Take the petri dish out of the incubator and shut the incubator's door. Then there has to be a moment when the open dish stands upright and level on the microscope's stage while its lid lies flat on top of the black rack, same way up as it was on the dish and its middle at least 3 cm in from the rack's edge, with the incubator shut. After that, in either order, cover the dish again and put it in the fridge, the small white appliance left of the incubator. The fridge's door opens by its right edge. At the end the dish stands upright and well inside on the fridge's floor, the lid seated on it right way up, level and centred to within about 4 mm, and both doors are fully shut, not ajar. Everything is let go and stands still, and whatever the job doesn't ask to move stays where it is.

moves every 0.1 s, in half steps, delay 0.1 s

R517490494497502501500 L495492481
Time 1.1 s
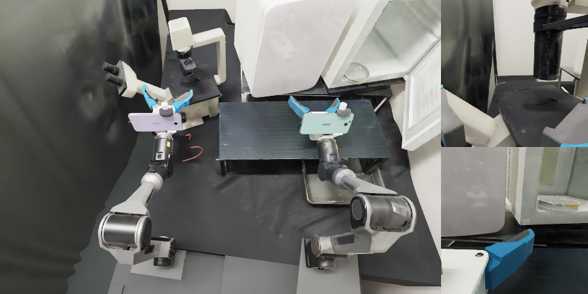C562 R581678394504499600600496496149 L446667400503488599600501497149

R536480486496506502500 L490486462503498499500
R556466480495508504500 L483474439
R566450474497510505500 L477462424507498500500
R557450478497508505500 L478460431507498500500
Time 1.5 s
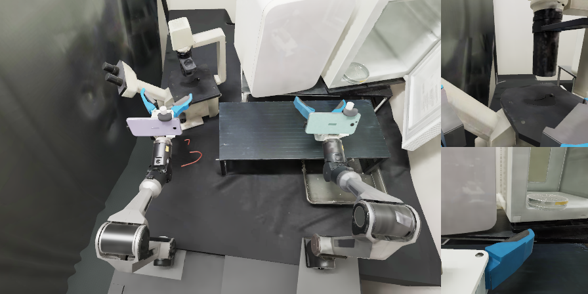C562 R590675390509503600600498491149 L444664391502487599600501498149

R559446486498506503491 L479462429507496500500
R564446494498506503491 L478464427505496499500
R565448496499506502495 L477464428505496499500
R567446505502504501484 L468464428505494499500
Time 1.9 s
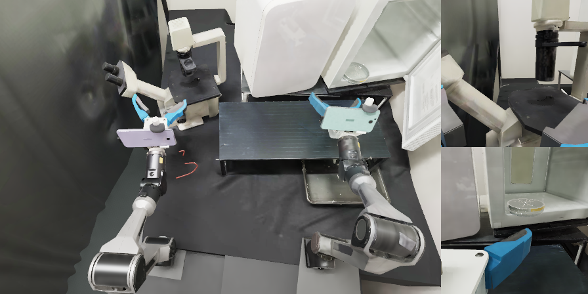C562 R599670389512506599599500488140 L441659381501484599600500499149

R570444511502502501484 L462466427505492499500
R565446515502500501492 L463470432504492500500
R555458516500500500488 L461470435504490500500
R547472514500500500488 L460472442504488500500
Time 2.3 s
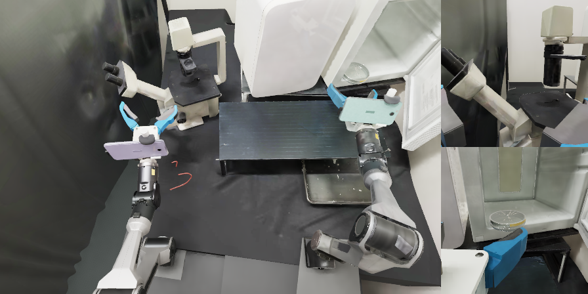C562 R609661391513505599599500487119 L435654370496482598600500504149

R541478513499500502494 L463476448504488500500
R535480511 L465480456504490500500
R521484508 L470484464504490500500
R511488504 L475486471503492499500
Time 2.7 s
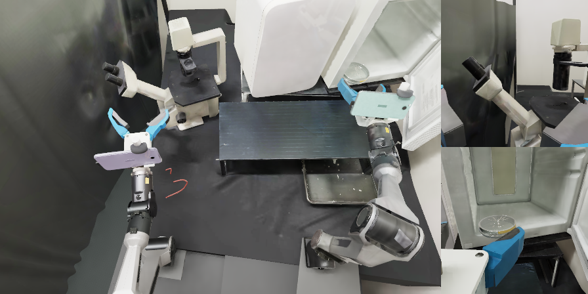C562 R615659393513505599599500487114 L428651363490479597599500511149

R508492502 L484488476502494501500
R506492501 L484490479
R506490501 L484488479502494501500
R506490501 L486488480503496499500
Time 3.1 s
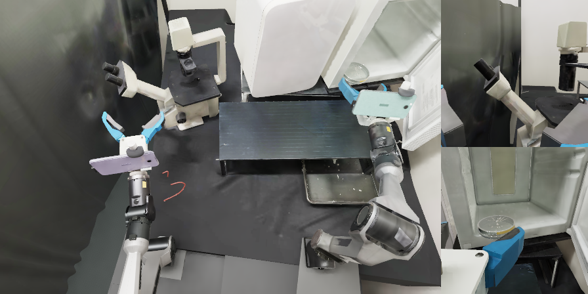C562 R615659393513506599599501487114 L426650360487479597599500514149

R506492501 L490486482504496500500
R504496500 L490488482
L494490487
L496492491
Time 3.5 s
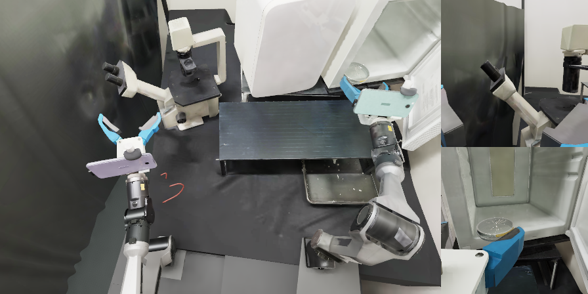C562 R616658394513505599599501487114 L424649358485478596599500515149

L499494495
L500494496
L501494494
L501494494
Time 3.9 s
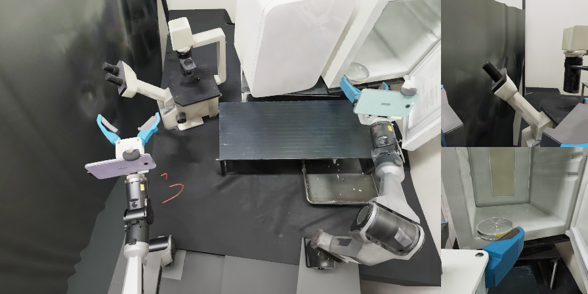C562 R616658394513505599599501487114 L424649358485478596599500515149

L500496496
hold
hold
hold
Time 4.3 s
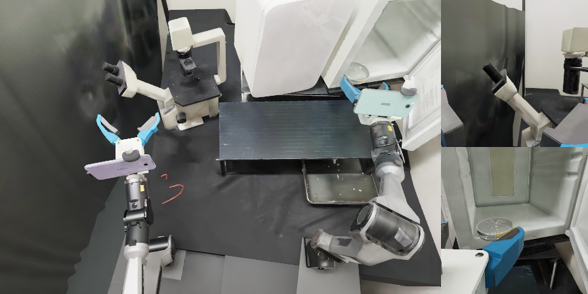C562 R616658394513505599599501487114 L424648358485478596599500515149

R505508512505492499500
R507516523508484498500
R509522536513474498500
R504522544515468497500
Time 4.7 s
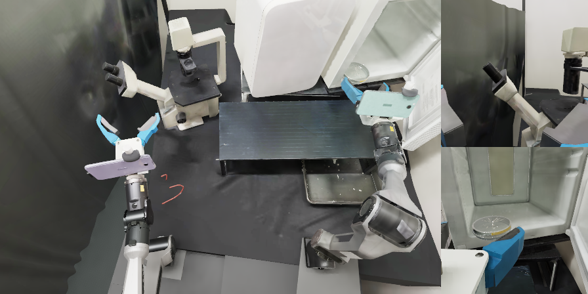C562 R619662397508503600600501492114 L424648358485478596599500515149

R495516548514472499500
R489512549513480498500
R493502540510488499500
R501496531508492498500
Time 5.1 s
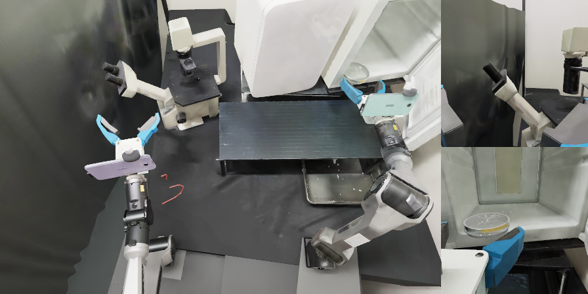C562 R621668405497499600600502503114 L424648358485478596599500515149

R508488518507496500500
R512484512505496499500
R514486508
R519488507
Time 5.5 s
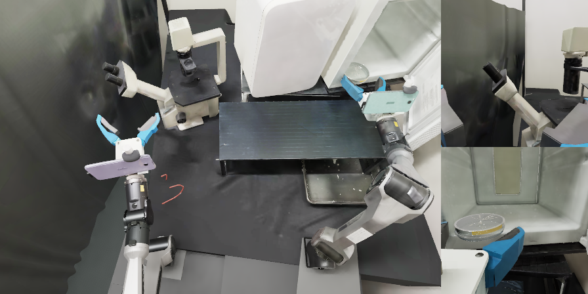C562 R624667408496498600600501504114 L424648358485478596599500515149

R519490507
R519490507
R520490505
R520490505507500500500
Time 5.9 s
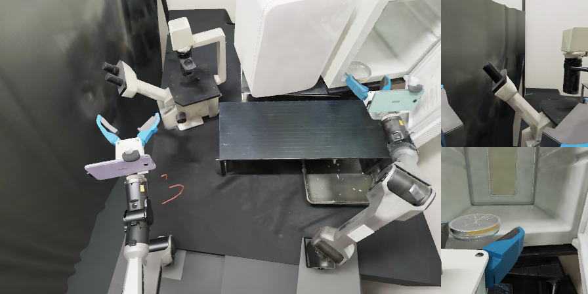C562 R629668409497497600600500503114 L424648358485478596599500515149

R510490503
R502490501
R497490501
R497490501
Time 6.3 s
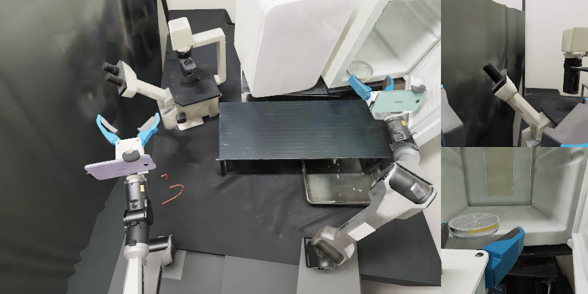C562 R630668409497496600600500503114 L424648358485478596599500515149

R497490501
R497490501
R497490501
R497490501
R496492500
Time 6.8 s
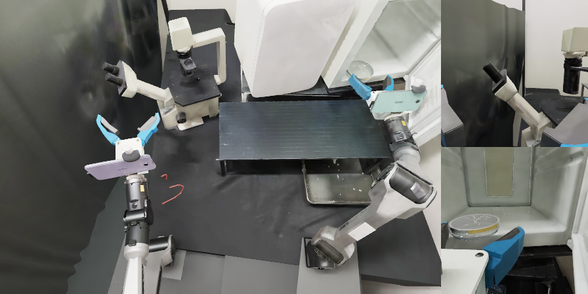C562 R630667409497495600600500503114 L424648358485478596599500515149

R496496500
R496498500
hold
hold
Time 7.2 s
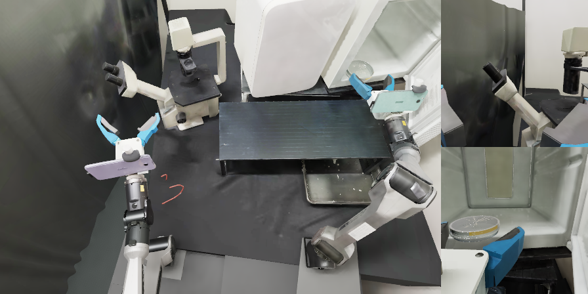C562 R630667409497494600600500503114 L424648358485478596599500515149

hold
R487500502497502501500
R474498505496504502500
R469500514494506503500
R471502522492508502500
R490506524491510499500
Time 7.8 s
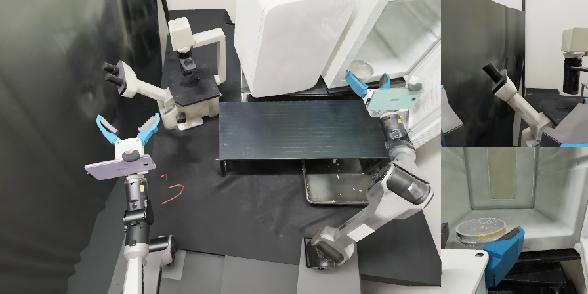C562 R625665412498495600600501502114 L424648358485478596599500515149

R505508524491510499500
R522504518493510500500
R529500515496510500500
R524504510495508501500
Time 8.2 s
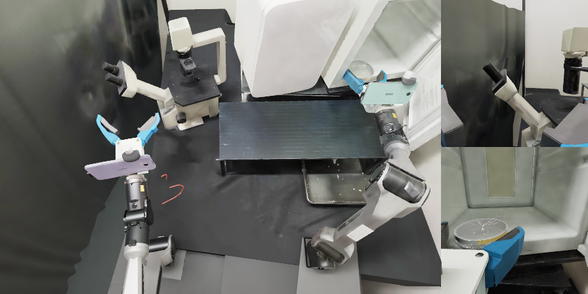C562 R627665415503498600600500497114 L424648358485478596599500515149

R520508509494508503500
R517510510492510502500
R509508512492510502500
R504504514490512501500
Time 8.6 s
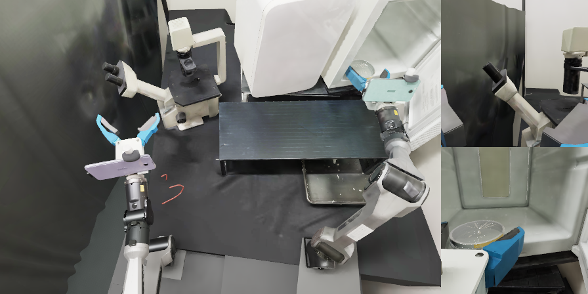C562 R628666416506500600600501494114 L424648358485478596599500515149

R500498512490512501500
R497492510490512501500
R500488504494508499500
R503490502497506498500
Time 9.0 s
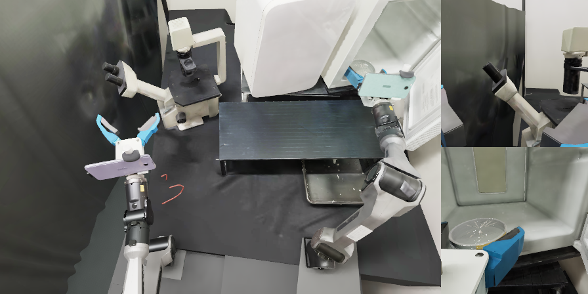C562 R627666418511506599599501489114 L424648358485478596599500515149

R505492499
R506494497
R506494497
R505492499
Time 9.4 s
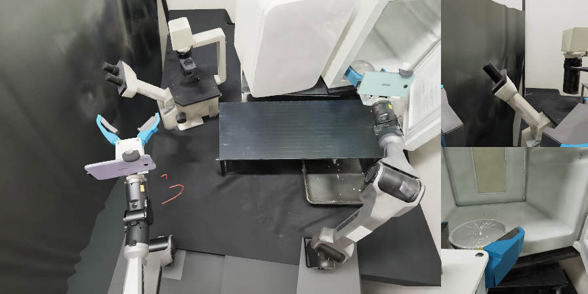C562 R627666418511506599599501488114 L424648358485478596599500515149

R503494499
R501496498
hold
hold
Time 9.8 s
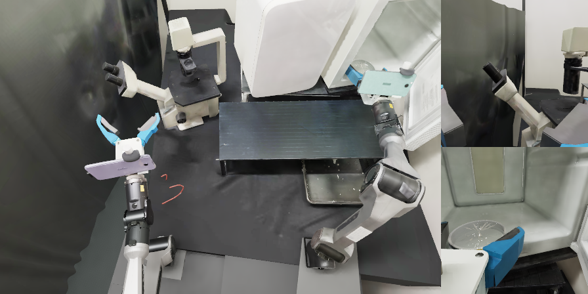C562 R628665418512506599599500488114 L424648358485478596599500515149

hold
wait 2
R500502500500500500495
R500502500500500500495
R500502500500500500492
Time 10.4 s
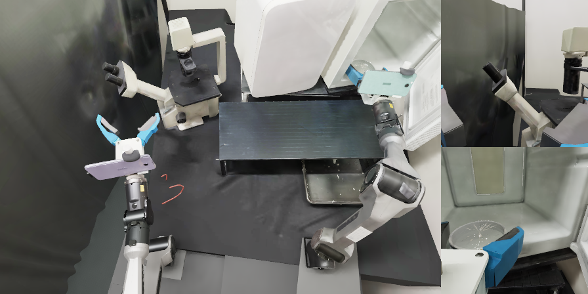C562 R628665418512506599599500488109 L424648358485478596599500515149

R500502500499500502492
R500502500499500502492
R500502500500500500492
R500500500500500500492
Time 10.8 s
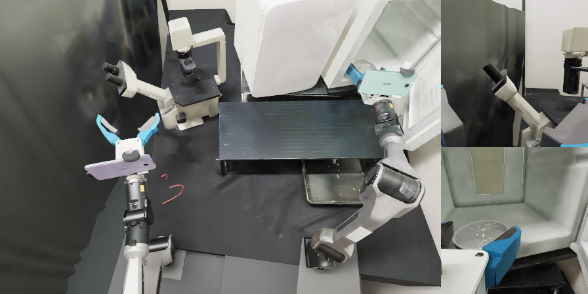C562 R628665418513506599599501487097 L424648358485478596599500515149

R500500500500500500492
R500500500500500500492
R500500500500500500495
R500500500500500500495
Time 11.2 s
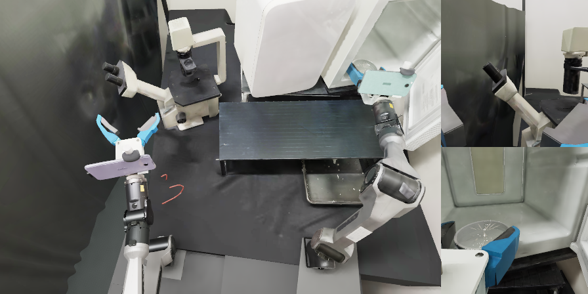C562 R628665418513506599599501487095 L424648358485478596599500515149

R500478500500502500506
R501456503500506500500
R501448479500510500500
R499448455503514499500
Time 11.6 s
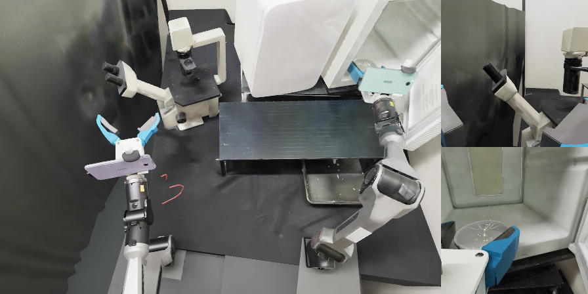C562 R628661417515507599599500485095 L424648358485478596599500515149

R498466432502514501500
R502490418500516500500
R503508411497516501500
R505510436497510501500
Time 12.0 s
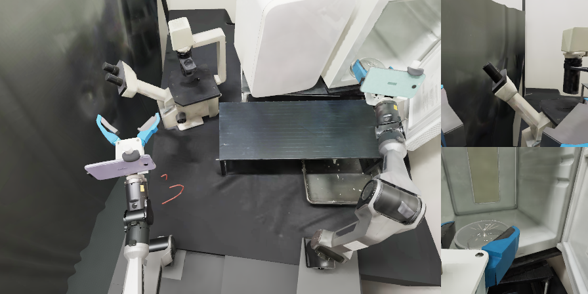C562 R627656405523505597597501477095 L424648358485478596599500515149

R505508436500510500500
R503506428500512500500
R504508414500516500500
R505502436500512500500
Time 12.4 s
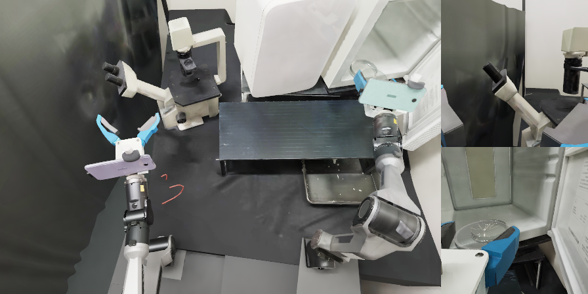C562 R626656393529506596596500471095 L424648358485478596599500515149

R507528448500510500500
R506556455500508500500
R508570456500508500500
R507574472503506499500
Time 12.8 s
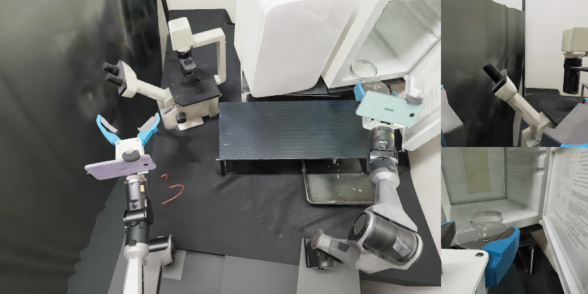C562 R626665385533508594594500467095 L424648358485478596599500515149

R505570487505504499500
R505568496506502497500
R504558500
R502552501
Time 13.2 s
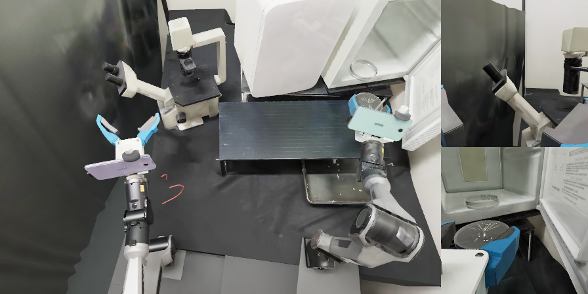C562 R626676383535507594594500465095 L424648358485478596599500515149

R502542501
R502540501
R502536501
R502532501
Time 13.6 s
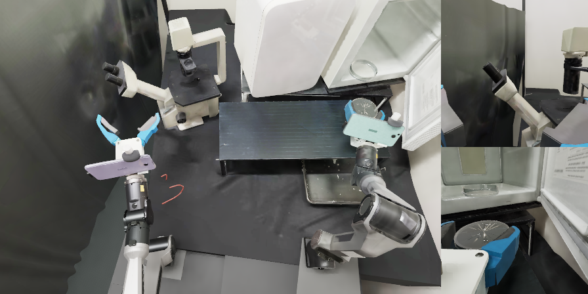C562 R626682383534506594594500465095 L424648358485478596599500515149

R503522499
R501518498
R501518498
R501522498
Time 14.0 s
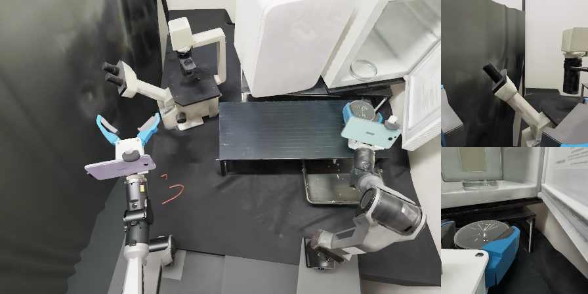C562 R626685383534506594594500466095 L424648358485478596599500515149

R501524498
R503522499
R501516498
R501510498
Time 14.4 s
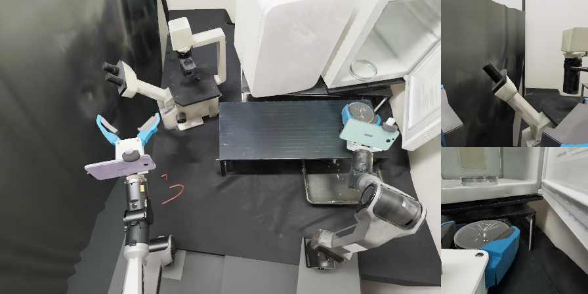C562 R626687383534505594594501466095 L424648358485478596599500515149

R501510498
R501510498
R501510498
R501510498
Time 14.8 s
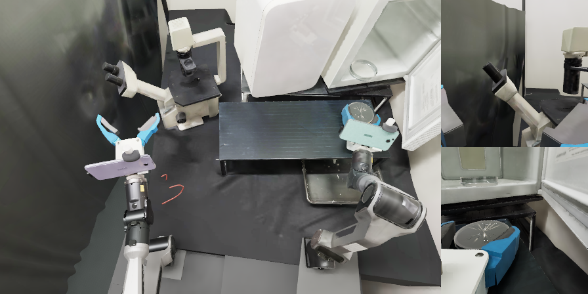C562 R626687383534505594594501466095 L424648358485478596599500515149

R501510498
R501510498497500501518
R501508498497500501518
R501508498497500501511
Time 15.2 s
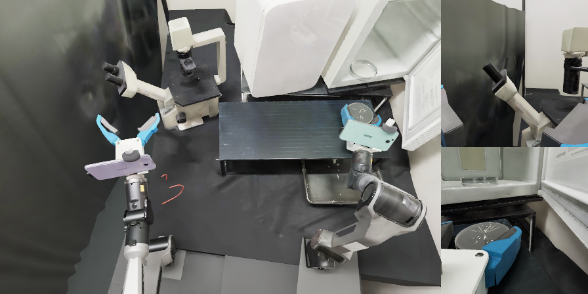C562 R626687383534504594594501465112 L424648358485478596599500515149

R501508498
R501506498
R501506498
R501506498
R501506498
R501506498
R501506498
R500504500
R500506500
R500504500
R500504500
R500504500
R500504500
R500504500
R500504500
hold
R500504500
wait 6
R499478497
R499454495
R495416504500496500500
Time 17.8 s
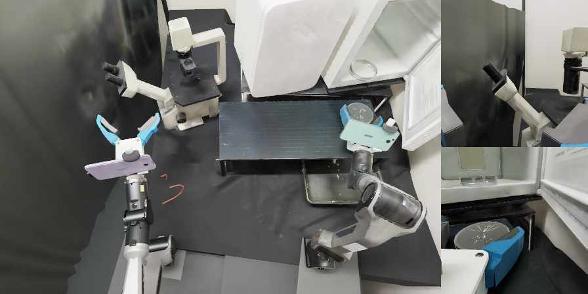C562 R627687382535507593594501465112 L424648358485478596599500515149

R491378516504490498500
R483350548511478497500
R475336574516470496500
R474372559516474496500
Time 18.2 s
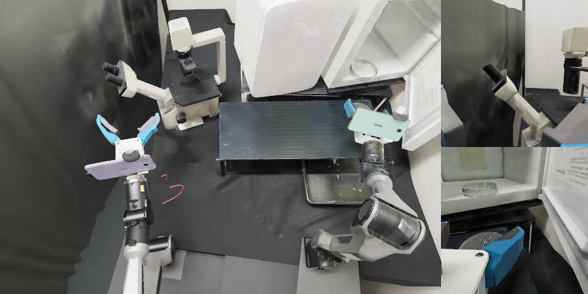C562 R627674387529512595596500471112 L424648358485478596599500515149

R469392556514474496500
R469406561512472500500
R474424548511478502500
R474438529511484502500
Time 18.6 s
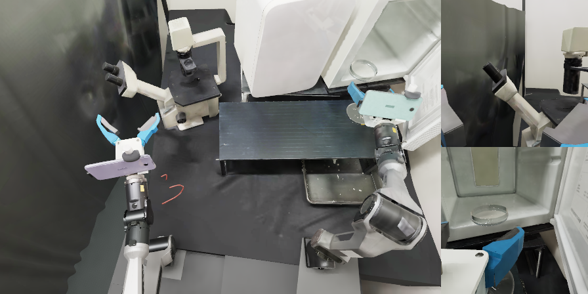C562 R626664396519510598598500481112 L424648358485478596599500515149

R476452514511488502500
R481456509511490502500
R479456508512490500500
R478454510512490500500
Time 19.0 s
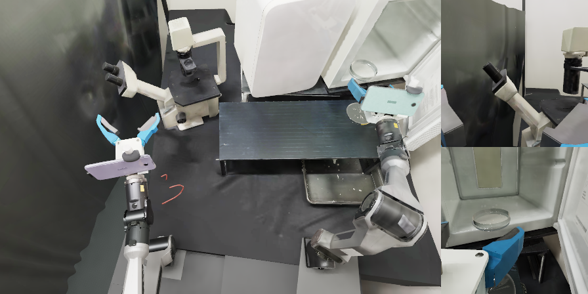C562 R626664396518510598598500482112 L424648358485478596599500515149

R479456508510490499500
R483466506507492500500
R487480502504494500500
R493490500
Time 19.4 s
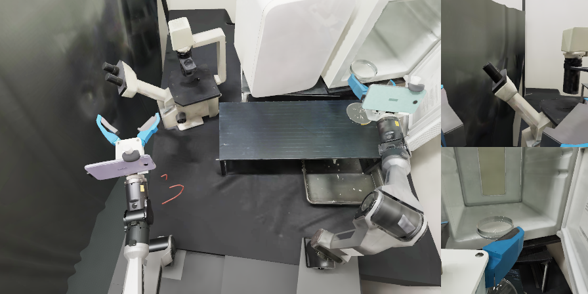C562 R624659398515505599599500485112 L424648358485478596599500515149

R496496500
hold
hold
R503508515500502500500
R506518534
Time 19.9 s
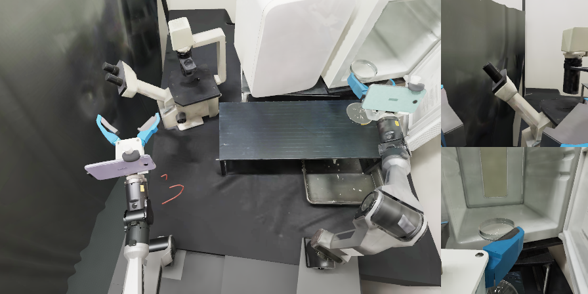C562 R623658398514505599599501486112 L424648358485478596599500515149

R512528554
R517536561497504501500
R517532550
R517528542497506501500
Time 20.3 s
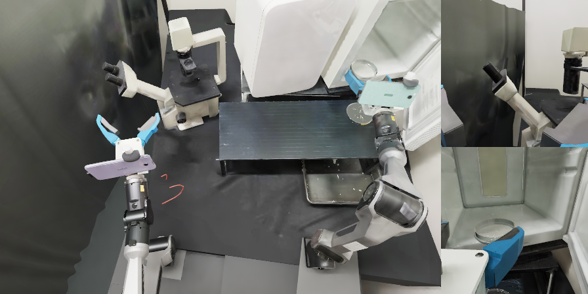C562 R624662407514504599599500486112 L424648358485478596599500515149

R515526537
R515526534
R513526529
R509522519
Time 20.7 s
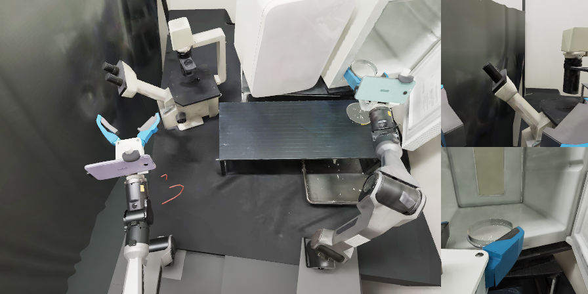C562 R625664412516504599599500484112 L424648358485478596599500515149

R510518515
R510518515
R510518518
R510520518
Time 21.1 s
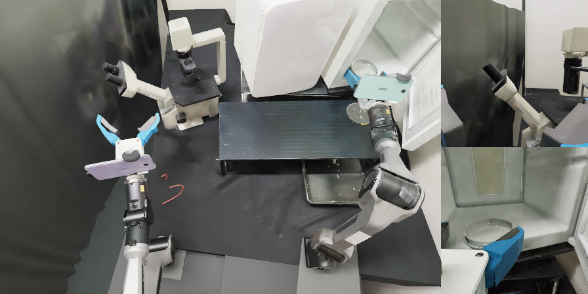C562 R626666415516504599599501484112 L424648358485478596599500515149

R510522518
R510520515
R508516510
R507514504
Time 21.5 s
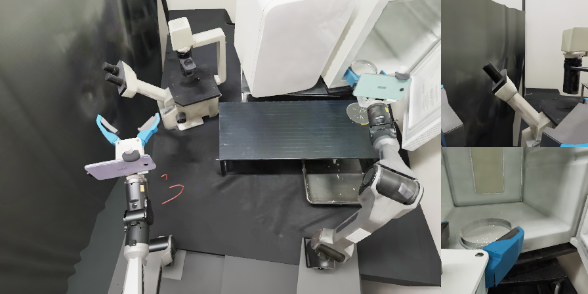C562 R626667417516504599599500484112 L424648358485478596599500515149

R506512501
R506512501
R506514501
R505512503
R503508502
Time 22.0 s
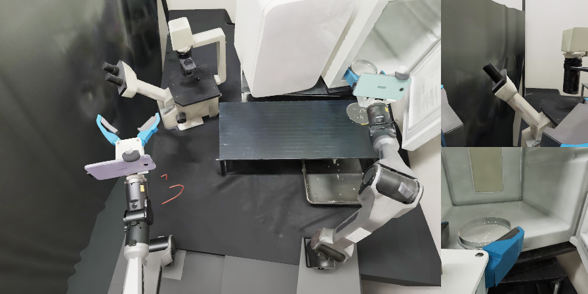C562 R627667417517505598599501483112 L424648358485478596599500515149

R502506501
R501506498
R501506498
R501506498
R500506500
R500506500
R501504498
R500506500
R500504500
R501506498
R500504500
R500504500
R500504500
R500504500
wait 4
R500502500500500500495
R500504500500500500495
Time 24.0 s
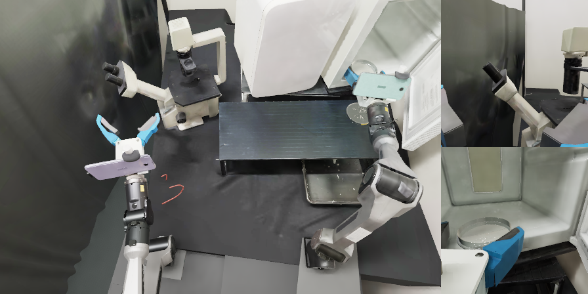C562 R627667417517505598599501483109 L424648358485478596599500515149

R501504498500500500492
R503502499500500500492
R503502499500500500492
R501502498500500500492
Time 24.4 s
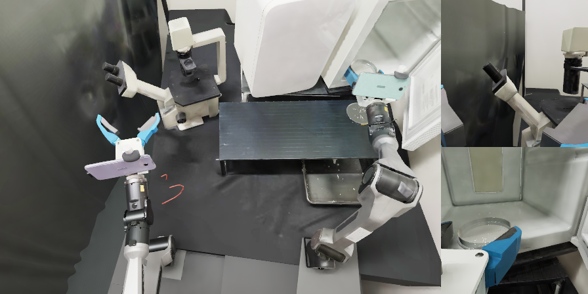C562 R626667417517505599599501483100 L424648358485478596599500515149

R501502498500500500492
R501502498500500500492
R501502498500500500492
R501502498500500500492
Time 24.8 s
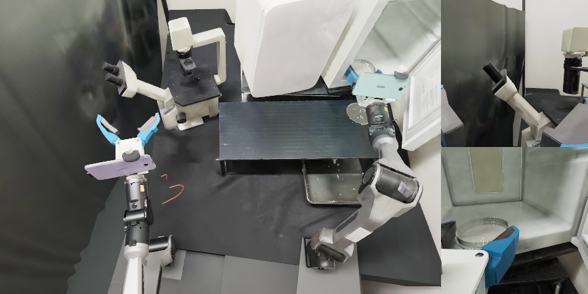C562 R626667417516505599599501483092 L424648358485478596599500515149

R501502498500500500495
R500502500500500500495
R499484486500500500506
R496466472
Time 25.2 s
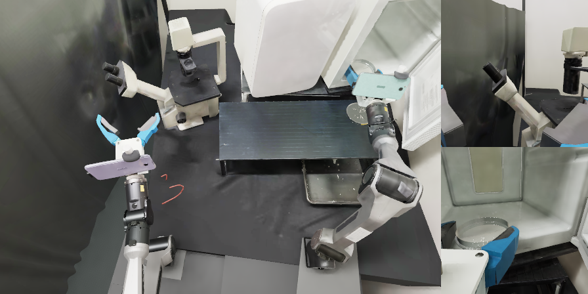C562 R626667417516505599599501483092 L424648358485478596599500515149

R491468444
R485470424
R480468416
R470466417505498499500
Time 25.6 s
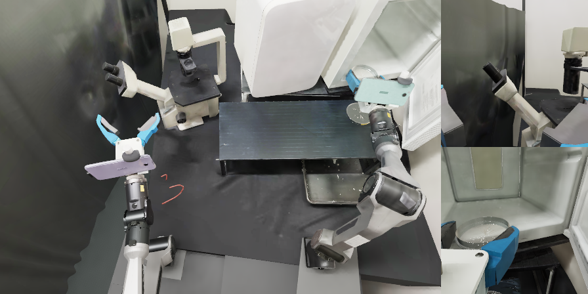C562 R626667406518508598598501482092 L424648358485478596599500515149

R459466420507496500500
R452462420508494498500
R460460446510494499500
R444456460513492498500
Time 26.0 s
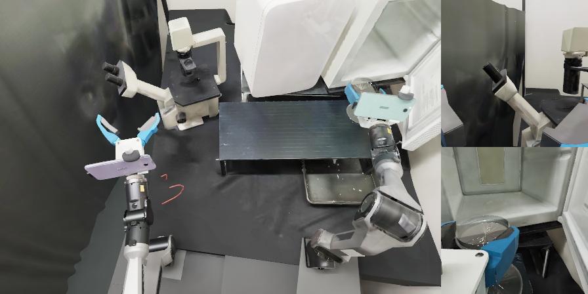C562 R621669392518511598598500482092 L424648358485478596599500515149

R427450466514490499500
R412448464514488499500
R430444477514490499500
R429446483514490499500
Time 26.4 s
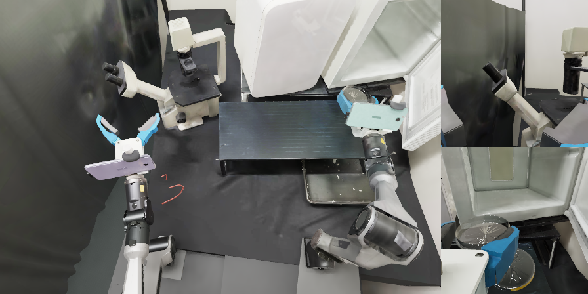C562 R611669386514510598599500486092 L424648358485478596599500515149

R421452484513488501500
R409458481512488500500
R429460486512490500500
R432460485512490500500
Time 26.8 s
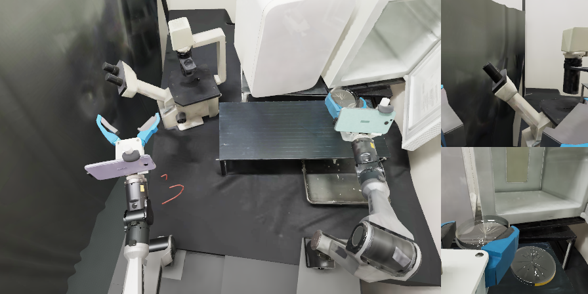C562 R599669384508509599600499492092 L424648358485478596599500515149

R427460482511488502500
R413460479511488502500
R430460484511490502500
R432460485511490502500
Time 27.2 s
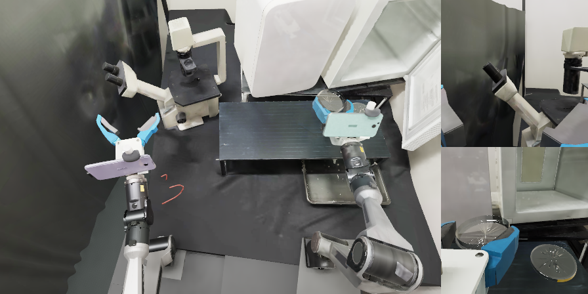C562 R588669381502509600600499498092 L424648358485478596599500515149

R426462484510488503500
R412462480510486503500
R433462484511488502500
R434462486511488504500
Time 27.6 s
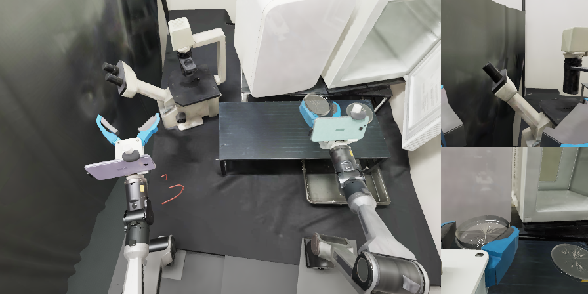C562 R576670378495510599600498505092 L424648358485478596599500515149

R425462489511486504500
R410462487511484504500
R433460491511488504500
R434460494511488504500
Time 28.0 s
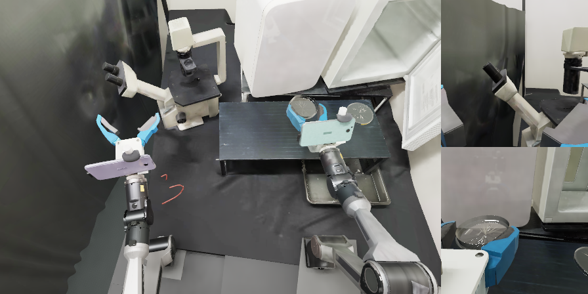C562 R564671376488510599599498513092 L424648358485478596599500515149

R427462494510486506500
R411462494510484506500
R434464498510488506500
R433466503510488506500
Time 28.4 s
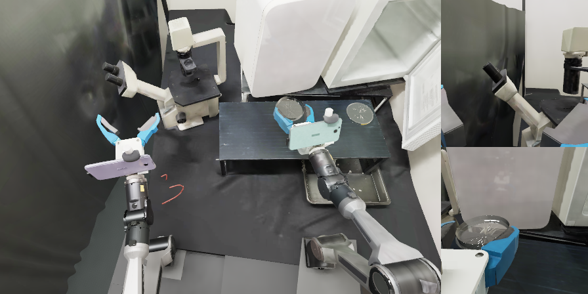C562 R552672375479510597598498521092 L424648358485478596599500515149

R426462507512488507500
R410458507512484507500
R434450510514490508500
R434446514514490508500
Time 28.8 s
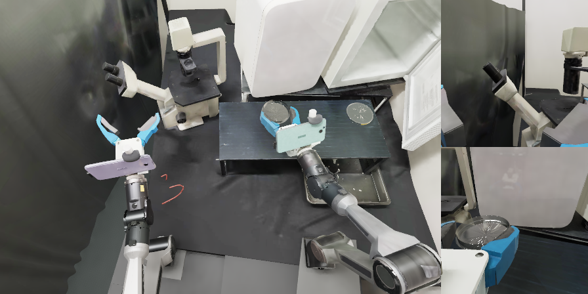C562 R541675374472512595596498528092 L424648358485478596599500515149

R424446518516488509500
R412448520513486510500
R433448516513490510500
R431446515513490510500
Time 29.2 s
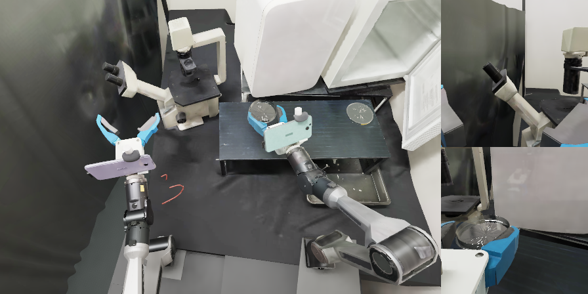C562 R530676376465512593594498535092 L424648358485478596599500515149

R424448518514490511500
R411450522514488511500
R432448518513492510500
R430446517513492510500
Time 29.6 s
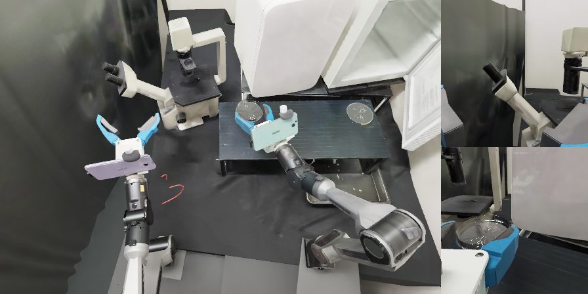C562 R518677378460512591591497541092 L424648358485478596599500515149

R423446517512492512500
R410450519512490512500
R431450515512494512500
R431448515512494512500
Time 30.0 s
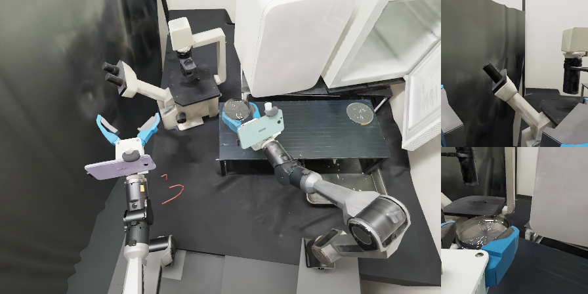C562 R507678380455512588589498546092 L424648358485478596599500515149

R423448517512494512500
R410448519512492512500
R431448515512494512500
R432448520512496512500
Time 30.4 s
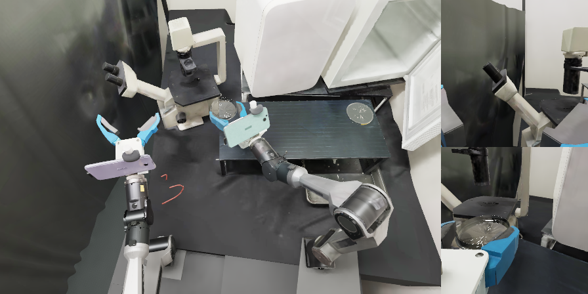C562 R494680382451512586587497550092 L424648358485478596599500515149

R427448529512496512500
R418448537511498513500
R419450550511498513500
R426454559510500511500
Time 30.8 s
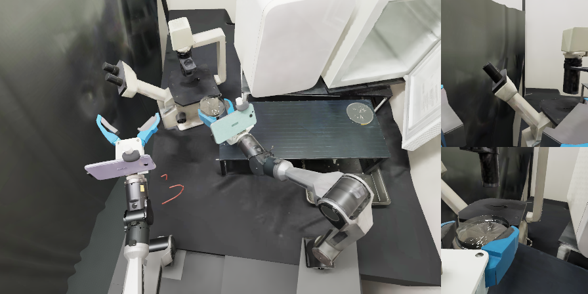C562 R484680387449511585586497551092 L424648358485478596599500515149

R437456560508502510500
R445460565506504510500
R451462571506506510500
R459462566506506510500
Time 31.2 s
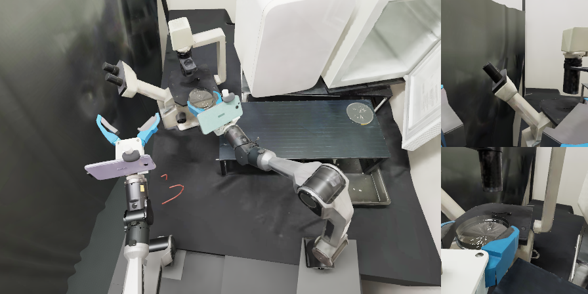C562 R474680398450510586586498550092 L424648358485478596599500515149

R464466560505504508500
R500500500500500500500
R500500500
R511490502
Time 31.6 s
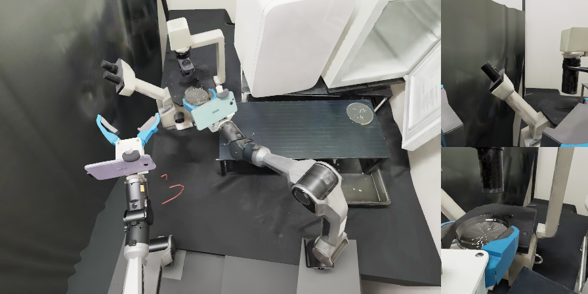C562 R473681398450511586586498550092 L424648358485478596599500515149

R507496500
R504496500
R503496499
hold
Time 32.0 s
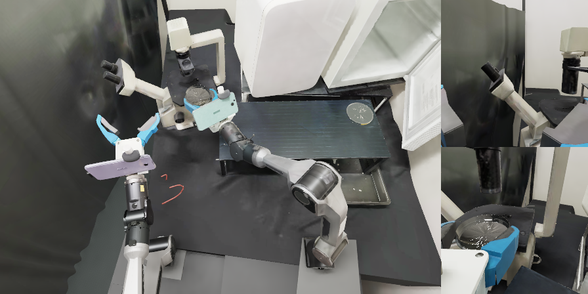C562 R473681398450510586587498550092 L424648358485478596599500515149

hold
R502482501502502501500
R501468503504502505500
R497460510505504508500
R492450518507504509500
R483450532507504509500
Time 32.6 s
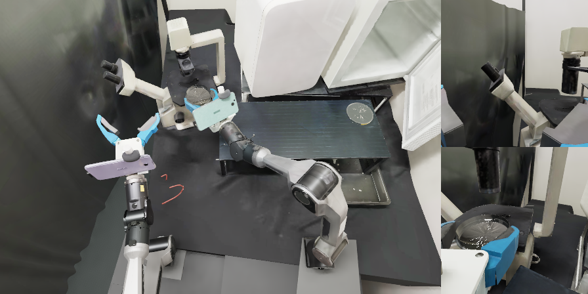C562 R474681398451510587587497549092 L424648358485478596599500515149

R479450548508504510500
R473452561507504511500
R500500500500500500500
R500500500500500500500
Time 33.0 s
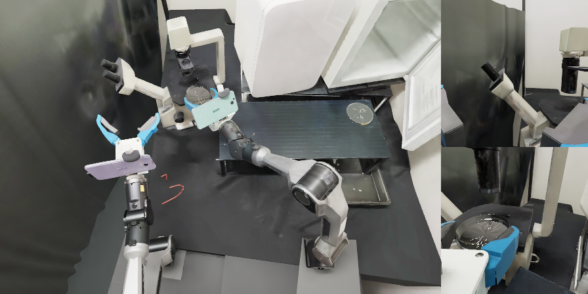C562 R471680398450513586586497551092 L424648358485478596599500515149

R518500497502504504500
R511496502
R504496500
R503496499
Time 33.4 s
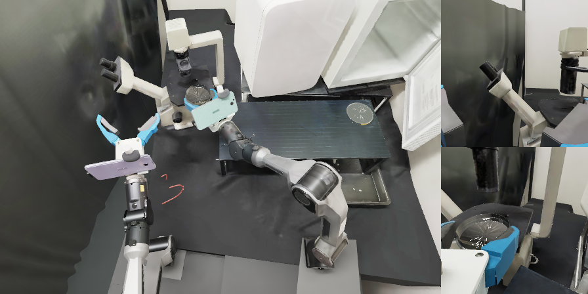C562 R473681398452511587587497549092 L424648358485478596599500515149

R502496501
R503492499501502503500
R503486499502502504500
R504480498504502505500
R502476497505504508500
R502472497504504509500
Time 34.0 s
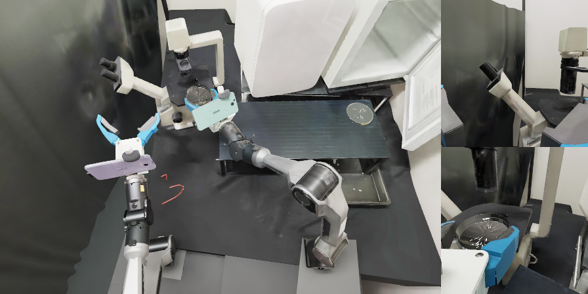C562 R474681398452511587587497548092 L424648358485478596599500515149

R499466497506504510500
R499462497507504511500
R498456496507504511500
R499458497507502511500
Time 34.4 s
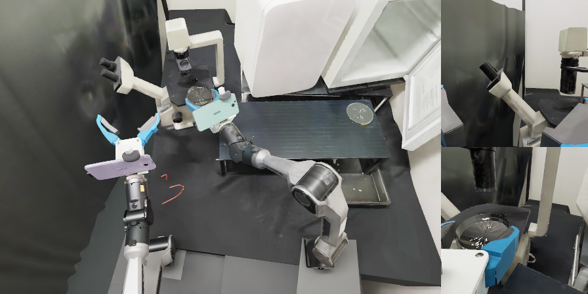C562 R475681398454510588588497547092 L424648358485478596599500515149

R497458498506502510500
R497458498506502510500
R495460497507500509500
R497458498507500509500
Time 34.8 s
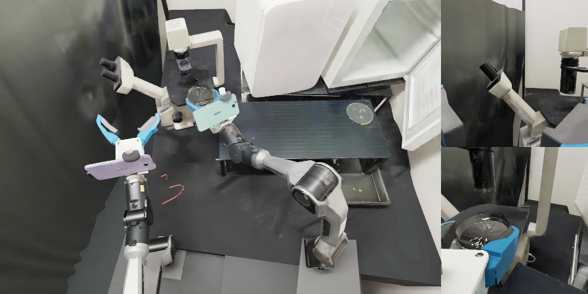C562 R475681398454509588589497546092 L424648358485478596599500515149

R496458500506500510500
R496462500507500509500
R496464500506500506500
R496470500507500504500
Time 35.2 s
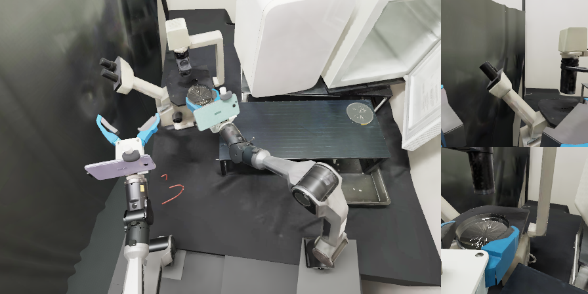C562 R475679398454508589589500546092 L424648358485478596599500515149

R497478501
R499484502
R499492502
R499496502
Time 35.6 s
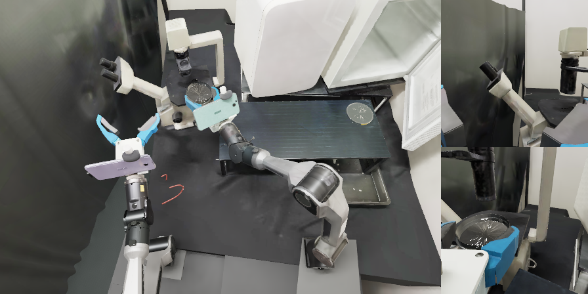C562 R475676398454505589589499546092 L424648358485478596599500515149

hold
hold
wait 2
R497502505
R494500510
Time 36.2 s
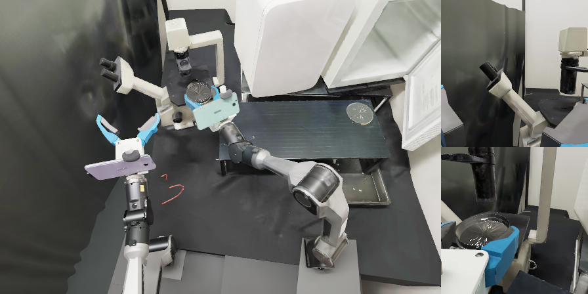C562 R475675398454505589589500546092 L424648358485478596599500515149

R493502512
R492512514
R491524516495500497500
R493528517494500494500
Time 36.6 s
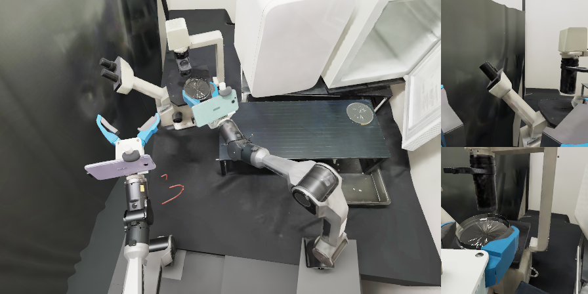C562 R473672400454502589589501546092 L424648358485478596599500515149

R494530518494500494500
R496530519494500494500
R497530517493502496500
R496530519493500496500
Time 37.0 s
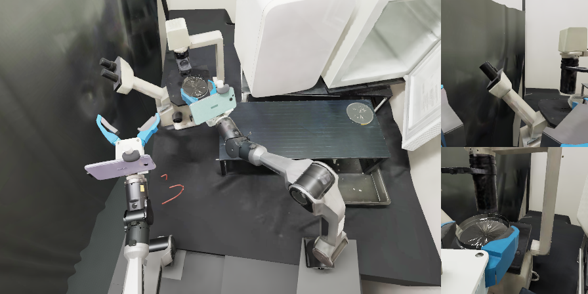C562 R471672402453502588589500547092 L424648358485478596599500515149

R496528519493500496500
R496528519493500496500
R496528519494500494500
R493528519494500494500
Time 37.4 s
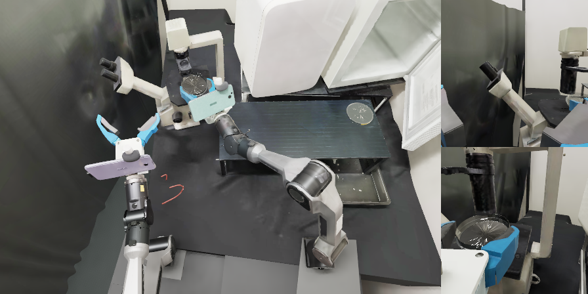C562 R470671404453502588588501547092 L424648358485478596599500515149

R496528519493500496500
R496528519495502497500
R496528519495502497500
R496528519495500497500
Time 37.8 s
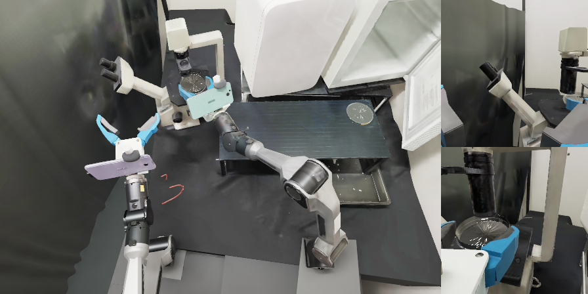C562 R469671407454502589589500546092 L424648358485478596599500515149

R497532517493500496500
R497536517493500496500
R497540512493500496500
R500546507493500496500
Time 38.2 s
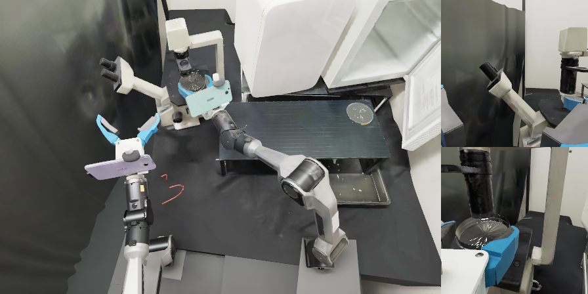C562 R468672408454502589589500546092 L424648358485478596599500515149

R501548505493500496500
R502546504495500497500
R502546504
R505548503
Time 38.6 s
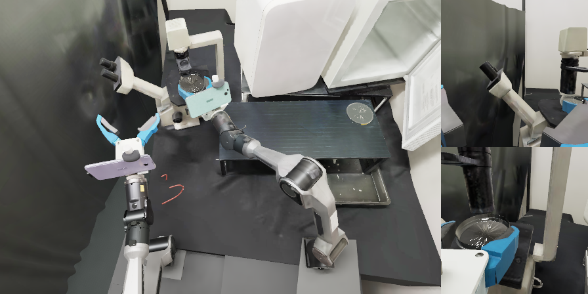C562 R468675408453503588588501547092 L424648358485478596599500515149

R507548504
R507548504
R507542504
R507534504
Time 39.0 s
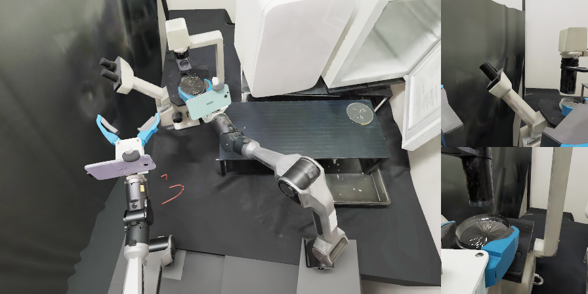C562 R468678408453503588588501547092 L424648358485478596599500515149

R507530504
R507528504
R507528504
R507528504
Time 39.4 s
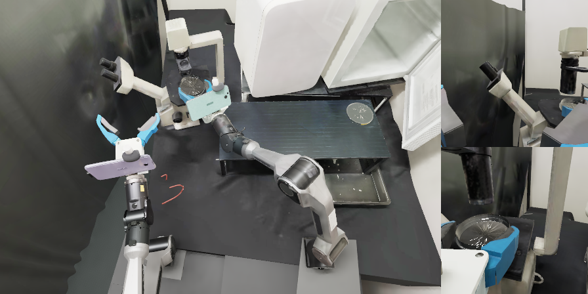C562 R468679408453503588588501547092 L424648358485478596599500515149

R507524504
R505520503
R503518502
R502518501
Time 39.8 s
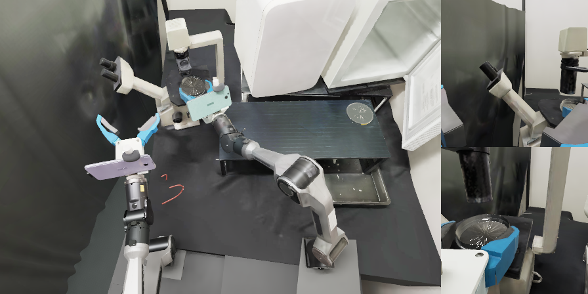C562 R468679409454503589589500546092 L424648358485478596599500515149

R502516501
R500516500
R500514500
R501514498
R500514500
R500512500
R500512500
R501510498
R499508497
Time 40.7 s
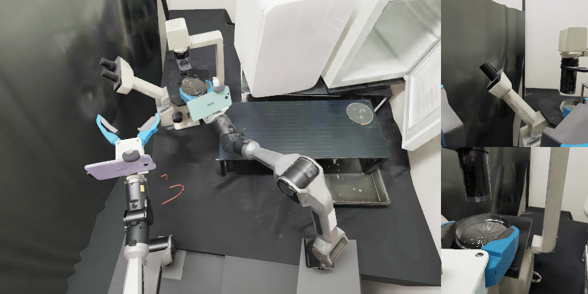C562 R469680409454504589589500546092 L424648358485478596599500515149

R498506499
R500500500
hold
hold
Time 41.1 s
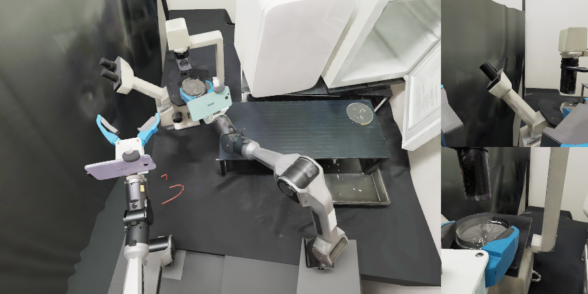C562 R469680409454504589589500546092 L424648358485478596599500515149

hold
R500500500500500500514
hold
R498500499500500500495
R491500495500498500492
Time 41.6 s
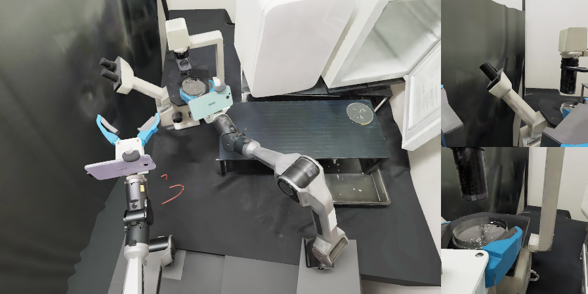C562 R470680410455504589589501545099 L424648358485478596599500515149

R493498496500498500493
R497498498
R497498498
R497500498
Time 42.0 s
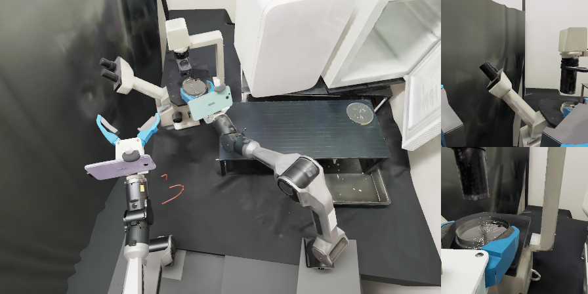C562 R469680409454504589589501546093 L424648358485478596599500515149

R497500498
hold
R497498498501500498520
R497498498501500498520
R498500499500500500510
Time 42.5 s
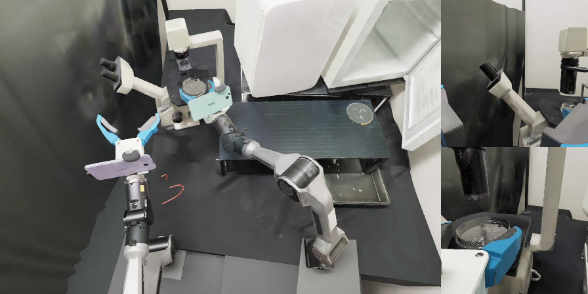C562 R469681409454504589589501546112 L424648358485478596599500515149

hold
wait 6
R508482482
R519466465
R528464440503496499500
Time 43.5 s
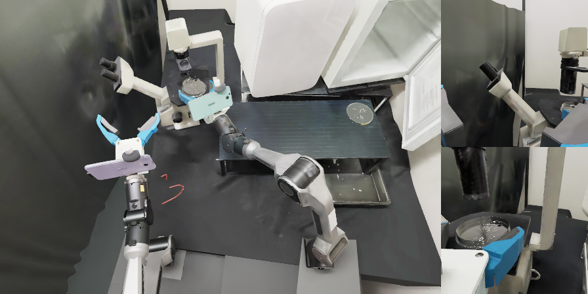C562 R471681406454506589589501546112 L424648358485478596599500515149

R535460425504494500500
R538456420507494504500
R542452420510494506500
R545446424512496507500
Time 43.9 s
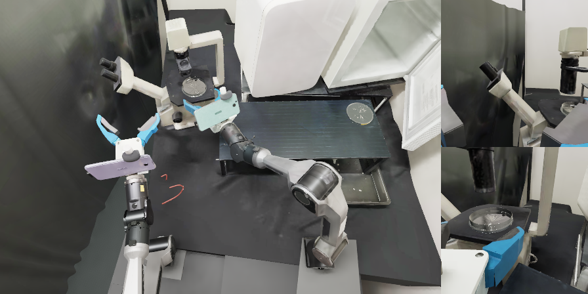C562 R476681395451509587587498549112 L424648358485478596599500515149

R548436426512496512500
R534432450513498513500
R542420460517500515505
R555414463519502516505
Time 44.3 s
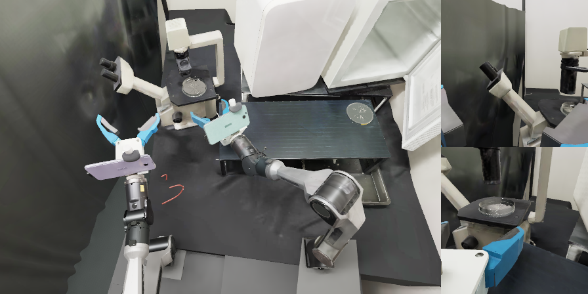C562 R483681384450510586586498551114 L424648358485478596599500515149

R570416456517502515500
R552420470517502515500
R561420480517504515507
R572420484517506515507
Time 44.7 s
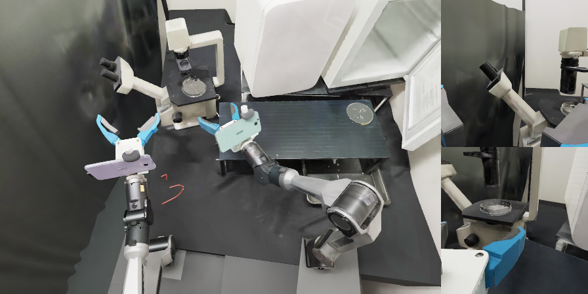C562 R491678378449508586586498551120 L424648358485478596599500515149

R587420482519508516500
R564422489517508515500
R565422488518508513506
R572422484518508513506
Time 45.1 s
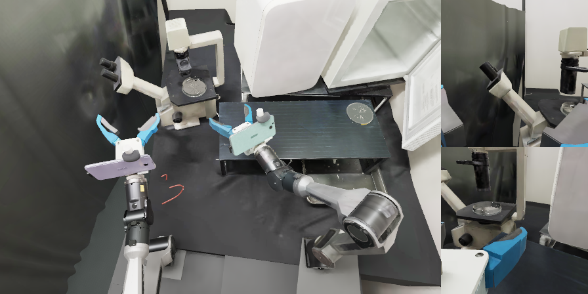C562 R502675375452505588588498548125 L424648358485478596599500515149

R587424482518510513500
R565430488518508513500
R565428485518508513507
R571426482519508511507
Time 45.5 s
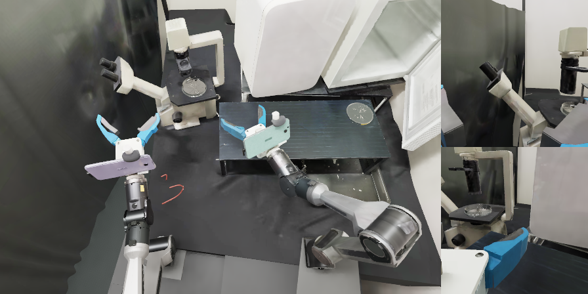C562 R514672372456503590590498544131 L424648358485478596599500515149

R585424478521510512500
R563432484518508513500
R563436484516508512506
R571434482517510510506
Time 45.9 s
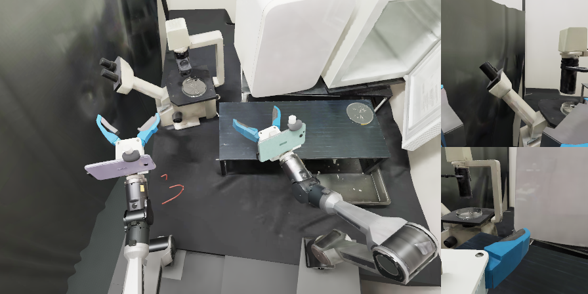C562 R525669370461499592592499539137 L424648358485478596599500515149

R584432475517512510500
R561442480516508509500
R562446478514510508500
R569448478515512506500
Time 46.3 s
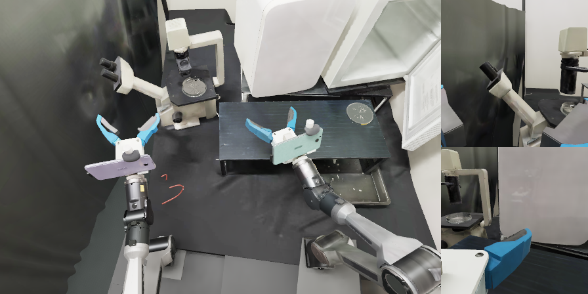C562 R536665367466496594594499534140 L424648358485478596599500515149

R583446473515516506500
R562450478514512508500
R560452477512512507507
R570452476513516505507
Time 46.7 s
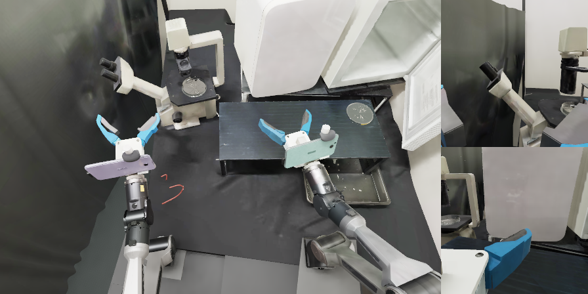C562 R548663364474494596597499526143 L424648358485478596599500515149

R583450473513520505500
R562454478513514505500
R563456477514516504500
R568456475514518504500
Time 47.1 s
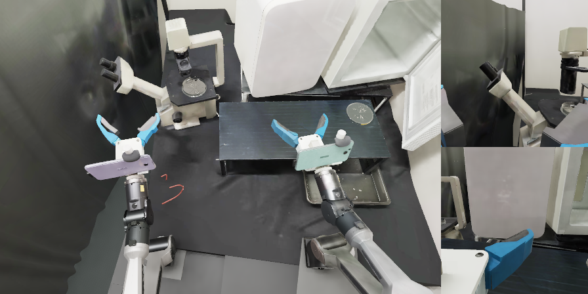C562 R559662361484492598599499516146 L424648358485478596599500515149

R583454470515522502500
R564456478514518504500
R561458476512518503500
R567458472512522503500
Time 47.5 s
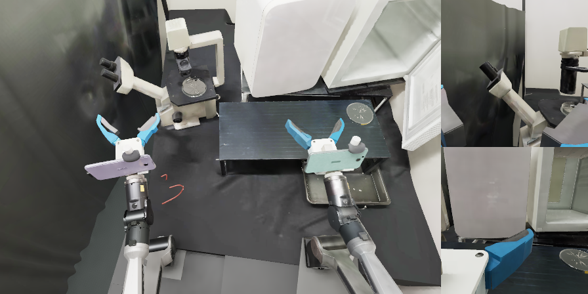C562 R570660358494491599600499506146 L424648358485478596599500515149

R586458469513528501500
R565460476512522503500
R568460475512522503500
R576460473513524501500
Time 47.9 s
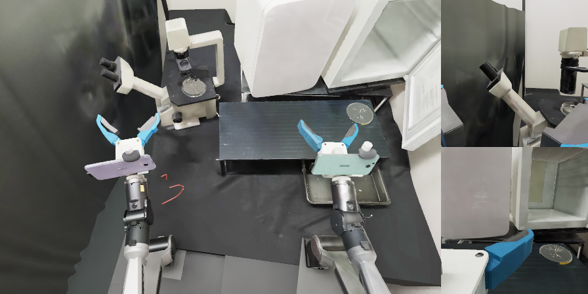C562 R583659354509490599600499491146 L424648358485478596599500515149

R588458468513530501500
R589456467514530499500
R588456466514530499500
R588456466514532499500
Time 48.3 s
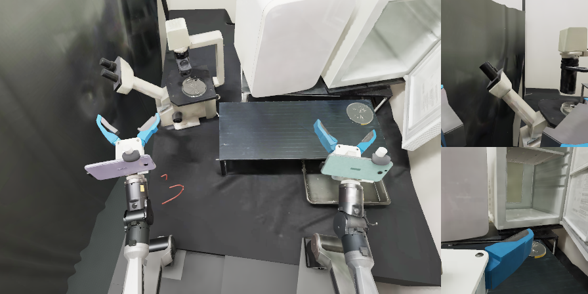C562 R595658350523488597597499476146 L424648358485478596599500515149

R589458467513532498500
R589458467514532496500
R588456468514530496500
R588456473514530496500
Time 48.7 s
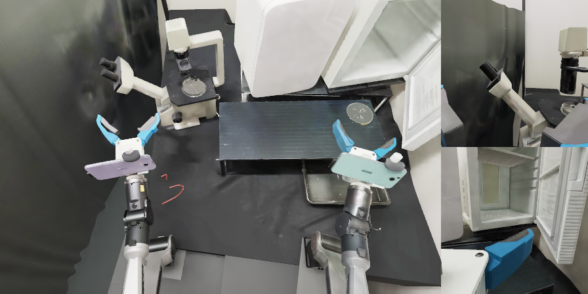C562 R609658345540489591592499460146 L424648358485478596599500515149

R590454477514530496500
R578448481515524495500
R578442481516524493500
R581440481517524491500
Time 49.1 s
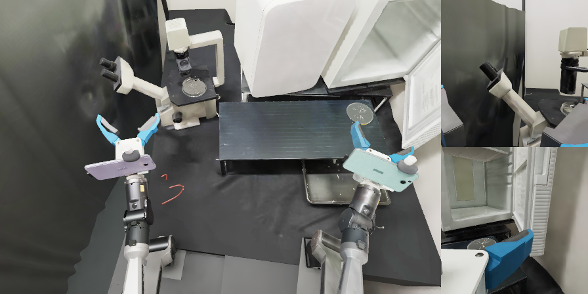C562 R623660342554491584584499446146 L424648358485478596599500515149

R573440483517522491500
R576440485517520491500
R581440485515522490500
R574440485516518489500
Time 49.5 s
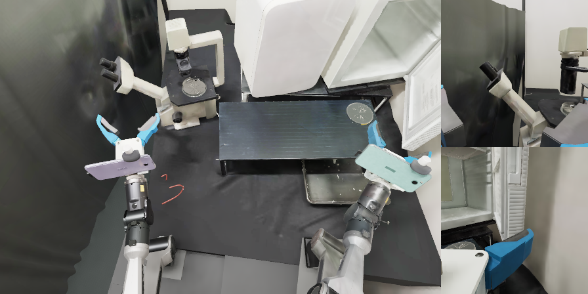C562 R636660340564491576577499436146 L424648358485478596599500515149

R551440512516510489500
R536440530516502489500
R522438541516496489500
R514440527515498490500
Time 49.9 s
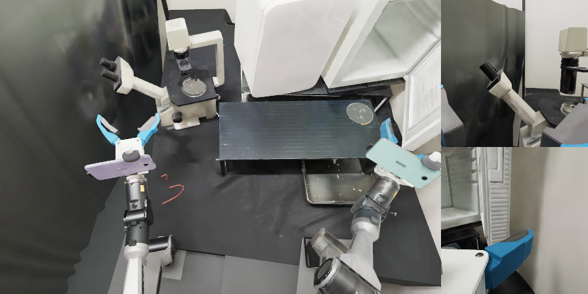C562 R644661344567492574574499433146 L424648358485478596599500515149

R505438526515496490500
R502440524515496490500
R499442525515494490500
R499442521515496490500
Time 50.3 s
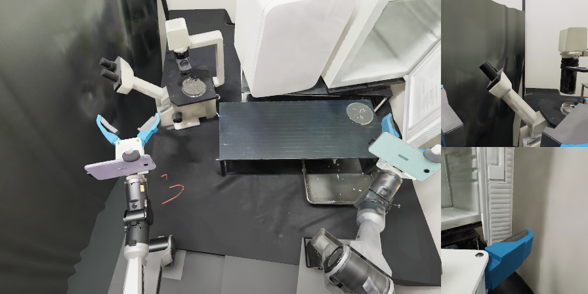C562 R646661348566492575575499434146 L424648358485478596599500515149

R498442520515496490500
R498440520516496489500
R498442520516496489500
R499442518515496490500
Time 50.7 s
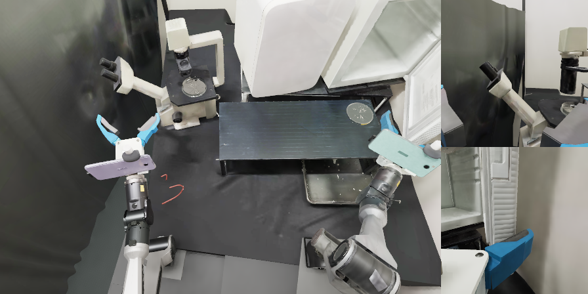C562 R646661351565492576576499435146 L424648358485478596599500515149

R497440512515496490500
R497440505515498490500
R496442502515498490500
R496444502515498490500
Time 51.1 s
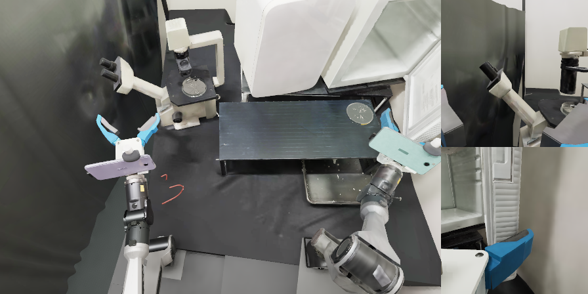C562 R646660352564491576577499436146 L424648358485478596599500515149

R497444501515498490500
R496444500515498490500
R495452501511498493500
R498468499508500495500
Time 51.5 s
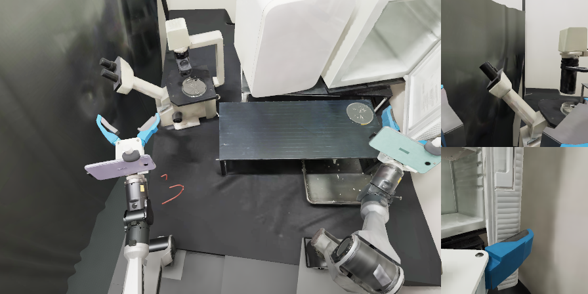C562 R646656353563486577577500437146 L424648358485478596599500515149

R499482497
R499490497
R499494497
R499496497
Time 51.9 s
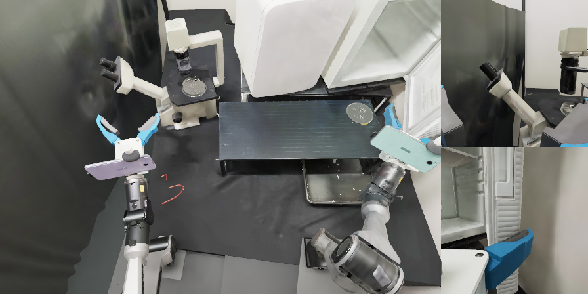C562 R646654353563485576577500437146 L424648358485478596599500515149

hold
hold
hold
hold
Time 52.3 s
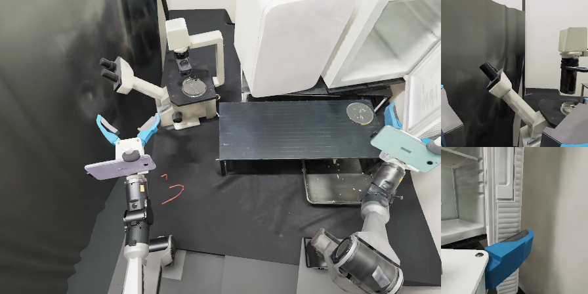C562 R646654353563484576577500437146 L424648358485478596599500515149

R480502511500494500500
R459502522500488500500
R434504529500482500500
R414504531498476499500
R423504529497480498500
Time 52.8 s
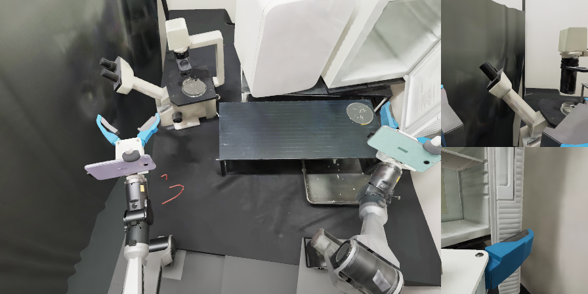C562 R638653356557483580581501442147 L424648358485478596599500515149

R421506532496478500500
R415510534496476500500
R431514527496480500500
R429516530496478500500
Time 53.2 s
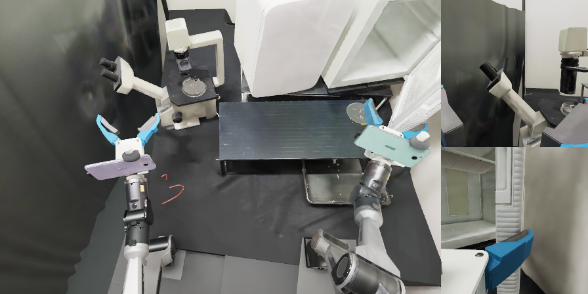C562 R626651360548482586587500451147 L424648358485478596599500515149

R421518535495476501500
R427518533496478502500
R424518539496476502500
R423518543495476501500
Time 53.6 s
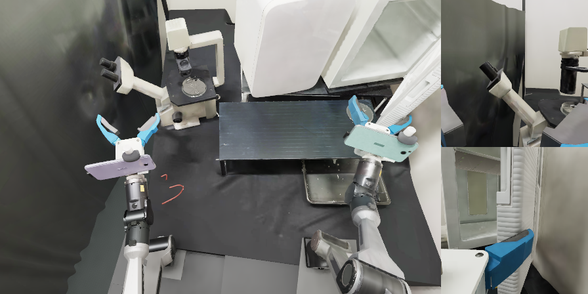C562 R617651365539482590592500461147 L424648358485478596599500515149

R434516540495480501500
R433516551495478501500
R433516558496478500500
R443516553497482501500
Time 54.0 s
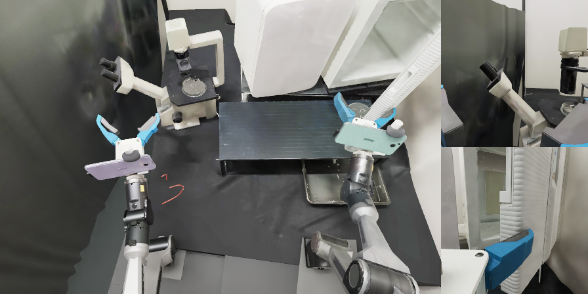C562 R607652372528483594596500471147 L424648358485478596599500515149

R442514559497482501500
R443512566497482501500
R456512555497486501500
R458512559497486501500
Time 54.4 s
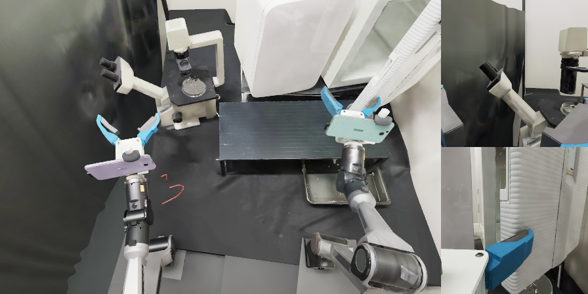C562 R598652381520483597598500480147 L424648358485478596599500515149

R457510565497486501500
R464510553497488501500
R463510550497490501500
R468510546499492502500
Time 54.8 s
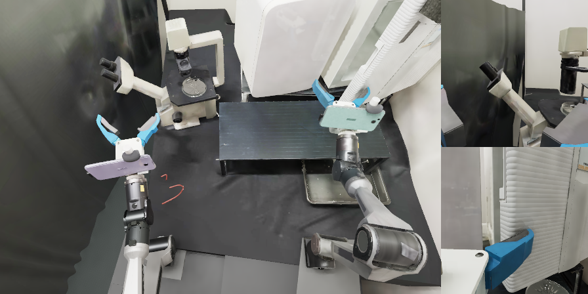C562 R593653389514484598599500485147 L424648358485478596599500515149

R470510547500492500500
R477512535498494499500
R482512531
R485512529497496501500
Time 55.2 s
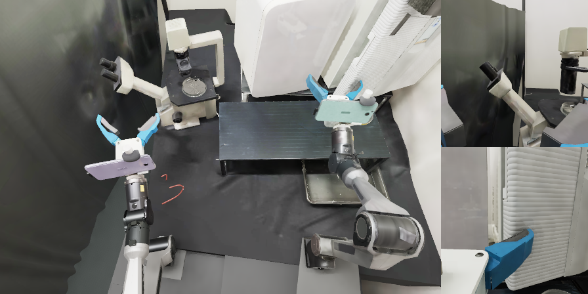C562 R590653395511483598599500489147 L424648358485478596599500515149

R486512527
R489512523
R490512522497496501500
R490512522
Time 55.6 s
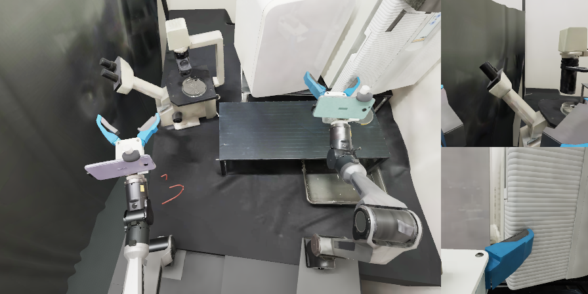C562 R588652399510483598599500490147 L424648358485478596599500515149

R490514522
R491516520
R491516516
R492514509
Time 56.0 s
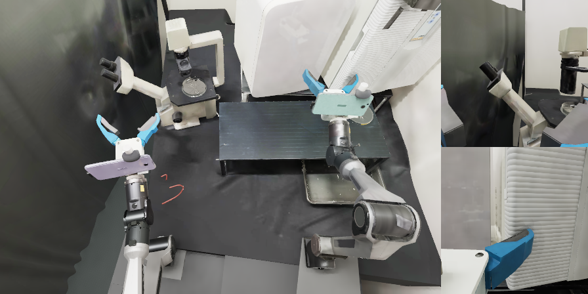C562 R588652401509483598600500490147 L424648358485478596599500515149

R493516508
R494514506
R494514506
R496514507
R494514506
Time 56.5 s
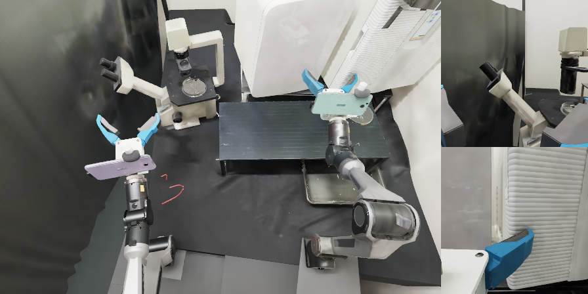C562 R587652401509483598600499490147 L424648358485478596599500515149

R497514505
R497512505
R495512481497498501495
R491512455497498501495
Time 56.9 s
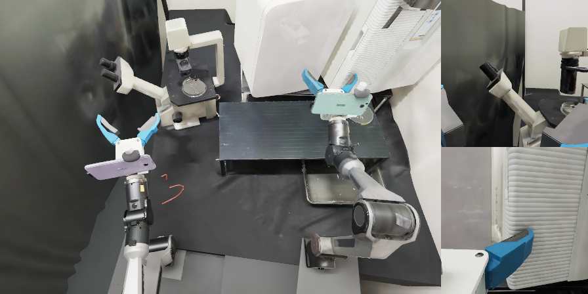C562 R587653401510483598600499490146 L424648358485478596599500515149

R483514430496496502492
R476506414497496501492
R475500413500494500492
R457506428496490500492
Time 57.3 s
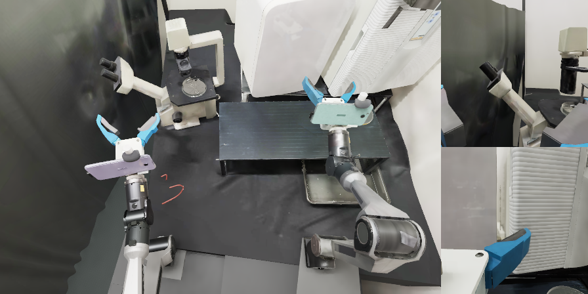C562 R584653389508484598600500492134 L424648358485478596599500515149

R440516441493486500492
R425520451490482501494
R419524459490480501493
R420526467489480498495
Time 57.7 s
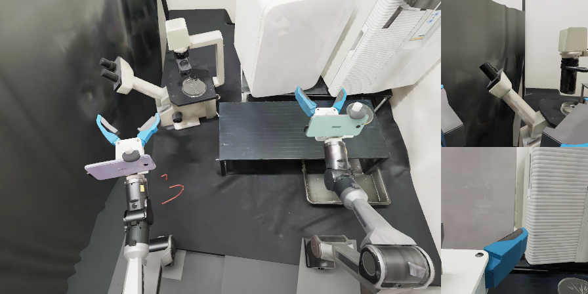C562 R572654381498486599600500502124 L424648358485478596599500515149

R418526470489478498500
R419526473489478498500
R417524472489478498500
R414524473489478498500
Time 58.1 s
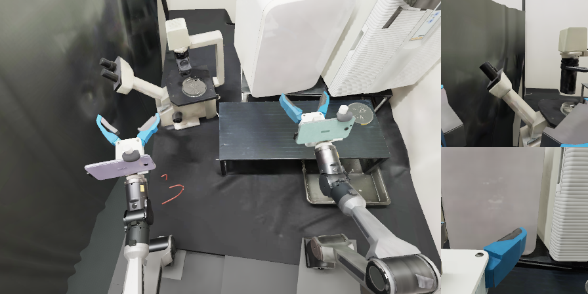C562 R558656378485490598599500515122 L424648358485478596599500515149

R414524477489478498495
R416524481490480497495
R419518484492482498495
R417516491494484499500
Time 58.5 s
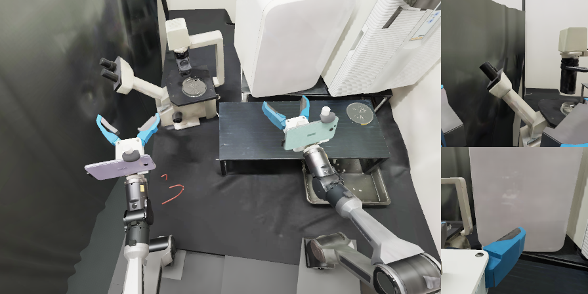C562 R543659374472495596596500528116 L424648358485478596599500515149

R416518497492484498500
R417522500492484498500
R417520502492486498500
R416520504494488499500
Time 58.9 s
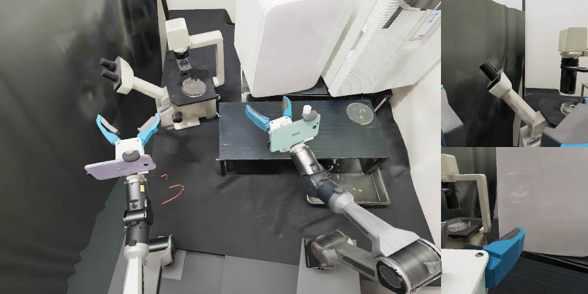C562 R528661374462498593593500538115 L424648358485478596599500515149

R416518504495488497500
R419516508495490497500
R419510511497492498500
R418508512498492499500
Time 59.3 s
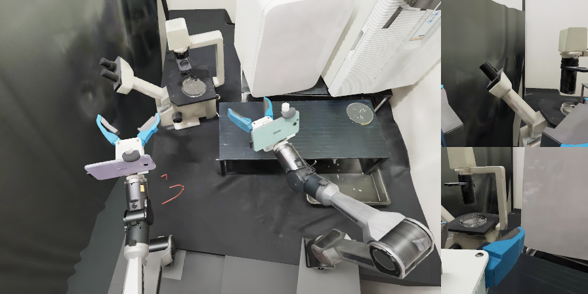C562 R513664375456502590590500544115 L424648358485478596599500515149

R418508512498494499500
R419508515498494499500
R417506514498494499500
R420506518
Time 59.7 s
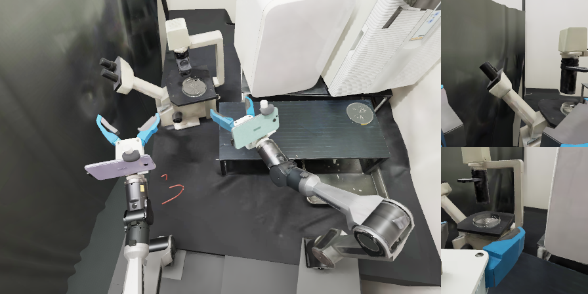C562 R498666377451504587587500549115 L424648358485478596599500515149

R421508520498496499500
R431508522
R444508532
R457510537498502499500
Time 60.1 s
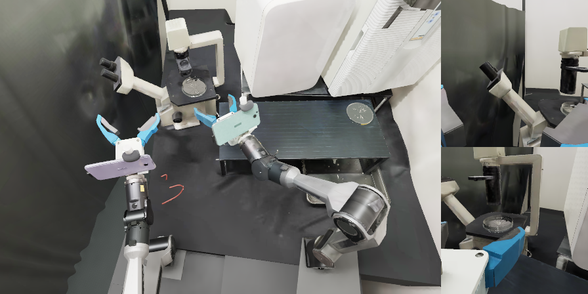C562 R485668380450505586586500551115 L424648358485478596599500515149

R466510538
R478508529498504499500
R483510525
R490512522
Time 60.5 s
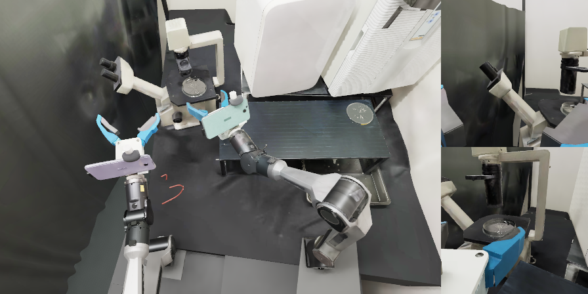C562 R480669386451505587587500549115 L424648358485478596599500515149

R491512520498502499500
R492510518
R494508518
R497506517498502499500
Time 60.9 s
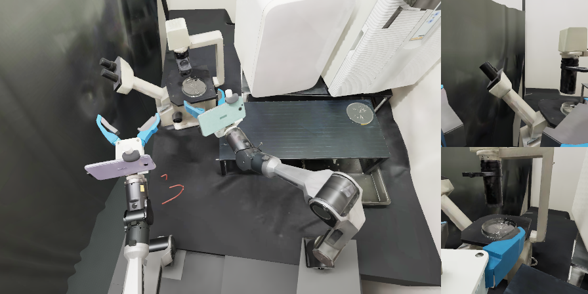C562 R477670389452505587588500548115 L424648358485478596599500515149

R497506517
R499508518498504499500
R502508513
R505506508
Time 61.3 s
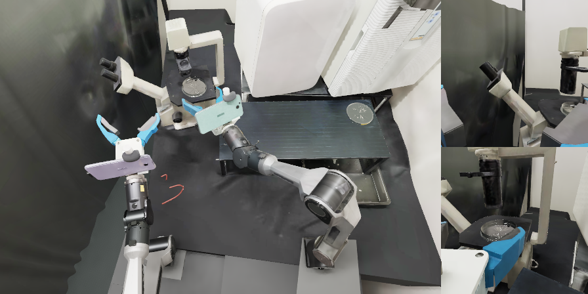C562 R476671391453505588588500547115 L424648358485478596599500515149

R505502503
R503500502
hold
hold
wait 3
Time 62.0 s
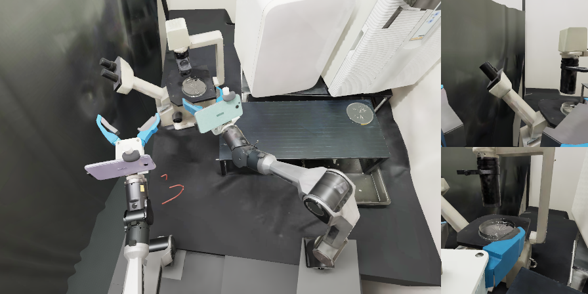C562 R477671391453505588588500547115 L424648358485478596599500515149

hold
hold
R503498502
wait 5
R493502517
R485506533
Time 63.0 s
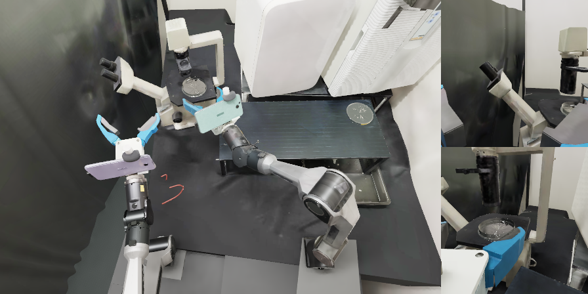C562 R477671392453506588588500547115 L424648358485478596599500515149

R477510551
R470520559
R468526558
R471526550
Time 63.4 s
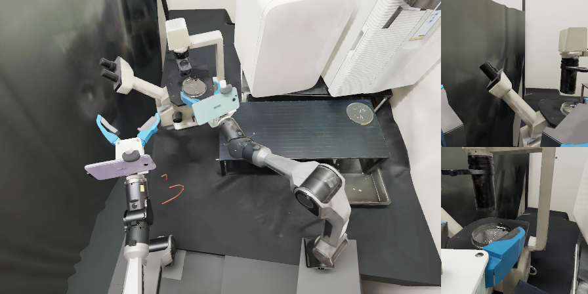C562 R473672401454505589589501546115 L424648358485478596599500515149

R476524537
R482526527
R484526519
R486526515
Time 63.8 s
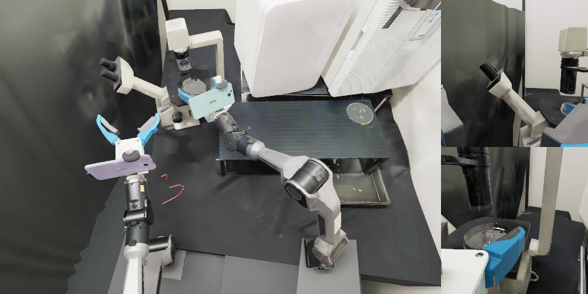C562 R470675407454506589589500546115 L424648358485478596599500515149

R489522510
R492520509
R493518508
R493518508
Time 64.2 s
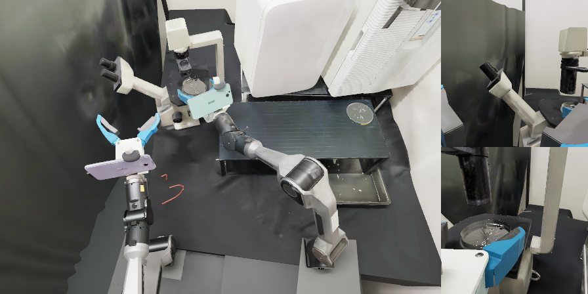C562 R469679408453506588588500547115 L424648358485478596599500515149

R495518509
R496514507
R499506506
R500504504
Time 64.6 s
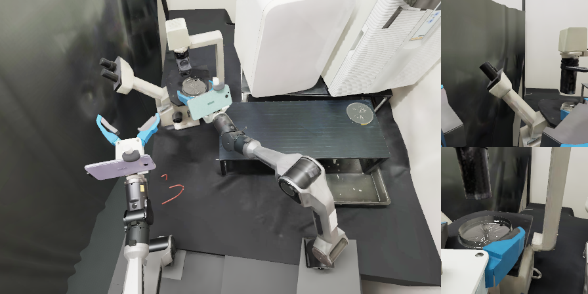C562 R469681409453507588588501547115 L424648358485478596599500515149

R500504504
R500504504
R500504504
R501504503
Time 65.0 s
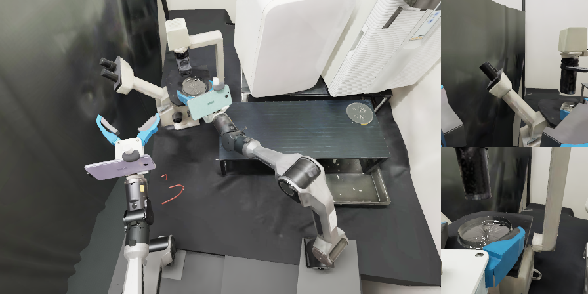C562 R468681409453506588588501547115 L424648358485478596599500515149

hold
hold
hold
hold
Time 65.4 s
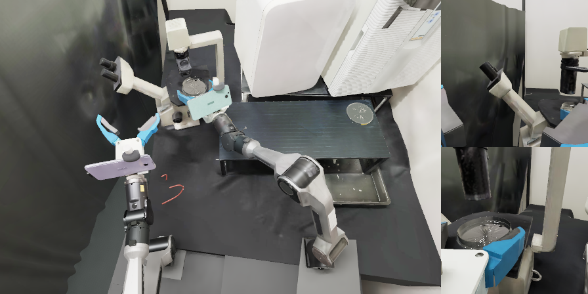C562 R468681409453505588588500547115 L424648358485478596599500515149

R498502503
R496504507
R496504507
R498504503
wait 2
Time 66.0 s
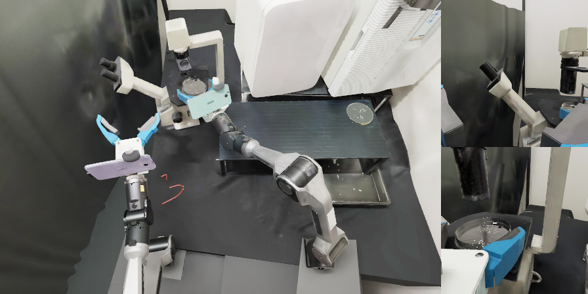C562 R468681410454505588589500547115 L424648358485478596599500515149

hold
hold
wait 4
R498502499498500499495
R498502499498500499495
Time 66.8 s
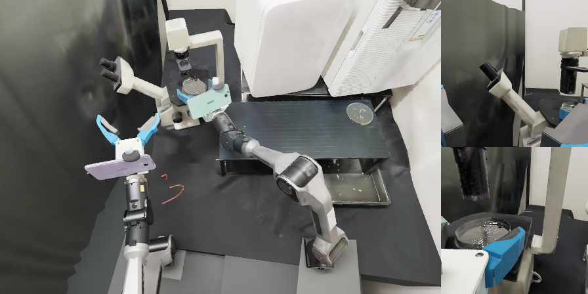C562 R468681411453505588588500547112 L424648358485478596599500515149

R498502499498500499492
R499502497500500500492
R499502497500498500492
R499502497500498500492
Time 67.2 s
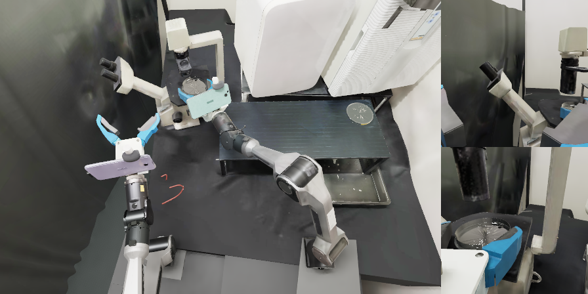C562 R468680411453506588588500547102 L424648358485478596599500515149

R501504498501500498492
R501504498500500500492
R503502499500500500492
R502504501500500500492
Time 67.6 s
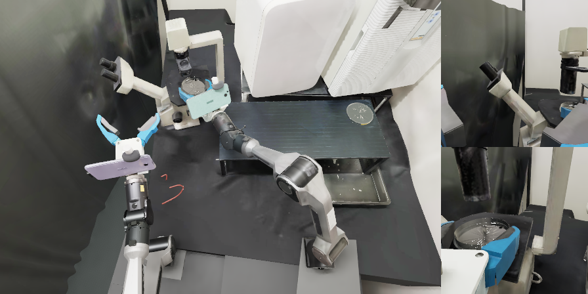C562 R468680410453506588588500547095 L424648358485478596599500515149

R502504501500500500495
R502504501500500500495
R507486488500500500506
R515470474
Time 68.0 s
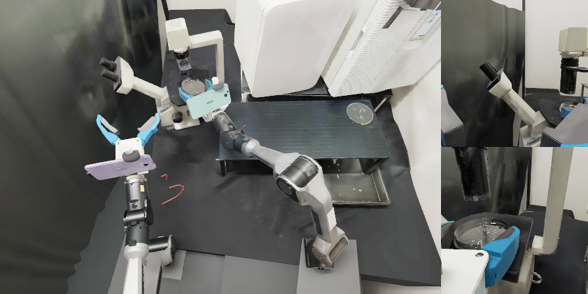C562 R468680410453505588588500547095 L424648358485478596599500515149

R527470451
R531468432
R523468446
R520464442504498505500
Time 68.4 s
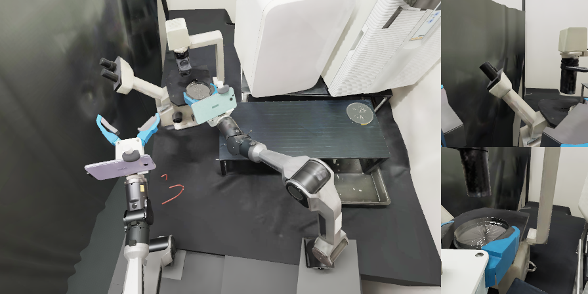C562 R474680402453509588588498547095 L424648358485478596599500515149

R527462435504496505500
R533460429506494506500
R541456431508494507500
R547454437508494507500
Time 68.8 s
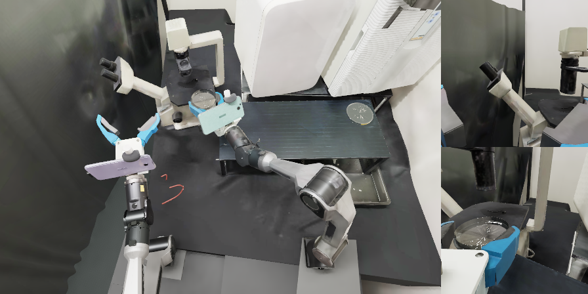C562 R480680391451511587587498549095 L424648358485478596599500515149

R554452439507496509500
R538450460508498510500
R551450477508502510500
R565452488509506508500
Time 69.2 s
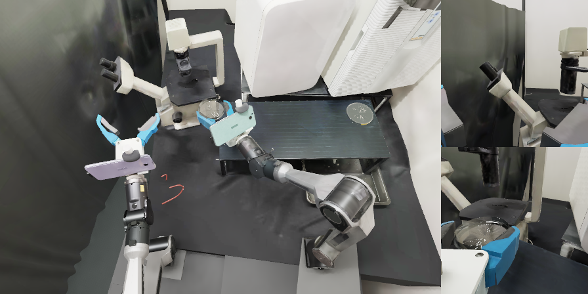C562 R488679382449511585586499551095 L424648358485478596599500515149

R582454488509508508500
R562454493509506508500
R563454495509506508500
R569456494509508508500
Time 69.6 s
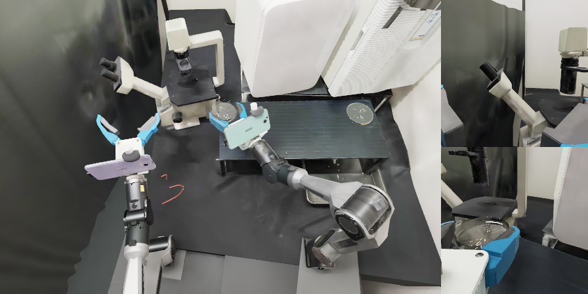C562 R500678380452511587588499548095 L424648358485478596599500515149

R580456494509510508500
R562458497509508508500
R562458497509508508500
R569458494509510508500
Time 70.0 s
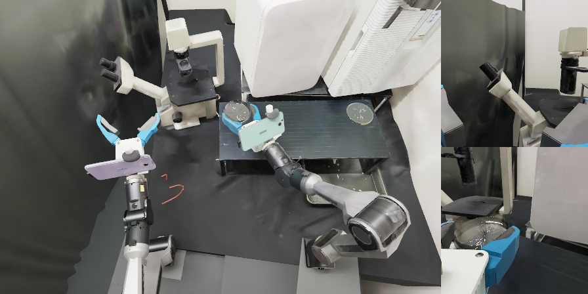C562 R512678378456511589590499544095 L424648358485478596599500515149

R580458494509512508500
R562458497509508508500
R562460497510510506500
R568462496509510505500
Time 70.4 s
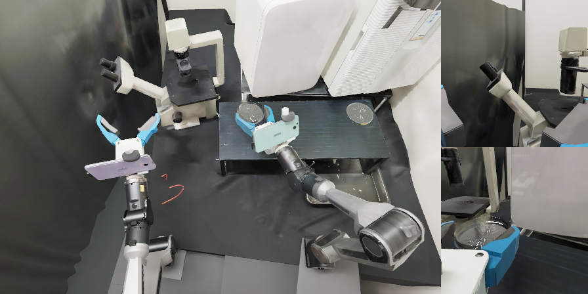C562 R524677377462509592592499539091 L424648358485478596599500515149

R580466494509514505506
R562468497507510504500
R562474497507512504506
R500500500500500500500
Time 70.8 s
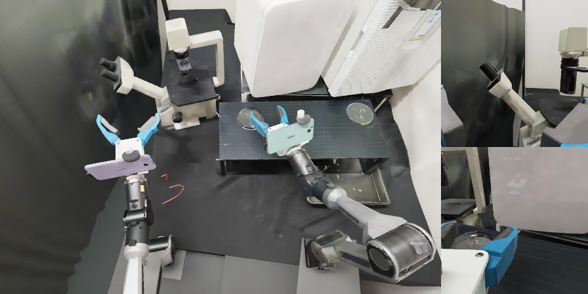C562 R536675376468508595595499532087 L424648358485478596599500515149

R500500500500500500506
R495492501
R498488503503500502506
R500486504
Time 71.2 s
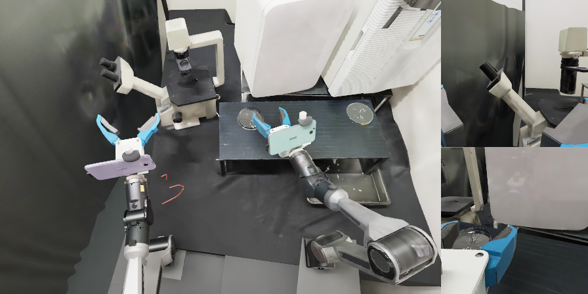C562 R536677375468509594595499532082 L424648358485478596599500515149

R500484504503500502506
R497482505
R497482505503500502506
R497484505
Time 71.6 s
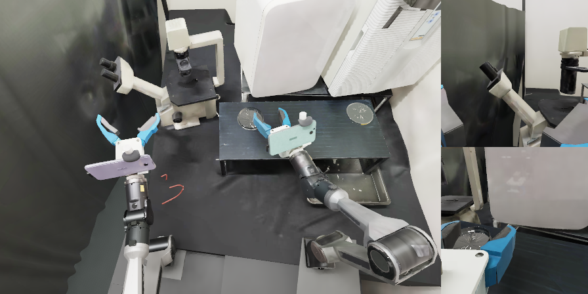C562 R536677375468509594595499532078 L424648358485478596599500515149

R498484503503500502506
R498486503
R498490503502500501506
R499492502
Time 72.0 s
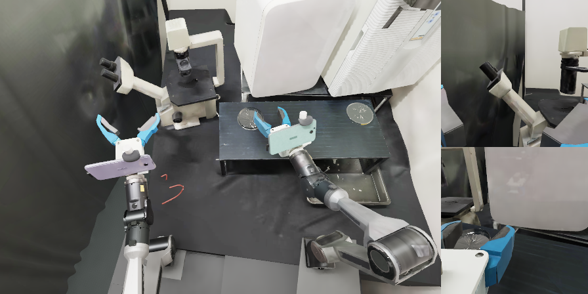C562 R536676376468508594595499532073 L424648358485478596599500515149

R500496500502500501507
hold
hold
hold
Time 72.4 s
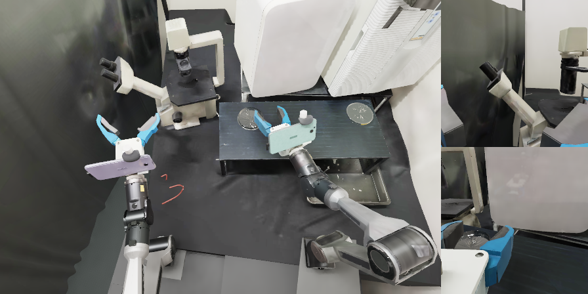C562 R536675376468508595595499532071 L424648358485478596599500515149

hold
hold
hold
R500504500
R500504500
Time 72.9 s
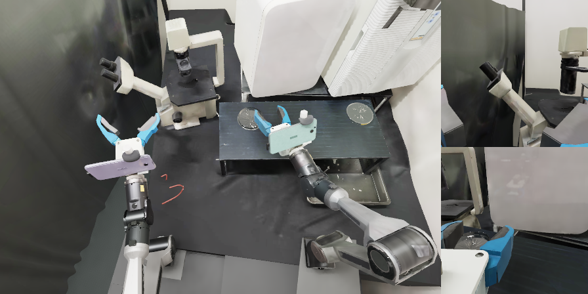C562 R536675376468507595595499532071 L424648358485478596599500515149

R503492483498500499534
R508480467498500499534
R496490451500494500522
R485504447500490500505
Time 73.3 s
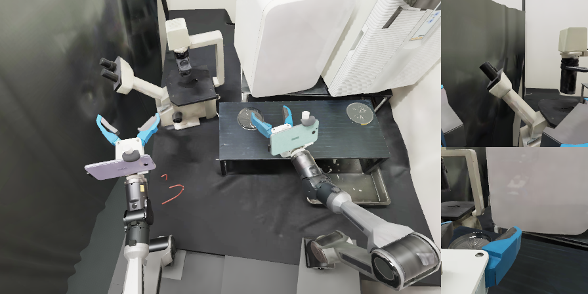C562 R537672371467506594594499533105 L424648358485478596599500515149

R476518451497488501500
R476512462500488500500
R477506472502490501506
R478504478502492501506
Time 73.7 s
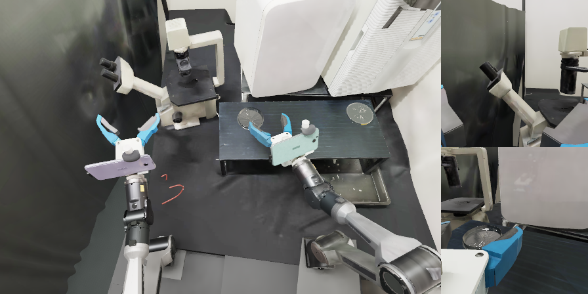C562 R534675366462507592593500538109 L424648358485478596599500515149

R479502481503492502500
R484500484503492502500
R486500485503494502500
R485502486502494501500
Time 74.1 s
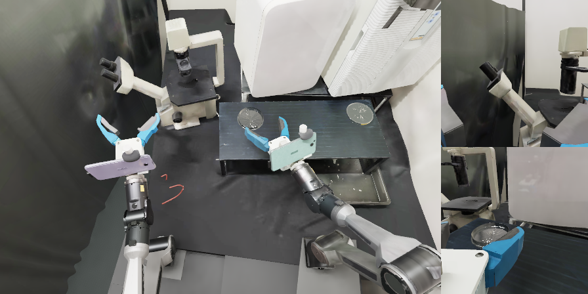C562 R531676363459506591591500542112 L424648358485478596599500515149

R487504487502494501500
R487504490
R491502492
R495502497
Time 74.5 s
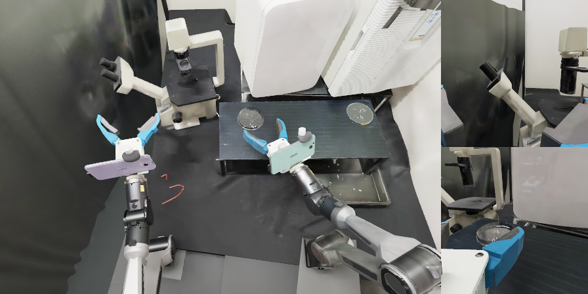C562 R529677361456505590590501544112 L424648358485478596599500515149

hold
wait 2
R490506522
R481510544
R471510564
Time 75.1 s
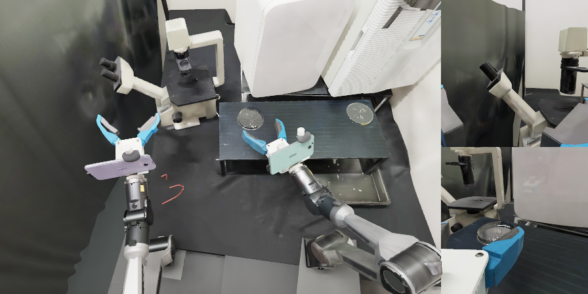C562 R527680365456507590590500544112 L424648358485478596599500515149

R470500566
R480492558
R486498547
R489504538
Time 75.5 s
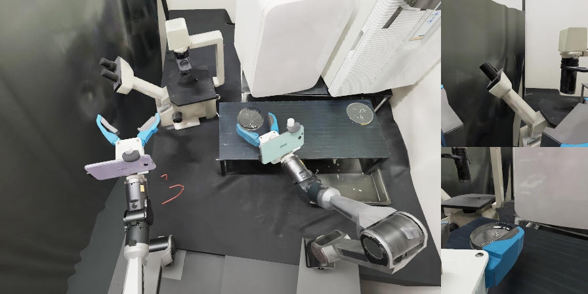C562 R523681372456507589590500544112 L424648358485478596599500515149

R491508532
R494504526
R495500520
R497500517
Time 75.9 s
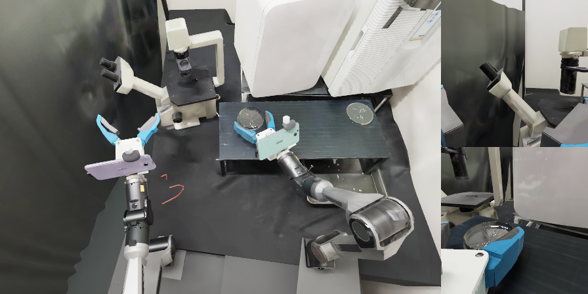C562 R522685376456507589590500544112 L424648358485478596599500515149

R498502515
R498504515
R498504515
R499498513
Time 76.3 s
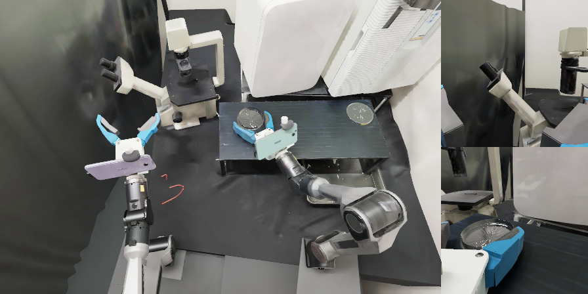C562 R521687377456507589590500544112 L424648358485478596599500515149

R501492510
R502488508
R502488508
R502488508
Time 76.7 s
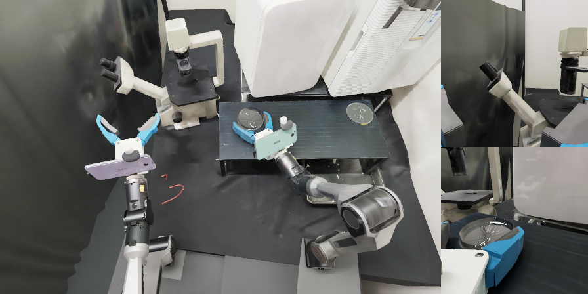C562 R521688377456507589590500544112 L424648358485478596599500515149

R502488508
R501490505
R501496503
hold
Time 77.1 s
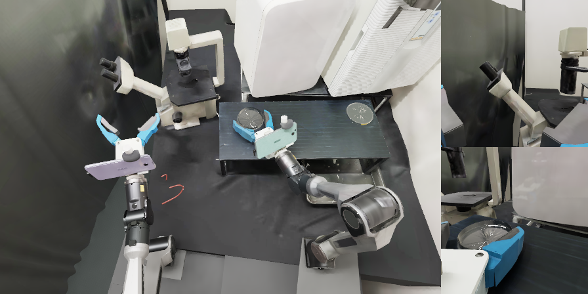C562 R521687378456505590590500544112 L424648358485478596599500515149

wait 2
R500504500498500499500
R500510500497500498500
R500510500497500498495
R500510500497500498495
R500512500497500498492
R501512498497500498492
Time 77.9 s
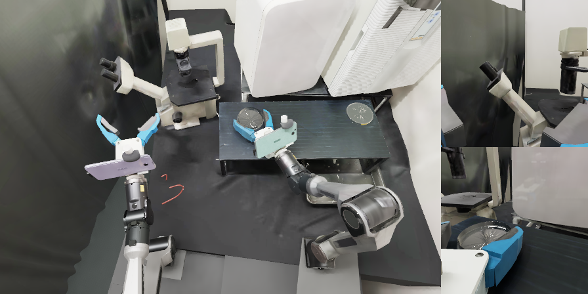C562 R521686378456505590590500544105 L424648358485478596599500515149

R501512498497500498492
R501512498497500498492
R501512498497500498492
R501512498497500498492
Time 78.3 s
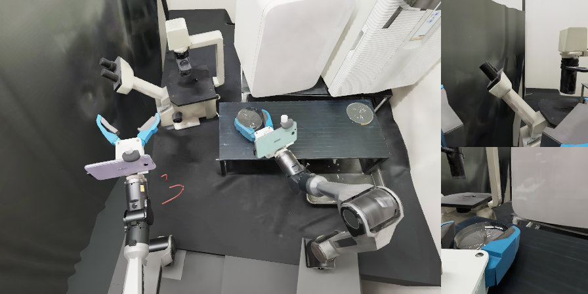C562 R521686379456505590590500544094 L424648358485478596599500515149

R501512498497500498492
R501510498497500498495
R501510498497500498495
R501486498497500498506
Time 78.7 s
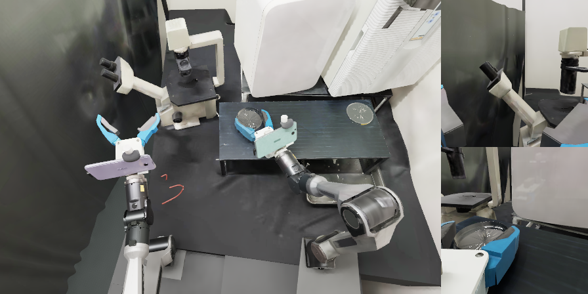C562 R521686379456505590590500544094 L424648358485478596599500515149

R501462498
R524442495498504499500
R547424495502510501500
R569428497507516504500
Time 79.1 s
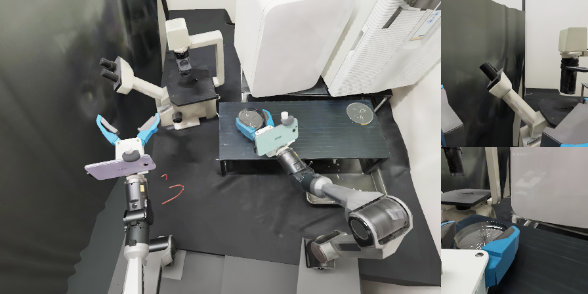C562 R524683378458511590591500542094 L424648358485478596599500515149

R581442497509518505500
R589458495510520503500
R566472495505514503500
R567476493505516503500
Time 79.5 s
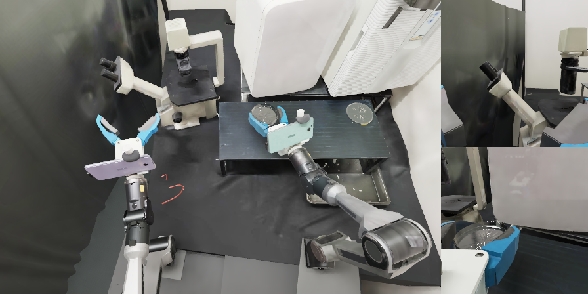C562 R537678377467510594594499533094 L424648358485478596599500515149

R572474492505518503500
R587474491508520502500
R566474495508516502500
R566476495508516502500
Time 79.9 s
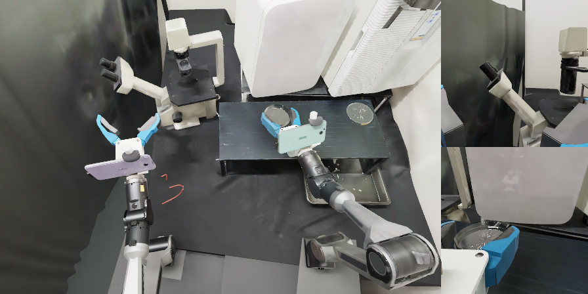C562 R549678376476510597597499524093 L424648358485478596599500515149

R571476493508518502500
R588476492508522502500
R564476494508518502500
R564478494508518502500
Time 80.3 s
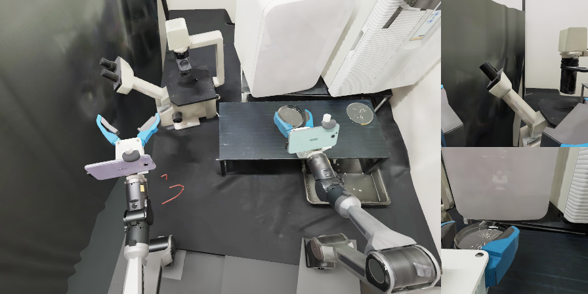C562 R561678375487510599599499514093 L424648358485478596599500515149

R572480496508520502500
R589480495508524502500
R568478496508518502500
R568478496508518502500
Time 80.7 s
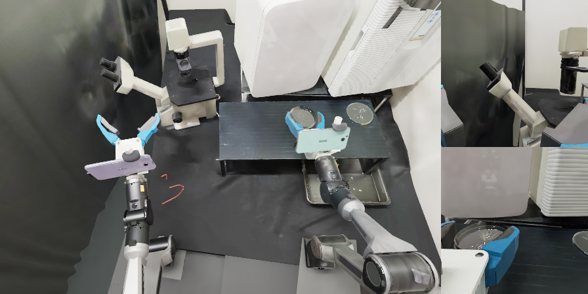C562 R571679374496510599600499504093 L424648358485478596599500515149

R575480495508520502500
R586482495508524502500
R563480495508516502500
R558484497511516502500
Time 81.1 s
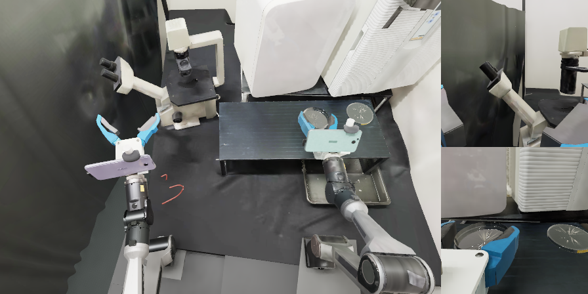C562 R584680374508511599600499492093 L424648358485478596599500515149

R558490497511516502500
R557494499509514501500
R542490499509510501500
R525496501509506501500
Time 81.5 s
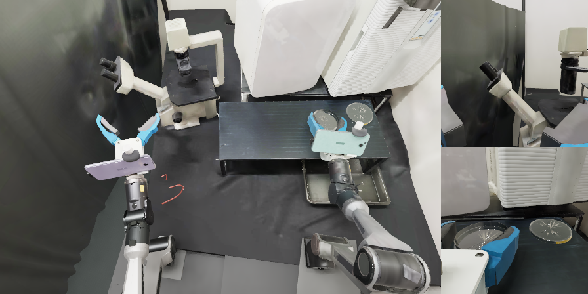C562 R592682373515511598599500485093 L424648358485478596599500515149

R508500502510502499500
R503502502510502499500
R503494502510502499500
R503494502510502499500
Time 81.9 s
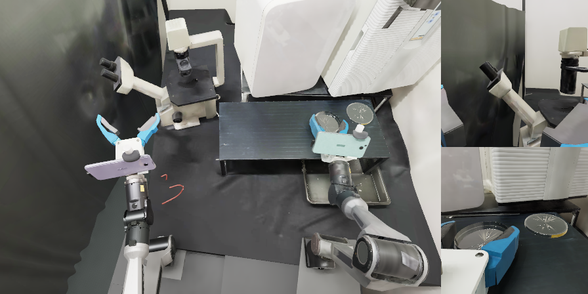C562 R593685373516510598599500484093 L424648358485478596599500515149

R504498500509502501500
R503504499507502500500
R501508498
R502512497
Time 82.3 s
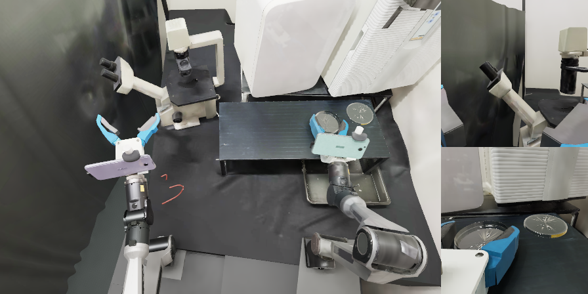C562 R593685374516507598599500484093 L424648358485478596599500515149

R502512497
R500512496
R500512496
R501512494497500501509
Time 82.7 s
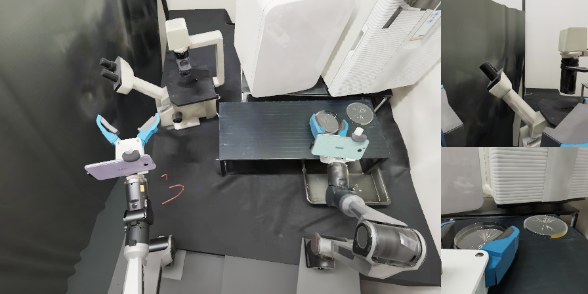C562 R593685374516505599599500484093 L424648358485478596599500515149

R501512494
R500512496
R500512496
R500510496
R500510496498500499520
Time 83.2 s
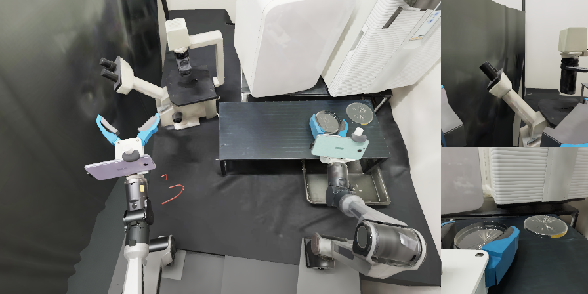C562 R593685374516505599599500484093 L424648358485478596599500515149

R499510497498500499520
R500502500500500500511
R501492503
R501492503
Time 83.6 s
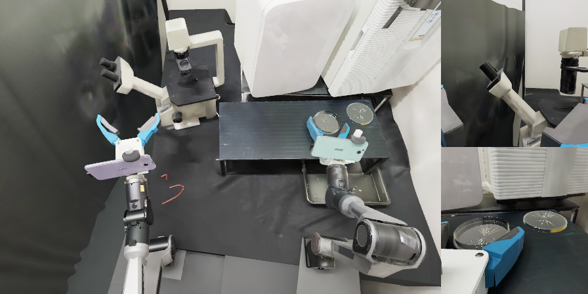C562 R593688373516507598599501483112 L424648358485478596599500515149

R499494502
R499494502
R499494502
R501494503
R499494502
R499494502
R499494502
R499494502
R501496503
R502496501
R501494503
R499496502
R499496502
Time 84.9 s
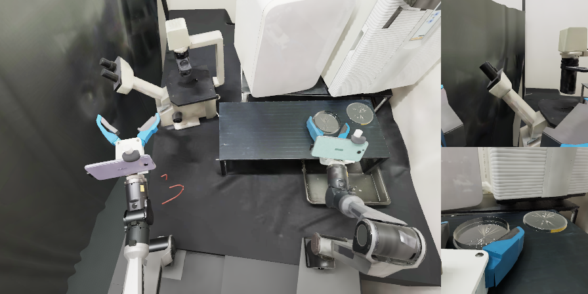C562 R593688373516507598599500484112 L424648358485478596599500515149

hold
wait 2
R502474501
R502450501
R494424506502494501500
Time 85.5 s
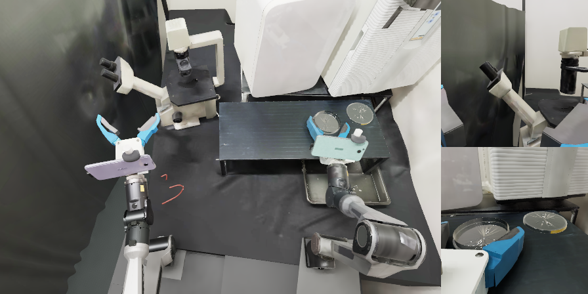C562 R593686373516508598599500484112 L424648358485478596599500515149

R487406511504488500500
R473420521509476501500
R462442529512466500500
R455460534513458501507
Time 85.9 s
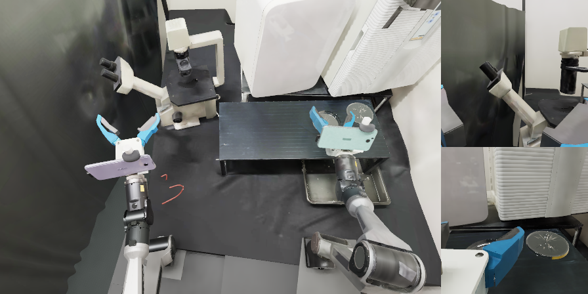C562 R592673377507504600600499493112 L424648358485478596599500515149

R448468537512456503507
R457472526510468503500
R463470520511472504500
R471472518511476504500
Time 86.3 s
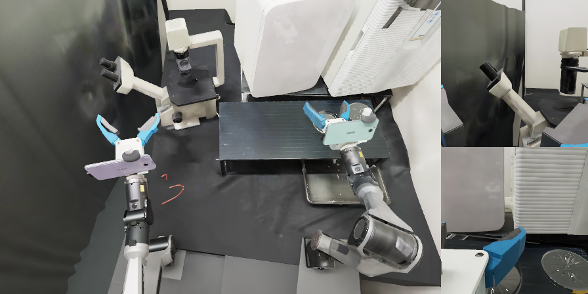C562 R585671383487500599599499513119 L424648358485478596599500515149

R473474519510476506500
R475476515509480505500
R480478511507482504506
R482478510507484504506
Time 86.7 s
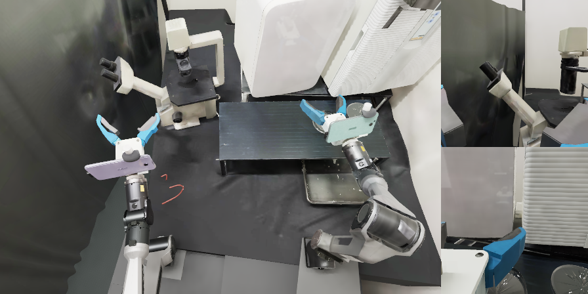C562 R581669387475496597597500525123 L424648358485478596599500515149

R483480509507486504500
R483480509507486504500
R486482508507488504500
R491484504504492505500
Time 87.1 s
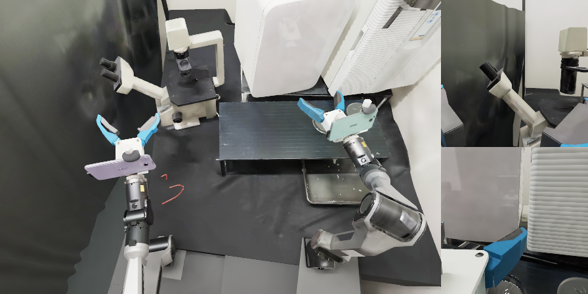C562 R580668389469494595595499531124 L424648358485478596599500515149

R494486499504494505500
R497486498
R499486497
R499486497
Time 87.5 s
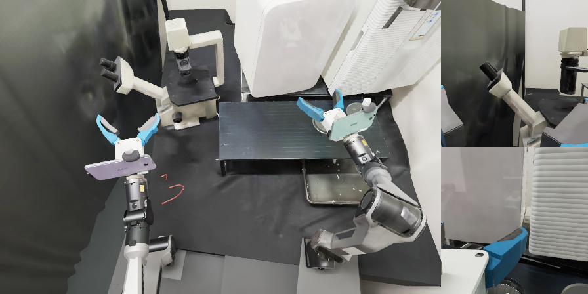C562 R579668389467494594595500533124 L424648358485478596599500515149

R499486497
R499490497
R498492499
R500496500
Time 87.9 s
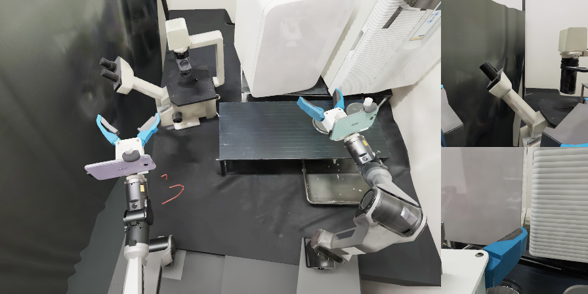C562 R579667389467492594594501533124 L424648358485478596599500515149

hold
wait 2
R494498522500496500500
R490500545500492500500
R486502559498490499500
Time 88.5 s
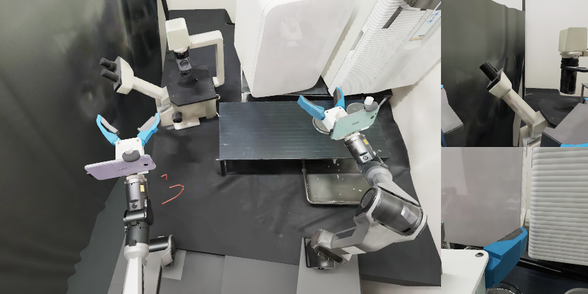C562 R579665392466491594594501534124 L424648358485478596599500515149

R480508562497490501500
R482512559496494500500
R490516557
R494516554
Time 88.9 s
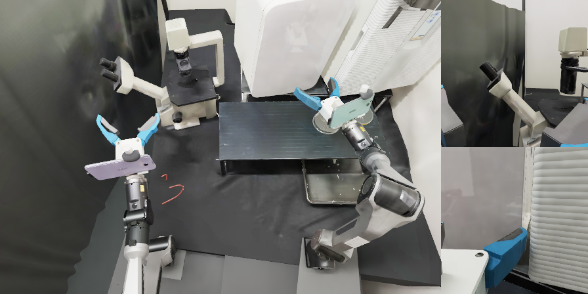C562 R575665401460491591592500540124 L424648358485478596599500515149

R495512553
R495510548
R496510542
R498510536
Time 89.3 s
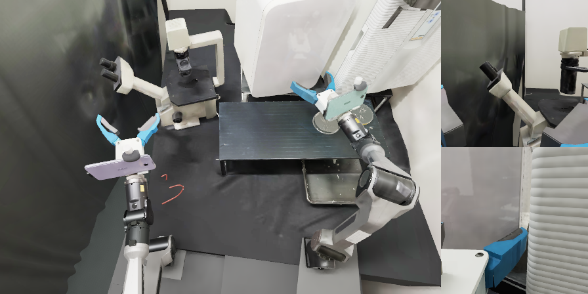C562 R574666408460491591592500540124 L424648358485478596599500515149

R495510525
R490510517
R488508512
R489508507
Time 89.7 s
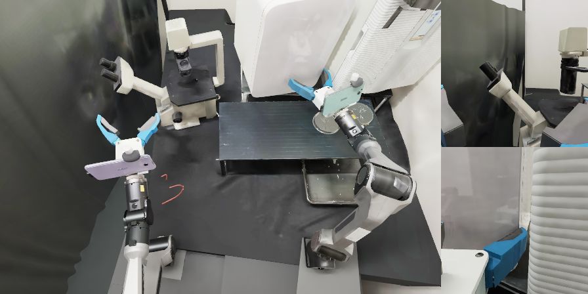C562 R572666411461492592592501539124 L424648358485478596599500515149

R486508504
R481510500
R479510499
R480508498
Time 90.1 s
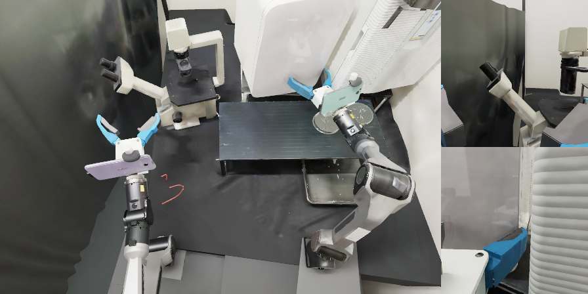C562 R572666412462491592593501538124 L424648358485478596599500515149

R480510498
R481510496
R481510496
R481510496
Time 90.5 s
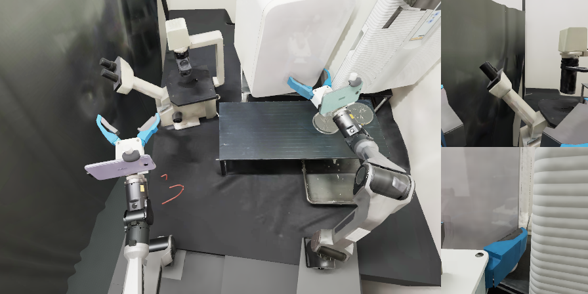C562 R572666412463492593593501537124 L424648358485478596599500515149

R481508496
R483508497
R484508495
R484506495
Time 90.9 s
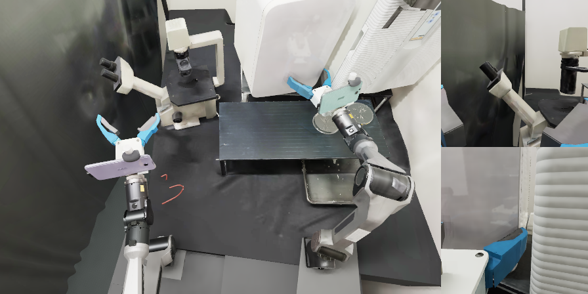C562 R572666412464492593593501536125 L424648358485478596599500515149

R486506496
R488504497
R488504497
R489504498
R491504488
R492504479
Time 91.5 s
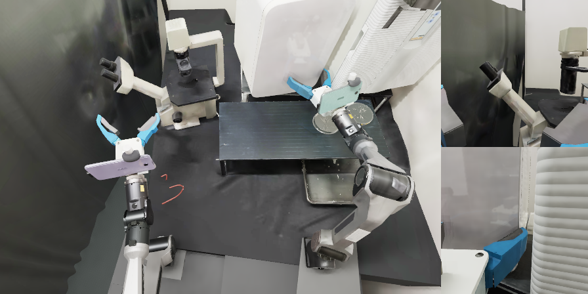C562 R572666412464492593593501536125 L424648358485478596599500515149

R495502469
R498498464
R503492455
R520484451
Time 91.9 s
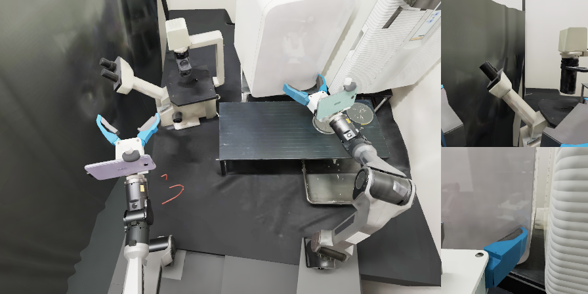C562 R565671405458496591591502542125 L424648358485478596599500515149

R540474447506508501500
R551472442508510502500
R548474435508510502500
R542474429506510501500
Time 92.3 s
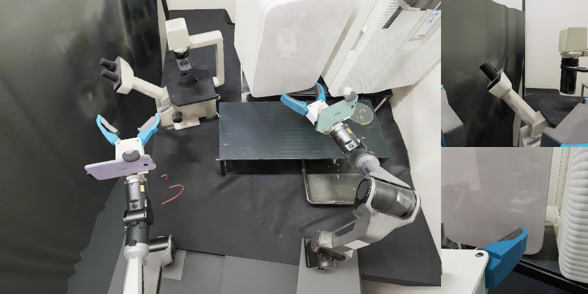C562 R565670392457495590590502543125 L424648358485478596599500515149

R535476425507512500500
R527476423507514500500
R530478448506514501500
R526478452507514500500
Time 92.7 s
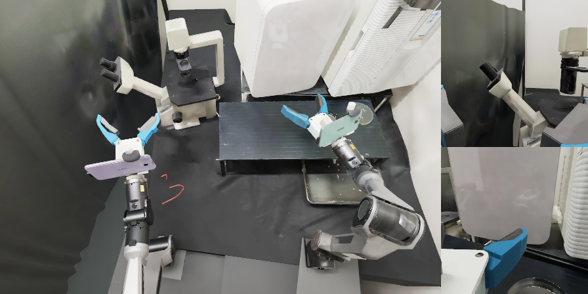C562 R563669380457495590590502543125 L424648358485478596599500515149

R525478454507514500500
R523480458506512501500
R527480462504514500500
R533480468504514500500
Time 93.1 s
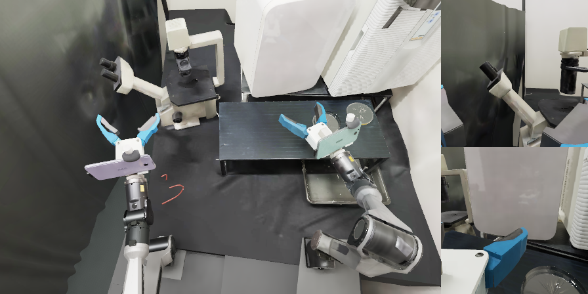C562 R560668371458494590591501542125 L424648358485478596599500515149

R536482475504514500500
R540486487503514502500
R548486498503516502495
R554484504503518502495
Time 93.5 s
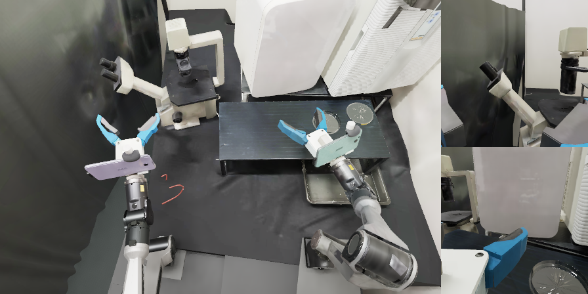C562 R559668367459494591591501541123 L424648358485478596599500515149

R557482506504518500500
R560484508504520500500
R562486509503520502500
R561488506503520502500
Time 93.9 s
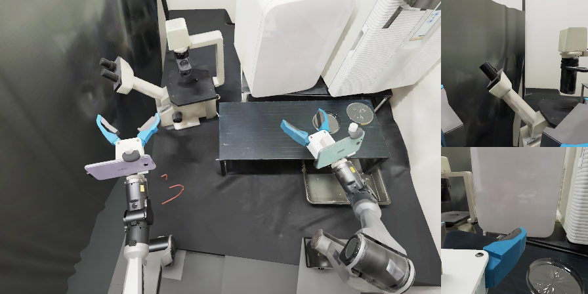C562 R562667366461493592592501539121 L424648358485478596599500515149

R559486509503518502500
R552486510503516502500
R547484511503514502500
R543484509504514500500
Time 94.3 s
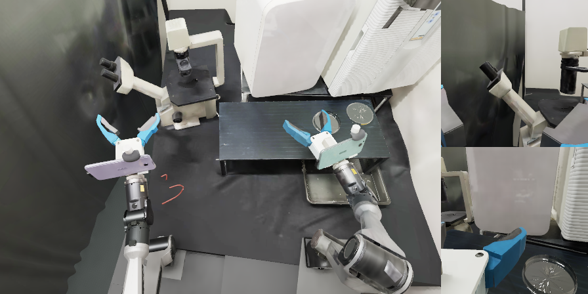C562 R563667365464494593593501537121 L424648358485478596599500515149

R543484509504514500500
R543484509504512500500
R538486511502512501500
R525488508503508499500
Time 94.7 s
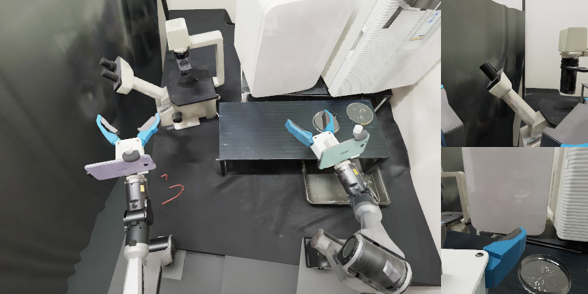C562 R567667366467493594594501533121 L424648358485478596599500515149

R515490506
R510494503
R505498503
hold
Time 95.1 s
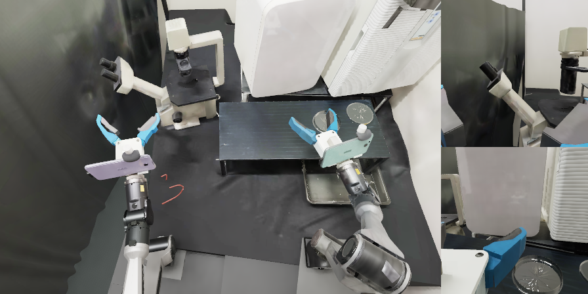C562 R569666366469492595595501531121 L424648358485478596599500515149

hold
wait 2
R506502522
R513502545499496502500
R522502569499496502505
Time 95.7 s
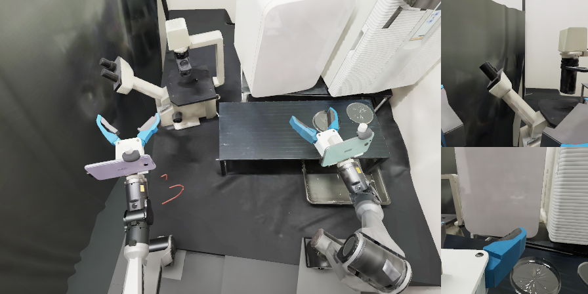C562 R570665369469492595595500531121 L424648358485478596599500515149

R523504579499494502505
R515502565499494502500
R514500566502492501500
R510500569502492501500
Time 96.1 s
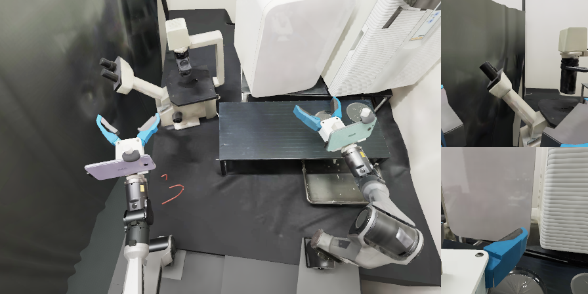C562 R576666383467493594594500533125 L424648358485478596599500515149

R507500560502492501500
R496498554501492503500
R492498549499492502500
R488500544499492502500
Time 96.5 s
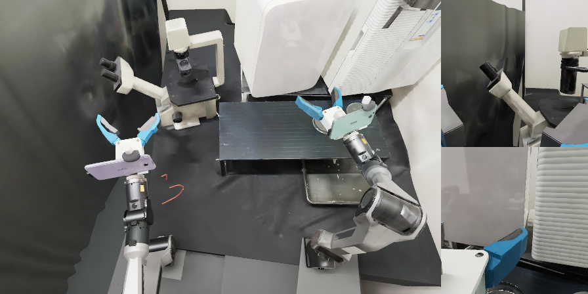C562 R577666392464492593593500536125 L424648358485478596599500515149

R492504533498494503500
R490508524496494502500
R488510521496494502500
R486508520
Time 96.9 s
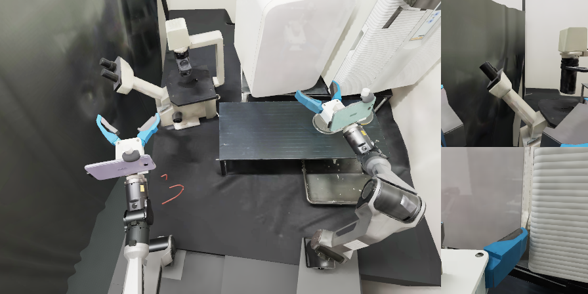C562 R577665397462491592592500538125 L424648358485478596599500515149

R487510518
R487510518
R487508518497496501500
R490506517
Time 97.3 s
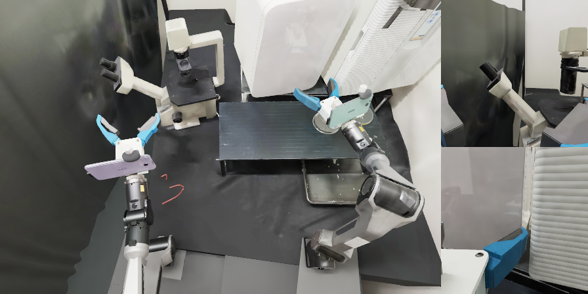C562 R575666400461492592592500539125 L424648358485478596599500515149

R492506509
R492506505
R495506501
R495504501
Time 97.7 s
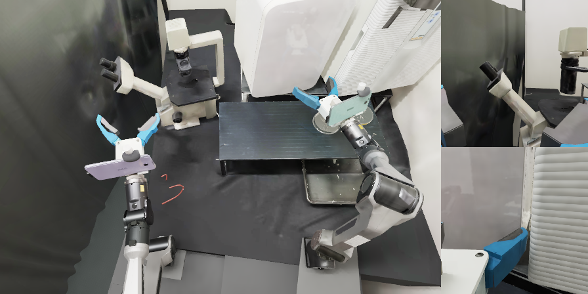C562 R575666401460492591592500540125 L424648358485478596599500515149

R493506500
R493506500
R495506501
R497504501
hold
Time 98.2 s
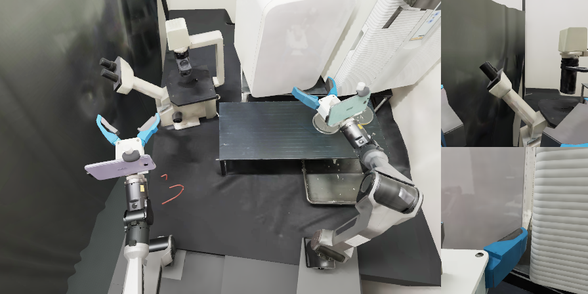C562 R575667401460493591592501540125 L424648358485478596599500515149

hold
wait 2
R497500512
R494500526
R492500537
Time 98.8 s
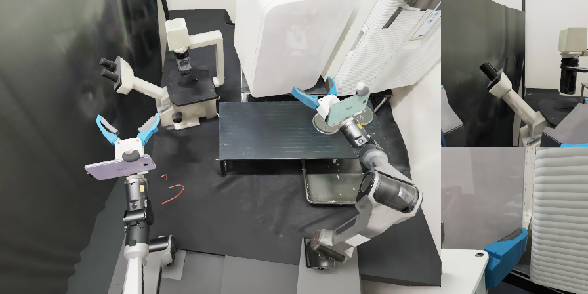C562 R574667403459493591591501541125 L424648358485478596599500515149

R493500540
R494498541
R495498536
R497498528
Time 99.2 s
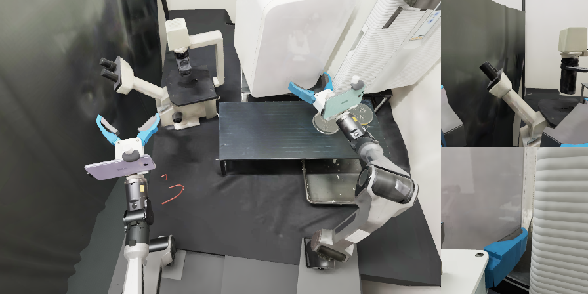C562 R572667409459493591591500541125 L424648358485478596599500515149

R494498518
R489498510
R485496505
R481496500
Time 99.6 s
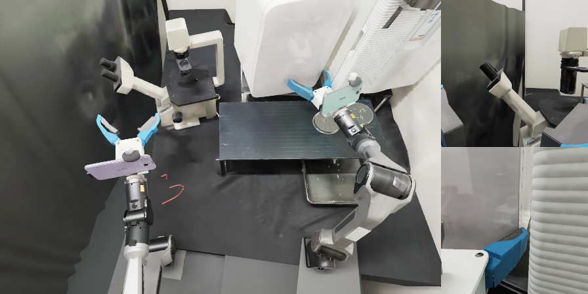C562 R572668412461494592592502539125 L424648358485478596599500515149

R476496497
R471496494
R472498493
R473496491503494499500
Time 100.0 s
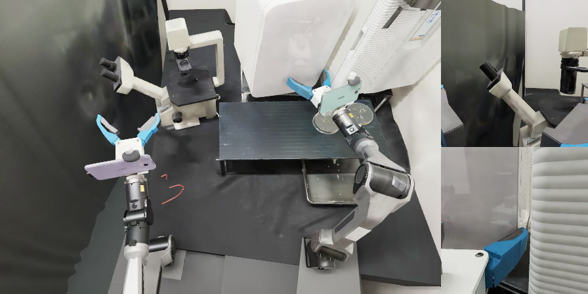C562 R572668413463493593593502537126 L424648358485478596599500515149

R471496490503494499500
R471496490503492499500
R471496490501492498500
R471496490501492498500
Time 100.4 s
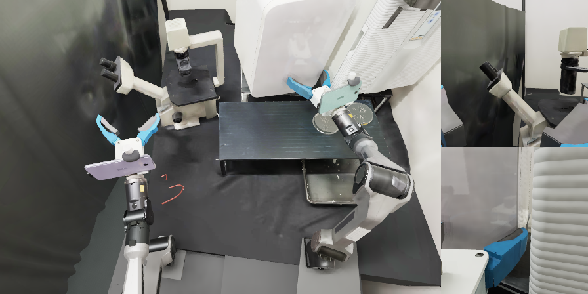C562 R572668413463493593593502537126 L424648358485478596599500515149

R474496489501494498500
R476496490501494498500
R477496491503494499500
R478496494503494499500
R480496495503494499500
R480496495503494499500
R482496487
R482496480
R483496474
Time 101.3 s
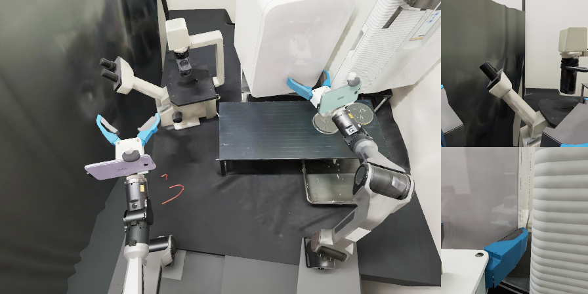C562 R572668412463494593593502537126 L424648358485478596599500515149

R484496472503494499500
R483496469503494499500
R484494465503494499500
R485494463503494499500
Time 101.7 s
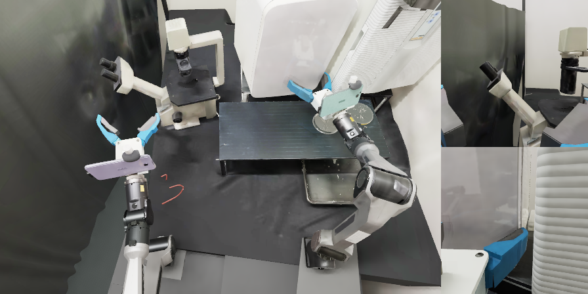C562 R573668408464494593593503536126 L424648358485478596599500515149

R484494465503494499500
R483494469504492498500
R484494476504492498500
R484494479504492498500
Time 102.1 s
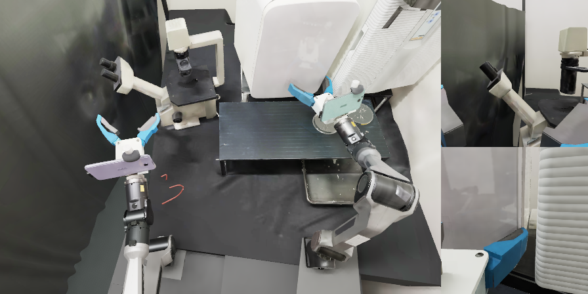C562 R573668404464494593593503536126 L424648358485478596599500515149

R485494477504494498500
R485492475504494498500
R486492473504494498500
R486492480504494498500
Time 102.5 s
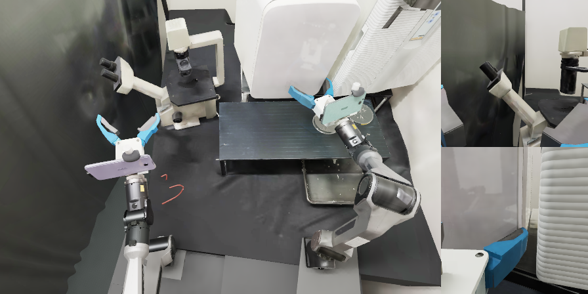C562 R573668401464494593593503537126 L424648358485478596599500515149

R485492486504494498500
R486492489504494498500
R486492492504494498500
R486492492504494498500
R486492492504494498500
R486492492504494498500
R486492492504494498500
R487492478505494499500
R489492463504496500500
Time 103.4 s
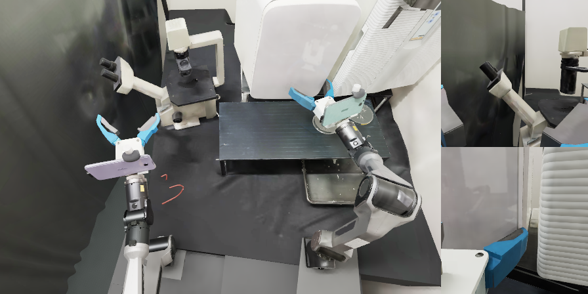C562 R573668400464494593593503537126 L424648358485478596599500515149

R488492449
R491490441
R488490435504498498500
R486490429
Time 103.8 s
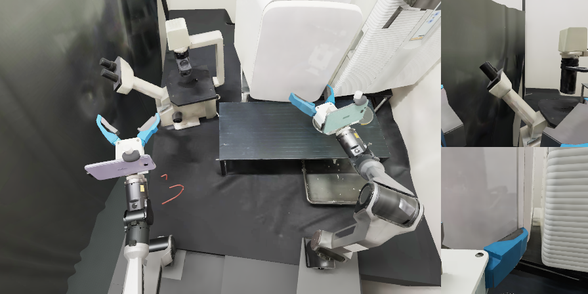C562 R572668392464494593593503537126 L424648358485478596599500515149

R482490424
R478488422505500496500
R476488423
R476486430
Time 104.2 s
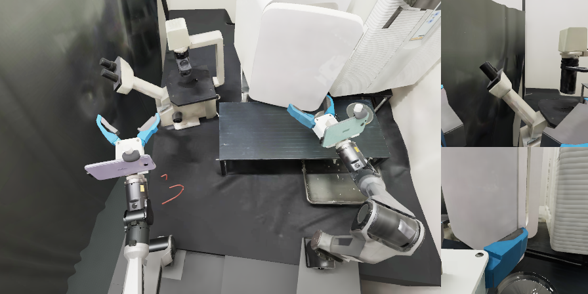C562 R568668379464494593593503536126 L424648358485478596599500515149

R482486448
R490484457
R499484462504502500500
R501484466506502501500
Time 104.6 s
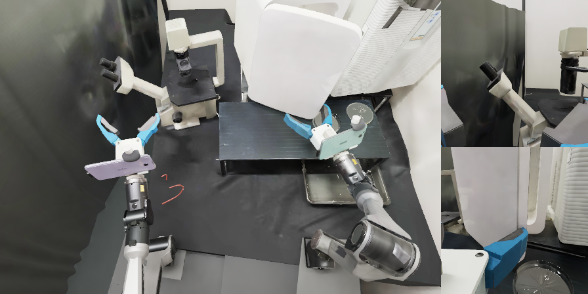C562 R564668370463495593593502537126 L424648358485478596599500515149

R506484478506504501500
R519484488504506500495
R530484497504508500495
R535484500504510500495
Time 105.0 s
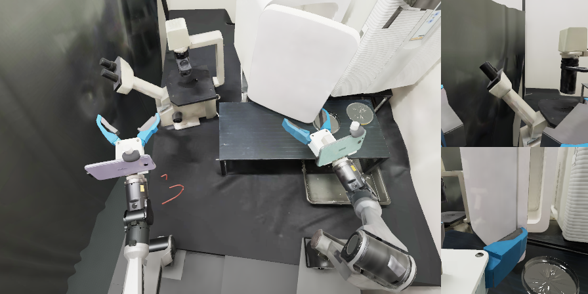C562 R563668367463494593593502537122 L424648358485478596599500515149

R539484500504512500500
R546486501504514500500
R547488502504516500500
R547492507502516501500
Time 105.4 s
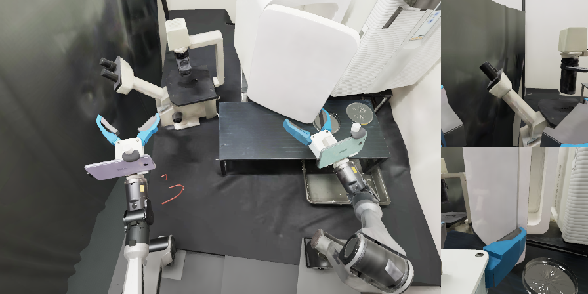C562 R563666366463492592593500537120 L424648358485478596599500515149

R546496509500516500500
R547498511500516500500
R548500512499516502500
R550502513499516502500
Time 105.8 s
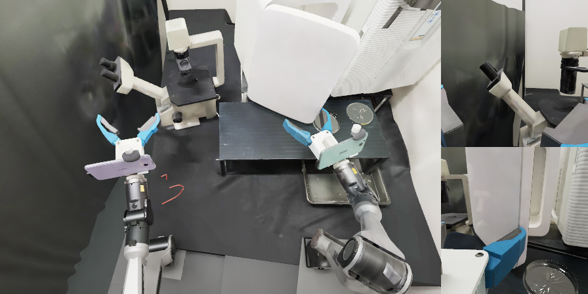C562 R563665365463492593593500537120 L424648358485478596599500515149

R550502513499516502500
R542502511499514502500
R530504508499510502500
R518504506
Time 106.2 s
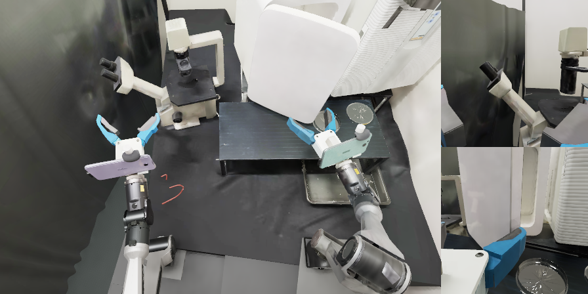C562 R568665366468491594595500532120 L424648358485478596599500515149

R508504502
R503506502
R502506501
R499504502
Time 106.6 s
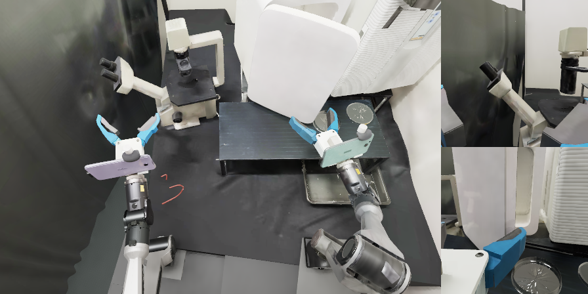C562 R569665367469491595595500531120 L424648358485478596599500515149

hold
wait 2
R510500518500500500495
R524500538500500500495
R524494546501498498492
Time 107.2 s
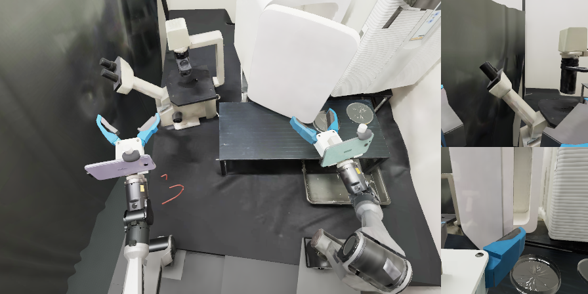C562 R571668369470493595595502530116 L424648358485478596599500515149

R516486547504496498494
R491482534505492499500
R471482522505488499500
R459482515504486500500
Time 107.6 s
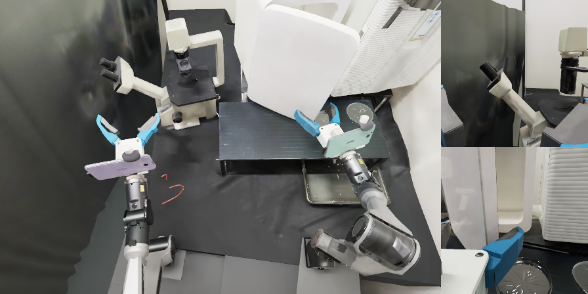C562 R572668375468494595595502532111 L424648358485478596599500515149

R456482511505486499500
R452482490505488499500
R452482472505492499500
R447484448504494500500
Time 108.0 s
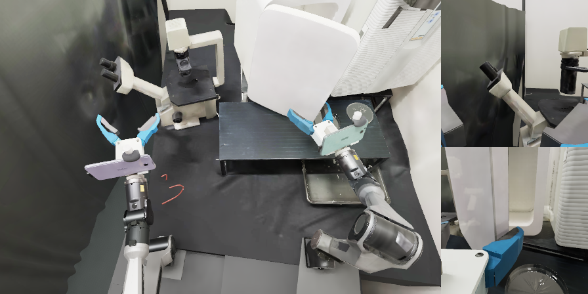C562 R566668375463494593593502537111 L424648358485478596599500515149

R438484431504496500500
R428484425505494499500
R421484425504494500500
R434482443504492500500
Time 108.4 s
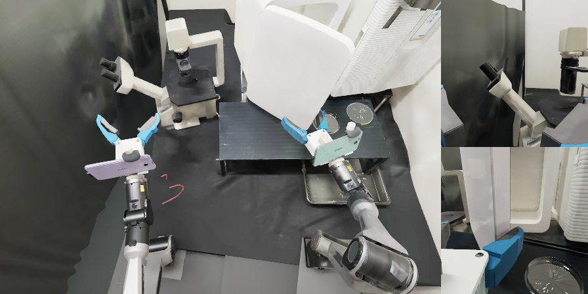C562 R559668365465494594594501535111 L424648358485478596599500515149

R429482444504492500500
R422482443504490500500
R433484451504492500500
R431486452504490500500
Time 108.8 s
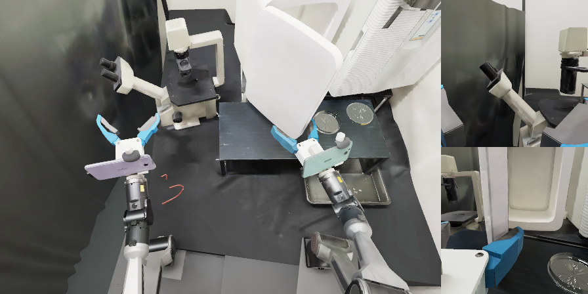C562 R549667357462494592593502538111 L424648358485478596599500515149

R431488452504490500500
R446488461503492499500
R446488461503490499500
R440488460503486499500
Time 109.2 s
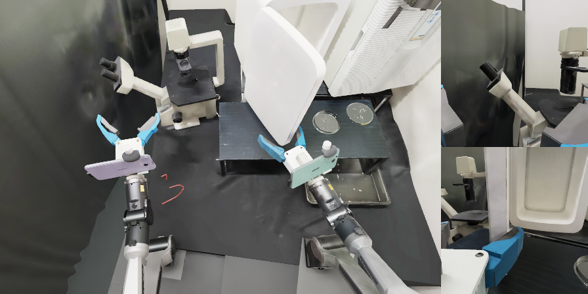C562 R539667351457494590590501543111 L424648358485478596599500515149

R450488466504488500500
R450488471504486500500
R451488473503486502500
R449488472504484500500
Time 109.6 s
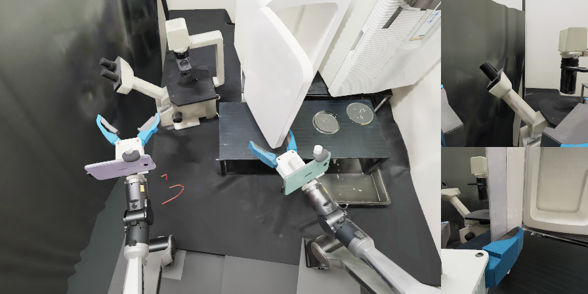C562 R530667346450494586587501550111 L424648358485478596599500515149

R462486478504488500500
R470482484506490501500
R470482484506490501500
R470480487505490503500
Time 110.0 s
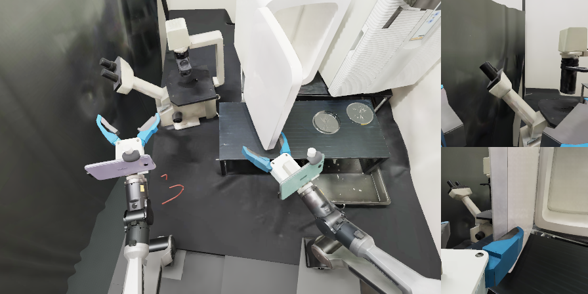C562 R525667343445494583584500555111 L424648358485478596599500515149

R472480488505490503500
R476480490505492503500
R474478489505492503500
R472478488505490503500
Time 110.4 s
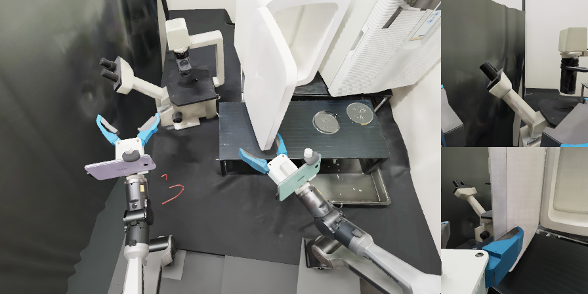C562 R522668341442494581582500558111 L424648358485478596599500515149

R476476490505492503500
R481474493507494504500
R485474494508496502500
R489472496508496502500
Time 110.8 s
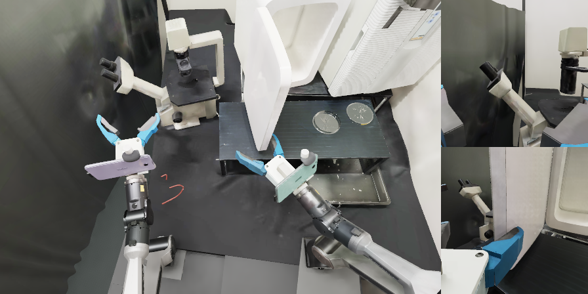C562 R520668340440495580580500560111 L424648358485478596599500515149

R492472498507498504500
R494472499507498504500
R494472499507498504500
R494474499505498503500
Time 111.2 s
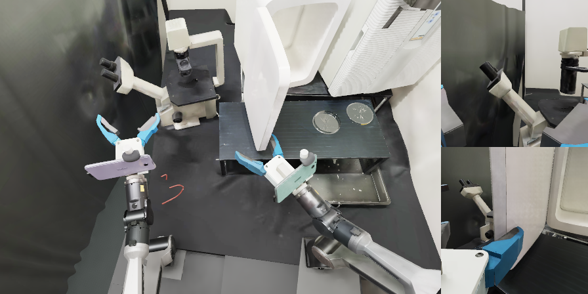C562 R520668340440494580580500560111 L424648358485478596599500515149

R497480498
R497490498
hold
hold
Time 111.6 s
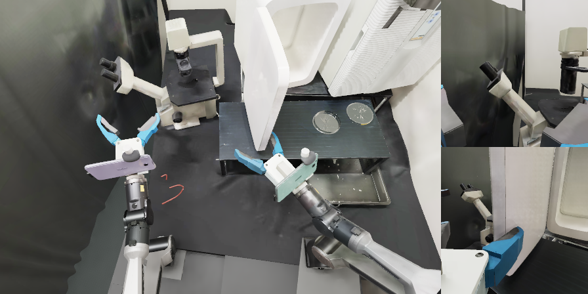C562 R519665341440492580580500560111 L424648358485478596599500515149

hold
R505478491507498504500
R509458484513498510500
R517424475521500515500
R527394467529502522500
R536380463534502525500
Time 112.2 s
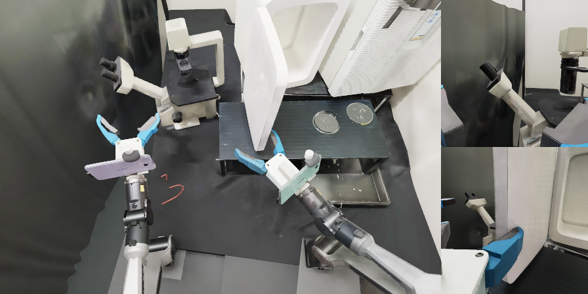C562 R519656337439481577579499562111 L424648358485478596599500515149

R540374463535504528500
R547380467533506527500
R551386472532508524500
R571422498522518518500
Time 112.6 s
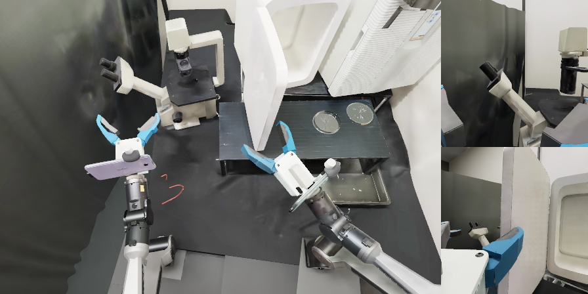C562 R525637332444459572580498560111 L424648358485478596599500515149

R585456518513528510500
R580484526505528503500
R581496532502532501500
R583508540497534501500
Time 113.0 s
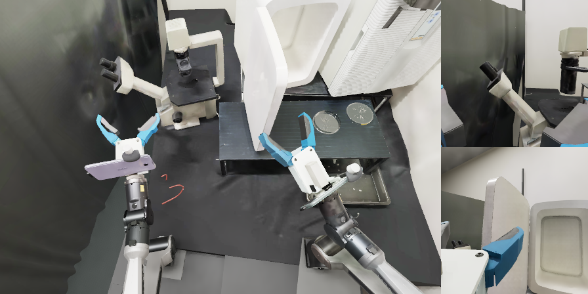C562 R538629335458450576588499548111 L424648358485478596599500515149

R575512535496530500500
R582512539496534500500
R588514540496534500500
R583512537497532501500
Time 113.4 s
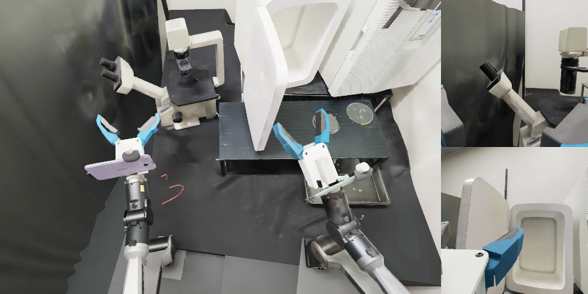C562 R549629339471450582595498533111 L424648358485478596599500515149

R584518538495532501500
R580524538493530500500
R576526536491530499500
R570546532485526498500
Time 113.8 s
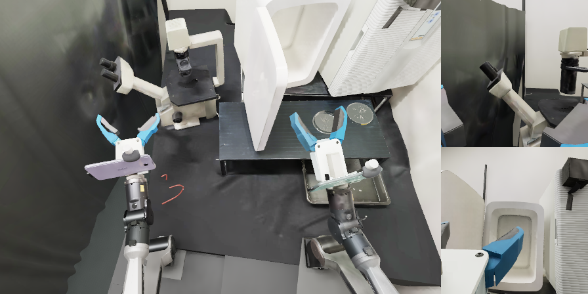C562 R562630345485452587599499516111 L424648358485478596599500515149

R559566526479522497500
R557580525475520499500
R550596522469518501500
R545600517468516500500
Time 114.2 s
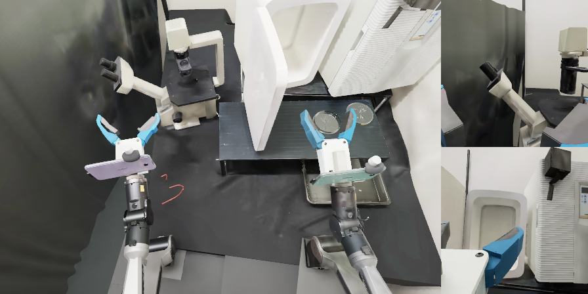C562 R570640348494463593600499506111 L424648358485478596599500515149

R544598516468516500500
R549600515467518501500
R549602515466516503500
R550602513468516502500
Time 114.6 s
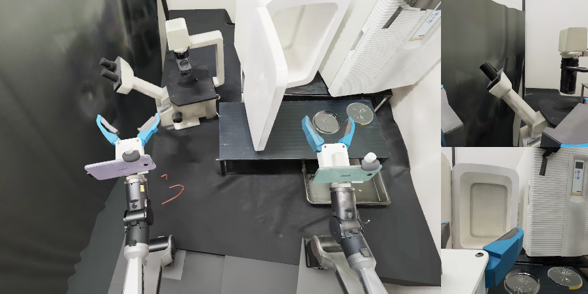C562 R576651351501476597600499499111 L424648358485478596599500515149

R548602512467516504500
R542598511469514505500
R535594511470512503500
R534584509475512504500
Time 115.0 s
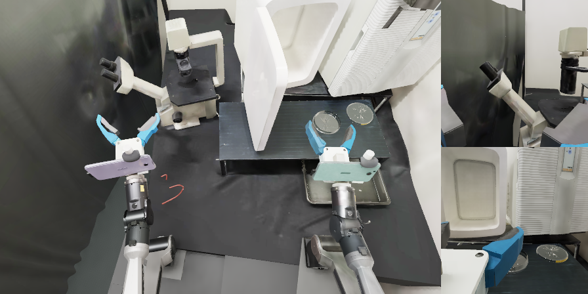C562 R581663352508489599600500492110 L424648358485478596599500515149

R531574507477510503500
R527564505480508502500
R522558502482506503500
R516550500485506503500
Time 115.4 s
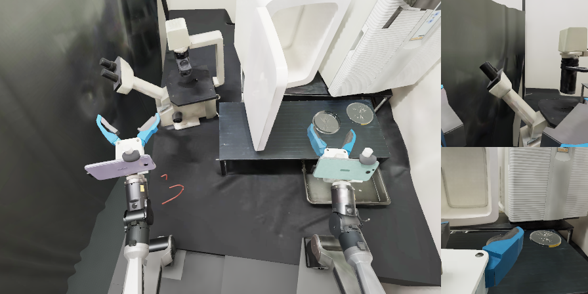C562 R585669353512497599599500488111 L424648358485478596599500515149

R513546501486504504500
R513544501487504502500
R513544501487504502500
R514542499487504502500
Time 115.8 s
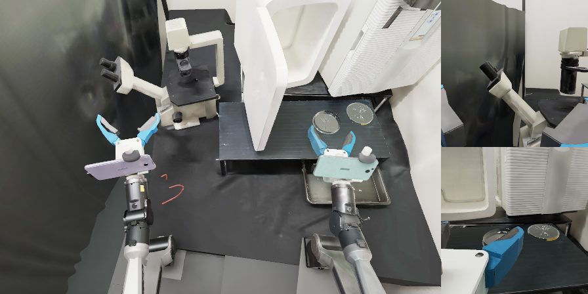C562 R587673354513501599599500487111 L424648358485478596599500515149

R511536497489504503500
R508532498492504502500
R506528497492502502500
R506526497492502502500
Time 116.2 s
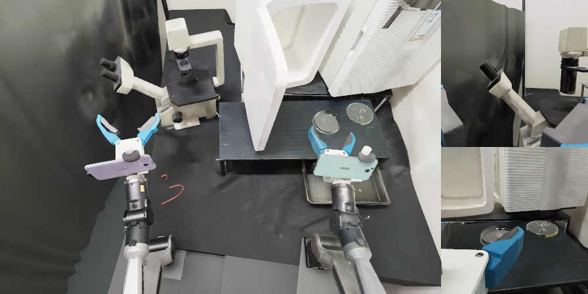C562 R587674354514503599599499486110 L424648358485478596599500515149

R505522496495502501500
R505522496495502501500
R505520496
R504516498
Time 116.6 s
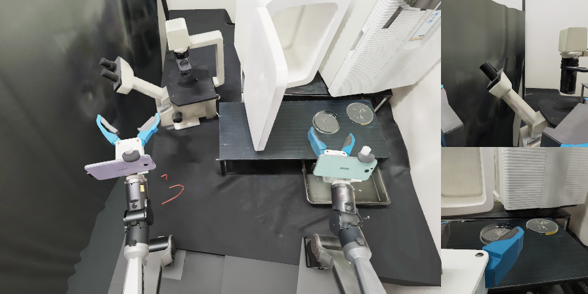C562 R588676354514504599599500486111 L424648358485478596599500515149

R503510499
R500504500
hold
hold
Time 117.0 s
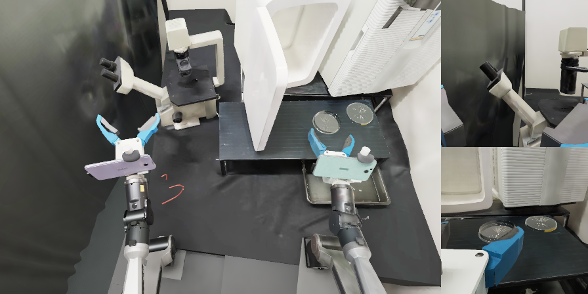C562 R588677354515505599599500485110 L424648358485478596599500515149

hold
hold
hold
R503504518
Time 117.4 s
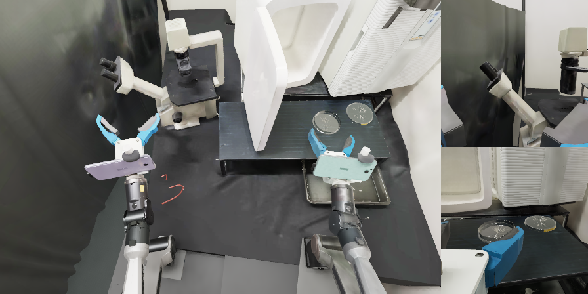C562 R588677354515505599599500485110 L424648358485478596599500515149

R508506537
R513502556
R516486567507500500500
R515478569510500499500
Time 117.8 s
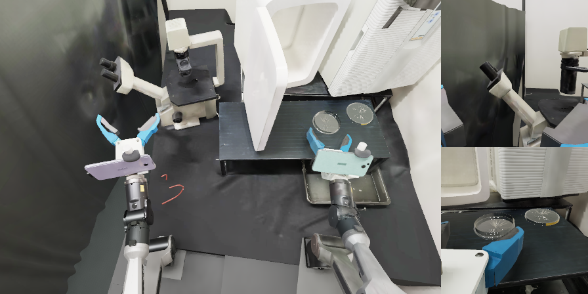C562 R590683360515510598599500485110 L424648358485478596599500515149

R515478562510500499500
R513482549510500499500
R508484537510500499500
R506490529510500499500
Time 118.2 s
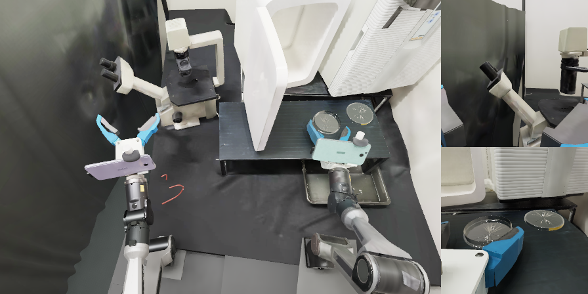C562 R592685368516511598599500484110 L424648358485478596599500515149

R505492524510500499500
R503486518508500498500
R504486514507500500500
R504488514507500500500
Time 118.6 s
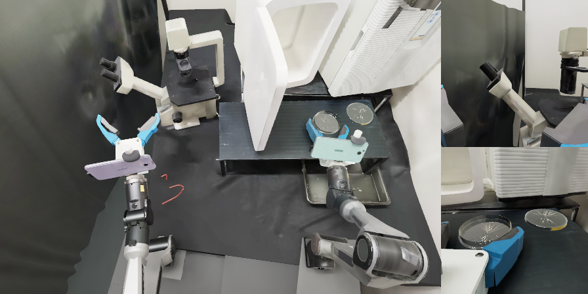C562 R592688371516510598599500484110 L424648358485478596599500515149

R504492514507500500500
R504498514507500500500
R503498511
R503498506
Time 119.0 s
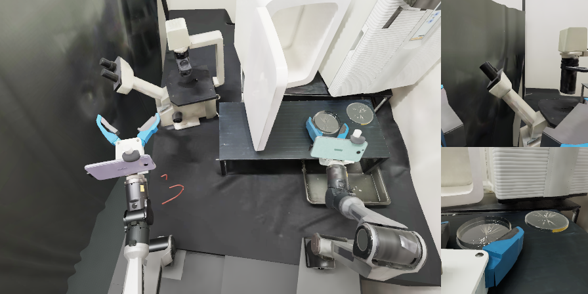C562 R592688373516507599599500484110 L424648358485478596599500515149

hold
hold
hold
hold
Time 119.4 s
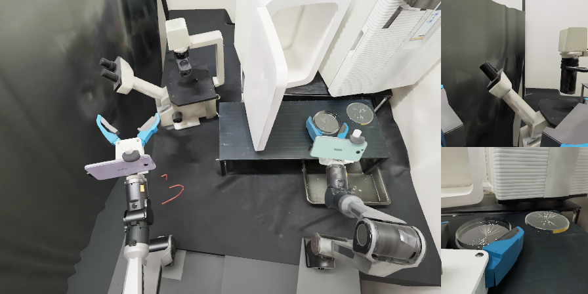C562 R592688373516507599599500484110 L424648358485478596599500515149

R502498501500500500495
R500498500500500500495
R500498500500500500492
R500498500500500500492
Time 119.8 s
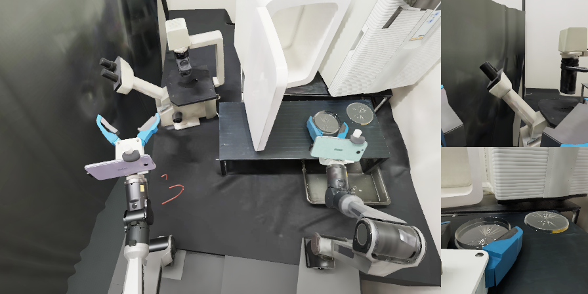C562 R593687373516506599599500484103 L424648358485478596599500515149

R500500500500500500492
R500500500500500500492
R500500500498500499492
R500500500498500499492
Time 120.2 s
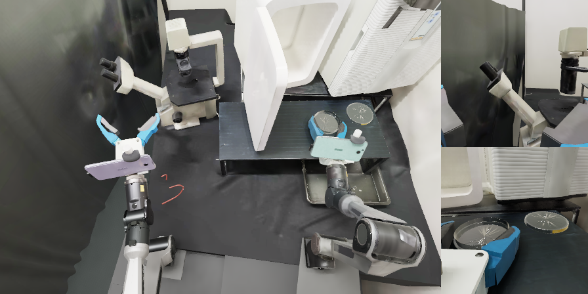C562 R593687373516506599599501484095 L424648358485478596599500515149

R500500500498500499495
R500500500500500500495
R498474499500500500506
R498448499
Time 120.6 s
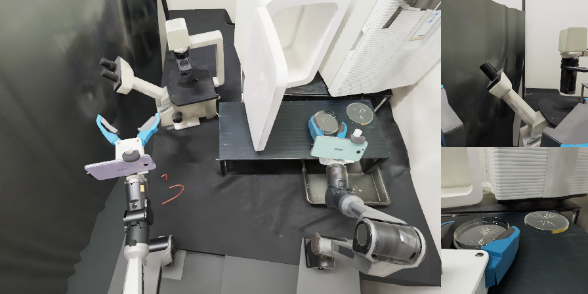C562 R593687373516508598599500484095 L424648358485478596599500515149

R478424510500492500500
R459406522504486500500
R437416532504478500500
R423434536504474500500
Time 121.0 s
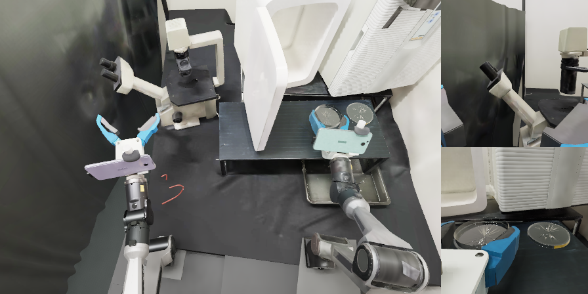C562 R587676376509509599600500491095 L424648358485478596599500515149

R416446536504472500500
R438460526504480500500
R440466532503482502500
R435470539502480504500
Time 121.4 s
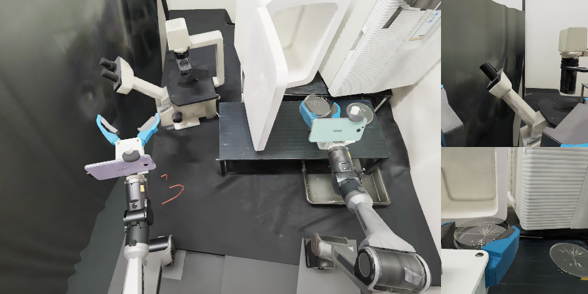C562 R579670381499508600600498502095 L424648358485478596599500515149

R426466547502478504500
R424466555503476502500
R427472561503478502500
R435478559502480504500
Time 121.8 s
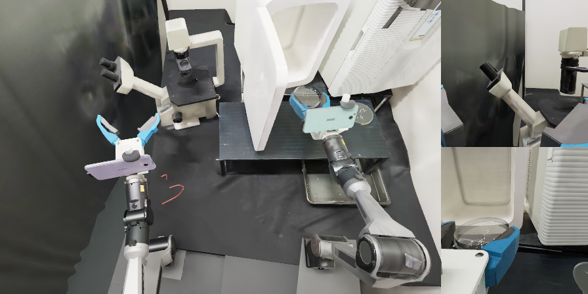C562 R568667389487508599599499513095 L424648358485478596599500515149

R441484565502484504500
R444488571502486504500
R452490565503488502500
R458492568502490504500
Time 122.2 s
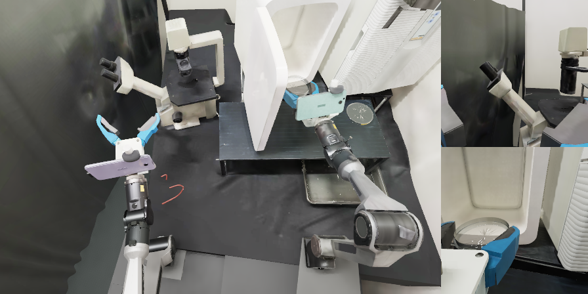C562 R561667400480509598598499520095 L424648358485478596599500515149

R459492573502492504500
R464490560502492504500
R468492562503494502500
R468494570503496502500
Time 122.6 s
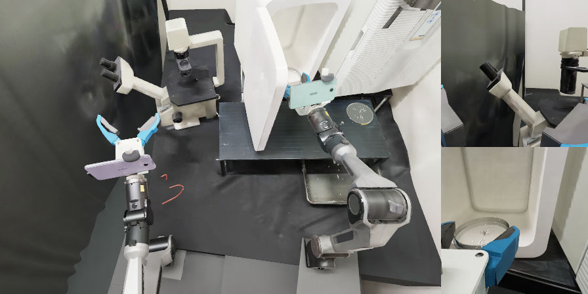C562 R556668413477509597597499523095 L424648358485478596599500515149

R467494580
R469496584
R478492557
R482496550
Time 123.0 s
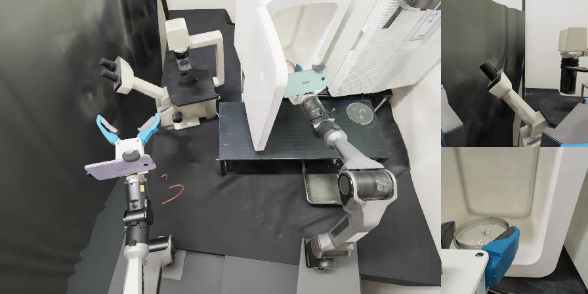C562 R553670424476510597597498524095 L424648358485478596599500515149

R483498545504500505500
R481496544504498505500
R484506530
R487512518
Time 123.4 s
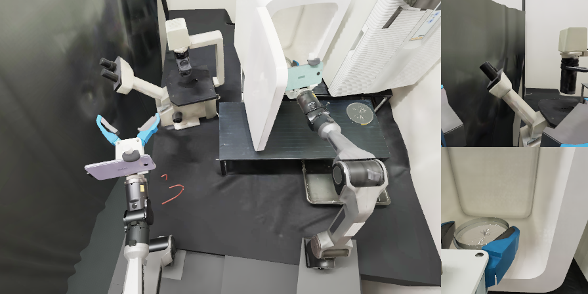C562 R552672430476510597597499524095 L424648358485478596599500515149

R487512511
R486504508507498504500
R485492505507498504500
R487494502507498504500
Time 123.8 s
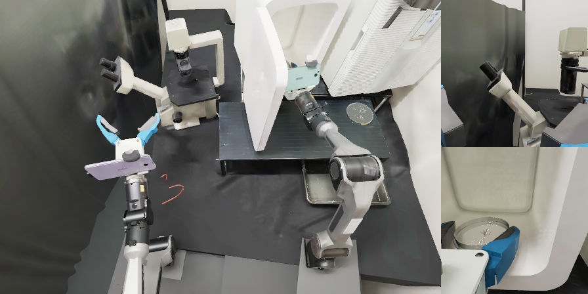C562 R552676432477511597597499523095 L424648358485478596599500515149

R488498500507498504500
R488504500505498503500
R488510500
R488508500
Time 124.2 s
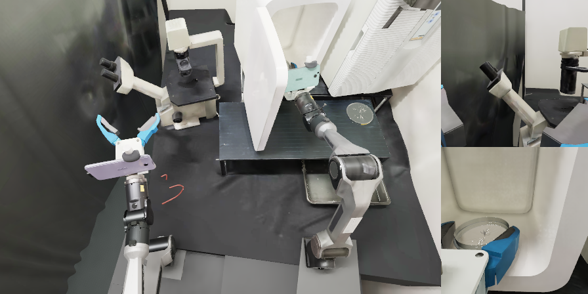C562 R552676432477509597597499523095 L424648358485478596599500515149

R488508497
R488508497
R488508497
R489508498
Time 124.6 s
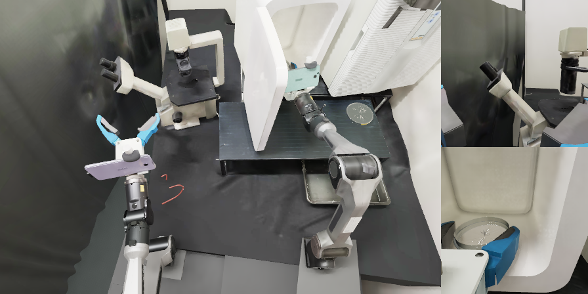C562 R551677432477508597597500523095 L424648358485478596599500515149

R489508498
R489508498
R492508498
R494506499
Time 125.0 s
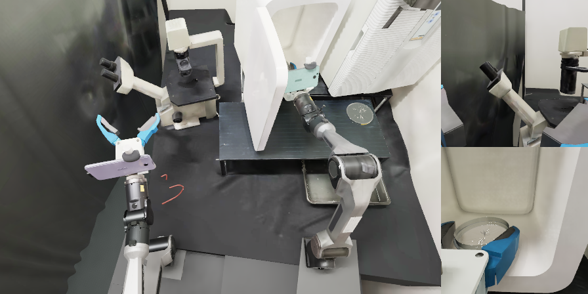C562 R550677432476507597597500524095 L424648358485478596599500515149

R498506499
R500506500
R500506500
R500506500
R500504500
R500504500
R500504500
R500504500
R500504500
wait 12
R500502500500500500518
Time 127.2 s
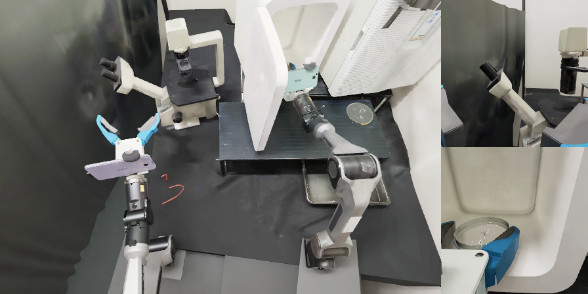C562 R550677432476507597597500524095 L424648358485478596599500515149

R500502500500500500518
R500502500500500500511
hold
hold
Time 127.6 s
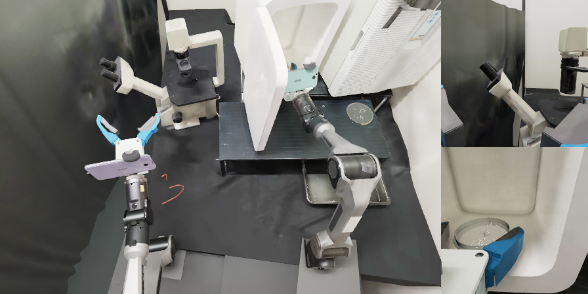C562 R550677432476507597597500524112 L424648358485478596599500515149

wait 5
R503480488
R505458475
R513458447
R520456426
R523454418
R528448417507500504500
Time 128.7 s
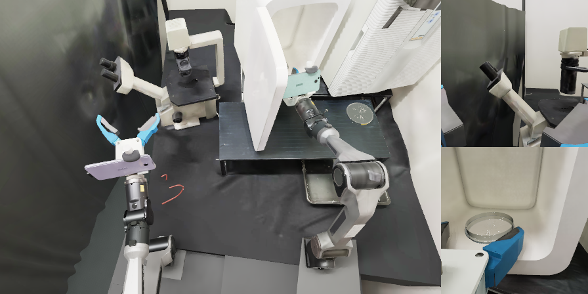C562 R551677421475512596597500525112 L424648358485478596599500515149

R531446416510500503500
R529442415511500504500
R520440442513500505500
R525434445515504506500
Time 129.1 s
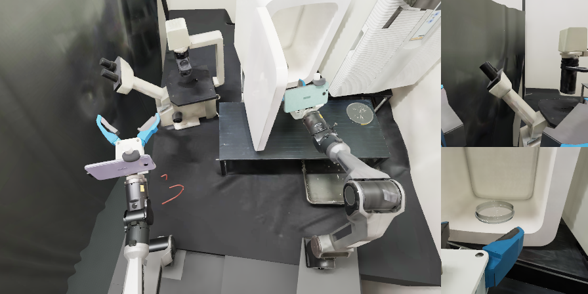C562 R555678407476515596597499525112 L424648358485478596599500515149

R536428442517506507500
R548428431517508507500
R540430452517506507500
R545434459517508507500
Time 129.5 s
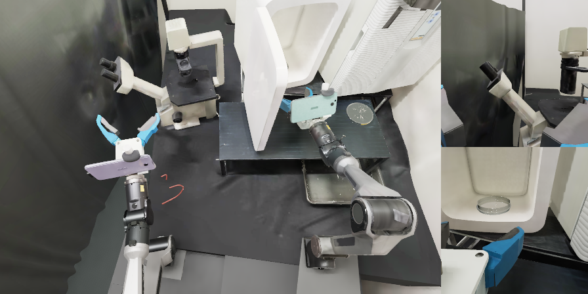C562 R562677397480515597598499521112 L424648358485478596599500515149

R553438457518512506500
R566442451516516505500
R551440465516512505500
R556440468518514506500
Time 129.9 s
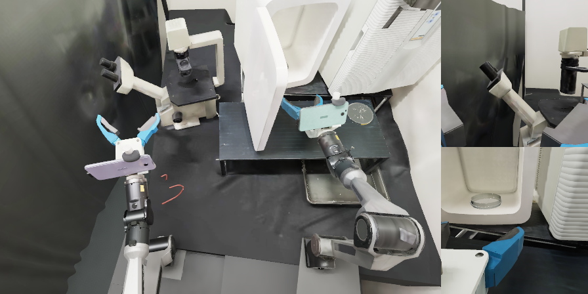C562 R569677390486514598599499515112 L424648358485478596599500515149

R565444464516516505500
R577448457516520505500
R558444469516516505500
R556446468516516505500
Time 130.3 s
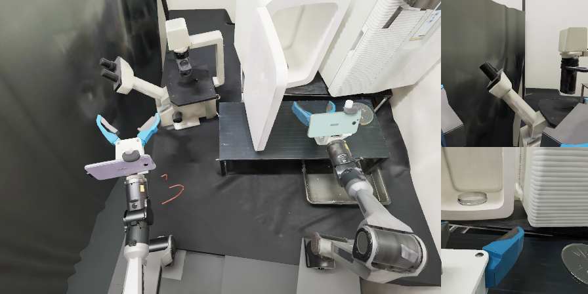C562 R579677384494514599600499506112 L424648358485478596599500515149

R565448464517518503500
R579452456515522502500
R560450468515518502500
R556448468515518502500
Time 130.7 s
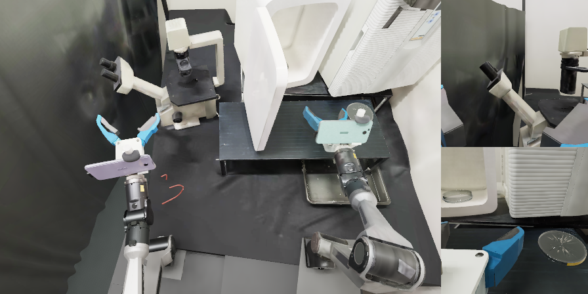C562 R589677377504513599600499496112 L424648358485478596599500515149

R564452463515520502500
R580458454515526502500
R561458467513520501500
R562462469513520501500
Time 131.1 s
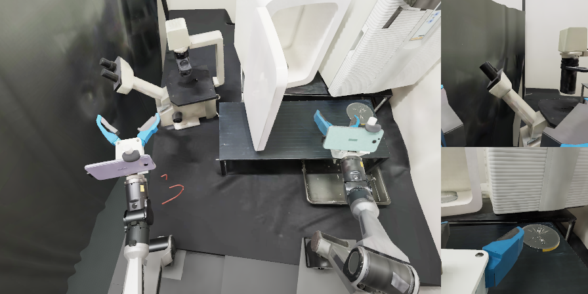C562 R599678371516512598599499484112 L424648358485478596599500515149

R568462468513522501500
R571464466513522501500
R564462470514520499500
R551462484514516499500
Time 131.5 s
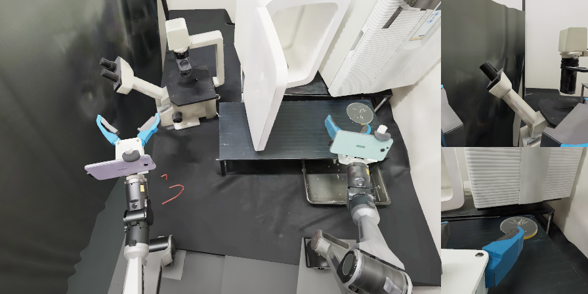C562 R608680366525514596597499475112 L424648358485478596599500515149

R539462493517512498500
R535460500517510498500
R531464502517508498500
R527466502514508499500
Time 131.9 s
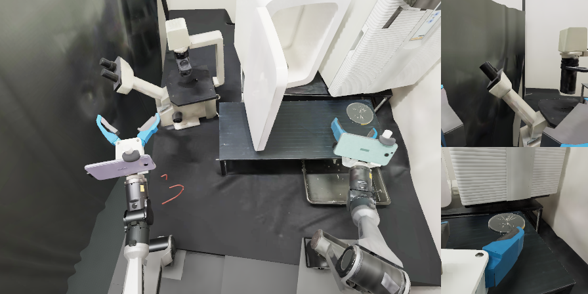C562 R613682365530513595595498470112 L424648358485478596599500515149

R524464503514506499500
R524464503514506499500
R524462503515506497500
R522462502515506497500
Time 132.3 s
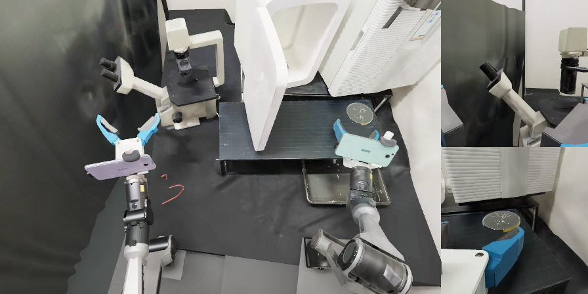C562 R615684364532513594595499468112 L424648358485478596599500515149

R520458502515506497500
R517456503514504499500
R512454503514504499500
R510452503514502499500
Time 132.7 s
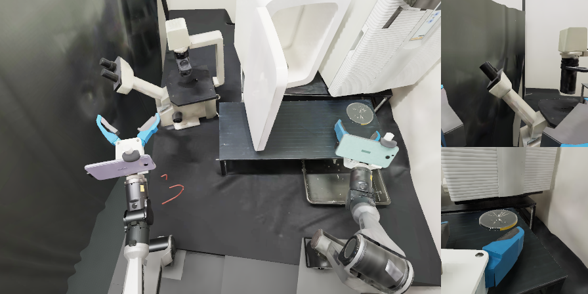C562 R616684364533513593594498467112 L424648358485478596599500515149

R509454505514502499500
R509454505514502499500
R507456504514502499500
R507464504512502500500
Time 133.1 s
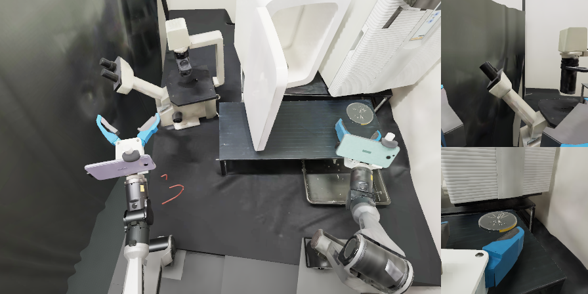C562 R617682365534510594594499466112 L424648358485478596599500515149

R506472501507500500500
R504484500
R500492500
R495500501
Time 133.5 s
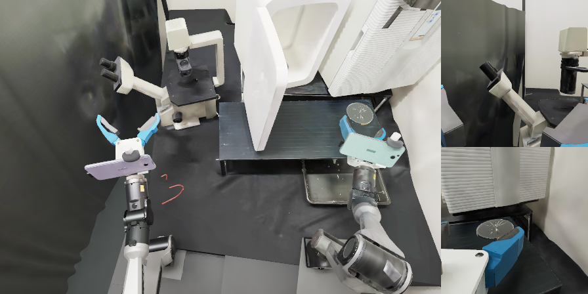C562 R618679365535507593594501465112 L424648358485478596599500515149

R495502501
hold
hold
R507506523
R516508547
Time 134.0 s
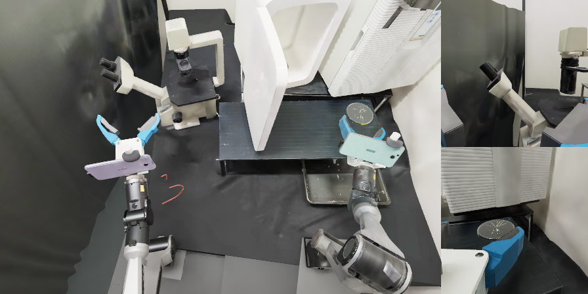C562 R618679365534507594594501466112 L424648358485478596599500515149

R524512565
R529516568
R526516555
R521520543
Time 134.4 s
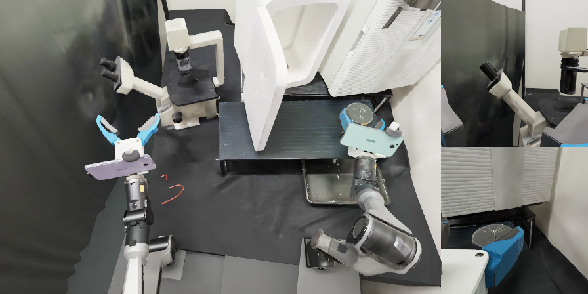C562 R622680376534507594594499466112 L424648358485478596599500515149

R515524534
R513526529
R512524523
R509522517
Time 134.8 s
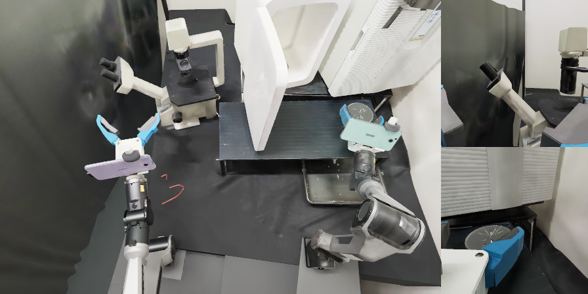C562 R624683381534507594594499466112 L424648358485478596599500515149

R506522513
R506524510
R507524509
R507524509
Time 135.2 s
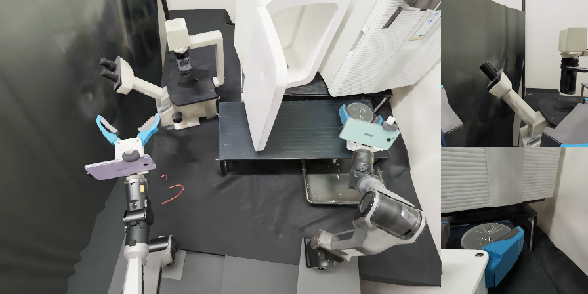C562 R624686382533507594594500467112 L424648358485478596599500515149

R505518508
R504514505
R503510502
R503508502
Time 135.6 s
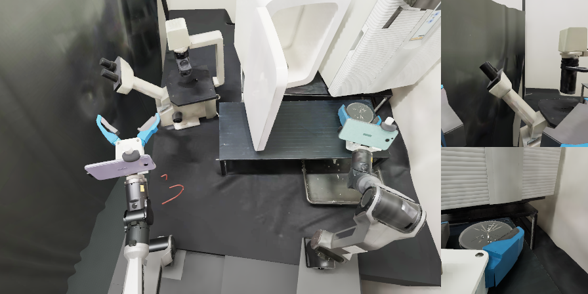C562 R625687383533507594594500466112 L424648358485478596599500515149

R503508502
R503510502
R502508501
R501508498
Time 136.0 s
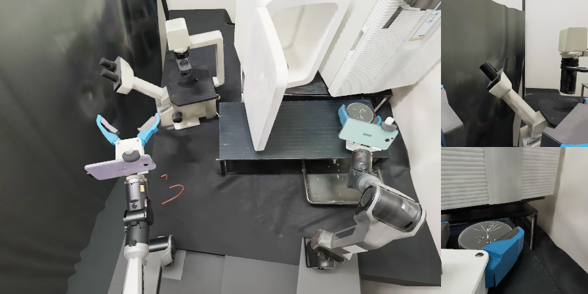C562 R625687383534507594594500466112 L424648358485478596599500515149

R500506500
R500506500
R500506500
R500506500
R500506500
R501506498
R498506499
R499504497
R500504500
R500504500
R501504498
R501504498
R500504500
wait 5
R498502499500500500495
R500502500500500500495
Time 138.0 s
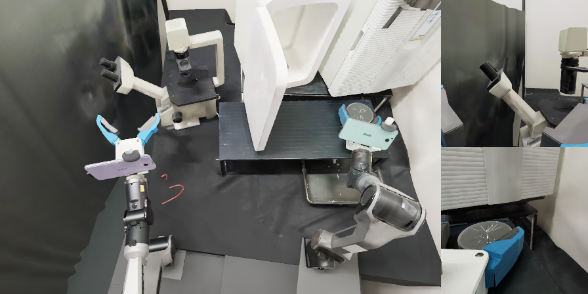C562 R625687383534506594594500466110 L424648358485478596599500515149

R500502500500500500492
R501502498500500500492
R501504498500500500492
R501504498500500500492
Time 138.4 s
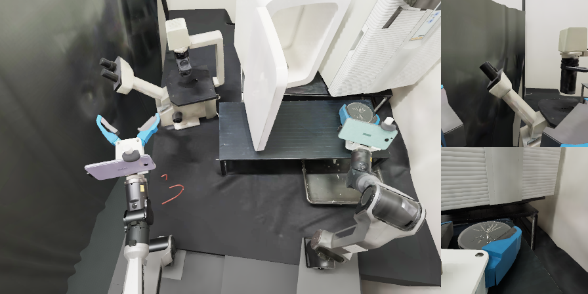C562 R625687383534506594594500466098 L424648358485478596599500515149

R501502498500500500492
R501502498499500502492
R502504497499502502492
R502504497499502502495
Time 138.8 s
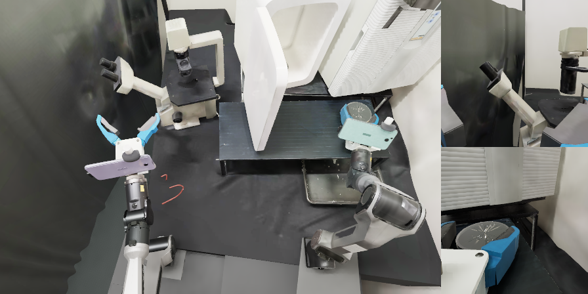C562 R625687384534506594594500466093 L424648358485478596599500515149

R501504498500500500495
R499476497500500500506
R499450497
R475428499499494502500
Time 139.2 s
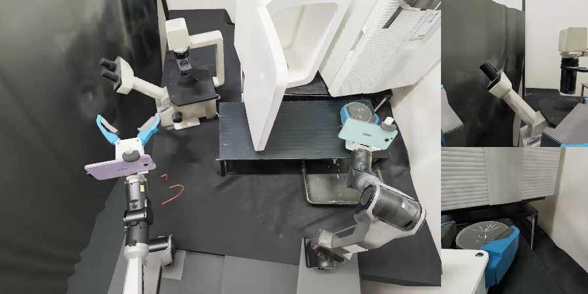C562 R625687383534508594594500466093 L424648358485478596599500515149

R446406505503488499500
R419404511508482498500
R406414514511478497500
R402428512512476500500
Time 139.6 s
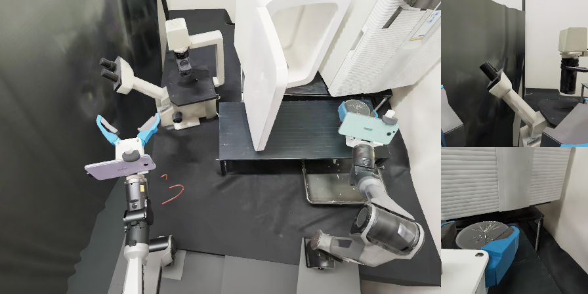C562 R616679383528512595596499472093 L424648358485478596599500515149

R429440509512482500500
R428438508512482500500
R418436510512480500500
R404432509511478502500
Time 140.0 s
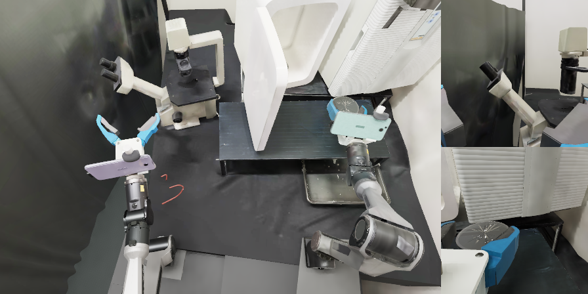C562 R605677384519512598598500481093 L424648358485478596599500515149

R425436509512482500500
R426434507512482500500
R419432508512480500500
R407430508512476500500
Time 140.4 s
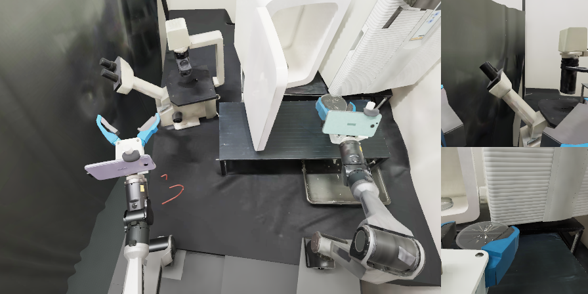C562 R594674384509513599600500491093 L424648358485478596599500515149

R426434507513480501500
R425432509513480501500
R417432511512480503500
R404430513512476503500
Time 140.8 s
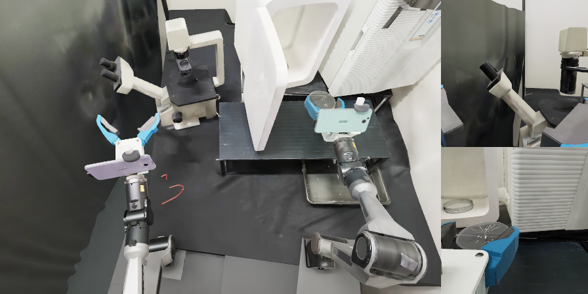C562 R582671386499513599600499501093 L424648358485478596599500515149

R428434508512482503500
R431438519512482503500
R425444532511480502500
R420444541511480504500
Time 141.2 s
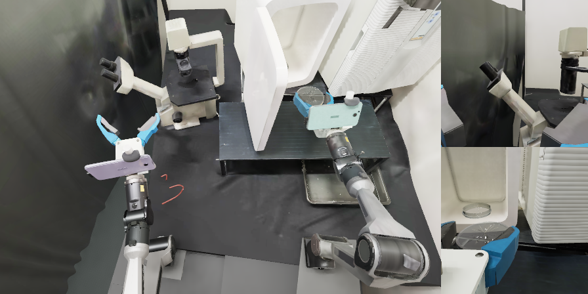C562 R572667389490511599599499510093 L424648358485478596599500515149

R424454555510482503500
R431462566508482502500
R445464563510486503500
R450464568509488505500
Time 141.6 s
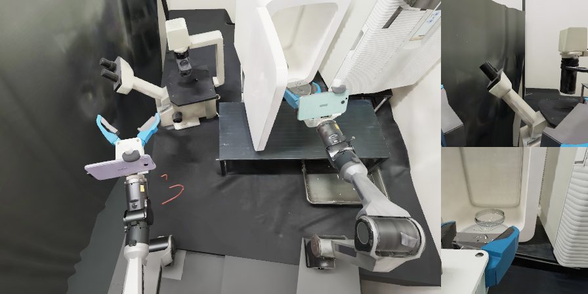C562 R563667399482512598598499519093 L424648358485478596599500515149

R450464573510488503500
R455458561511490504500
R458460563511492504500
R461462570511494504500
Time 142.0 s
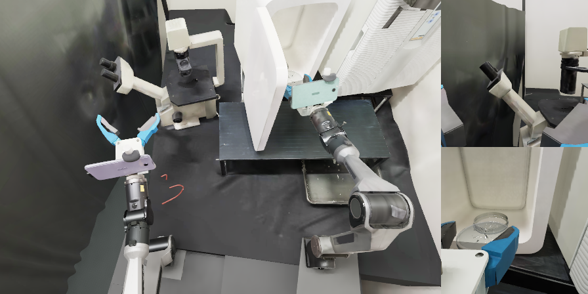C562 R557668411478512597597499523093 L424648358485478596599500515149

R467460555511496504500
R474460552509496505500
R475460550509498505500
R477460551509498505500
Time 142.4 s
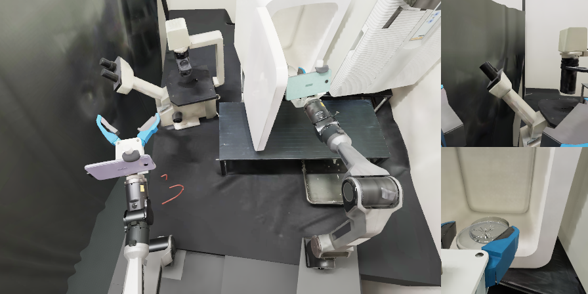C562 R555669419477511597597499523093 L424648358485478596599500515149

R477462535509496505500
R478462529509496505500
R480458526509498505500
R479458525510498503500
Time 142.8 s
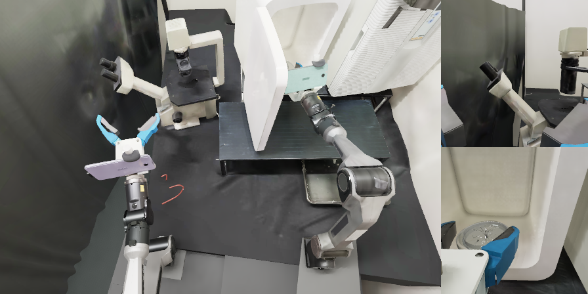C562 R554670425477512597597499523093 L424648358485478596599500515149

R478458522510498503500
R479458520510498503500
R482458519509498505500
R483456518509496505500
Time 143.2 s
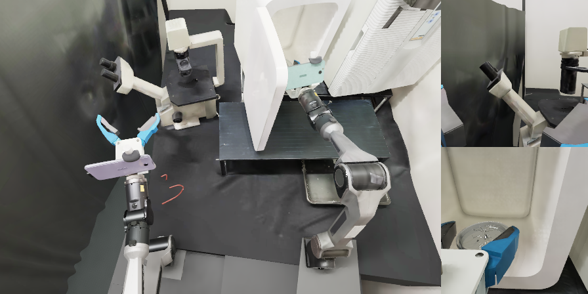C562 R553670428477512597597499523093 L424648358485478596599500515149

R483456518509496505500
R482456510509496505500
R483458506510498503500
R485456503509498505500
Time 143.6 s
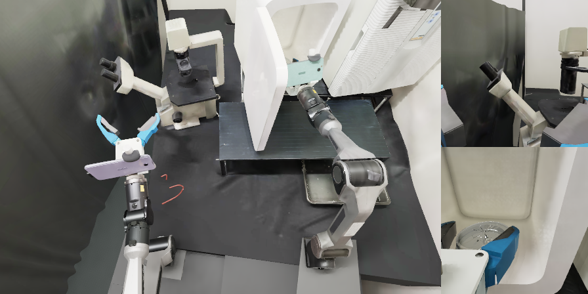C562 R552671431477512597597499523093 L424648358485478596599500515149

R487456502509498505500
R486454501510496506500
R484454500510496506500
R487460499510496503500
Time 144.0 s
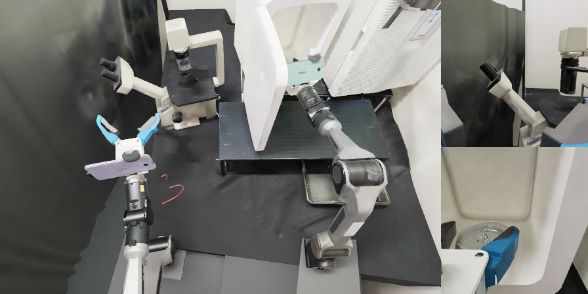C562 R552670431477512597597500523093 L424648358485478596599500515149

R487466499508498502500
R489474498506498501500
R494482499
R501486498
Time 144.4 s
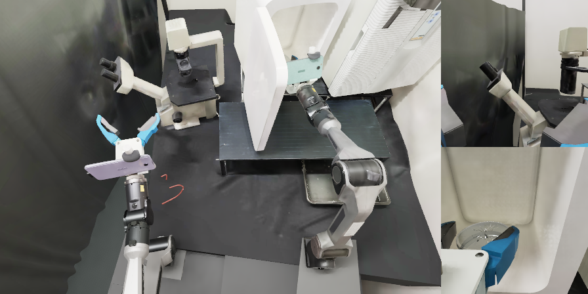C562 R550667431476509597597500524093 L424648358485478596599500515149

R503490499
R503494499
hold
hold
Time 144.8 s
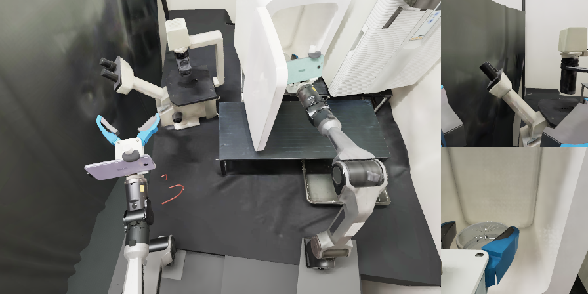C562 R550665431476508597597500524093 L424648358485478596599500515149

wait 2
R501508498503500502500
R500514496508500502500
R500520493511500502500
R500530493508500502500
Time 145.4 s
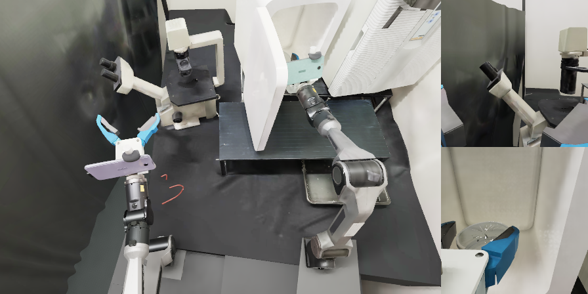C562 R550664430476502597597500525093 L424648358485478596599500515149

R500532496
R499538497503500502500
R498542496503500502500
R498540496503500502500
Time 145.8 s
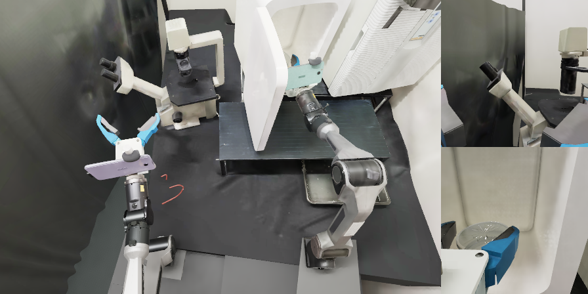C562 R550665430476497597597500524093 L424648358485478596599500515149

R500536500
R497530501
R497526501
R497526501
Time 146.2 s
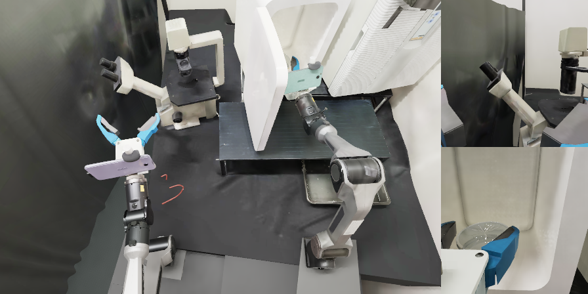C562 R550666429476495597597500524093 L424648358485478596599500515149

R497528501
R498526499
R498518499
R498508499
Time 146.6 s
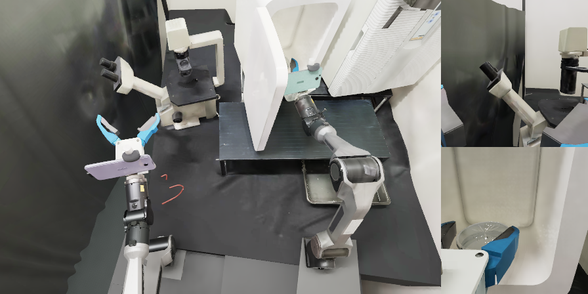C562 R550670429476497597597500524093 L424648358485478596599500515149

hold
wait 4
R500504500
R500512500
R500514504
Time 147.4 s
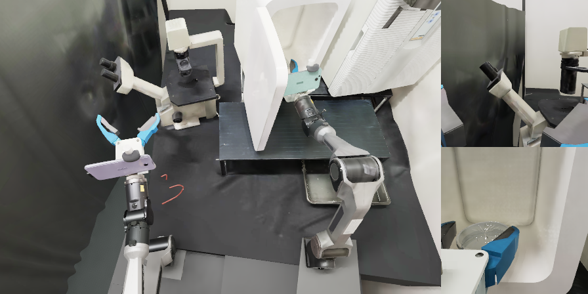C562 R550670429476497597597500524093 L424648358485478596599500515149

R499514509
R496508514
R497500517
R496498519
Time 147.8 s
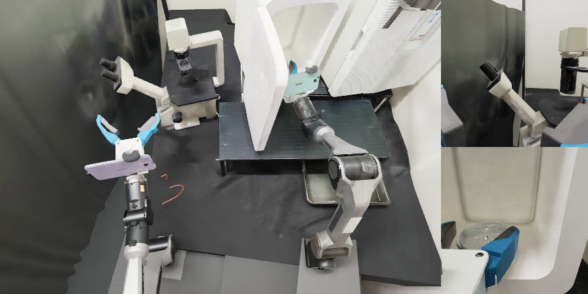C562 R550672431475497597597500525093 L424648358485478596599500515149

R497500521
R498498515
R499500509
R500502504
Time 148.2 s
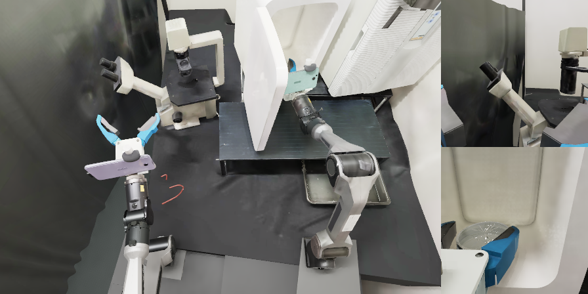C562 R549672433475496597597500525093 L424648358485478596599500515149

R501500505
R501500505
R502502504
hold
hold
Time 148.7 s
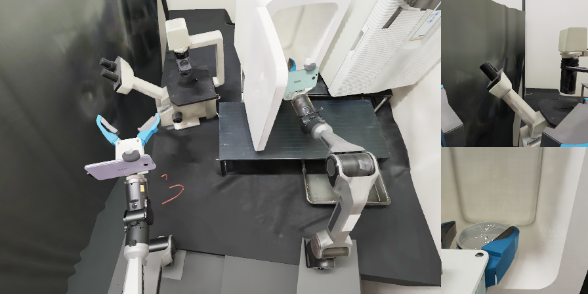C562 R549672433475497597597500525093 L424648358485478596599500515149

hold
hold
hold
R500500500498500499500
R499502502497500498500
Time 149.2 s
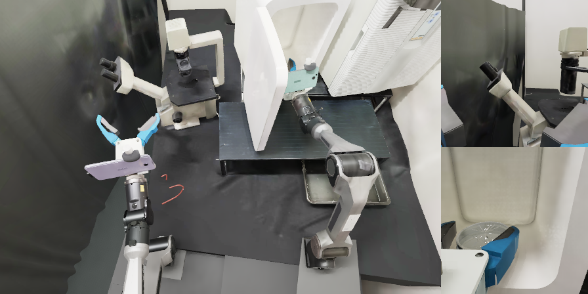C562 R549672433476498597597500524093 L424648358485478596599500515149

R499502502494500499500
R500502500494500499500
R498502499493500496500
R497504498493500496500
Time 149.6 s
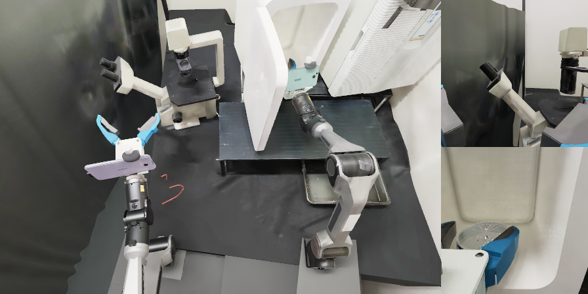C562 R550673434476500597597501524093 L424648358485478596599500515149

R498504496493498496500
R498504496493498496500
R498504496491498495500
R499504497491500495500
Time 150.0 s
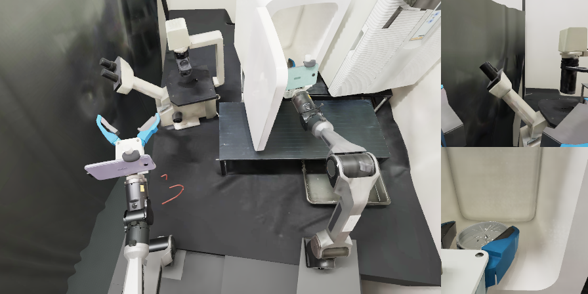C562 R549673434476504597597501524093 L424648358485478596599500515149

R501504498493500496500
R502504497
R502504497498500496509
R500502496
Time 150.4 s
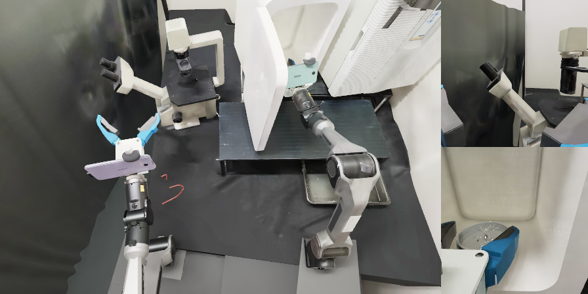C562 R549673434476506597597502524093 L424648358485478596599500515149

R500502496
R502502497
hold
R501502498500500500520
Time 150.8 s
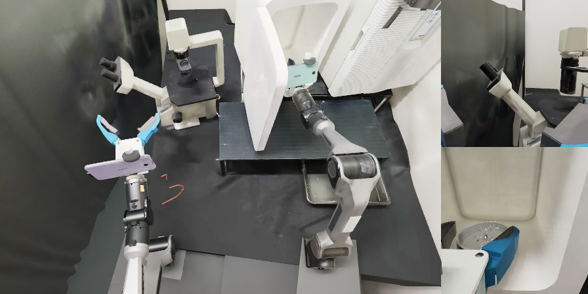C562 R549673434476507597597501524093 L424648358485478596599500515149

R499502497500500500520
R498502499500500500510
hold
hold
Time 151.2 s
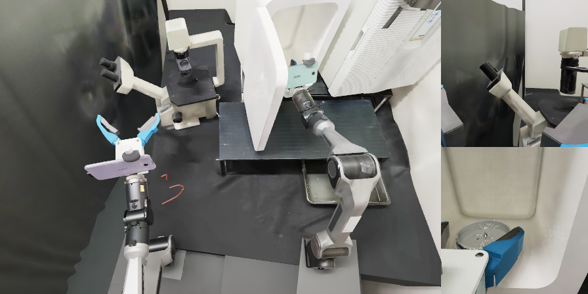C562 R549674433476508597597500524112 L424648358485478596599500515149

R500496500
hold
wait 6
R503484483 L524502503497506501485
R508470467 L549504503497514501485
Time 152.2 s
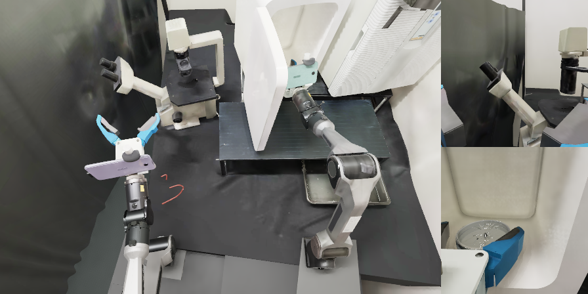C562 R549674433476508597597500524112 L424648358486478596599500515142

R511472446 L574508504496522500466
R515484432 L586508504496526500473
R518498430 L586510504496526500486
R522500427 L590510504495528501471
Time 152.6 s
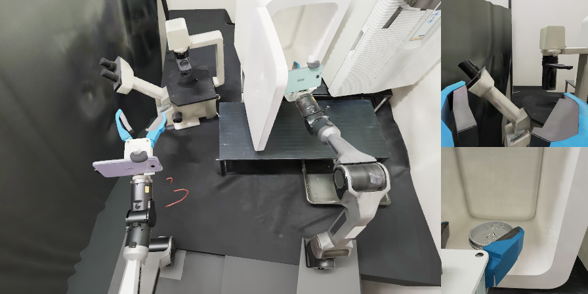C562 R550670422476508597597501524112 L437650359498480598600501502108

R522498432 L586510504496526500472
R519494437 L580508503496524500485
R514492448 L568506503496522500500
R511494458 L555506502495518501479
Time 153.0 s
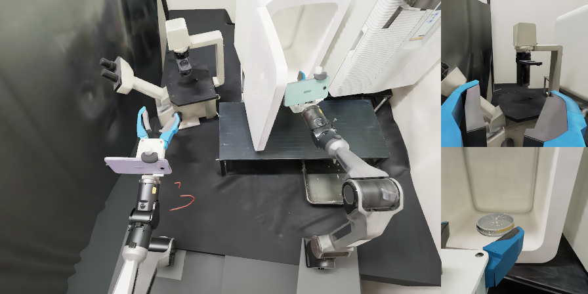C562 R554670411476508597597500524112 L449651359511481598599500489081

R509496468 L546504501497514501480
R508496475 L540502503497512501490
R508498479 L533502503499510502500
R506498482 L526502504497508501500
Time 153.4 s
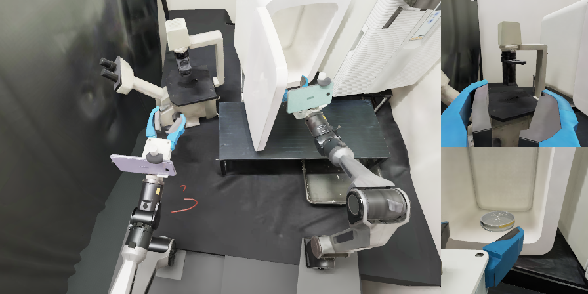C562 R555669406476507597597500524112 L456651359518482597598500482061

R505498484 L523502504497506501500
R505498484 L526500504497508501500
R506498485 L525504505499506502500
R504498489 L519506507497506501500
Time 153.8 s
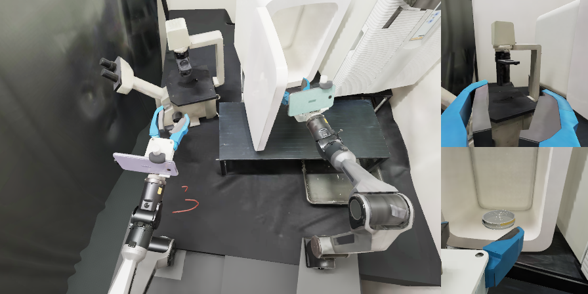C562 R555669404476507597597500524112 L459651359521482596598500479061

R504498493 L516504505
R502498497 L508500502
L505500503
L502500504
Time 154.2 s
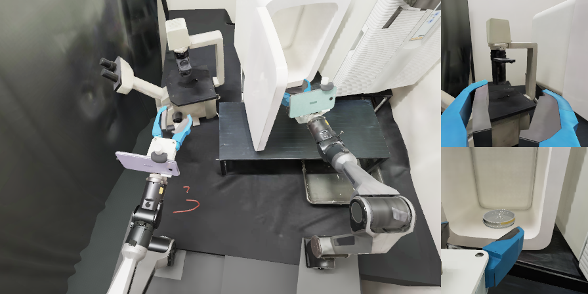C562 R555669403476507597597500524112 L460652359523483596597500477061

L502500504
hold
hold
hold
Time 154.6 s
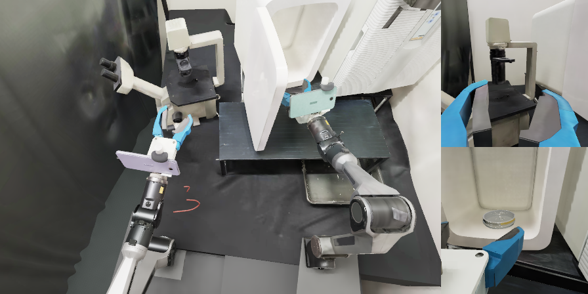C562 R556669403476507597597500524112 L460652360523484596597500477061

hold
hold
R506496478 L519504500500506500484
R512490456 L539508500500512500484
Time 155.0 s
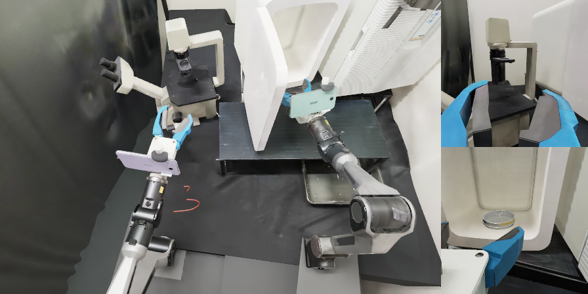C562 R556669402476507597597500524112 L461652360523484596597500477053

R533486440500506500500 L564510501500518500465
R547486437502510501500 L579512500502522501473
R555492442500514500500 L577514499502522501486
R563498449500518500500 L580516498502522501487
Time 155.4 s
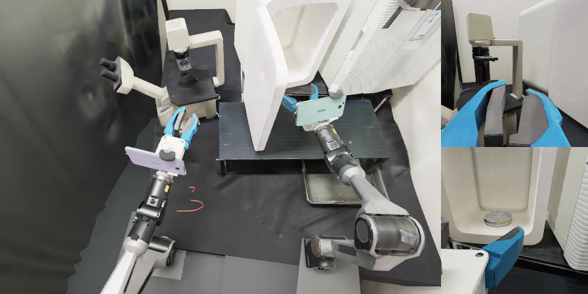C562 R562665392479504598598500521112 L471653361533484593594500467019

R567498454500520500500 L585518497500524500488
R575502456497522501500 L594520495500524500500
R559506470497518501500 L568516496500518500500
R558506469497518501500 L569510494501518498500
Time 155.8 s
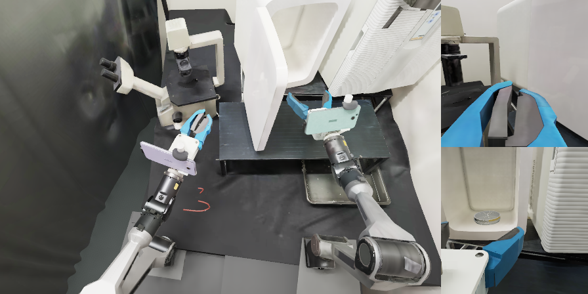C562 R572663384489503599599500511112 L486657361545485588589500455005

R563506465497520501500 L574510497501518498500
R574504458497524501500 L590506493501522498500
R559506467496520500500 L566500495501516498500
R561508467496520500500 L559494495504514498500
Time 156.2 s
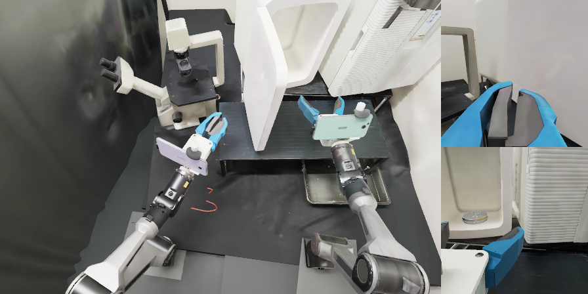C562 R581662378499502600600500501112 L498660361554487583584500446005

R569508462497524501500 L558494497504514498500
R578508455497526501500 L568494496504516498500
R580506452497528501500 L547494495502510497500
R576506454497528501500 L525492494504506498500
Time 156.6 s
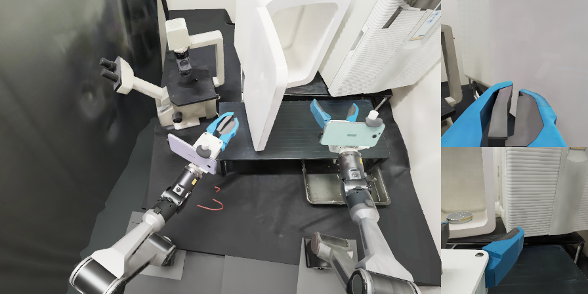C562 R591661371511501599599500489112 L507660361559486579580500440005

R566506460497524501500 L509490493
R556508468497522501500 L502490497
R536510479496514502500 L502492497
R531512483496512500500 L502494497
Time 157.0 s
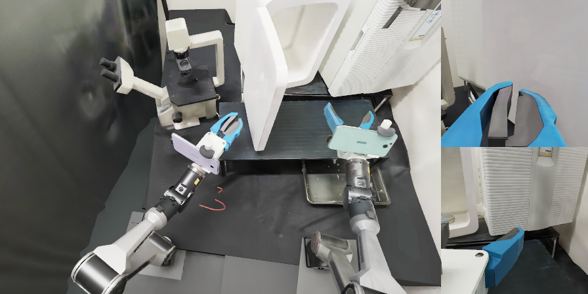C562 R600660365523500597597500477112 L508660361560485579580500439005

R526512483496510502500 L501494498
R524512484496510500500 L499496497
R523512485495508501500
R520512489495508501500
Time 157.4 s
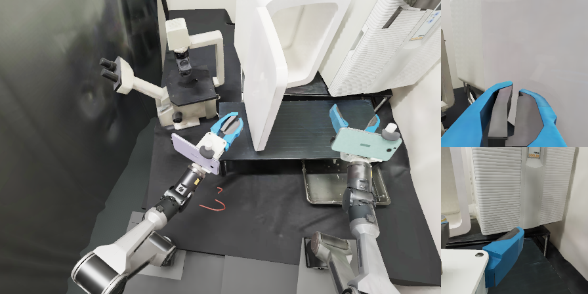C562 R604660363528500596596500472112 L508659361560485578579500439005

R518512490496506502500
R515510490496506500500
R516510489497506501500
R511510493497504501500
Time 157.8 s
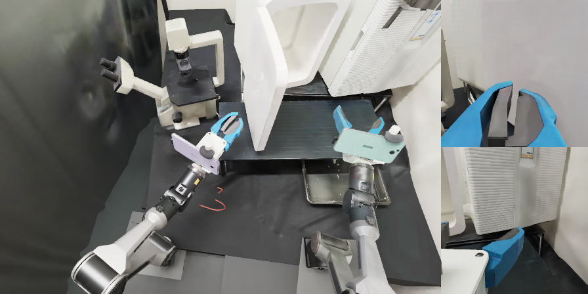C562 R606660361531500595595500469112 L508659361560485578579500439005

R508512495
R503510499
R502508501
R500506500
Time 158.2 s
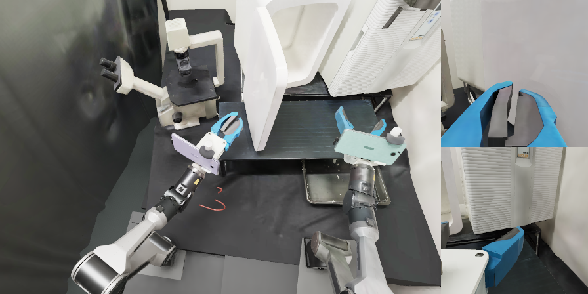C562 R607660361532500595595500468112 L508659361560485578579500439005

R500506500
R500506500
R500506500
R500504500
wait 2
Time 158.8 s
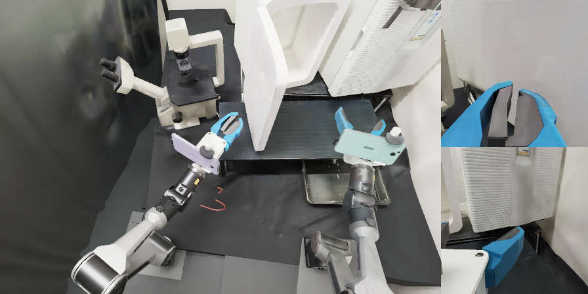C562 R607661361532501595595500468112 L508659361560484578579500439005

L527502497499506502500
L554502495499512502500
L579502496498516499500
L592500498498518499500
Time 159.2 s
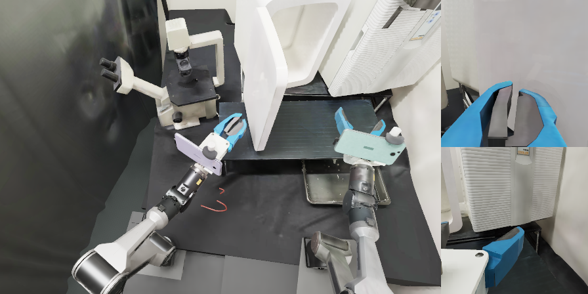C562 R607661361532501595595500468112 L515660359564485575576500435005

L591498500500516500500
L588496508500514500500
L592496513500514500500
L591498514500512500500
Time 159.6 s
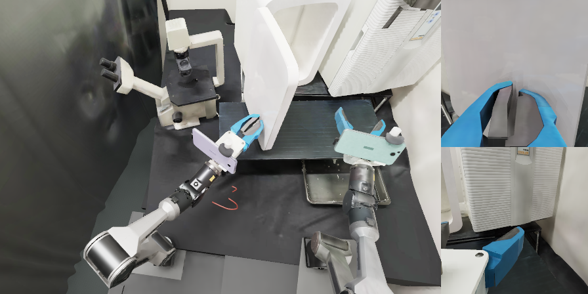C562 R607661361532501595595500468112 L529660360570486570571500429005

L591496523501510498500
L588498531501510498500
L585498536500508500500
L582500542
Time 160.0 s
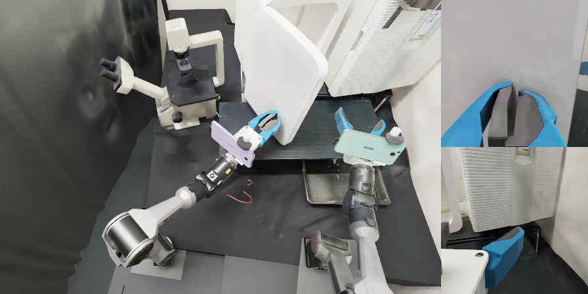C562 R607661361532501595595500468112 L543660364574485566567500426005

L581502548
L579506551499504502500
L572510559
L568514566
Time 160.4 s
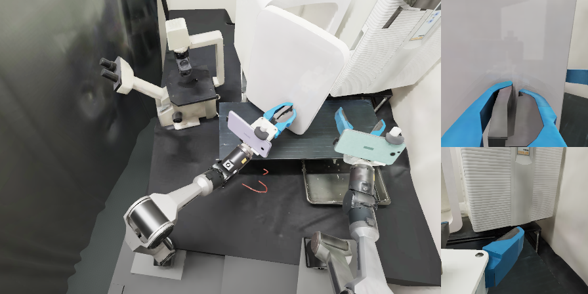C562 R607661361532501595595500468112 L557659373575484565565500424005

L565514566496500502500
L559516574496498502500
L554518578496496502500
L548518580496496502500
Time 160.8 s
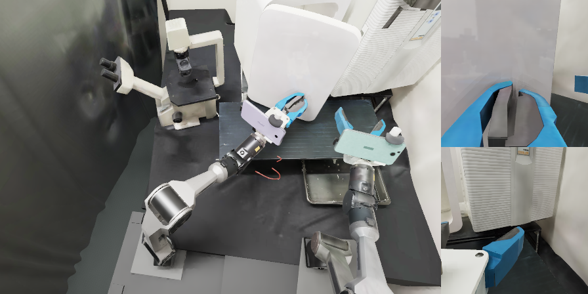C562 R607661361532501595595500468112 L566659382575483564565500424005

L536520581495494504500
L525518580495494504500
L514518575495492504500
L507518562495494504500
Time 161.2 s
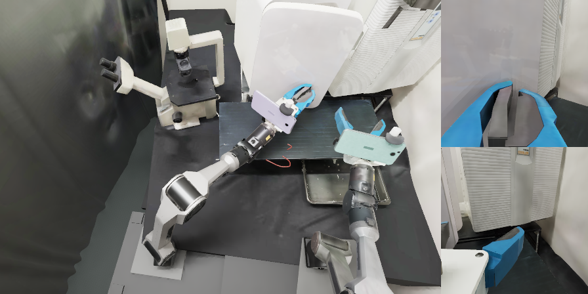C562 R607661361532501595595500468112 L572660393573484566567500426005

L503520553497494505500
L500520547496494502500
L501518542498496503500
L498518538496496502500
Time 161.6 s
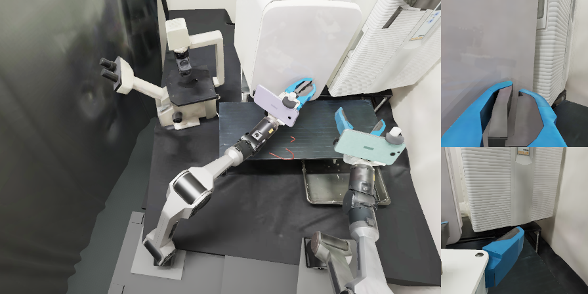C562 R607661361532501595595500468112 L574660398572484567568500427005

L497518537495496504500
L496518535495496504500
L496516535495496504500
L497518533496496502500
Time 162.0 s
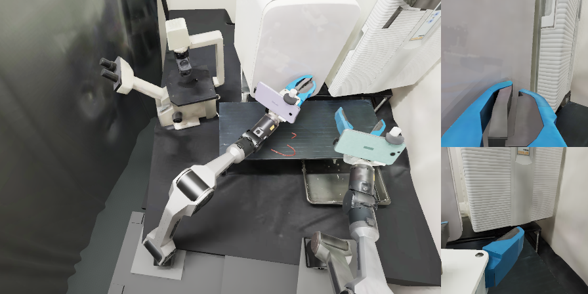C562 R607661361532501595595500468112 L574660401571484568569500428005

L495518527
L494516522
L493516519
L492514518
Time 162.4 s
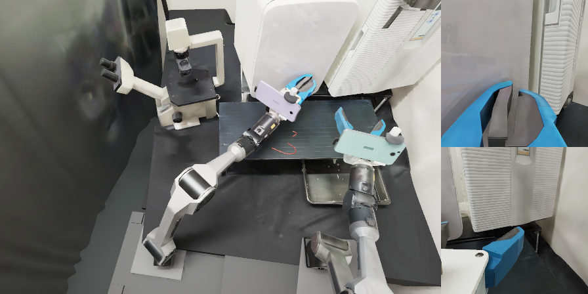C562 R607661361532501595595500468112 L574661403571484568569500428005

L492514518
L493514517
L493512517
L494510510
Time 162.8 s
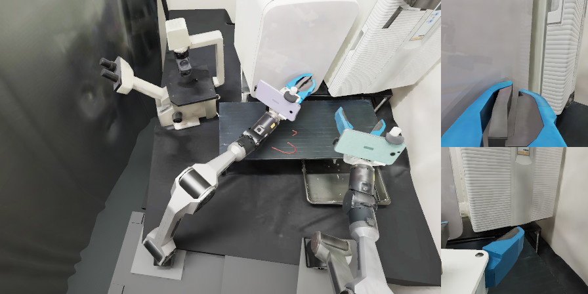C562 R607661361532501595595500468112 L574662404571485569570500428005

L497506505
hold
hold
hold
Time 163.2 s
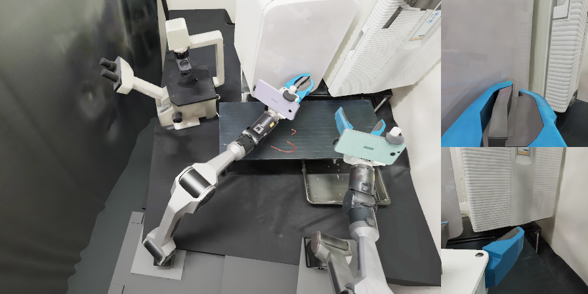C562 R607661361532501595595500468112 L573663405570486570570500429005

L501500505
L500500512
L500500512
L499500513500498500500
L498500515
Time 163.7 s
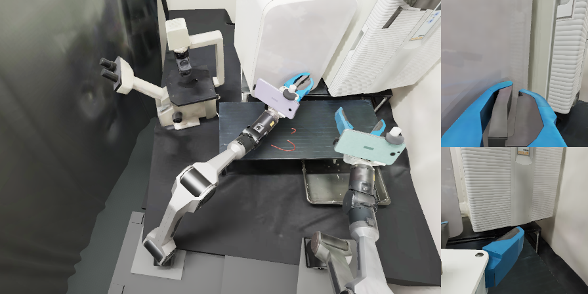C562 R607661361532501595595500468112 L573663407570486570571500429005

L500500512
L499498513
L498498515
L499500513500498500500
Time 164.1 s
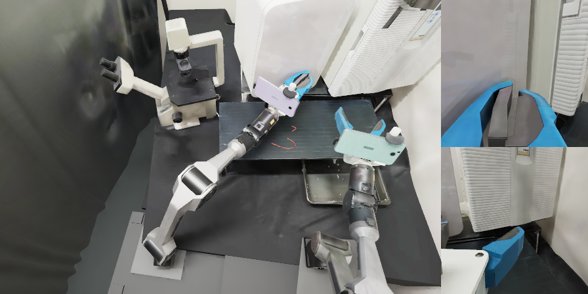C562 R607661361532501595595500468112 L573663409570486570571499430004

L498498515
L493500519
L491500520
L500500500500500500500
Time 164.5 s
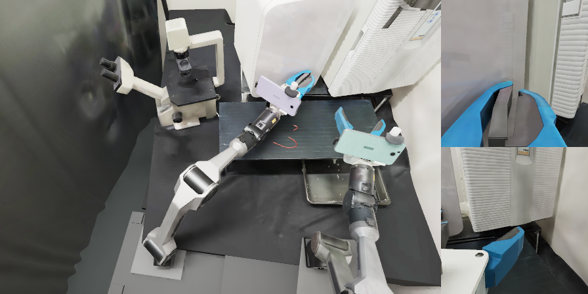C562 R607661361532501595595500468112 L575663409570486570571500429004

L500500500
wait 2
L487500487500500500509
L477500472500500500510
L458500452500500500522
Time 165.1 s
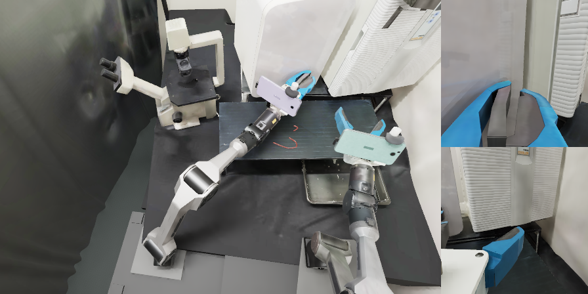C562 R607661361532501595595500468112 L573666407570489570571499429017

L449486437504500498517
L461470444506500494508
L465462445509500493519
L469464442506502494519
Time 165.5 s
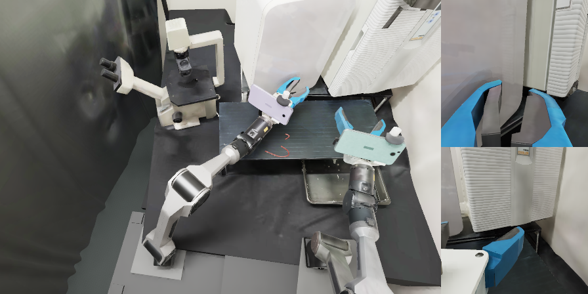C562 R607661361532501595595500468112 L566666401569489571572499430038

L473472440505502496510
L477472445505502496500
L488474461505502496500
L494476464505504496513
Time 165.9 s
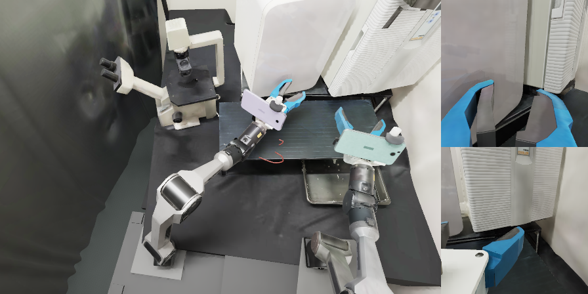C562 R607661361532501595595500468112 L561665395569489572572499431048

L495478465505504496513
L494478464505504496506
L495476465505504496500
L497476466505504496500
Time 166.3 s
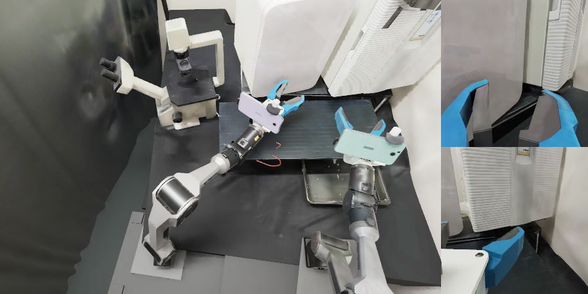C562 R607661361532501595595500468112 L558665393569489572572499431060

L497476466505504496500
L497478466505504496500
L499478469505504496500
L504478474505504496500
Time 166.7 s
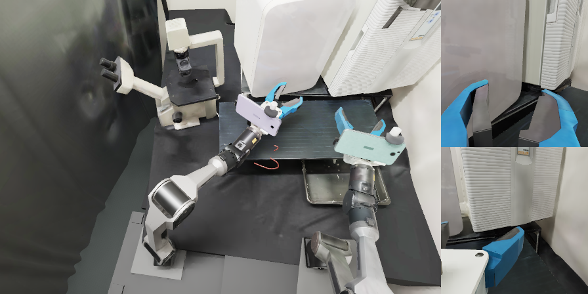C562 R607661361532501595595500468112 L557664390569489572572499431060

L506478478505504496500
L508480479505504496500
L509480480505504496500
L507482483505502496500
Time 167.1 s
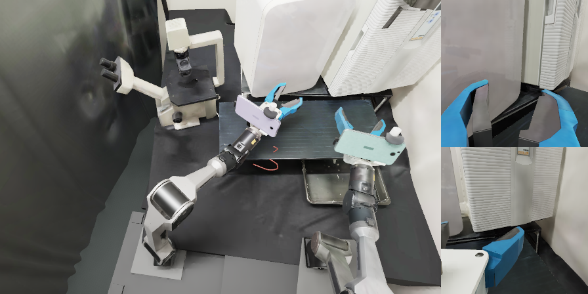C562 R607661361532501595595500468112 L557663389569487571572499430060

L504488489
L500494496
hold
L498502503
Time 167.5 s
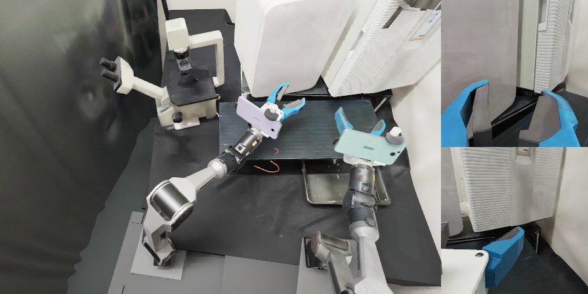C562 R607661361532501595595500468112 L558661387570485570571499429060

L498502503
hold
hold
hold
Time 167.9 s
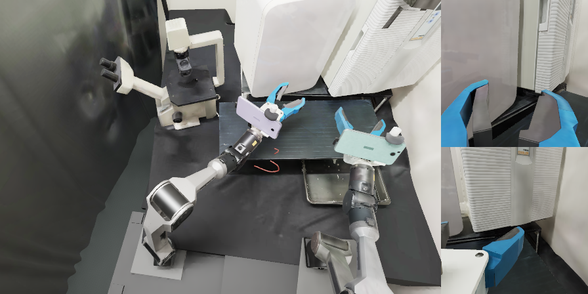C562 R607661361532501595595500468112 L558661388569485570571499430060

hold
hold
hold
hold
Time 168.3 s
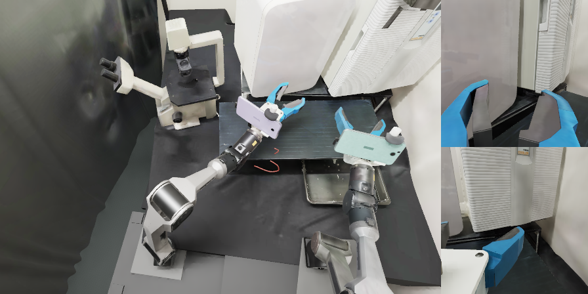C562 R607661361532501595595500468112 L558661388569485570571499430060

hold
hold
hold
hold
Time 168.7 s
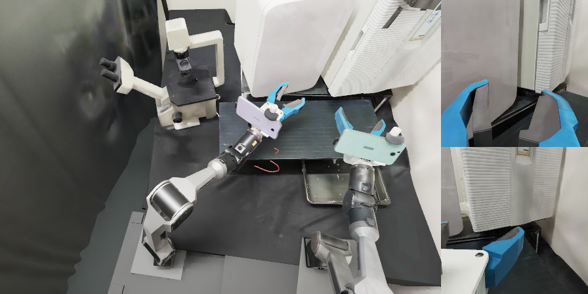C562 R607661361532501595595500468112 L558661388569485570571499430060

hold
hold
hold
hold
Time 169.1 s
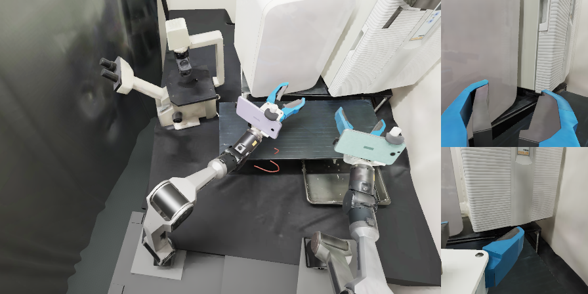C562 R607661361532501595595500468112 L558661388569485570571499430060

done
